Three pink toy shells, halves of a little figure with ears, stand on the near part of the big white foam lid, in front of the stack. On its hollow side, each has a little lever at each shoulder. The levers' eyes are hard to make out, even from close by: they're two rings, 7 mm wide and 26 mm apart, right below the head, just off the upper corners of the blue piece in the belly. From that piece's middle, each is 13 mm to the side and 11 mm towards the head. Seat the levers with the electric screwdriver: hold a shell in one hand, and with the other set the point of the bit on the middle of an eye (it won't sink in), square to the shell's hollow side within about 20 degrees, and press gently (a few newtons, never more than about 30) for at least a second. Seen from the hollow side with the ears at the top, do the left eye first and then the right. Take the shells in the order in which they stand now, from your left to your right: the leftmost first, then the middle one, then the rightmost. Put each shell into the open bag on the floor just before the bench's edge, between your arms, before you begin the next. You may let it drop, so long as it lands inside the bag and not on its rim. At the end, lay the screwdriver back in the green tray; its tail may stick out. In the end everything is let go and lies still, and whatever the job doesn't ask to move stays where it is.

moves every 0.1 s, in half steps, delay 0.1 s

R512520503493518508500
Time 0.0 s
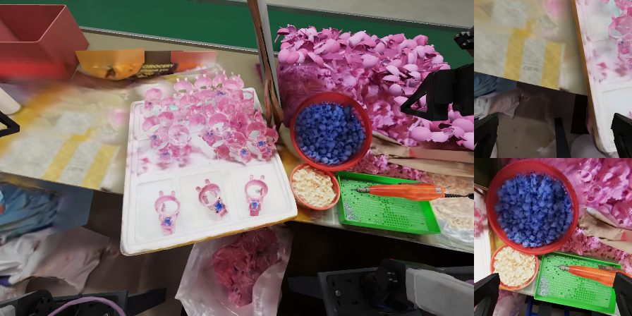C560 R587561314498587550600499507090 L402565300499589545600499504090

R526538506487536514500
R546570508479562525491
R561590510475584532491
R569598505474598533489
R569596501475604532494
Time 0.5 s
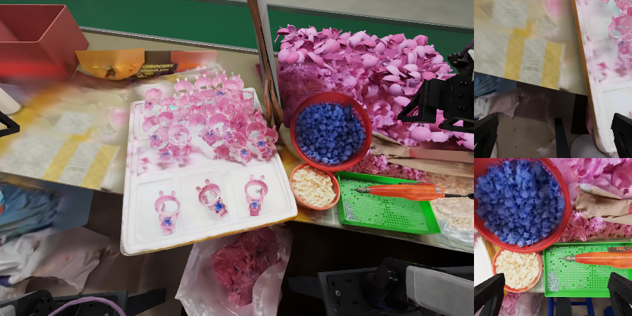C560 R593572313500592538597509478080 L402565300499589545600499504090

R568592491477608528491
R566592485478610526494
R563594474477612524491
R562594469476614521494
R556594459474614517491
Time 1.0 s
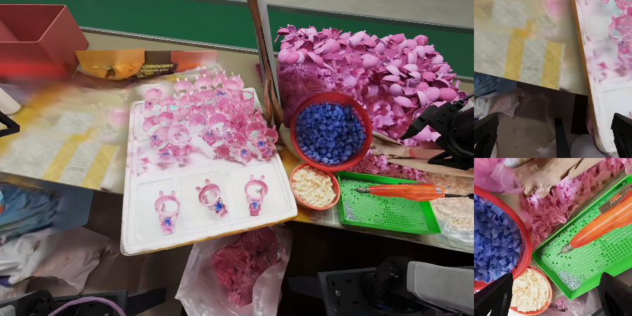C560 R605592310501598518560514421067 L402565300499589545600499504090

R553592452473614514494
R543578453476600509493
R535566456478588506500
R523538472486560501500
R515518483491536499500
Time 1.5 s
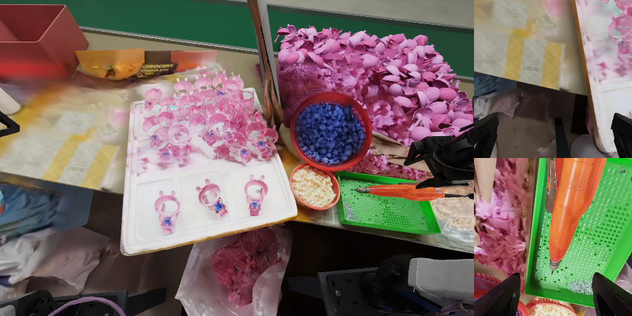C560 R613608302498600502503502400056 L402565300499589545600499504090

R509506489495518497500
R506504490494510499500
R505504487494508499500
R505504487494506499500
R505504487494504499500
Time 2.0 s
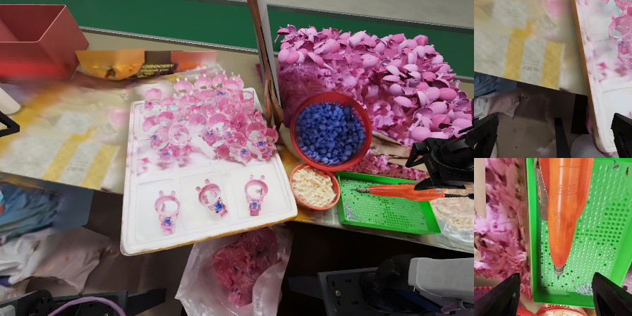C560 R614609302498600502493502400056 L402565300499589545600499504090

R504504486494504499500
R504504486494504499500
R504504486494504499500
R504504486493504500500
R504504486493504500500
R504504486493502500500
R501504487493502500500
R501504487493502500500
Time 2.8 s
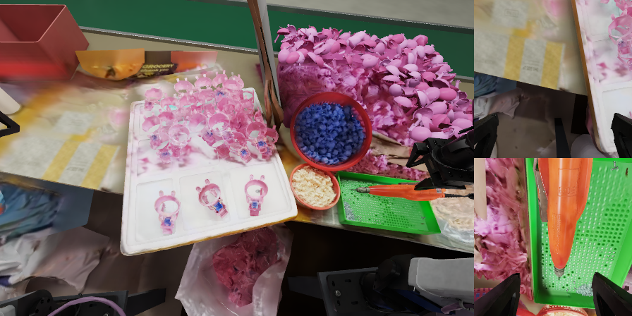C560 R614609302499600502492502400056 L402565300499589545600499504090

R501504487493502500500
R501504487493502500500
R501504487493502500500
R501504487493502500500
R499502490
R500502493
R499500495
R498500496
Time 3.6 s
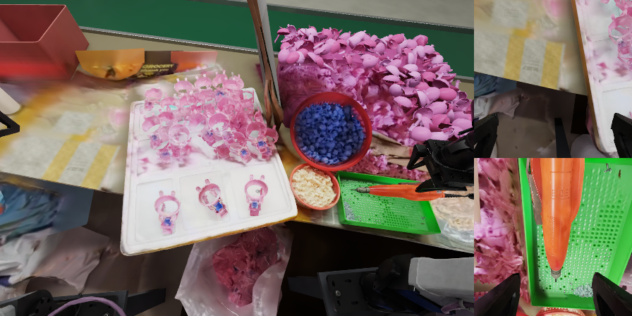C560 R614610301499600500491500400056 L402565300499589545600499504090

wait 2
R501530498
R503560499
R504584500500502500500
R509588508504504498500
R514574515510504494500
R514564520511502493500
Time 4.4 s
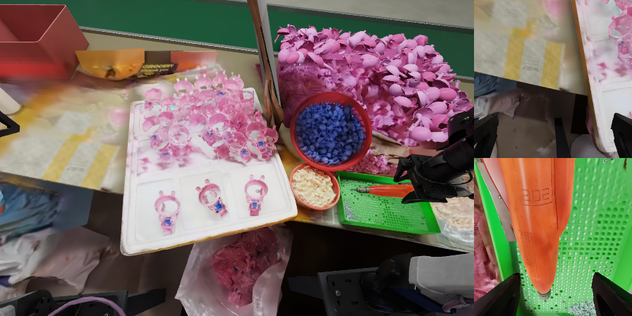C560 R613623297496600494490494401056 L402565300499589545600499504090

R515548522511502493500
R512540516507502495500
R510522515507500495500
R510510515507500495500
R509502512506500497460
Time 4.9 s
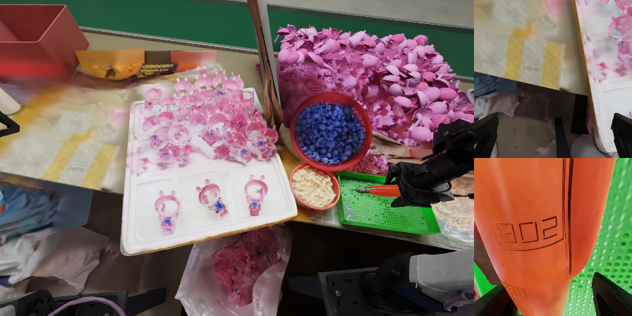C560 R614631298498600497489497401056 L402565300499589545600499504090

R506500510504500498460
R504500505503500499476
R503500502501500498481
R503500502501500498481
R503500502501500498481
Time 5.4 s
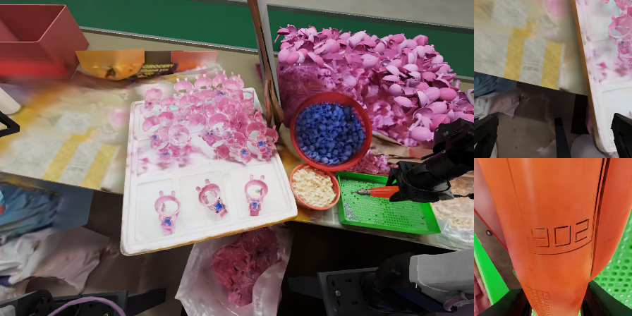C560 R614631299498600499488499401035 L402565300499589545600499504090

R503480502
R505462503
R506422506
R509384512
R515340522507500495490
R515316522510500494490
R496322514511492497490 L516508505498520508500
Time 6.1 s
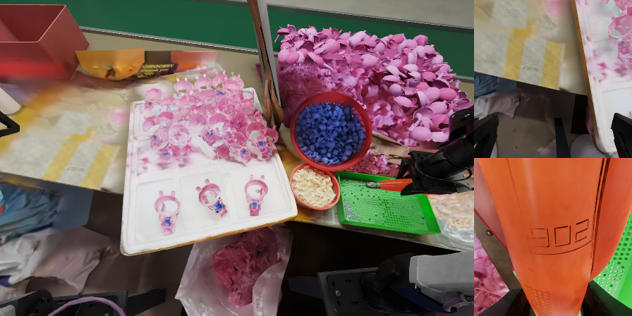C560 R616618301498600498488497401035 L402565300499589545600499504090

R478338506511486502490 L533516510496538514500
R454376519519468504490 L559528514494568526500
R436400542526452506490 L572536519494588534500
R417424574543434506490 L579540519496602539500
R410434603554422506490 L580542517496608542500
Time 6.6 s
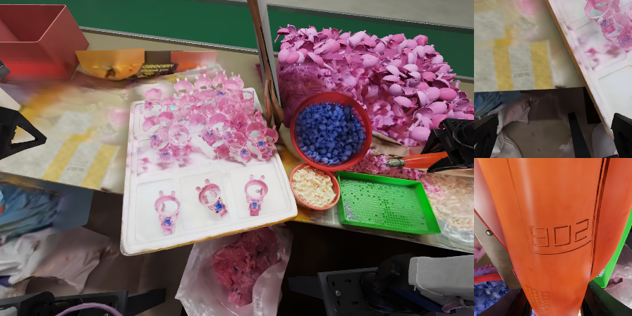C560 R612596306496600504500504400035 L412569301504591541595509471090

R405432616567416504490 L581542512500610544500
R401424625575412502490 L581540508501612542500
R393414625582408502490 L581540501504614541500
R386406621585406501490 L581540496504614541500
R377398611589406503490 L582542490505614540500
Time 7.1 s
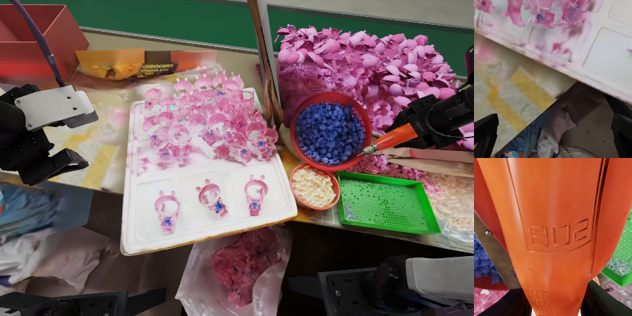C560 R594592321482596523544528415035 L430578301509593534549526417090

R370390605592404505490 L581542487506614538500
R362380591596404505490 L578544481506616538500
R355372582599402505490 L579544476508616537500
R348362566603402507490 L576542468508618537500
R343354554606402509490 L574542464508616537500
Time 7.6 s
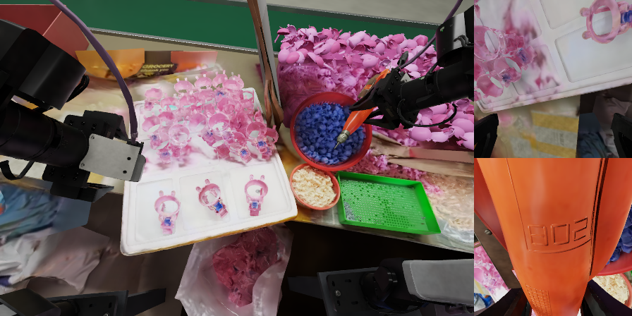C560 R572585333461584538575553460035 L447586296511595529474531408090

R341344539611402512490 L572542461509616536500
R340336525614402515490 L568544454508616535500
R341328507617400517490 L554554460508600530500
R341322491621400519490 L542562467506584525500
R343318471623400523490 L522566483504554516500
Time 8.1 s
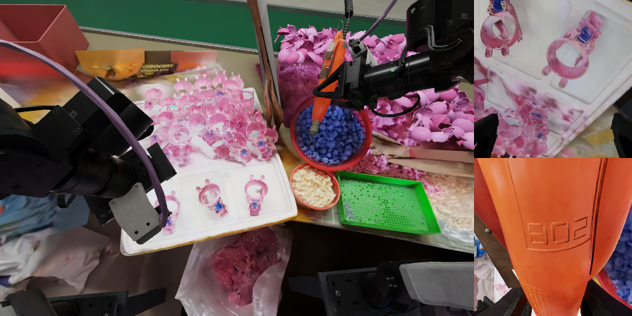C560 R546575337436566540577560523035 L461595286511596525416522450090

R347316453626402527490 L512562495504532509500
R356312433627402532490 L508540502502516504500
R363312418628402535490 L507520504502508501500
R385320415620412537490 L508506502502506501500
R405330412611422537490 L504504500
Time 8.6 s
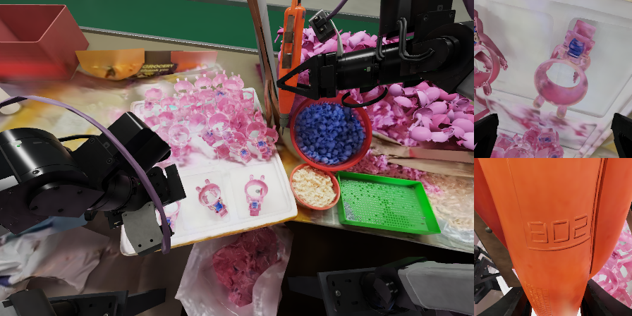C560 R522562329414543526545542578035 L462604285510596525408519465090

R439352430589442534490 L502506497
R464370447572458528490 L500506496
R481386461557470526490 L500506493
R485396466549476524490 L500506493
R487396467547478523490 L500506493
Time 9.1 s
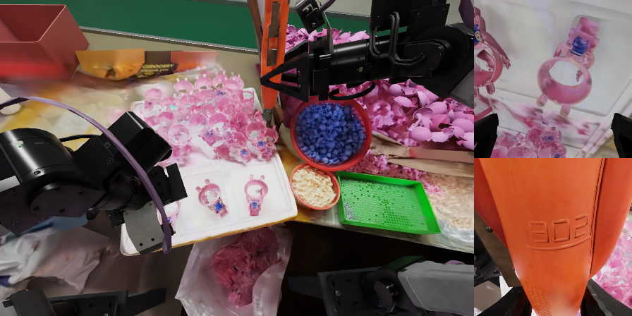C560 R513554324407532516525525594035 L463604286511596526408519466090

R487398467545478522490 L499506495
R487400467545478522490 L499506495
R487400467544478523490 L499506495
R487400467542478522490 L499504495
R487400467542480522490 L499504495
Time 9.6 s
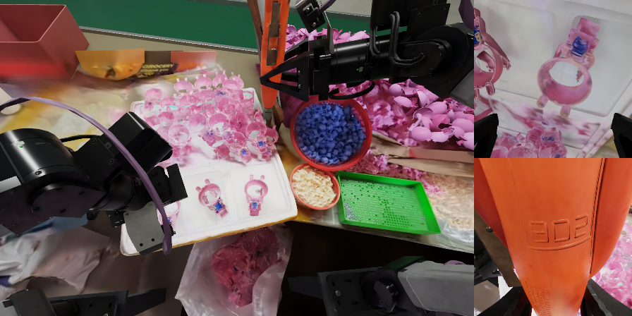C560 R513554324407532516524523594035 L463604286510596526408519466090

R487400467542480522490 L499504495
R487400467542480522490 L499504495
R487400467542480522490 L499504495
R487402467541480521490 L499504495
R487402467541480521490 L498502496
R487402467541480521490 L498502496
R487402467541480521490 L498502496
R487402467541480521490 L498502496
R487402467541480521490 L498502496
R488406470539480520490 L498502496
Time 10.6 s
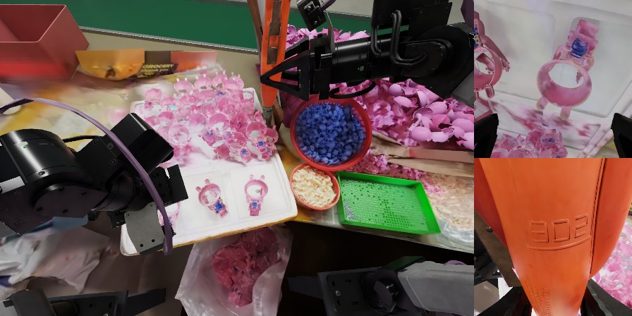C560 R513553323406531516523522595035 L463604285510596525407518467090

R489420475536482518490
R491440488526488515490
R492460498519492511490
R492470502514494508490
R494472503512496507490
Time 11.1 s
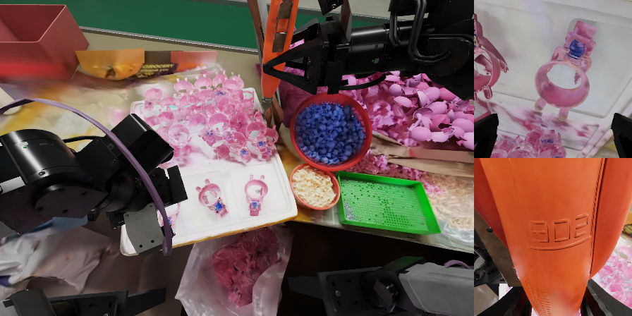C560 R512545319404523513516512598035 L463604285510597524407518467090

R494474503512496507490
R494474503512496507490
R494474503512496507490
R494474503512496507490
R494474503512496507490
R495478501510496506490
R496480502509498505490
R496482502509498505490
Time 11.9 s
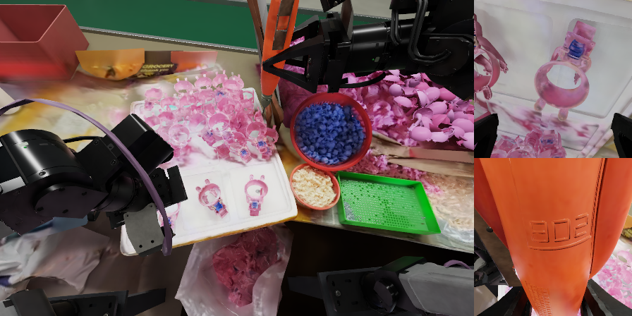C560 R512544319403522513515511598035 L462604285510597524407518467090

R496482502509498505490
R496482502507498504490
R496484502507498504490
R496484502507498504490
R496484502507498504490
R496484502507498504490
R496484502507498504490
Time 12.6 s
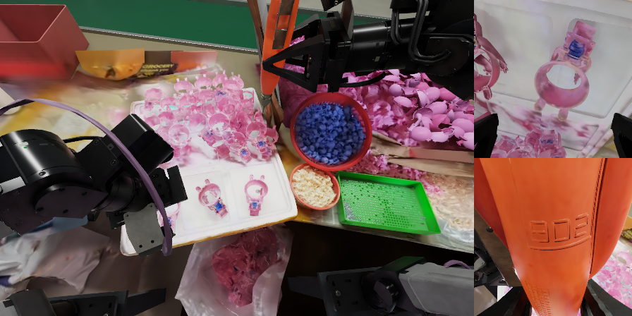C560 R512543320403521513515510598035 L462604285510597524407517467090

R496486502505498503490
R496488502
R498492503
R498496503
hold
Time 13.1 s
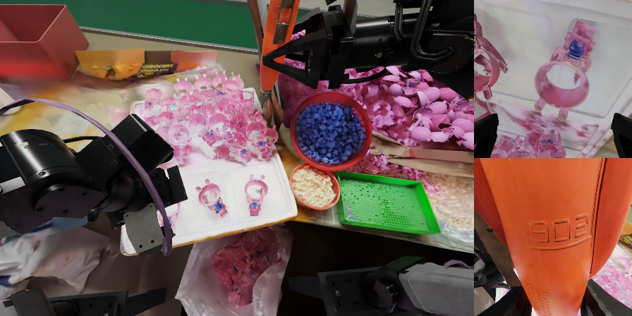C560 R512541319403520512514507599035 L462604285510597524407517467090

R500502504
R500502504
R500502504
R500502504
R500502504
R500502504 L503522502499496495500
R500502504 L506544501497492489500
R500502504 L508562502497488485500
R500502504 L515562506498484480500
R500502504 L518546513502486480500
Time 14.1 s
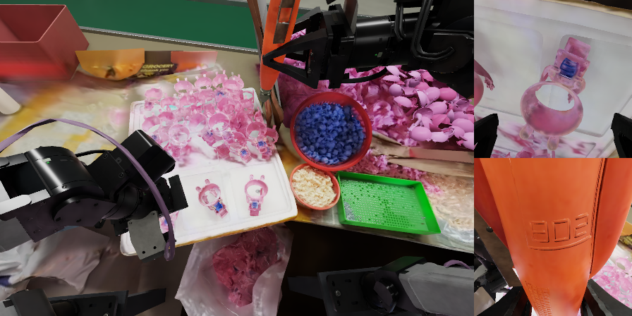C560 R512541319403519512514507599035 L462613282510597521408517465090

R500504504 L519534518503488483500
R500504504 L517522519504490486500
R500506504 L512518519504492489500
R500504504 L508510514504494493500
R500506504 L506504513503496495500
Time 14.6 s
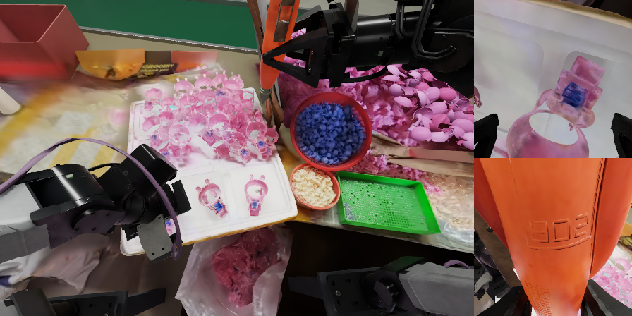C560 R512541319403519512514507599035 L463620282515596521411523461090

R500506504 L506500513503496495500
R501506503 L506500510502496497500
R501506503 L502500508500496496460
R501506503 L500500507499496497460
R501506503 L500500507499496497468
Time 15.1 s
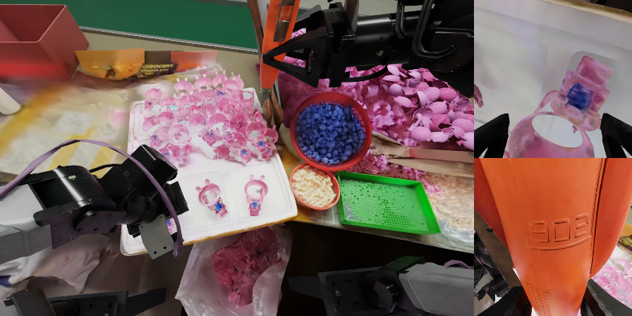C560 R512541319403519512514507599035 L464620283516596522411524461067

R501506503 L500500507501496498478
R501506503 L500500507501496498478
R499506502 L500500507501496498478
R499506502 L498484508501480498490
R501506503 L495468509501464498490
R501504503 L491466508501438498490
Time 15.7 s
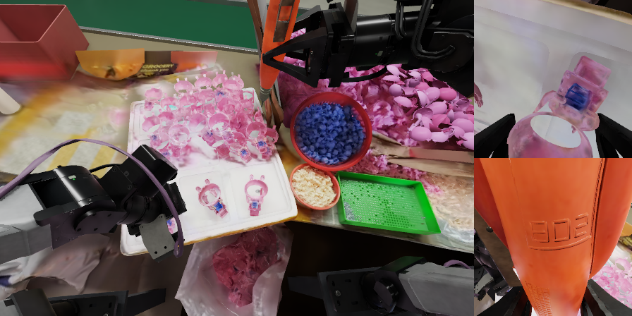C560 R511541319403519512514507599035 L464620283516596522413524458063

R499504502 L487466511503418499490
R499504502 L484474507504402500490
L480480507504392500490
L481490510504396500490
L481498510506404501490
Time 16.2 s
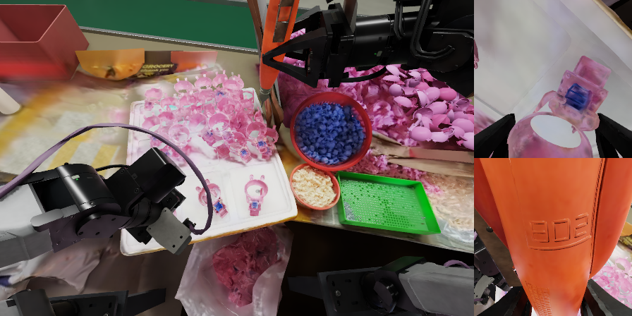C560 R511541320403519512514507599035 L462617282504597526442523422063

L485508510508424502490
L489514510509442501490
L495506513510462499490
L497500512508476498490
L497498512507486500490
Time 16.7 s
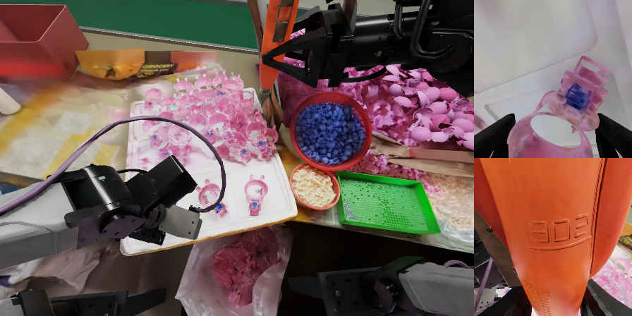C560 R511541320403519512514507599035 L460620282493596526475523406063

L497498510506492501490
L497498510505496503524
L497498510505498503524
L497498510505498503520
L497498510505498503500
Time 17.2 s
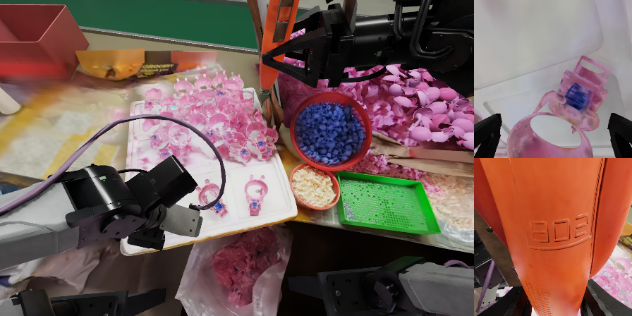C560 R511541320403519512514507599035 L460620282493596526478524405085

L497496510505498503500
L497498510505498503500
L498498508497504498500
L498500508488510493500
L501500503478522482500
L502498501470530476500
L509496496465538468500
L516494493463544464500
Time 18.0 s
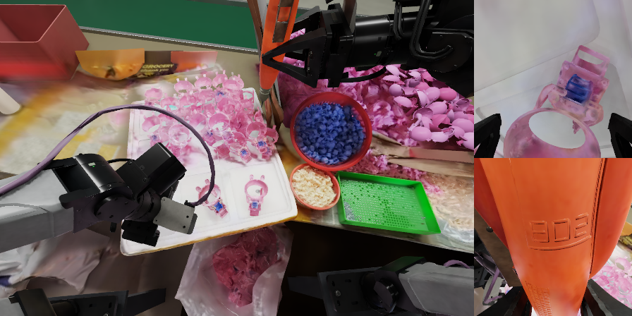C560 R511541320403519512514507599035 L458622283501599515474515405085

L519490490462548462500
L521488491463548460500
L520486489462548457500
L520484486462548457500
L520482486466542459500
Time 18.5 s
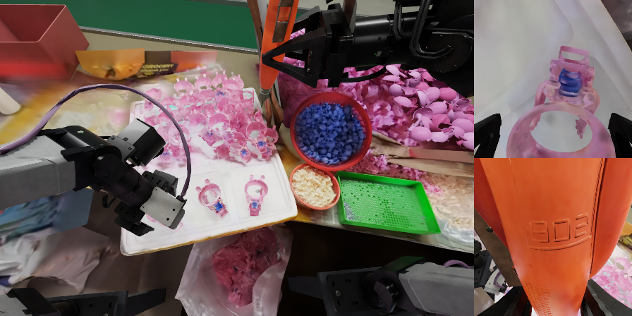C560 R511541320403519512514507599035 L459622283522597489455500411085

L518480485471538462500
L514480485481526473500
L510480487488518481500
L509482489494510487500
L506484494493506492500
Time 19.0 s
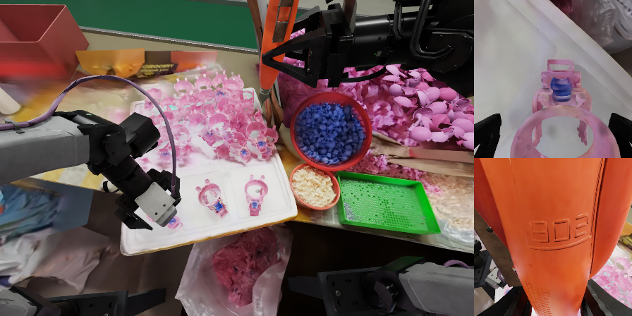C560 R511541320403519512514507599035 L460622282533590472441497420085

L504488498495502493500
L504488498496502495500
L503490499
L503490499
L503490499
L503490499
L503490499
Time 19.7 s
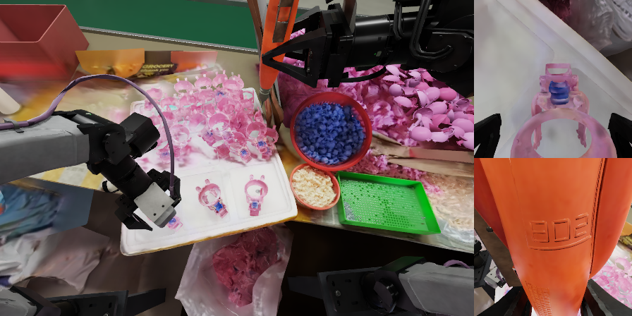C560 R511541320403519512514507599035 L461621281534589471439497421085

L503490499
L501494498
hold
hold
hold
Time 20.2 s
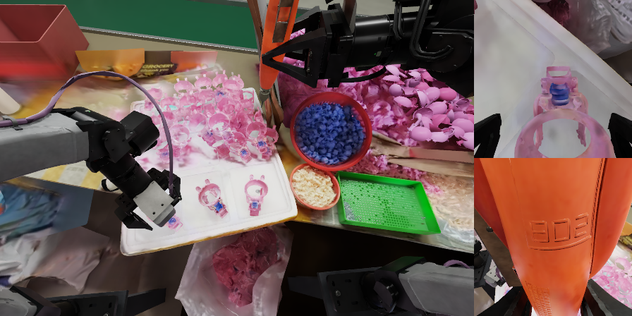C560 R511541320403520512514507599035 L461620281535589470439497421085

hold
L494498499499496497500
L489498496499494497500
L489498496
L493500492
L496498491501500498460
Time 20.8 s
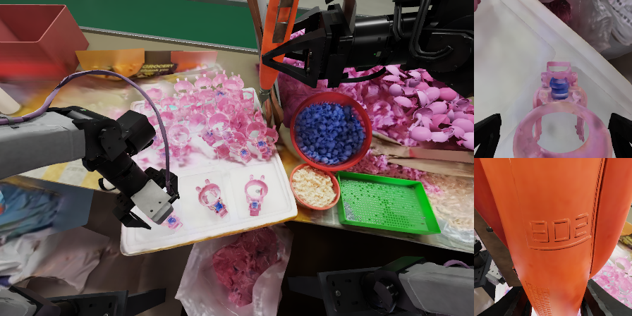C560 R511541320403520512514507599035 L460620282537588470441497419085

L497498489501500498460
L498498492503500499472
L498498492503500499482
L497498494503500499482
L497498494503500499482
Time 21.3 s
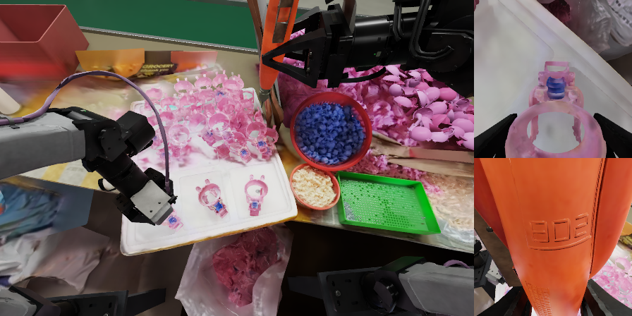C560 R511541320403520512514507599035 L460620282537588469441497419059

L499474497
L501452498
L500416500
L500388500
L497394485501494510490
L491416467497488521490
L486464452495474541490
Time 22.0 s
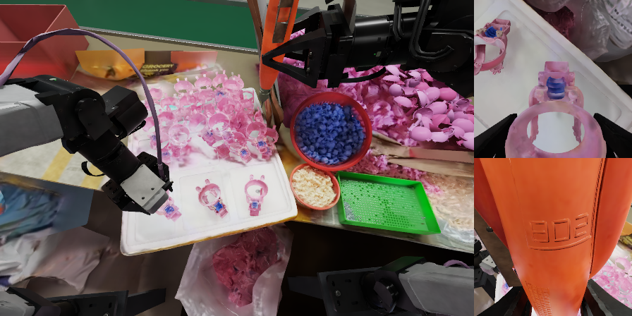C560 R511541320403520512514507599035 L461605284538588472442499419059

L483498450497462556490
L479518460507448564490
L474530469515438569490
L471532483527430564490
L474528497539426560490
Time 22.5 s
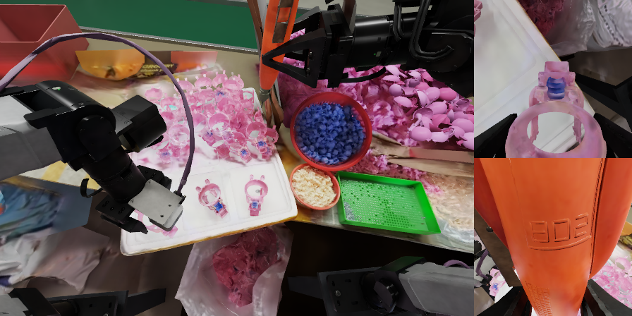C560 R511541320403520512514507599035 L461605274514596475462482409059

L479522509551424551490
L482516515559422541490
L486510520568420530490
L489502526573420522490
R476508486500492500490 L496494530580420510490
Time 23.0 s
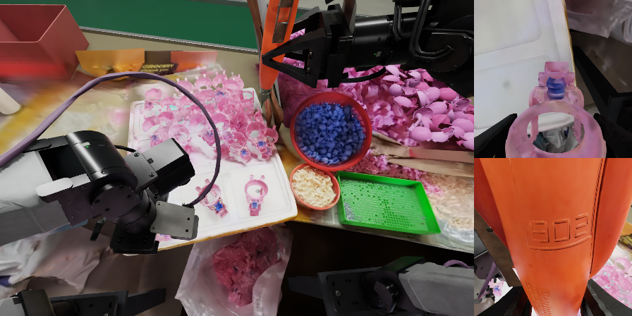C560 R511541320403520512514507599035 L459610270489599499502499400059

R451516474499484502490 L500488532583420500490
R415528448497474501490 L504484533586422488490
R396536432496466502490 L509476533588424477490
R390538419498464503490 L513468533591426463490
R393534414500464504490 L518462533592428454490
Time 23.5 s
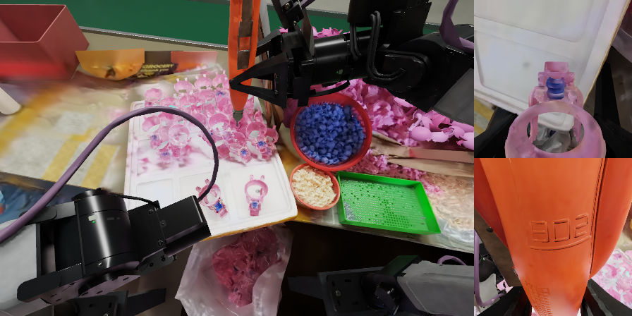C560 R497547310402520496498510599035 L460610269481593532539537416059

R406526415501468505490 L522456529591430439490
R417516419501472505490 L526450527589434431490
R432510426504476505490 L526444522585438418490
R440508433504478505490 L528436519583442409490
R452506444504484505490 L528430512577448399490
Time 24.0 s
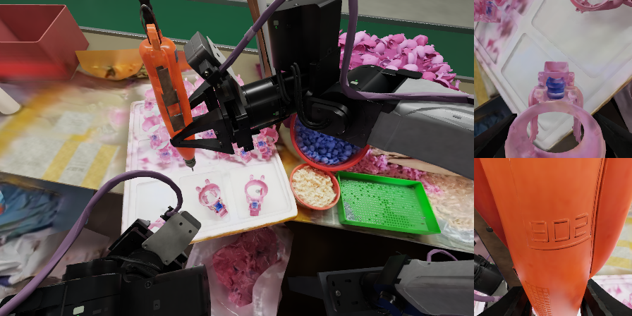C560 R478554291406519471474513596035 L464606268490577564575548454059

R460506454504486505490 L530426508574454393490
R477500475504494505490 L526428522562462402490
R490496494 L523428536549470415490
R497494505 L518432552538478439490
R499494509 L511436560530486460490
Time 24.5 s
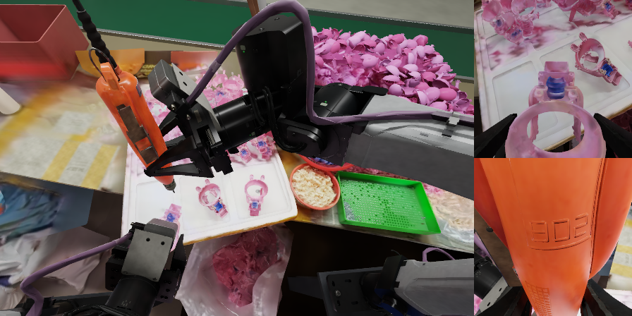C560 R472556282409518463465512593035 L469599268507556582597515481059

R500494507 L507450548526490476490
R500496507 L505462531522496485490
R501498505 L504470516519498490490
R501496505 L499474513518496492490
R501498505 L495474513518494492490
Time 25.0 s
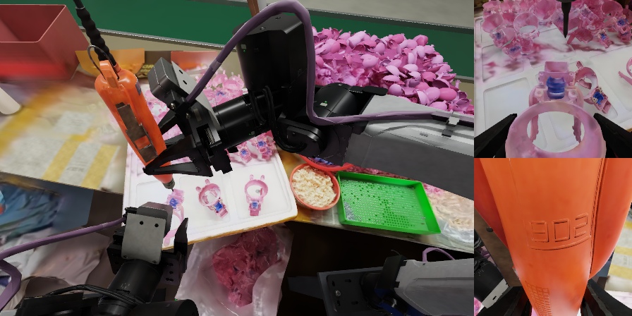C560 R472556283408518464465511593035 L471595273510552585599505485059

R501496505 L493474512518494492490
R501498505 L493474512518494492490
R501496505 L493474512518494492490
R501496505 L493476512517494491490
R501496505 L493476512517494491490
R501496505 L494476510516494493490
R501496505 L494478510515494495490
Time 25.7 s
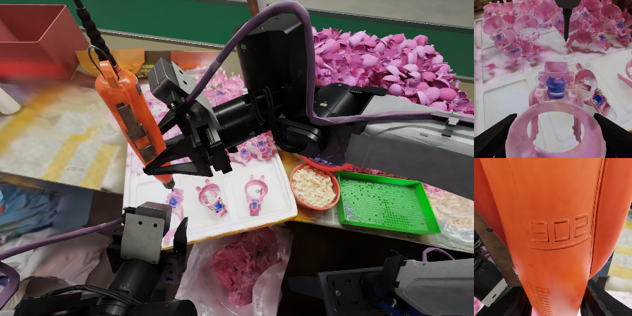C560 R472556283408518464465511593035 L471595274511551586599504485059

R500498504 L494480510515494495490
R501496503 L495480509515494495490
L495480509513496494490
L495480509513496494490
L495482509513494494490
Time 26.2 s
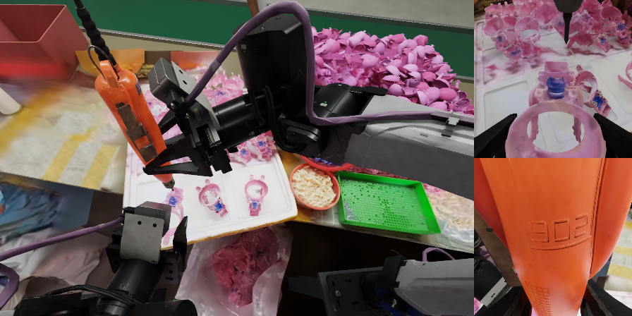C560 R472556283408518464466511593035 L471594274511550586599504485059

L495482509513494494490
L495482509512494495490
L495482509512496495490
L495482509512496495490
L495482509512496495490
L495482509513494494490
L495482509513494494490
L495482509513494494490
L494478515515496495490
L492476521516498496490
L492472525517498494490
L495472525517498494490
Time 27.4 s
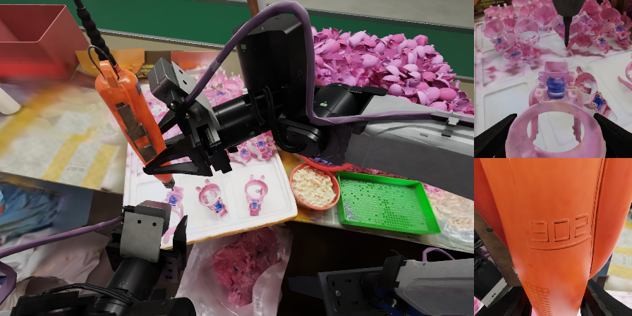C560 R472556283408518464466511593035 L471594275511549586599504485059

L497466521517498494490
L498464520516498496490
L495468516515496495490
L495474513513496494490
L496478511512494495490
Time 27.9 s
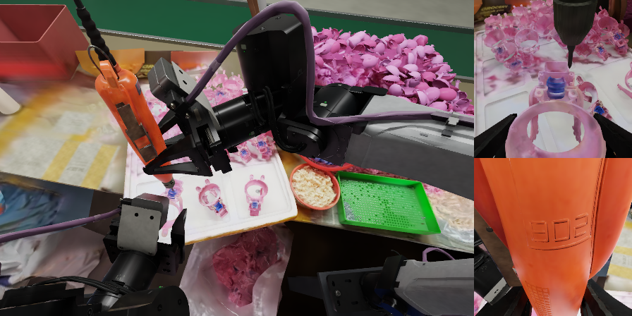C560 R472556283408518464466511593035 L471592277513546588598505483059

L494480510512494495490
L495480509510494494490
L495480509510494494490
L495480509511494493490
L495480509511494493490
L495480509511494493490
L495480509511494493490
L495482509510494494490
L493484508510494494490
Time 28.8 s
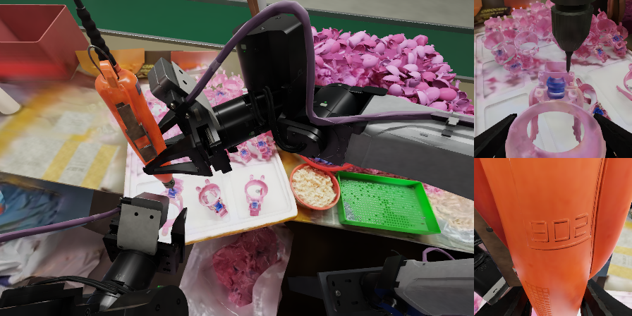C560 R472556283408518464466511593035 L471591277513546588598504483059

L493486508509494496490
L493486508509494496490
L494488506509494496490
L494488506509494496490
L494488506506494497490
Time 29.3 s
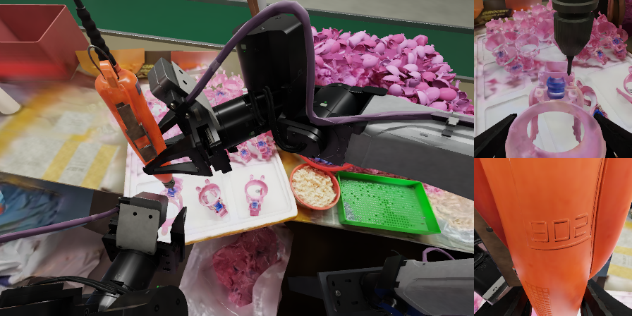C560 R472556283408518464466511593035 L471590278513545589599504483059

L494490506506496497490
L494490506506496497490
L494490506506496497490
L494490506506496497490
L495490504507496495490
L495490504506496497490
L495492504506496497490
L498492503506496497490
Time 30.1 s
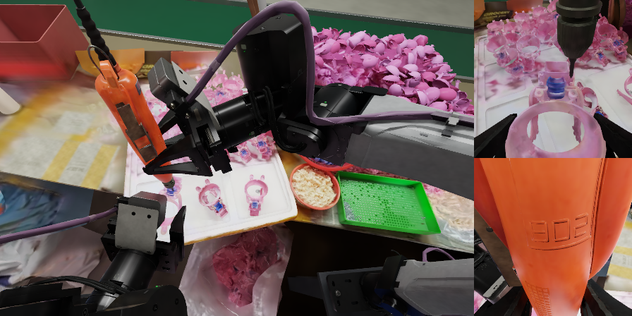C560 R472556283408518464466511593035 L471590278513544589599504484059

L498492503506496497490
L498492503504496498490
L498492503504496498490
L498492503504496498490
L498490508504496498490
L498488511504494498490
L498482511506494494490
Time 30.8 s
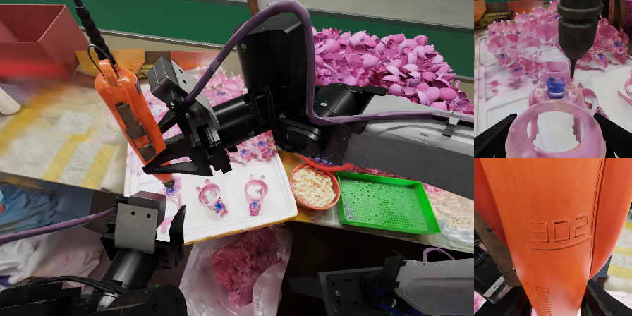C560 R472556283408518464466511593035 L470590278512543589599504485059

L502476508505496491490
L504476505505496491490
L504478505505496491490
L504478505505496491490
L504478505505496491490
L504478505504496493490
L504478505504496493490
L504478505504496493490
L504480505506496494490
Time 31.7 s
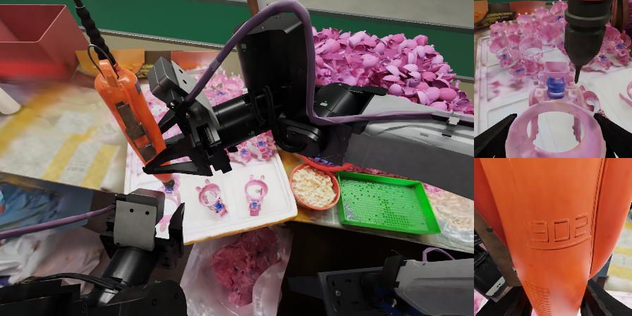C560 R472556283408518464466511593035 L470589279512543589599503485059

L502482504506496494490
L502484504506496494490
L502486504503498495490
L502486504503498495490
L503488502503498495490
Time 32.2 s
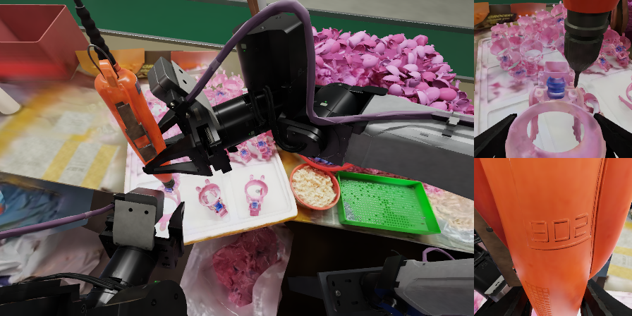C560 R472556283408518464466511593035 L470588279511542590599503486059

L503488502503498495490
L503488502503498495490
L503488502503498495490
L503488502503498495490
L503488502503498495490
L503488502503498495490
L503490502
L502492501
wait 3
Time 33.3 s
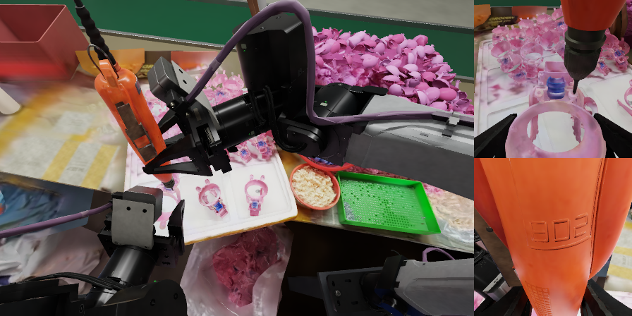C560 R472556283408518464466511593035 L470587279511541590599502487059

hold
L502500497
L503500495
L502500497
hold
L501504498
L501504498
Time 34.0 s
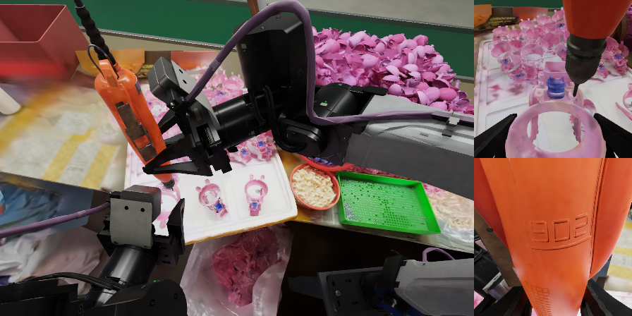C560 R472556283408518464466511593035 L471587280511540591599500488059

L501504498
L501504498
L501504498
L501504498
L501504498
L501504498
L499504497
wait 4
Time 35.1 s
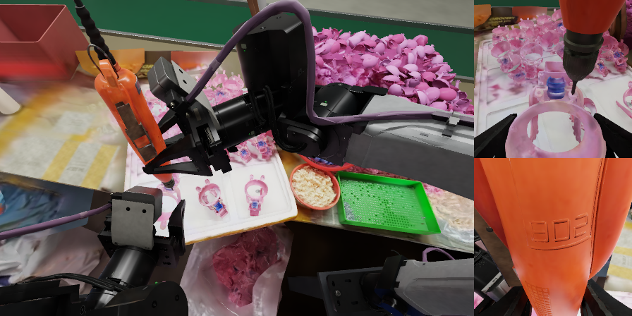C560 R472556283408518464466511593035 L471587279511541591599501488059

R499506502499500497490 L500498500501502498490
R500510504498502496490 L500494500
R499516506499504495490 L502490501503500495490
R499522509497504494490 L502486501504500493490
R499524509497504494490 L502486501504500493490
R499526509496504491490 L503484502505500491490
R499530509496504491490 L503480502505500491490
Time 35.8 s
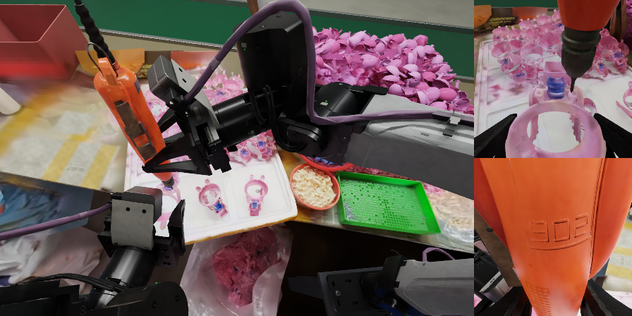C560 R472555283408518465467510594035 L471587279511540591599501488059

R500534512494506490490 L503478502506498490490
R500536512495506488490 L502476504506498490490
R499540513495506488490 L502474504507498488490
R499542513494506487490 L504472505507498488490
R500546516494508487490 L504472505508498486490
R500548516495508485490 L504468505508498486490
R499550518493508484490 L504468505509498484490
R501554519493510484490 L504464505509496484490
R500556521494510483490 L506464506510496483490
R500560521492510482490 L506462506510496483490
R501562522492510482490 L506460506513496482490
R501566522490510481490 L506458506511496481490
R500568523491512479490 L506456506512496479490
R502570524491512479490 L508454507514494480490
R501574526490512478490 L508452507515494479490
R501576526491514476490 L507450508515494479490
R502580529491514476490 L507448508516494477490
R502582529489514475490 L507446508516494477490
R502586529490514473490 L507444508517494475490
R502588532490516473490 L507442508517492475490
R502590532490516473490 L508440509518492473490
R501594533489516471490 L508438509517492471490
R503598534489518471490 L508436509519492472490
R502600536488518470490 L508434509520492470490
R500500500500500500490 L500500500500500500490
hold
R499504502
R500506504
R500506504 L500518500
R500506504 L501536498
R500506504 L501538498
R500506504 L513536498
R501504503 L523526500
R499504502 L530522501
R499504502 L530506501
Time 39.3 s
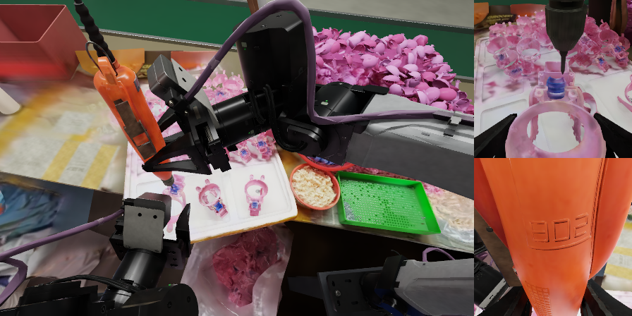C560 R472555284408518466467510594035 L473592279511540591599503487059

R499504502 L527488502501500494490
R500504500 L521472500502500492490
R500504500 L511470502
R500504500 L502482501
R500504500 L497492501
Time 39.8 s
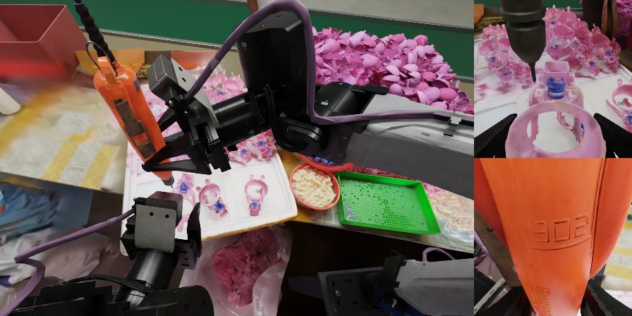C560 R472555284408518466468510594035 L477589279512539591599500487059

R500504500 L496498500
R500504500 L496500500
hold
R500504500
R500504500
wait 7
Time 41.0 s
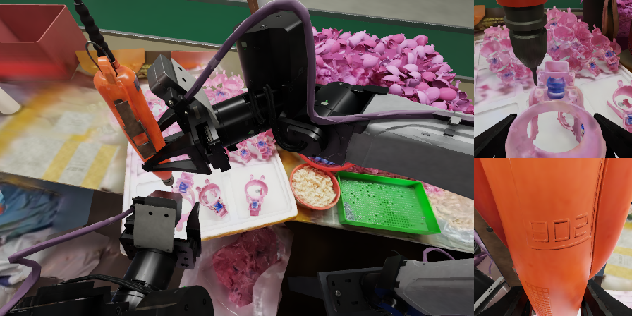C560 R472555284408518466468510594035 L477589279512539591599501487059

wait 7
L498498503498498499490
L497494505
L498490503499498497490
L502486501500500496490
L503486502500498493490
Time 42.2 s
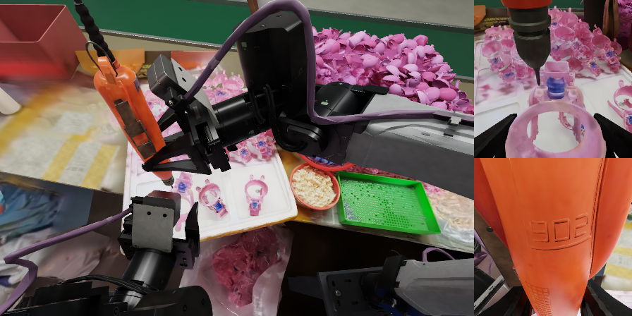C560 R472555284408518466468510594035 L476589279511540591599501487059

L503488502
L505492503
L503494502
L503494502
L503494502
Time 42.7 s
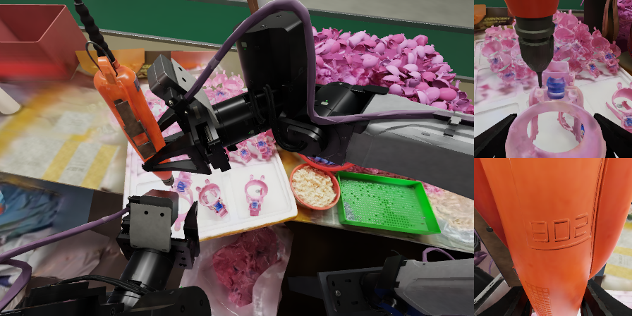C560 R472555284408518466468510594035 L476588279512539591599499488059

L503494502
L503494502
L503494502
L503496502
hold
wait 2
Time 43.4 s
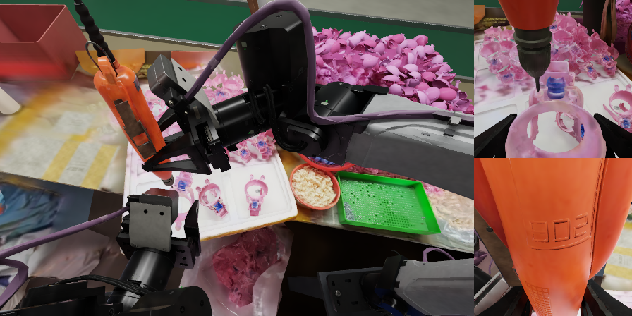C560 R472555284408518466468510594035 L477587279512539591599498488059

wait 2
L499500502
R501506503499500497490 L499496502
R500512504498502496490 L499494502503500499490
R500516507497504494490 L499490502
R499522509495504493490 L501486503505498496490
R499524509495504493490 L501486503506498497490
R501528510494506490490 L501484503506498497490
R500532512494506490490 L500480504507498495490
R501536514493506489490 L500478504507498495490
R501538514494508487490 L500476504508496493490
R501542514492508486490 L500474504508496493490
R502544517492508486490 L500472504510496494490
R502548517493508484490 L499470506511496493490
R501550519491510483490 L499468506511496493490
R502554520491510483490 L499466506512494491490
R502558520490510481490 L499464506512494491490
R501560522490512481490 L499462506513494489490
R503564523489512480490 L498460508515494490490
R503566523490512478490 L498458508515492490490
R503570523488512477490 L498456508516492488490
R505572524488512477490 L498454508516492488490
R504576525486512476490 L497452510517492487490
R504578525487514474490 L497450510517492487490
R504582525486514473490 L497448510519490488490
R504584528486514473490 L495446509520490486490
R504588528485516470490 L495446509520490486490
R500500500500500500490 L500500500500500500490
hold
R499504502
R500504504
R500490504 L500514500
R500478504 L502530501
R524470537498512499490 L510548494495508504490
R549462570500522500490 L519566488491516508490
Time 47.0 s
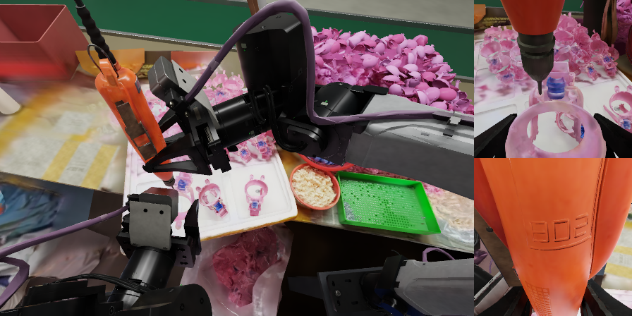C560 R472556284408519466468511594035 L477587279512539591599497488059

R580456602501532503490 L541562469479536520490
R601450610503536506490 L563554451469556526490
R612444593505536507490 L577544436464570530490
R615450576505532507490 L584536424462580529490
R614466562501530505490 L588538417463582527490
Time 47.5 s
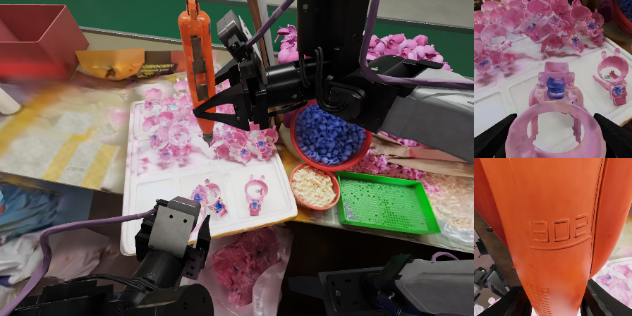C560 R489553307402519491493511599035 L483596275524552582595506468059

R615478558500528504490 L583546414466582527490
R600486542498524503490 L576566417468578528490
R585484529498520503490 L574584421468576528490
R548484505498508503490 L572592424468572523490
R520482489 L571588426469570517490
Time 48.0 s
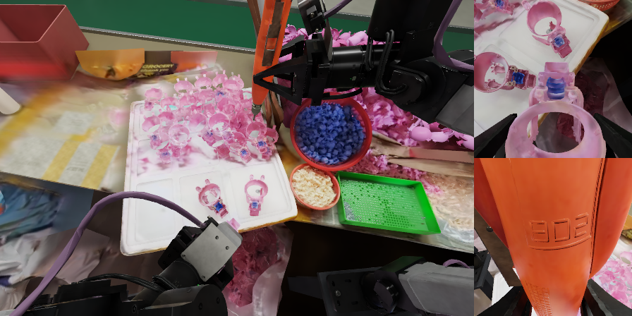C560 R511550321403518514516511598035 L495606263542573554571511431059

R502484480500494504490 L563570432472562509490
R498486480498494503490 L553558441475554504490
R498486480 L540532456482538499490
R498484483 L530516469489526496490
R498484483 L520506477492516493490
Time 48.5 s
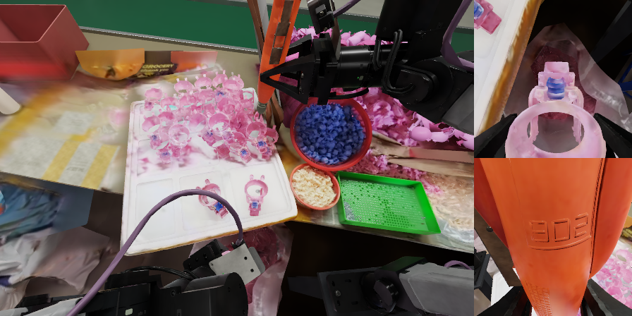C560 R512550322403517515517512598035 L502618254546583531548505413059

R498484483 L516504484494512494490
R498484483 L513504486496510495528
R498484483 L512506488495508497528
R498484483 L512506488495508497522
R498488487 L510506487495506497500
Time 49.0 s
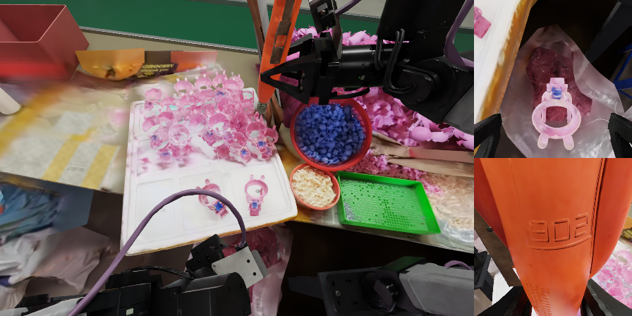C560 R512549321402517514516511598035 L503618253548583528546504411085

R499494495 L509506489495506497500
L509506489495506497500
L509506489495506497500
L509506489495506497500
L507482504503520502500
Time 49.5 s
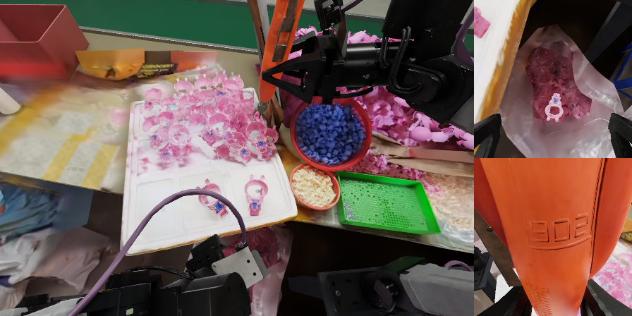C560 R512548320402516513515511598035 L503618253548583528545504411085

L502456520514534508500
L491422543526554515500
L480396553534570522500
L468408558529582533500
L459434555520588544500
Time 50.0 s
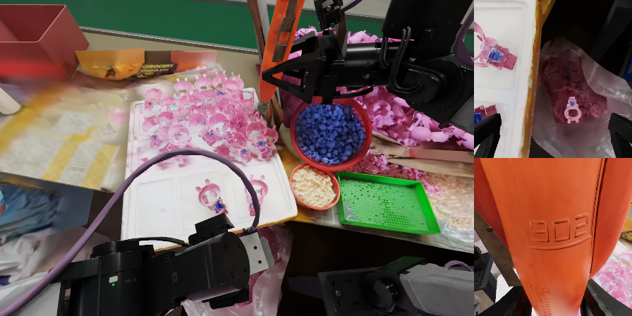C560 R512548320402516513515512598035 L504606263550582528526516405085

L453478549503592550500
L447514543487594555500
L441526537473594547500
L439518529464594534500
L438500524458590513500
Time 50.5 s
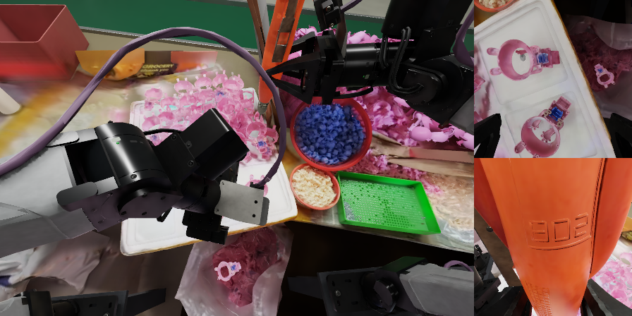C560 R512548320402516513515512598035 L498598282537592510478520405085

L439488522454588499500
L446502505456574488500
L458518489461562484500
L473540463467544485500
L489546455476530490500
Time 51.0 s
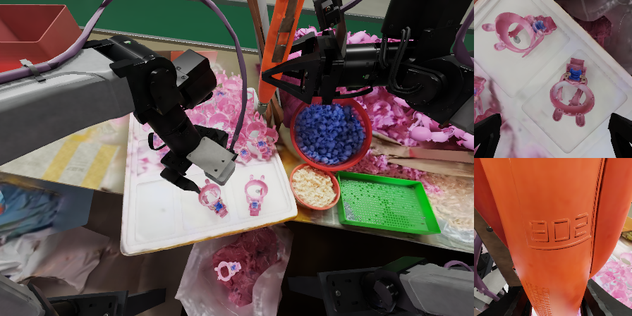C560 R512548320402516513515512598035 L488599297535592481443505418085

L502534457482518492500
L505522464484510495500
L507510472487508495500
L504508473486506496500
L503508471485504498500
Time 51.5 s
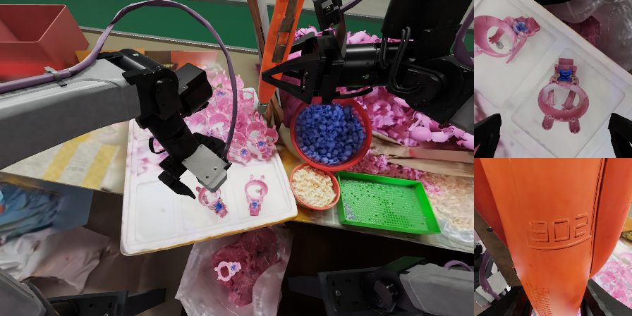C560 R512548320402516513515512598035 L487603295536590475436504423085

L503508471485504498500
L503508471485502498500
L503508471485502498500
L503508471485502498500
L501508470484502500500
L501508470484502500500
L500508472486502501500
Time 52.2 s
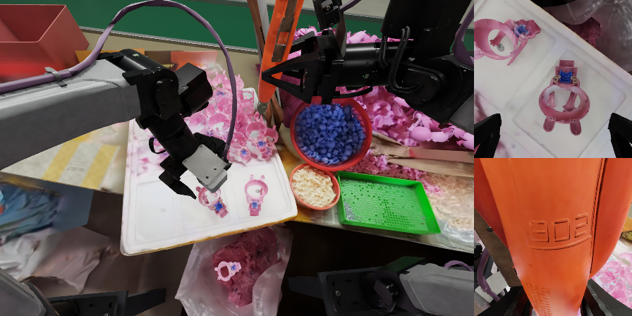C560 R512548320402516513515512598035 L487603294537590475436505423085

L499510474486502501500
L499510474486502501500
L499510474487502502500
L497510473487502502500
L498510476487502502500
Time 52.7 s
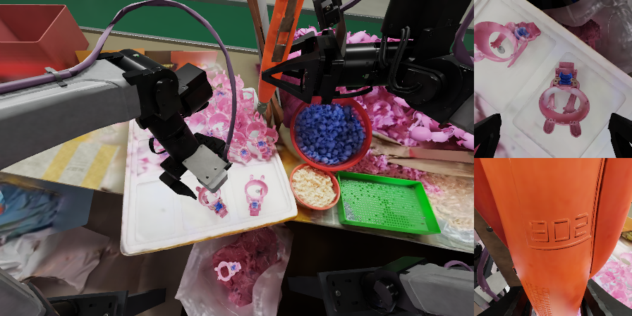C560 R512548320402516513515512598035 L487603294537589474436505423085

L498510476487502502500
L500508477487502502500
L500508477487502502500
L500508477487502502500
L500508477487502502500
L500506477487502502500
L499506478490502501500
L498504483493502500500
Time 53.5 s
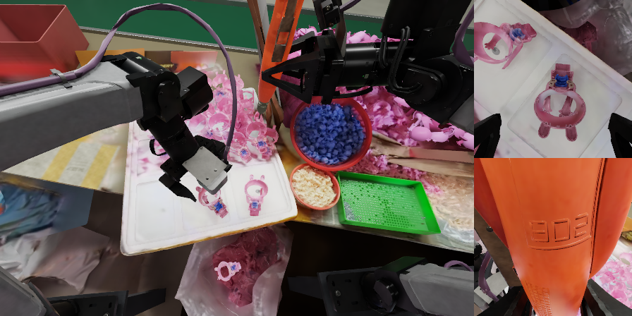C560 R512548320402516513515512598035 L487604293537589472436502423085

L498502487
L499500490
L499500490
L500530488495506504500
L503560488494512506500
L502580485493516508500
L503586488496516507500
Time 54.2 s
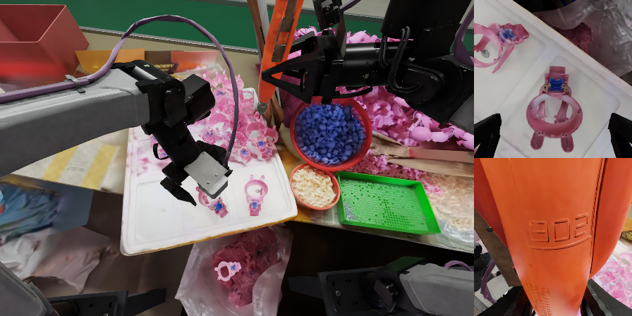C560 R512548320402516513515512598035 L487608291534588467433498425085

L500564496501512503500
L502542501504508500500
L501522505505504499500
L500514504
L497510501
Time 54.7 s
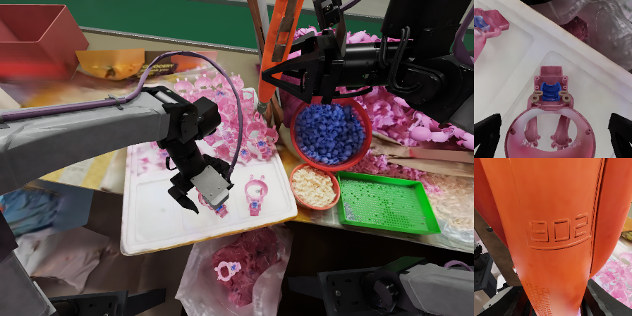C560 R512548320402516513515512598035 L488618290532588464430496429085

L496508500
L495508497
L495506497
L495506497
L495506497
L495506497
L495506497
L494506499
L494506499
L497504498
L496504500
L496504500
L496504500
L496504500
L496504500
L496504500
L496504500
L497504498
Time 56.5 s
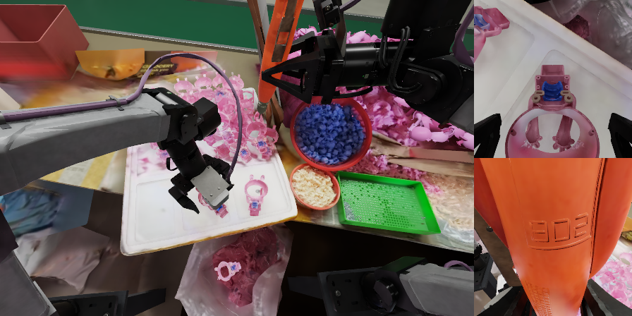C560 R512548320402516513515512598035 L488619290532588465429497429085

L497504498
hold
hold
hold
L500500500499500502460
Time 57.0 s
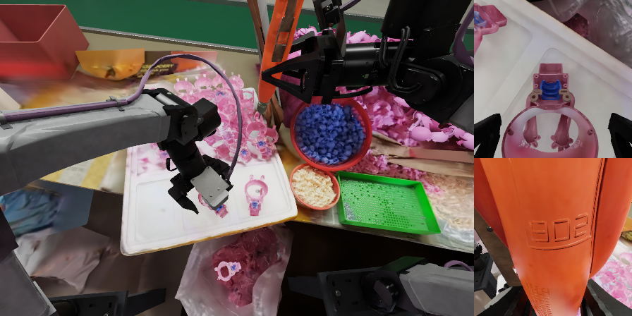C560 R512548320402516513515512598035 L487619290531588465429497430085

L500500500499500502460
L500500500500500500472
L500498500500500500482
L500498500500500500482
L500498500500500500482
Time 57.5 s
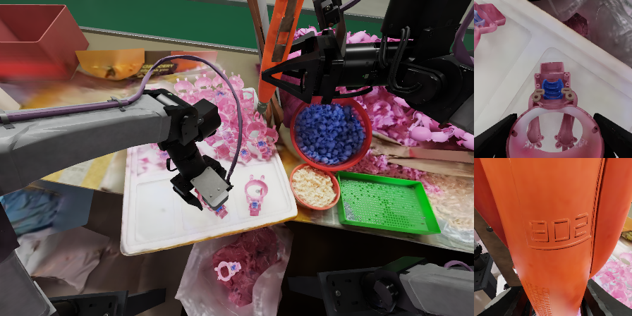C560 R512548320402516513515512598035 L487620290531588464429496430059

L503476502
L504454505
L504418505502500501490
L506392506
L497396489503492511490
L490408473502486520490
L481442454505468535490
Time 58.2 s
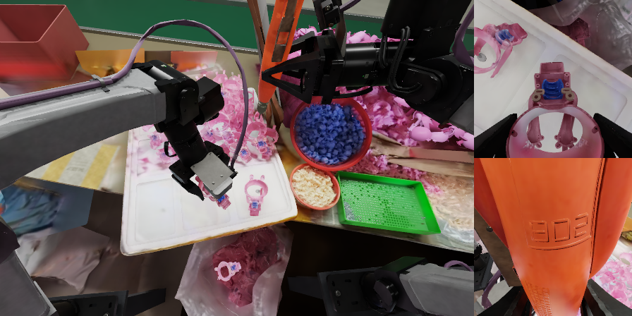C560 R512548320402516513515512598035 L489608292529589466430496429059

L476460449511454545490
L473476452522440550490
L467490458528432551490
L466498471537424547490
L470496485549418540490
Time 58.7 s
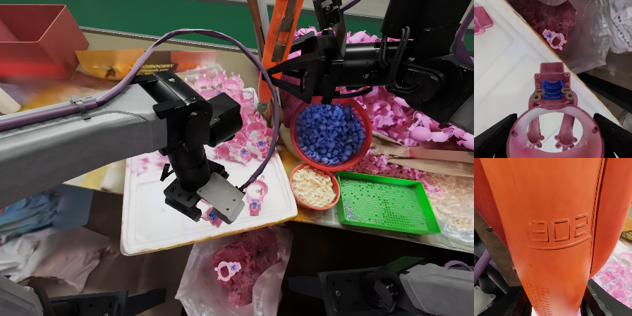C560 R512548320402516513515512598035 L485606279507597476451482415059

L474492494557414529490
L475486499562414520490
R476504486500492500490 L478482506568414510490
R450506471500484500490 L481478510571412502490
R414512445500472500490 L481476512573414489490
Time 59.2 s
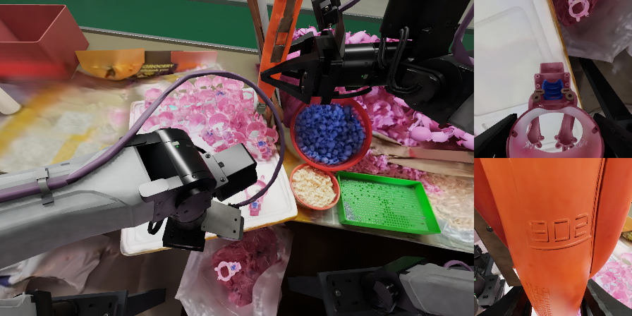C560 R511548319402516511513512598035 L479608272488599504492503400059

R392512430502466501490 L485470514577414480490
R386510417503464502490 L485466517578416469490
R389506412505464503490 L489460519581418460490
R405504417504468505490 L491458520581420448490
R415502423506472506490 L492454521581422441490
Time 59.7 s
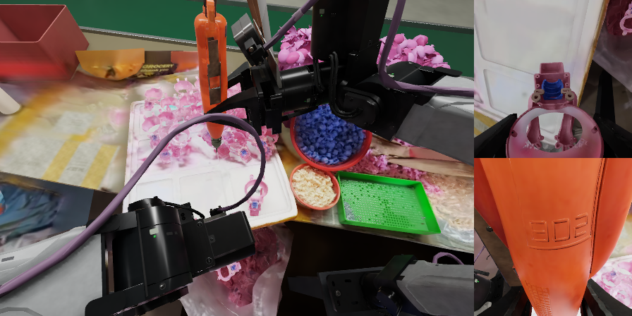C560 R488553301403518484487515598035 L474608269484591537534540415059

R431504432504478505490 L494448522579426428490
R438506436504480505490 L495446520577430420490
R451502446503484506490 L496442519574434409490
R459500455505486507490 L498438515573438403490
R476496477505492507490 L499434513568444396490
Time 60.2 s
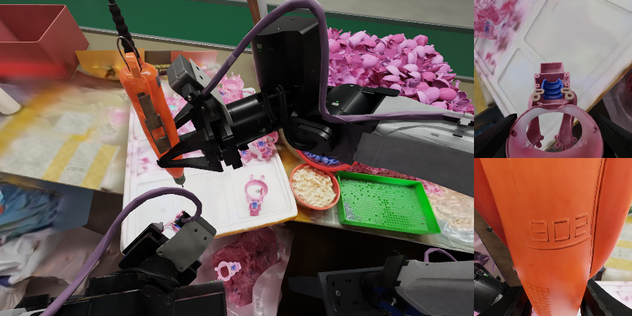C560 R475557285407518467469515594035 L471605267493574567574549454059

R487494495504498505490 L497432512564450389490
R495492504504502505490 L500432528553460401490
R498492508504502505490 L504430541541468413490
R499492506 L511432553531478439490
R499492506 L513436561522484458490
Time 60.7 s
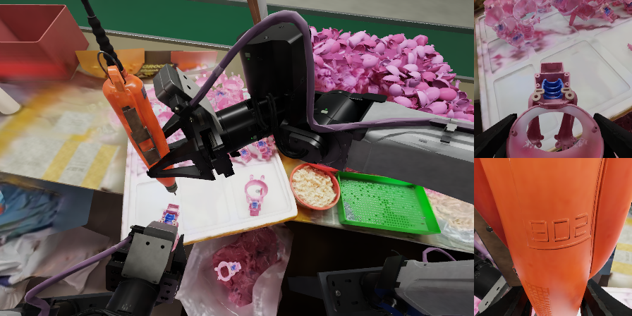C560 R473557282408517465467514593035 L469599268507553584597516482059

R499492506 L512448546518490473490
R497492505 L509460528515496483490
R499492506 L506468513513498489490
R499492506 L503470511513498489490
R499492506 L501470510513496489490
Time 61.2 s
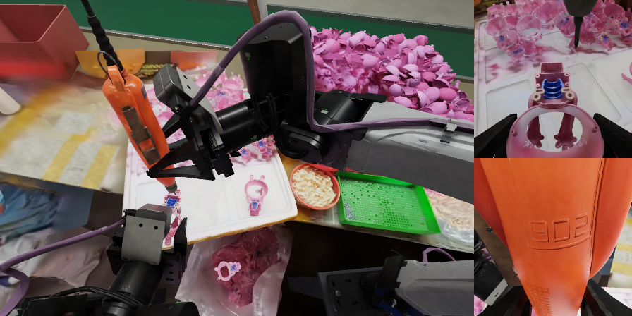C560 R473557282408517465467514593035 L471596274509549587599506486059

R497492505 L498470511513496489490
R499492506 L498470511512494488490
R499494506 L498470511511494490490
R499494506 L498470511511494490490
R499494506 L498470511511494490490
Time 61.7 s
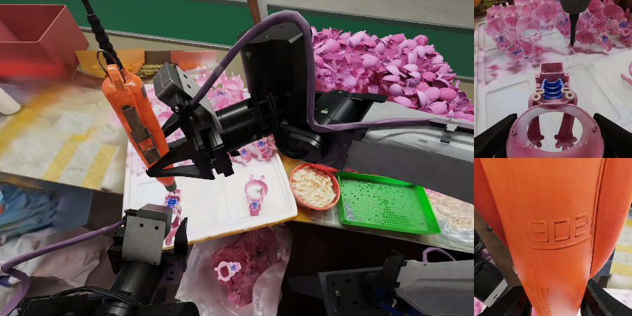C560 R473557282408517465467513593035 L471596274509549587599506486059

R500496504 L498470511511496490490
R500496504 L498470511511496490490
R500496504 L499470509512496488490
R500496504 L499470509512494488490
R500496504 L499470509512494488490
R500496504 L497470510512494488490
R500498504 L497472510512494488490
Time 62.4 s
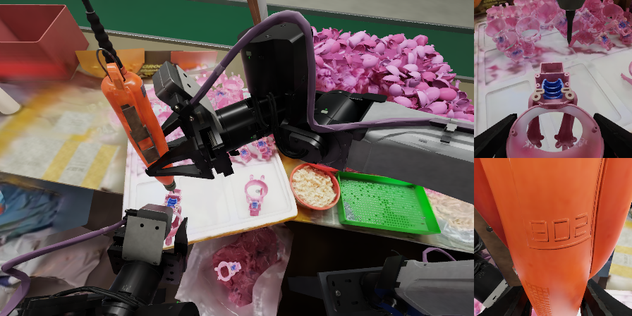C560 R473556282408516465467512593035 L471595274509549587599507485059

L497472510512494488490
L497472510512494488490
L496472511512494488490
L496472511512494488490
L499474509509494489490
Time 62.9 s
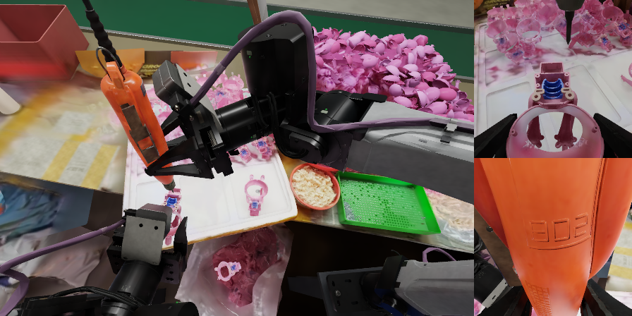C560 R473556282408516465467512593035 L471595274510548587599506486059

L500478507508496491490
L500480507507496492490
L500480507507496492490
L501470514507496492490
L502460524507496492490
L504452525508496491490
L507446520506498490490
L512450512505500487490
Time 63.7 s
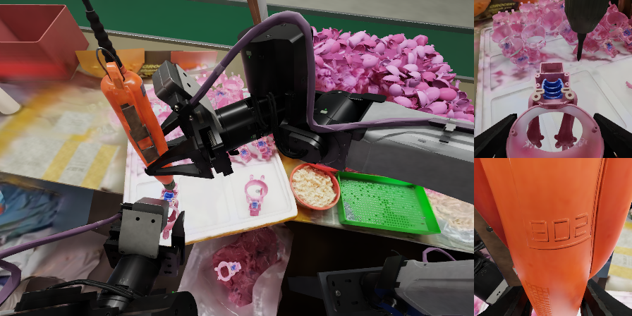C560 R472556283408516465467512594035 L470593276508547588599507488059

L511460509504500489490
L508470507503498490490
L508472507503498490490
L508472507503498490490
L506474506503498490490
L506474506503498490490
L506474506503498490490
L506474506503498490490
L506474506503498490490
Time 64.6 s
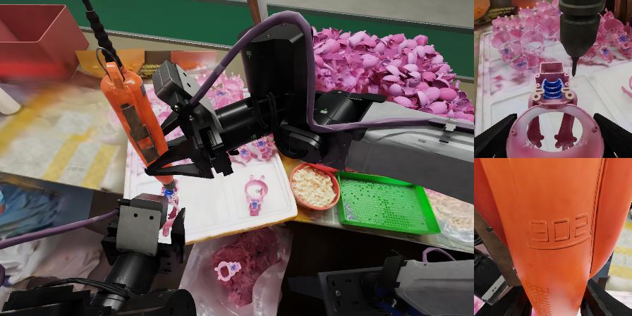C560 R472556283408516465467512594035 L470590277509546588599506487059

L506476506503498490490
L502482504504498493490
L501490503
L501494503
L501494503
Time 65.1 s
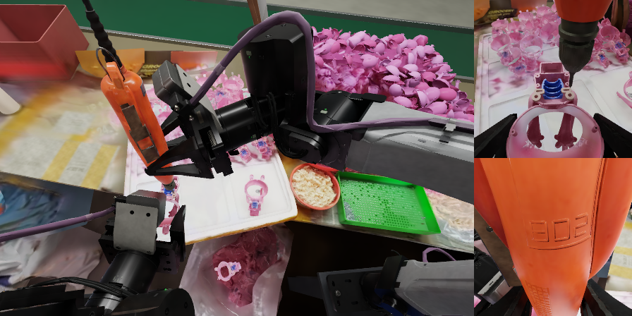C560 R472556283408516465467512594035 L471588277510545589599503487059

L501494503
L501494503
L501494503
L501494503
L501496503
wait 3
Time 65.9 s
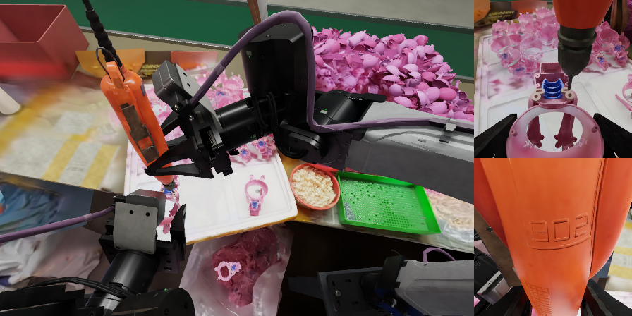C560 R472556283408516465467512594035 L471587277510544589599502488059

hold
L499498502
L501496503498498499490
hold
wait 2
L499504497
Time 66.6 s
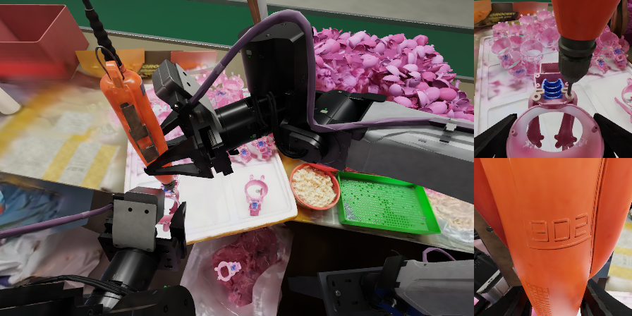C560 R472556283408516465467512594035 L471586278510544589599501489059

L498504499
L501504498
L501504498
L501504498
L501504498
L501504498
L501504498
L501504498
L501504498
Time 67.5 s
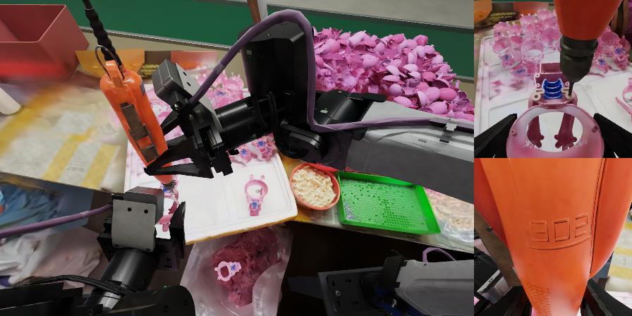C560 R472556283408516465467512594035 L471586278509544589599502489059

L501504498
L501504498
hold
L501502498
L501500498
R499506502499502497490 L501496498501502498490
R500510504 L503492499502500497490
R499516506498504496490 L503488502503500495490
R499520509497504494490 L503486502504500493490
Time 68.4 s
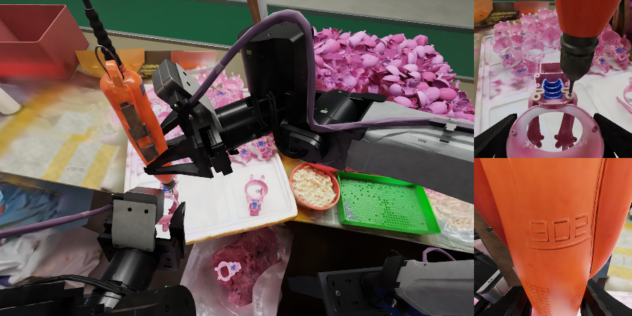C560 R472556283408516466467512594035 L471587278509544589599502489059

R499520506497504494490 L503486502504500493490
R499524509497504494490 L503482502505500491490
R498528511496506491490 L505480503506498490490
R498532511496506491490 L505478503506498490490
R499534513496506491490 L505476503507498488490
R499536513494508490490 L504474505509498489490
R498540515495508488490 L506472506510498487490
R498542515495508488490 L506470506510498487490
R500544516494508487490 L506468506511496485490
R499548518495508485490 L506466506511496485490
R499550518495510485490 L508464507512496484490
R498552520493510484490 L508462507512496484490
R500556521493510484490 L508460507513496482490
R499558522494512483490 L508458507513496482490
R499562522492512482490 L508456507514496480490
R499564525492512482490 L509456508514496480490
R499566525493512480490 L509452508515494479490
R499570525491514479490 L509452508515494479490
R500572528491514479490 L509448508516494477490
R500576528491514479490 L509446508516494477490
R499578530493516477490 L511446509517494475490
R501580531491516476490 L511444509517494475490
R500500500500500500490 L500500500500500500490
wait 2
R500504504
R500504504 L501518498
R500504504 L500538496
R500504504 L500538496
L514536496
L528522500
L534518501
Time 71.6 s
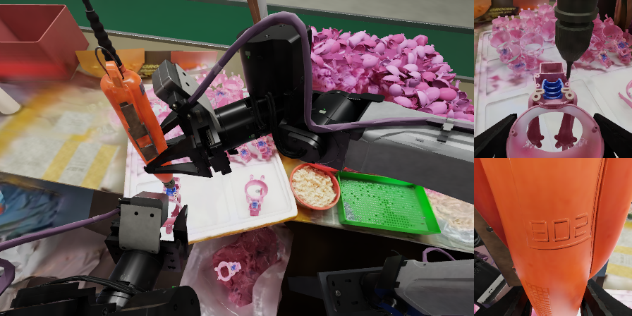C560 R472557284407517467468512594035 L472591278508545589599502489059

L534500501
L534482501504502493490
L525470501504502493490
L514468499
L505478499
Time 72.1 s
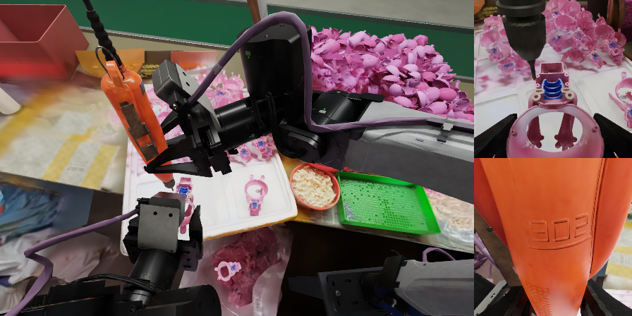C560 R472557284407517467469512594035 L477591278509544589599501489059

L498488499
L497496498
L496498500
L497496498
L497496498
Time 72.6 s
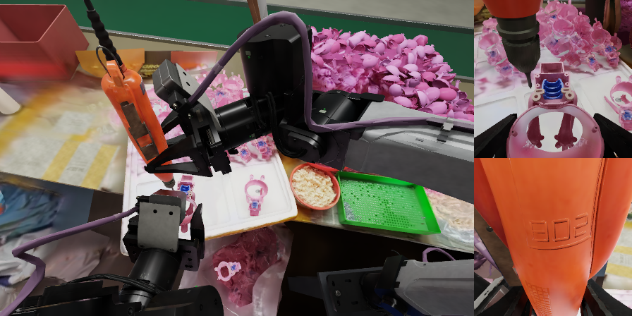C560 R472557284407517467469512594035 L478589278510544589599500489059

L497496498
L498496499
L498496499
L498496499
L498496499
L498496499
L498496499
L497496501
L497498501
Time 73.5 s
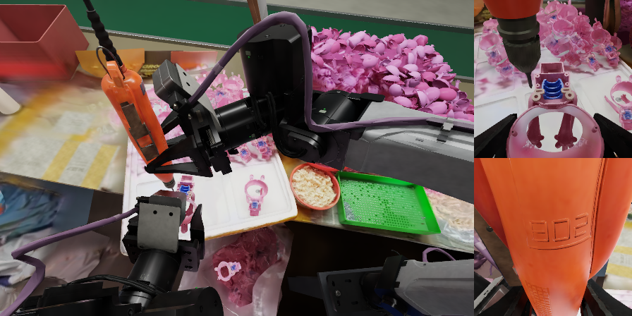C560 R472557284407517467468512594035 L478589278510544589599500489059

hold
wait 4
L496496502500498500490
L494494506
L494490506499496497490
L495488504500498496490
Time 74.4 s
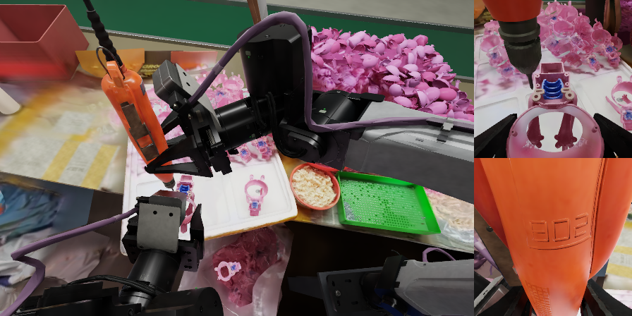C560 R472557284407517467468512594035 L478589278510544590599501489059

L498488503
L498490503
L500494504
L501496503
L501496503
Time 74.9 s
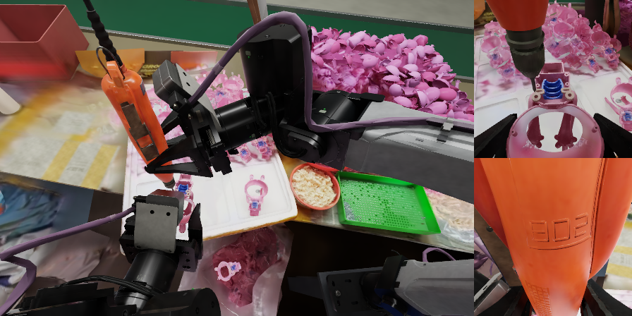C560 R472557284407517467468512594035 L478588278510543590599501488059

L501496503
L501496503
L501496503
L501496503
L501496503
L501496503
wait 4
L499498502
L499498502499498497490
R499504502 L500496500
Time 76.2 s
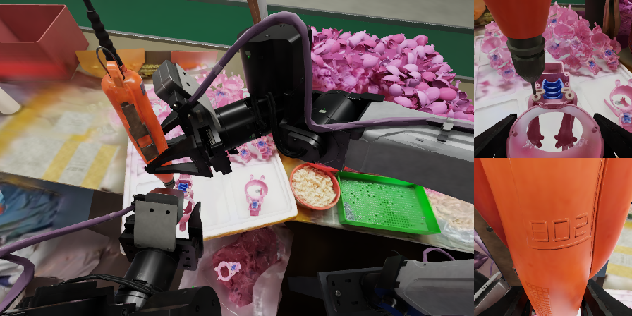C560 R472557284407517467468512594035 L478587278510543590599500489059

R500510504499502497490 L500492500502498497490
R499514506499504495490 L500490500
R499520509497506494490 L501488503505498496490
R499522509497506494490 L501486503505498496490
R498526511498506492490 L501484503506498497490
R499530513496508491490 L501482503507498495490
R499532513496508491490 L501480503507498495490
R498536515495508488490 L500478504508498493490
R500538516495508488490 L500476504508496493490
R499542518495510488490 L500474504508496493490
R499544518495510485490 L501472505511496493490
R500548521495510485490 L501470505511496493490
R500550521493512484490 L501468505511496493490
R500554521493512484490 L500466507512496491490
R500556523494512483490 L500464507512496491490
R500560523492514482490 L500464507513494489490
R499562525492514482490 L500462507515494490490
R499564525491514479490 L500460507515494490490
R501568526491514479490 L500458507516494488490
R501570526491514479490 L500456507516494488490
R500574528490516478490 L499454509516494488490
R502576529491516476490 L499452509517492487490
R502580529491516476490 L499450509519492488490
R502582532489516475490 L501448510520492486490
R502586532490518473490 L499446509520492486490
R501588533488518472490 L498444511520492486490
R503592534488518472490 L498442511521492484490
R503594534489520471490 L498440511521490484490
R500500500500500500490 L500500500500500500490
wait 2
R500504504
R500490504 L500514500
R500476504 L502530501
R523470539501512498490 L510548494496508502490
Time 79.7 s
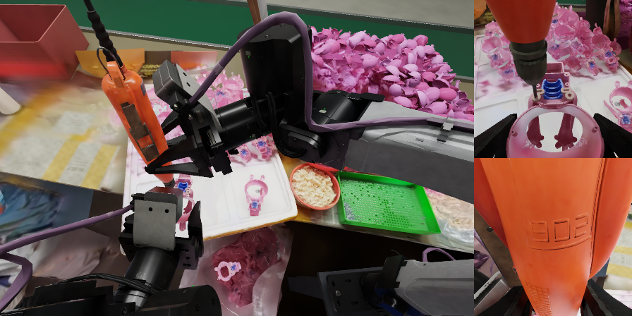C560 R472557283407517466468512594035 L478587278510543590599498490059

R547462571502522501490 L516566488491516508490
R578462601503532502490 L539564469479536520490
R597462608502536504490 L560558452469556526490
R607458595506534506490 L575550435462570529490
R608464581506532506490 L581544425462580529490
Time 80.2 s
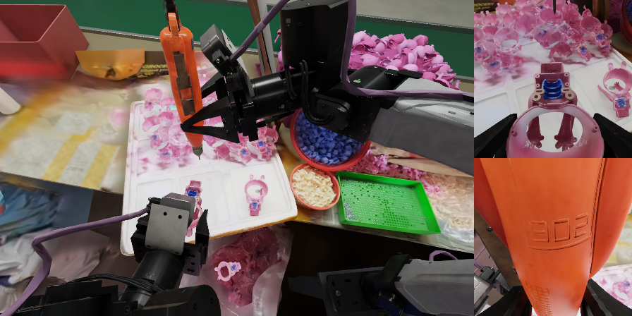C560 R484554302403518485487514598035 L482593276518550585597503477059

R611478567502530504490 L585544418463584527490
R612488563500530500490 L588546417465584524490
R616492556500530500490 L584562419467580520490
R617490550500530500490 L583578421467576520490
R618490539499530502490 L575592423468574519490
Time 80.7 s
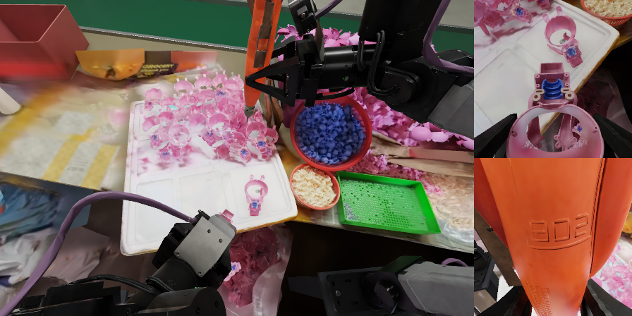C560 R509550321402517511514512598035 L494601265539569561578510438059

R618490532499530502490 L570594423469572517490
R616492524499530502490 L559580430471564511490
R616492519499530502490 L548572438474556508490
R614496511499528502490 L531550451480540502490
R614496506499528502490 L520532465487528499490
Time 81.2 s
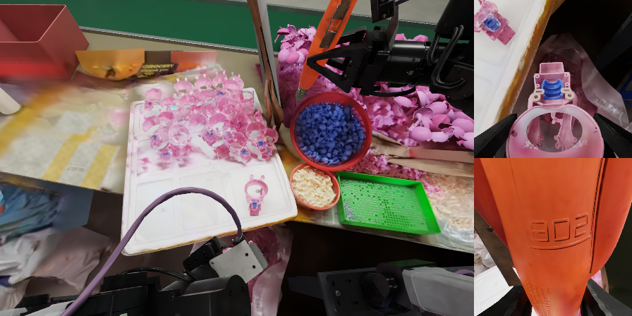C560 R535548330408516537539512591035 L503615256547581534552506415059

R596498498499524502490 L511522474489518498490
R577500491499520502490 L505522480491512499490
R538502487499508502490 L501522482492510502528
R511502485 L500522484492510502528
R494502487 L500522484492508502522
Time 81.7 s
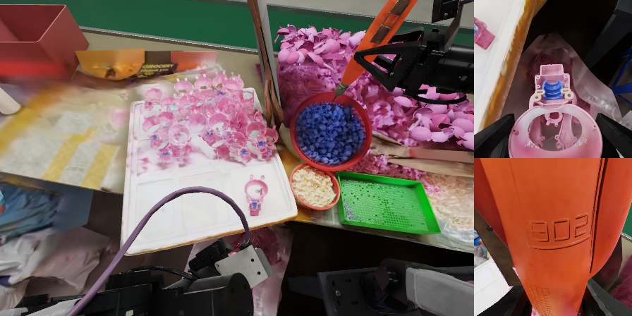C560 R554547333417515553555511583035 L505616254550582530546504411074

R493504489 L500522484492508502500
R493504489 L500522484493508500500
R493504489 L500522484493508500500
R494504490 L500522484492508502500
R494504490 L498524483492508502500
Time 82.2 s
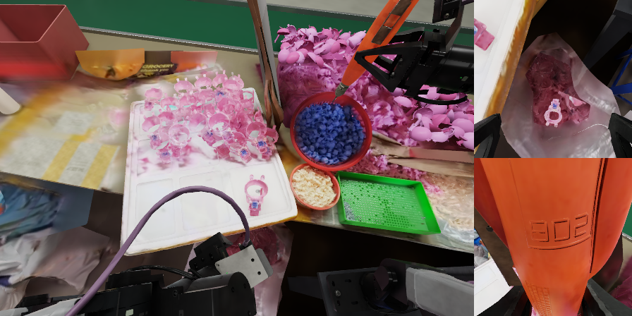C560 R554547332417515553555511583035 L506615254550581529546504411085

R494502490 L505498499504524509500
R494502490 L513474514515542514500
R494504490 L521434535528566523500
R493502492 L528408547538586529500
R493502492 L532418549535600539500
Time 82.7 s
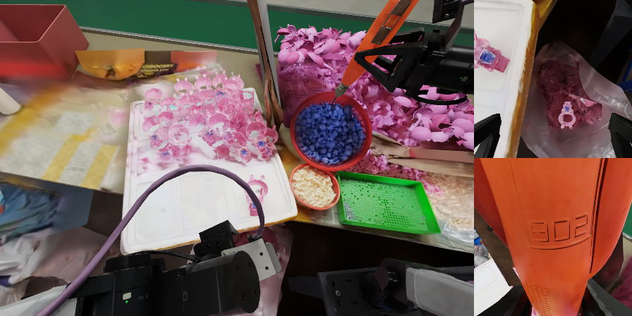C560 R554547332416515553554511583035 L508607260551581531532516406085

R494502490 L529450545529606549500
R493502492 L529494538516610556500
R493502492 L526516531504610556500
R494502490 L521526528495610548500
R493502492 L514524527488610540500
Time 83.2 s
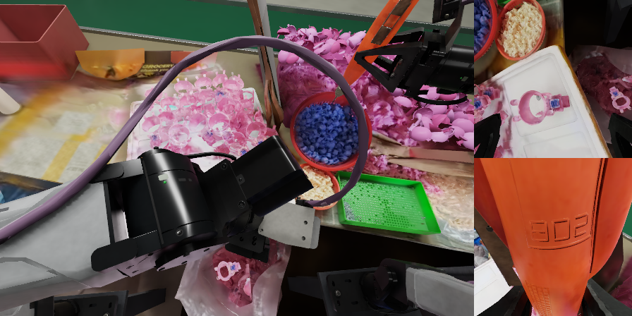C560 R554547332416515553554511583035 L518592278544587522475536410085

R493502492 L505526524483610529500
R493502492 L497528521478610522500
R493502492 L486532515472608512500
R493502492 L478536510470604503500
R493502492 L473550496466592499500
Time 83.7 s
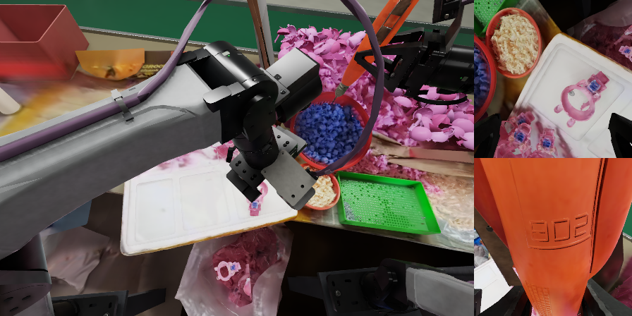C560 R554547332416515553554512583035 L521591295537593500426529439085

R495502493 L472562484464580498500
R497502494 L482574464462556501500
L493578452465538505500
L499558451467522504500
L503538455474514501500
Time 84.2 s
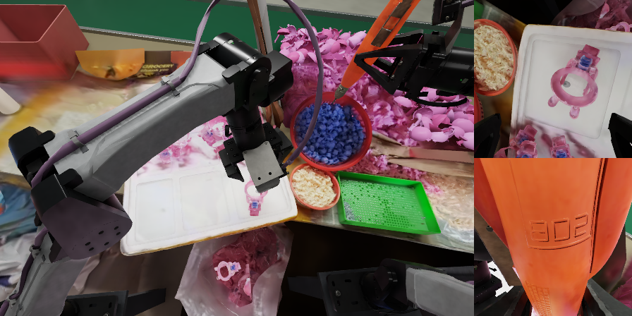C560 R553548331416515552554512584035 L516600300531593480409523465085

L504528461475508499500
L506524462478506499500
L505524464477504500500
L507522465478504499500
L508518466478504499500
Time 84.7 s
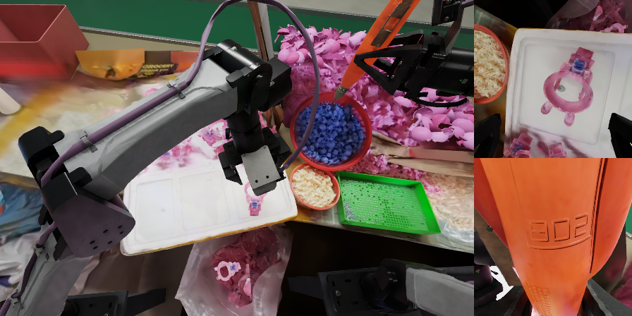C560 R553548331416515552554512584035 L516602299529593478408521468085

L508518466478504499500
L508518466478504499500
L507520467479504497500
L509520468479504497500
L508520470480504498500
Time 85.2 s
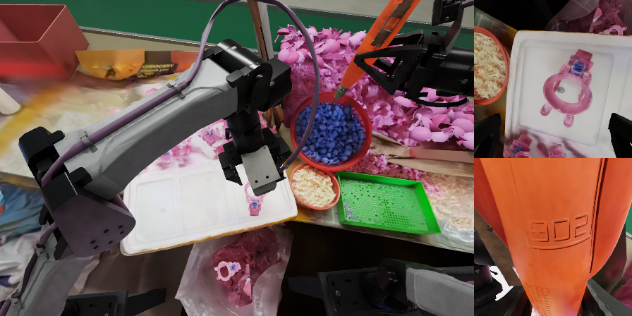C560 R553548331416515552554512584035 L516602298529593476408521468085

L509518473482502499500
L508518475482502499500
L506518474482502499500
L507516476484502500500
L507514476485502498500
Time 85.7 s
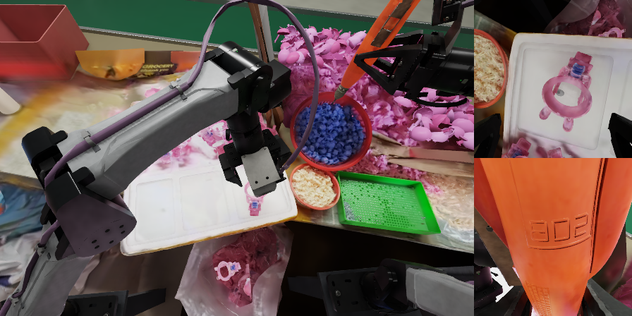C560 R553548331416515552554512584035 L516603298529592475408520468085

L507514476485502498500
L507514476485502498500
L507514476485502498500
L507514476485502498500
L507514476485502498500
L507514476485502498500
L506514478487502499500
L505512484488502500500
L503508488493502500500
L501504491
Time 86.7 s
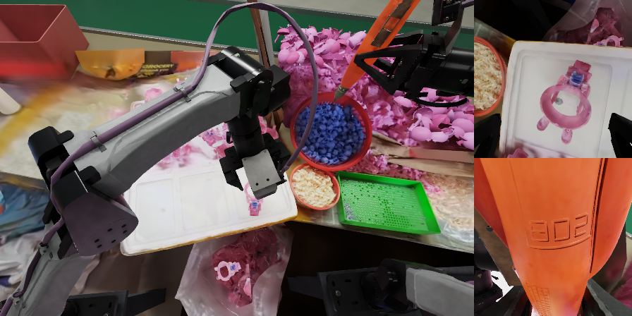C560 R553548331416515552554512584035 L516605296529591470408519467085

L501498494
L501496494
L501496494
L502526492496504507500
L501556491493508512500
L502576489491508516500
L499580490490510517500
L497556494496506511500
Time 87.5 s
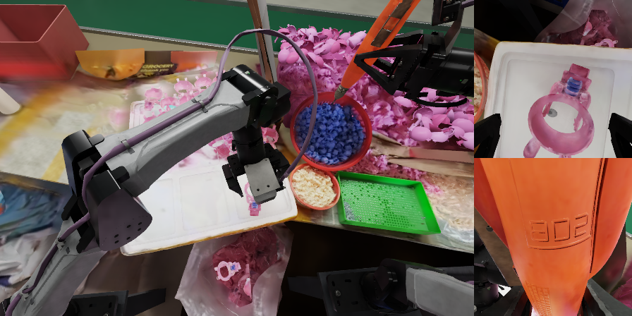C560 R553548331416515552554512584035 L517614294523590464406512468085

L497534498501504505500
L496512500
L500496504507502500500
L505482507509502496500
L503480506508502498500
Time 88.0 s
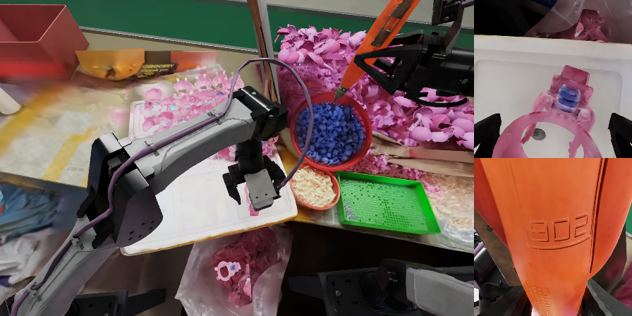C560 R553548331416515552554512584035 L516623293518590460405506469085

L501480505508502498500
L501478505508502498500
L501478505508502498500
L501478505508502498500
L501478505508502498500
L501478505508502498500
L501480505508502498500
L501478505506502497500
L501480505506502497500
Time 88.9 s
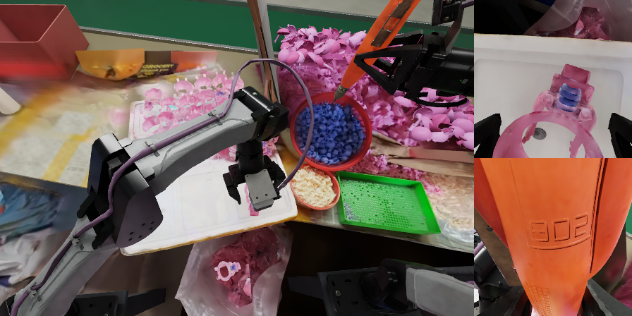C560 R553548331416515552554512584035 L516623293518590461405506470085

L502480504
L501480503
L502480504
L502480504
L502482504
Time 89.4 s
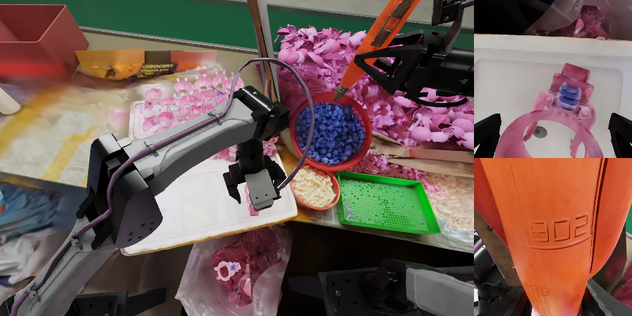C560 R553548331416515552554512584035 L516623293518591462405506471085

L501482503
L501482503
L501484503
L501486503
L502488501
L502488501
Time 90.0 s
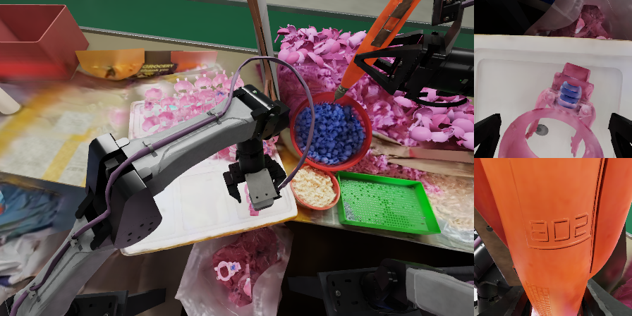C560 R553548331416515552553512584035 L516622293518591462405507471085

L502488501
L501486503
L500484504
L500484504
L497486501
L496492500500500500460
L494494499499500502460
L494494499499500502471
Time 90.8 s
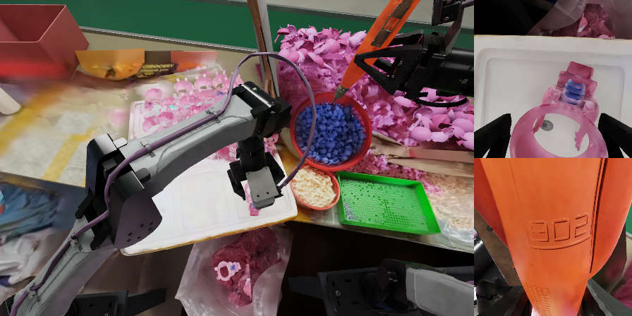C560 R553548331416515552553512584035 L517620294519591463405509471063

L494494499499498502483
L496494500500498500483
L496496500499498502483
L497474501503498495490
L499452502506498490490
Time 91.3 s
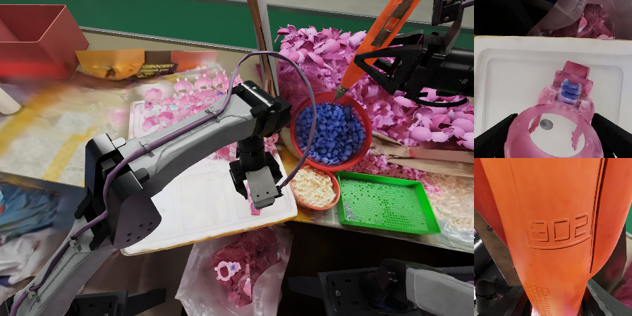C560 R553548331416515552553512584035 L517620294519591464405509471057

L499418502512498484490
L501392503516498477490
L497400494515488483490
L490420485513478494490
R473500498500492500490 L484460472508454514490
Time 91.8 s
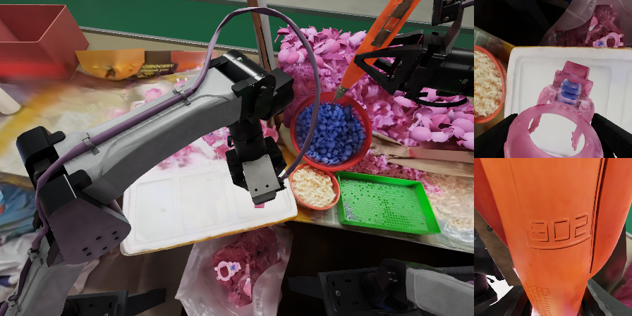C560 R553548331416515552553512584035 L516602294530592473407522471057

R444502497499484502490 L482488464506436529490
R401504491499470502490 L476508463507418536490
R374506489498462503490 L471512467511404537490
R365508486496460502490 L461512475519396532490
R362502482499462502490 L459506483524390526490
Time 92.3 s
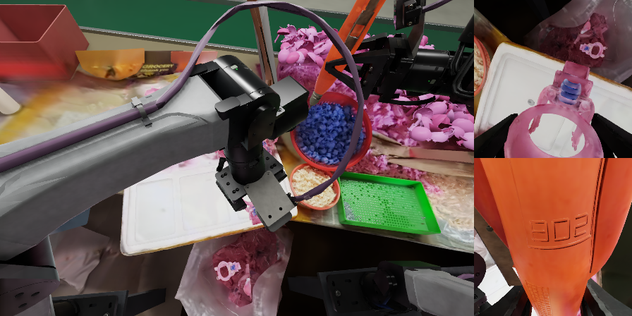C560 R537550327407515535537515592035 L511598282519597487420508441057

R364492472502464504490 L456502488529388517490
R362484466507464504490 L457502494533386510490
R362482454507464504490 L454504496536386502490
R364484448506466506490 L453502498540386495490
R366488436506466506490 L452500500543386486490
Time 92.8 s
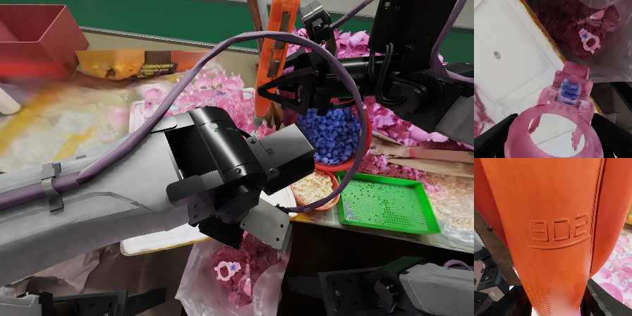C560 R508553315401516503506520598035 L501597274507599512466513407057

R368490428505466507490 L450498503547386479490
R380492428506470506490 L450496506549388468490
R391492429506474506490 L450496510551390460490
R410494436508478507490 L448494514552394451490
R419494441508482507490 L450492515554396443490
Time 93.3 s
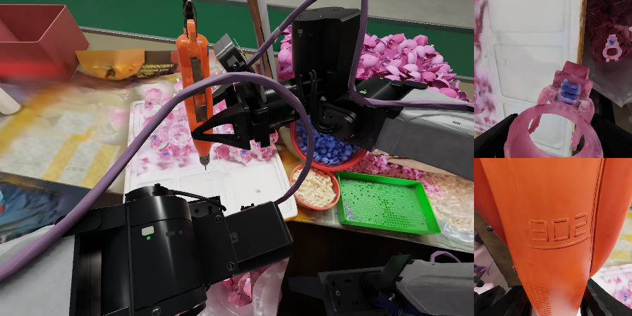C560 R484556295405515474478522595035 L489597269501592538525537411057

R434494455508486507490 L449492516552400435490
R442494464507490508490 L449490519554404427490
R460486488508498509490 L448490521554408420490
R474482505508502509490 L448488521553412413490
R481482517508506507490 L450486522550418406490
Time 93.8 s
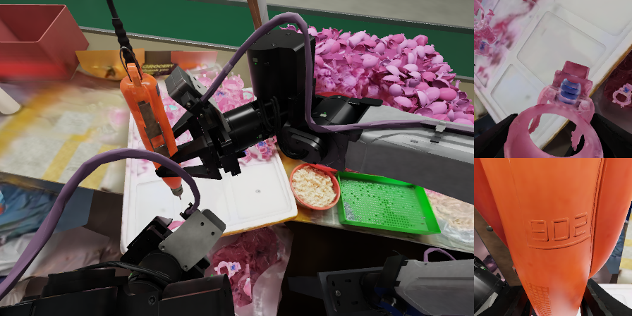C560 R475558283409514462465522591035 L476597267504577563577538449057

R483484518506506506490 L450486522550422402490
R483484518506506506490 L463480536541436413490
R483484518506506506490 L476476549535448428490
R484484519506506506490 L493468560526466451490
R484484519506506506490 L499468564522478471490
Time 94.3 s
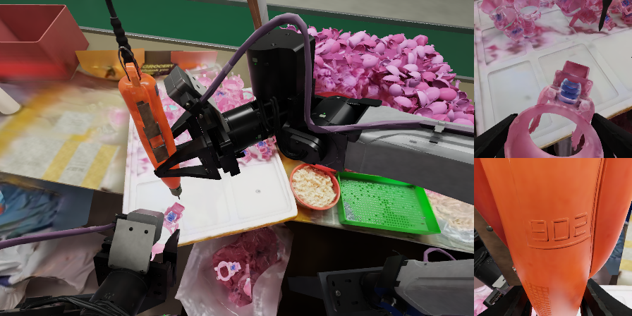C560 R475558283409514462465522591035 L468596269511559580599501486057

R483484518506506506490 L504478549515486486490
R483484518506506506490 L505488531514494496490
R484484519506506506490 L504496516511496502490
R484484519506506506490 L499498513511496502490
R484482519506506506490 L496500514510494503490
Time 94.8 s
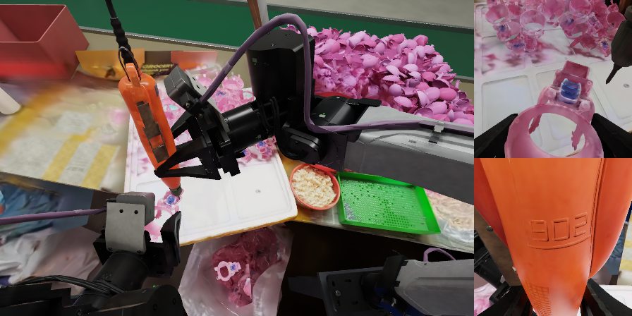C560 R475558283409514462465522591035 L469592275512555582599491491057

R483482518508506507490 L496500514510494503490
R484482519508506507490 L495500513508494502490
R484484519506506506490 L495500513508494502490
R483484518506506506490 L495500513508494502490
R484484519506506506490 L496500514509494501490
R484484519506506506490 L495500513509494501490
R485484517506506506490 L496502511508494502490
R485484517506506506490 L494502510508494502490
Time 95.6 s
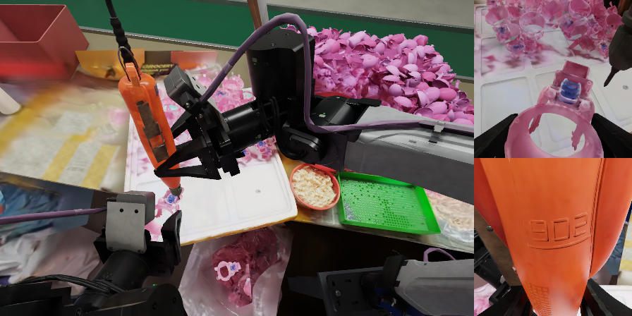C560 R475558283409514462465522591035 L469592275512555583599491491057

R484484519506506506490 L494502510507494504490
R485484517506506506490 L495504509507494504490
R485484517506506506490 L495504509507496504490
R485484517506506506490 L495504509505496503490
R485484517506506506490 L495504509505496503490
R485484517506506506490 L495504509505496503490
R486484515506506506490 L495504509506496501490
R488488512504506505490 L495504509506494501490
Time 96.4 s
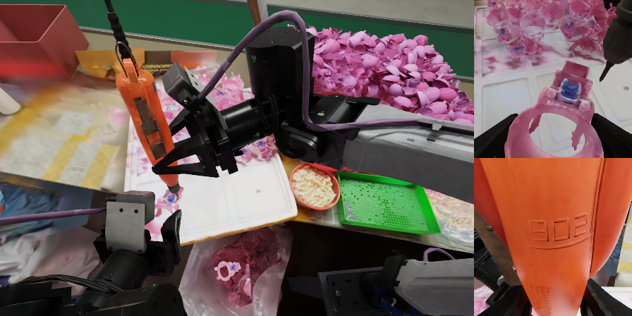C560 R474557284408514463466520592035 L469592275512554583599491492057

R494494506 L495504509506494501490
R496498502 L495504509505494503490
L495502509505494503490
L495502509506494501490
L495504509506494501490
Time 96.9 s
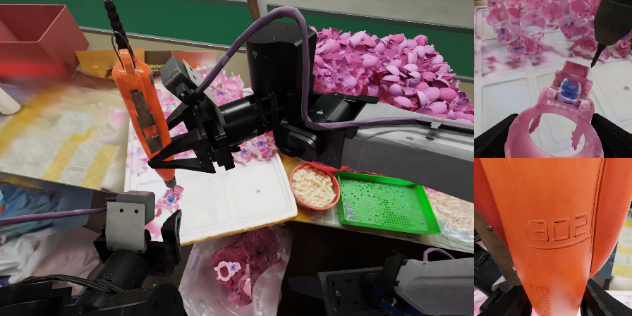C560 R473556285407513465468519593035 L469592275512554583599491491057

L495504509505494503490
L495504509505496503490
L495504509505496503490
L495504509506494501490
L495504509506494501490
L495504509506494501490
L498494520505494503490
L500486532506494501490
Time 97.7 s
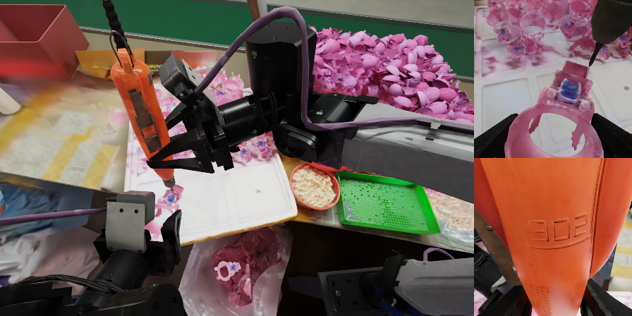C560 R473556285407512465468518593035 L469592276512554583599491492057

L502478532505496503490
L507470523
L512474512
L512480507
L509490505
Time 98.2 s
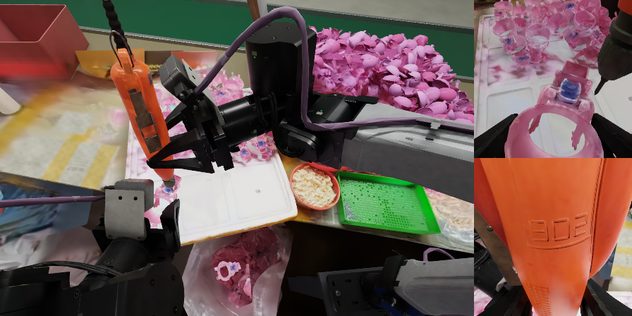C560 R473556285407512465468518593035 L468589279509552585600493494057

L509492505
L509490505
L509492505
L509492505
L507492504
L507492504
L507492504
L509492505
L507492504
L507492504
L507494504
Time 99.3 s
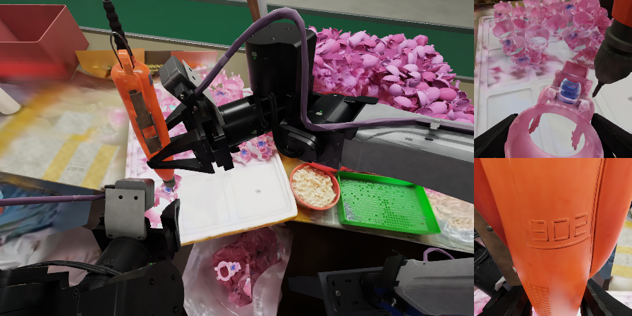C560 R473556285407513465468518593035 L468589279509552585600494493057

L507494504
L507494504
L507494504
L507494504
L508494502
L504498500
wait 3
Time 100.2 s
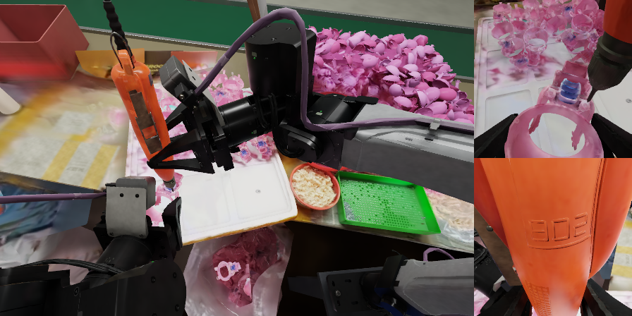C560 R473556285407513465468518593035 L469588280509552585600493494057

L503500502
L505498503
L505500503
hold
hold
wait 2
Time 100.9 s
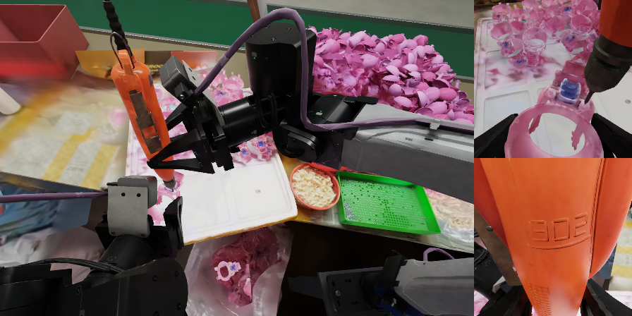C560 R473556285407513465468518593035 L469588280509552585600493494057

L500498500
L501496498499500497490
R499504502 L501492498
R500508504499502497490 L500490500502500497490
R499514506499502495490 L502488501503498495490
R499518509499504495490 L502486501504498493490
R499518509499504495490 L502486501504498493490
R498522511498504492490 L501482503505498491490
R499526513498506492490 L502480504505498491490
R499528513496506491490 L502478504506498490490
R498532515496506491490 L502476504506498490490
R500534516497506489490 L504474505507496488490
R499536518495508488490 L504472505507496488490
R499538518495508488490 L504470505510496487490
R499542518495508488490 L504468505510496487490
R499544518495508485490 L506466506511496485490
R499546518495508485490 L506464506512496484490
R500550521493508484490 L505462507512494484490
R500552521493510484490 L507460508512494484490
R500556521494510483490 L507458508513494482490
R499558522492510482490 L507456508513494482490
R499560522492510482490 L507454508514494480490
R499564522493512480490 L508452509514494480490
R499566525491512479490 L508450509515494479490
R499570525491512479490 L508448509516494477490
R498572527491512479490 L508446509516492477490
R500500500500500500490 L500500500500500500490
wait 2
R500504507
R500504507 L502516497
R500504507 L501536494
R500504507 L500536493
R501502505 L508540491
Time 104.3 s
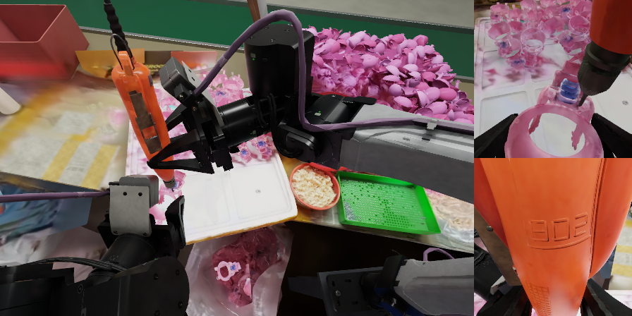C560 R472557285407513466468519593035 L470589280510552585599492494057

L518532489
L519526488
L515514490
L513500494
L515492495
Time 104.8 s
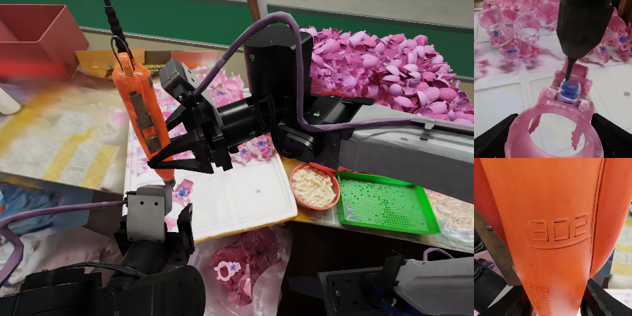C560 R472557286407513466469519593035 L473594279510553584599493493057

L512488495
L503482495
L495480497
L492484498
L490492497
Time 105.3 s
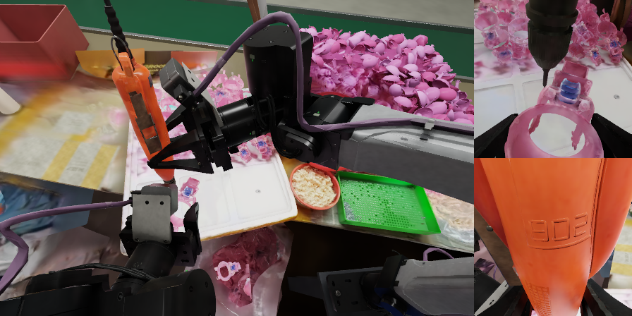C560 R472557286407513466469519593035 L477591279511552585599490493057

L489498496
L490498497
L490498497
L492498498
L492498498
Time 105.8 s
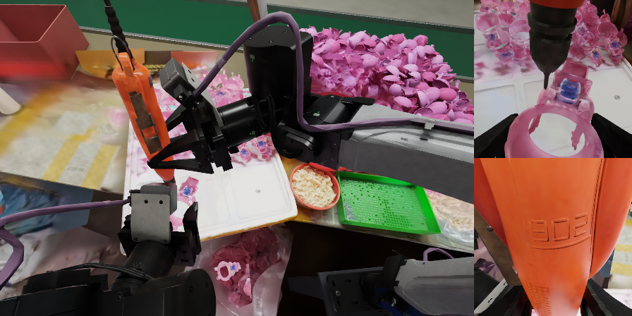C560 R472558286407513466469520593035 L476591279510552585599491494057

L492498498
L492498498
L492498498
L492498498
L495498497
L497500498
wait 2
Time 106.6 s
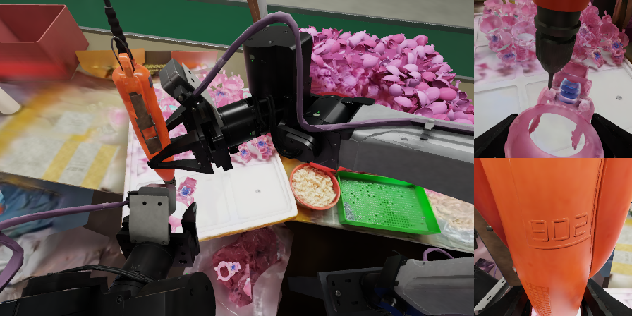C560 R472558286407513466469520593035 L476590278509552585600492494057

hold
L498498499
L497494501501502498490
L497492501
L498490499500500496490
L498492499
L500496500
L500496500
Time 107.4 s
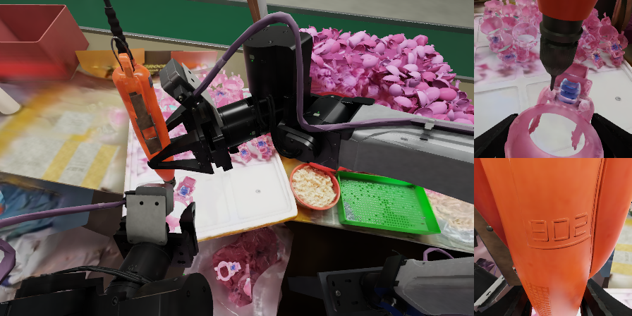C560 R472558286407513466469520593035 L475590278510551585599491494057

L500494500
L500494500
L500494500
L500494500
L500494500
L502494501
L502496501
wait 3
L500498500
L502496501501502498490
R499504502 L502492501502500497490
R500510504499502497490 L502490501
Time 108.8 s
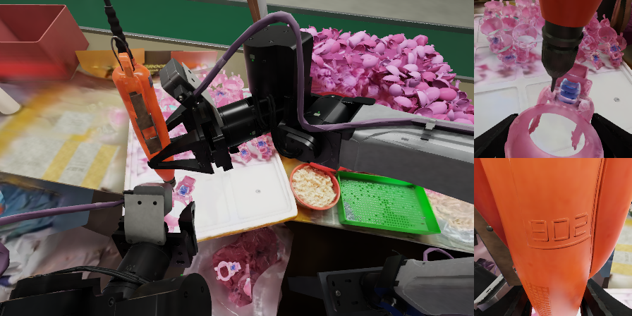C560 R472557286407513466469519593035 L475589278510551585599490494057

R499516506498502496490 L502490504505500496490
R500520507497504494490 L502488504505498496490
R500522507497504494490 L502486504505498496490
R499526509495504493490 L501484505506498494490
R498530511494504490490 L503482506507498495490
R500534512494506490490 L503480506508498493490
R499536513493506489490 L502478508508498493490
R499540513493506489490 L502476508508496493490
R499542513492506486490 L502474508511496493490
R500546516492508486490 L502472508511496493490
R500548516492508486490 L501472510512496491490
R499552518490508485490 L503470511512496491490
R499554518491508483490 L503468511512494491490
R501558519489510482490 L503466511513494489490
R500562521489510482490 L502464513515494490490
R500564521489510480490 L502462513515494490490
R501566522489510480490 L502460513516494488490
R501570522487510479490 L502458513516494488490
R501572522487512479490 L501456514517492487490
R500576523485512478490 L501454514519492488490
R502578524486512476490 L501452514519492488490
R502582524485512475490 L500450516520492486490
R502584524485512475490 L500448516520492486490
R503588527484512472490 L500446516520490486490
R503590527484514472490 L500444516521490484490
R503594527484514472490 L500442516522490485490
R500500500500500500490 L500500500500500500490
hold
R499504502
R500504504
R500490504 L502512501
R500476504 L502528501
R529468545498514499490 L509548496498508503490
R557462584500524500490 L516568488492516509490
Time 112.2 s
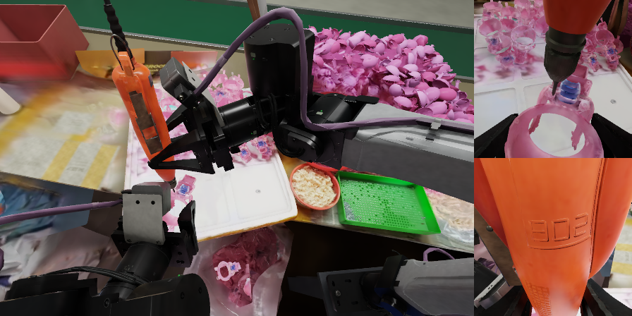C560 R473557285407514466469520593035 L475589278511550586599488494057

R591464618502536501490 L539562472484538519490
R608468628502540501490 L566552455474558524490
R615474613502538501490 L581544441471574530490
R617482598500534500490 L586542432472584532490
R620490584498534499490 L591546428474586529490
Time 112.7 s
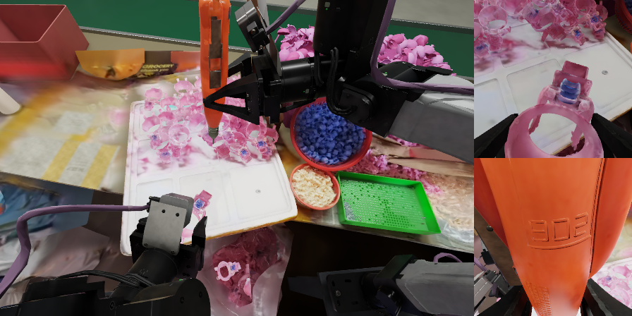C560 R493550309401513493495518598035 L482596274524559577596498472057

R625498575496534500490 L593548427476586525490
R628506566494534499490 L590566430476582525490
R630510559492534498490 L586576432477580524490
R630510550491534499490 L582582434477576519490
R631512542491534499490 L578582434476574514490
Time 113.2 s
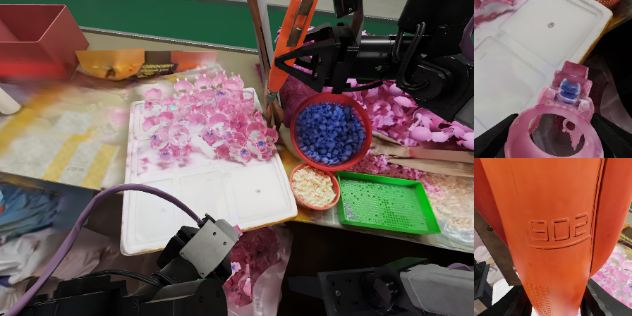C560 R520545326403512522523516596035 L494607263541575553573508433057

R631514530491534499490 L567572440479566509490
R629512524492534502490 L556564447481558505490
R623518519485534503490 L538542462486540501490
R617526517479536504490 L525526473489526498490
R606540520463540508490 L515516483492516498490
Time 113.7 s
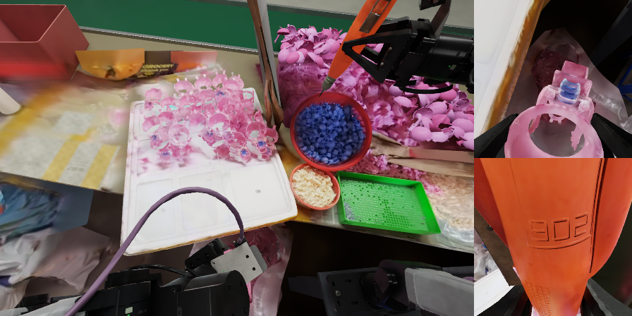C560 R549543333413512548550516585035 L503617255547582531548505413057

R601556522451544513490 L510514487492512498490
R595576528432550521490 L508516491492508498530
R594592534420558525490 L507516492492508498530
R592608528410564531490 L507516492494506499523
R593616524405568532490 L505516491494506499500
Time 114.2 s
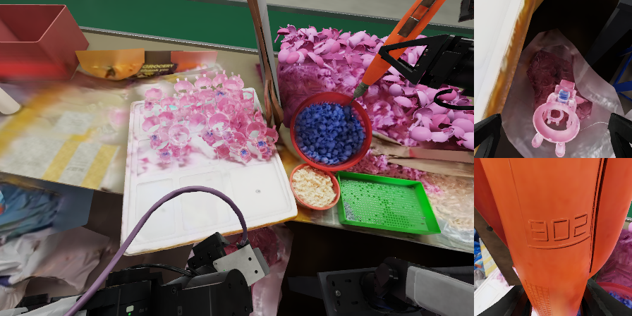C560 R568550336430522568570539560035 L504617254549582529545504411085

R597622512405572532490 L502490489493506500500
R598624502405576532490 L498462487493506500500
R599620488408578530490 L484418484494506499500
R597612476411578529490 L474378480495506497500
R594604462416578525490 L462382478494506499500
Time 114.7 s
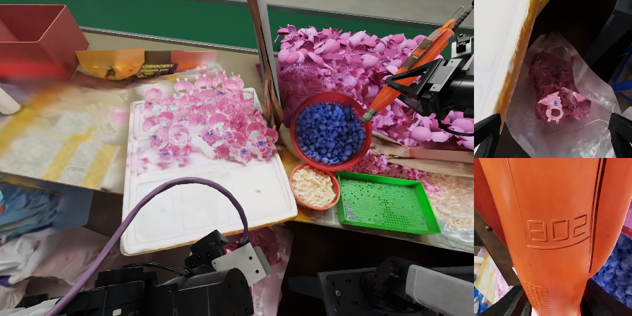C560 R585569335456551574574568497035 L504609254550582529545504411085

R593598452417578523490 L452408479493506505500
R587592435419580520490 L456468481491504511500
R584588424420580518490 L468508484491504516500
R577582408420580514490 L484522484491506511500
R572578396420580511490 L495516488492504507500
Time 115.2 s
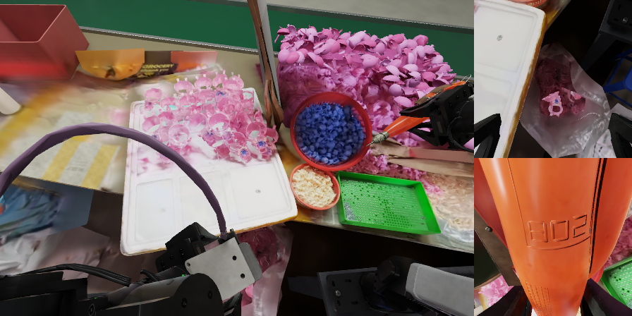C560 R600584324480579558549559436035 L498592253551581529545503411085

R566568386420580507490 L502512489494504503500
R562562374418580506490 L504510489493504500500
R555558370422574503490 L506508490493504500500
R549556369423570501490 L508508491494504499500
R537568385431558499490 L508508491494504499500
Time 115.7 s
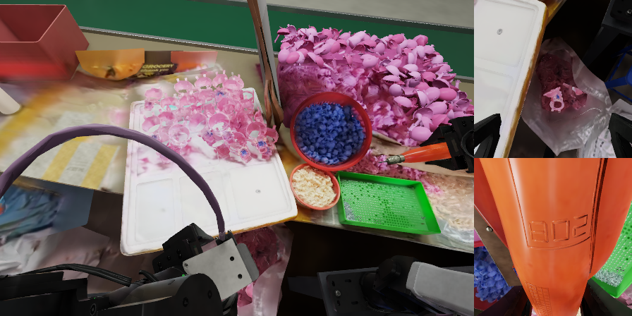C560 R611593307496596529511529405035 L497593253549582529545504411085

R528580401438548499490 L509506489494504499500
R516608421452532500490 L509508489494504499500
R508630435460522502490 L509506489494504499500
R504626449467514501490 L508508491494504499500
R506608462475510499490 L508508491494504499500
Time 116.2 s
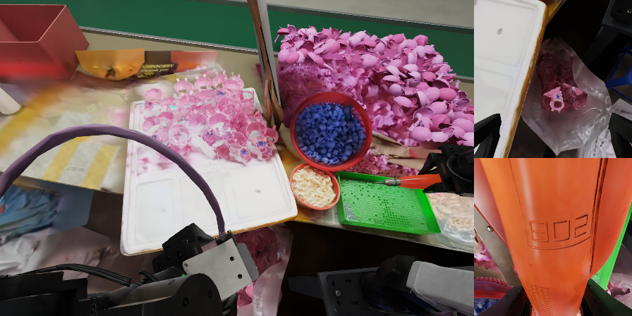C560 R614607295500600509491509401035 L497593253549582529545504411085

R511570469479508497490 L509508489494504499500
R511544469481508496490 L509508489494504499500
R507528467479508497490 L508508491494504499500
R503528460475508499490 L508506491494504499500
R499528453473508503490 L508508491494504499500
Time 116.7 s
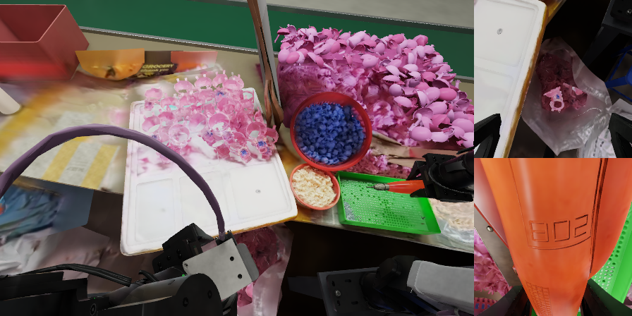C560 R615615297502599511490511401035 L497593253549582529545504411085

R496528451472506504490 L508506491494504499500
R496528451472506504490 L509508489494504499500
R496528451472506504490 L508508491494504499500
R495528453472506504490 L508508491494504499500
R495528453472506504490 L508508491494504499500
R493528452472506504490 L509508489494504499500
R495528453472506504490 L509508489494504499500
R495528453472506504490 L508506491494504499500
R493528452472506504490 L508506491494504499500
R495528453472506504490 L508506491494504499500
R495528453472506504490 L508506491494504499500
R493528452472506504490 L508506491496504500500
R493528452472506504490 L507506492
R495528453472506504490 L507506495
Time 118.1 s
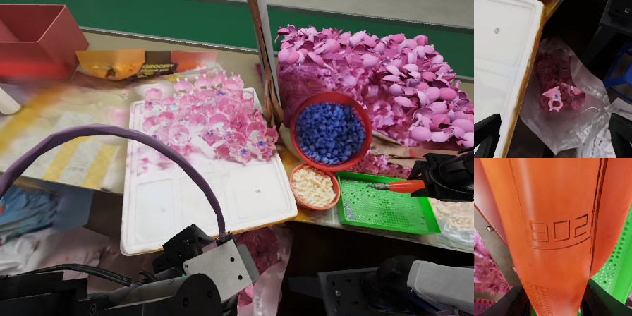C560 R616615297502599511489511401035 L497593252549582528545503411085

R495528453472506504490 L507506495
R495528453472506504490 L507506495
R493528452472506504490 L507506495
R495528453472506504490 L507506495
R494526455475504504490 L507504495
R493522457475504504490 L505502496
R493520457477504503490 L504498498
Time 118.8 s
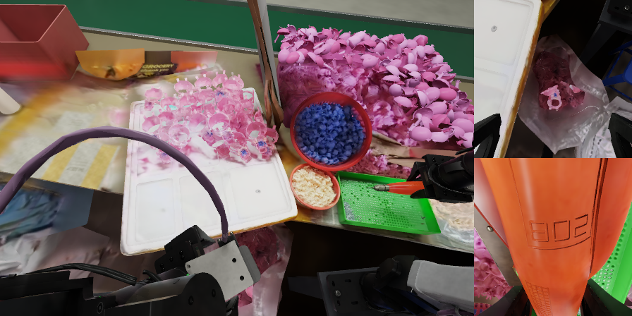C560 R616616296502600509489509401035 L497594252549583526544503410085

R492520458477504503490 L504498498
R492520458477504503490
R494518459477504503490
R493518461477504503490
R493518461477504503490
R493518461479504504490
R493518461479504504490
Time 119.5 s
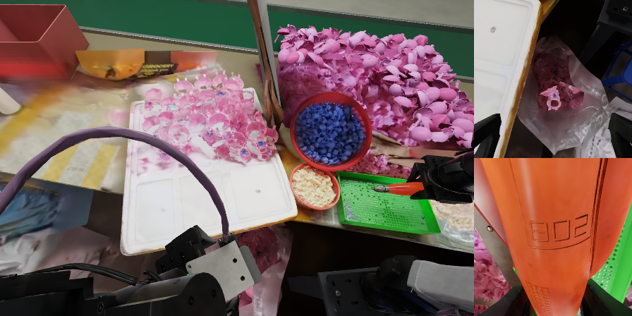C560 R616616296503600508489508401035 L498594252549583526544502410085

R493518461479504504490
R493518461479504504490
R493518461479504504490
R492516465479504504490
R493512473485504503490
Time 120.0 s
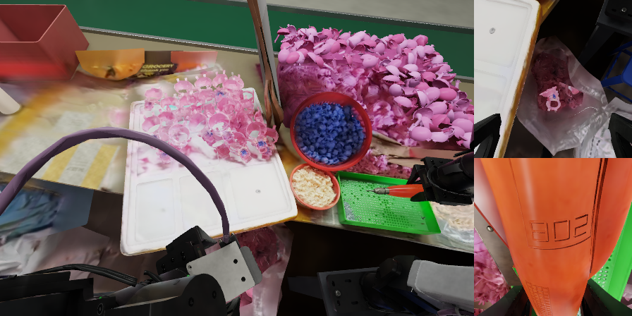C560 R616617294502600505488505401035 L498594252550583526544502410085

R496506484490502501490
R496530484490502501490
R494556478487502502490
R493572473484502504490
R494570475485502503490
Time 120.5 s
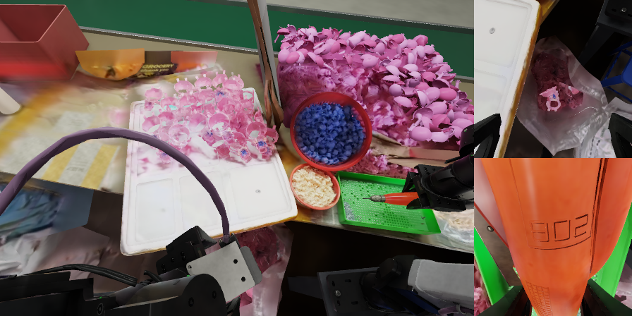C560 R614623290500600497487497401035 L498594252550583526544502410085

R502548489492500498490
R505534499
R505520503
R503512502
R501510498498500499518
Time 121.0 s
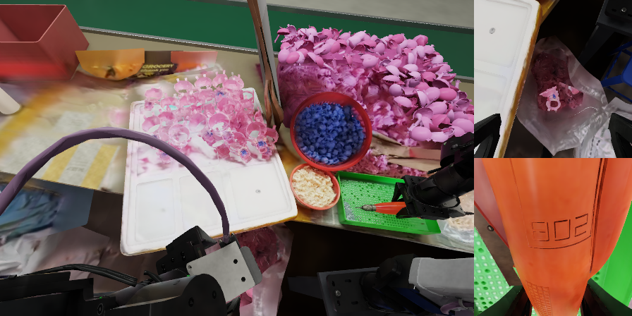C560 R614631287499600492487492401035 L498594252550583526544502410085

R501510498498500499518
R501510498498500499515
R492508493
R489508491495500504500
R487508490496500507500
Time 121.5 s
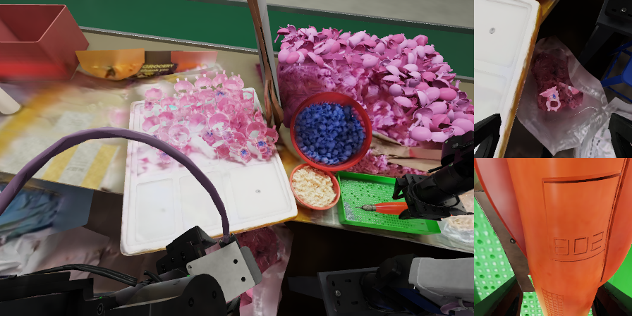C560 R615631289502600494487494401051 L498594252550583526544502410085

R488490493496500507500
R489470496496500507500
R491432499497500505506
R494398503500500504506
R490366501500500504518
R485352494498500508515
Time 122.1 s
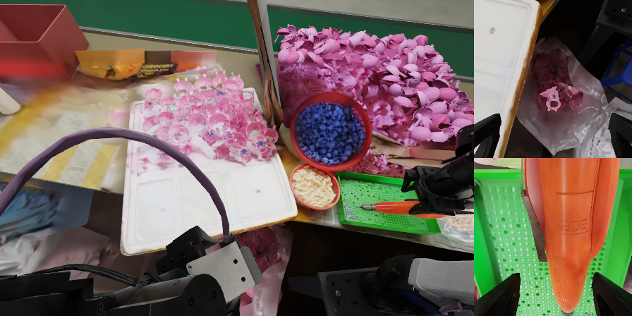C560 R617620292504600496487497401060 L498594252550583526544502410085

R474366480491500511517
R465388468489500515509
R462438462486500515505
R465472465486500515500
R469494473489500515500
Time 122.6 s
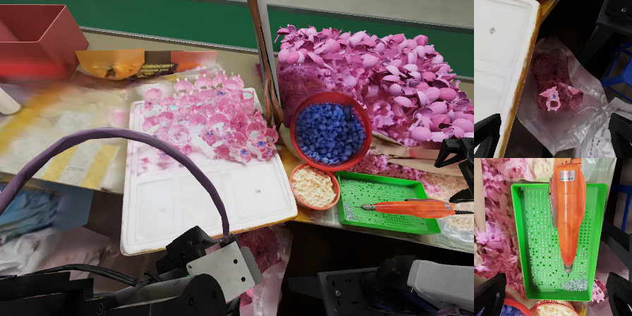C560 R618597293506600499486499401079 L498594252550583526544502410085

R477498484493500512500
R482498492497500510500
R482498494498500508500
R484498495498500508500
R484498495498500508500
R484498495498500508500
R484498495498500508500
R486498496498500508500
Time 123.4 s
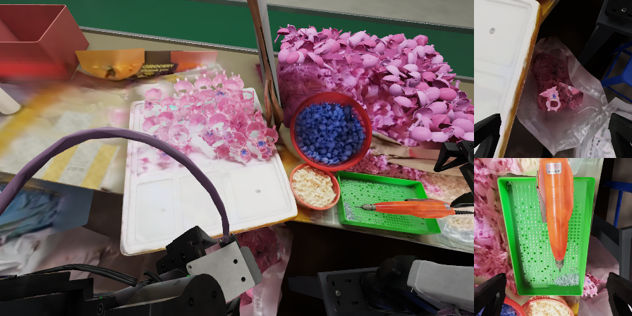C560 R617597290504600495486496401079 L498594252550583526544502410085

R487498499499500506500
R490498501
R490500501
R493500500
R493500500
R493500500
R492500502
R492500502
R495500501
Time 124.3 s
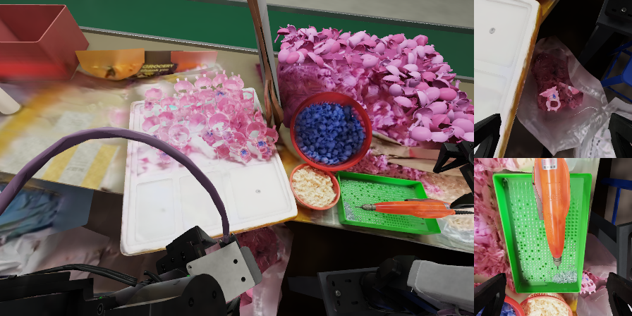C560 R616597290502600494486495401079 L498594252550583526544502410085

R495500501
R495500501
R495500501
R495500501
R496500500
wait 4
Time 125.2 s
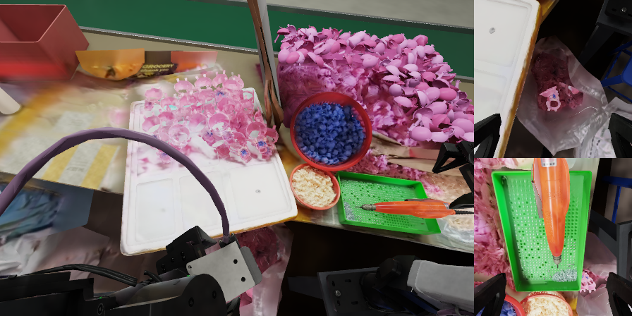C560 R615597290501600494486495401079 L498594252550583526544502410085

hold
hold
hold
hold
hold
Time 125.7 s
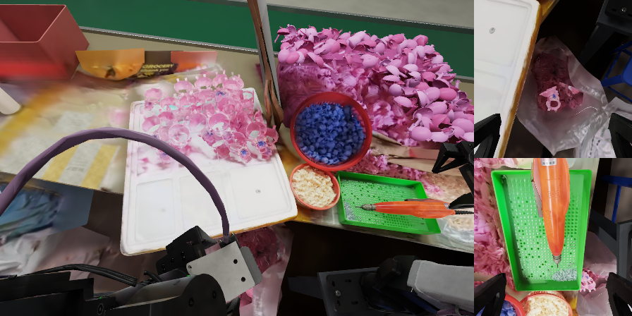C560 R615597290501600494486494401079 L498594252550583526544502410085

hold
hold
hold
hold
hold
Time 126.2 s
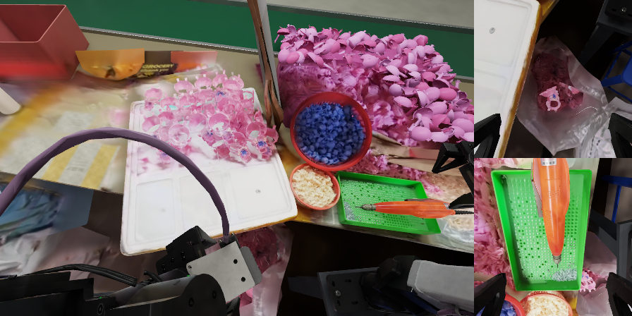C560 R615597290501600494486494401079 L498594252550583526544502410085

done
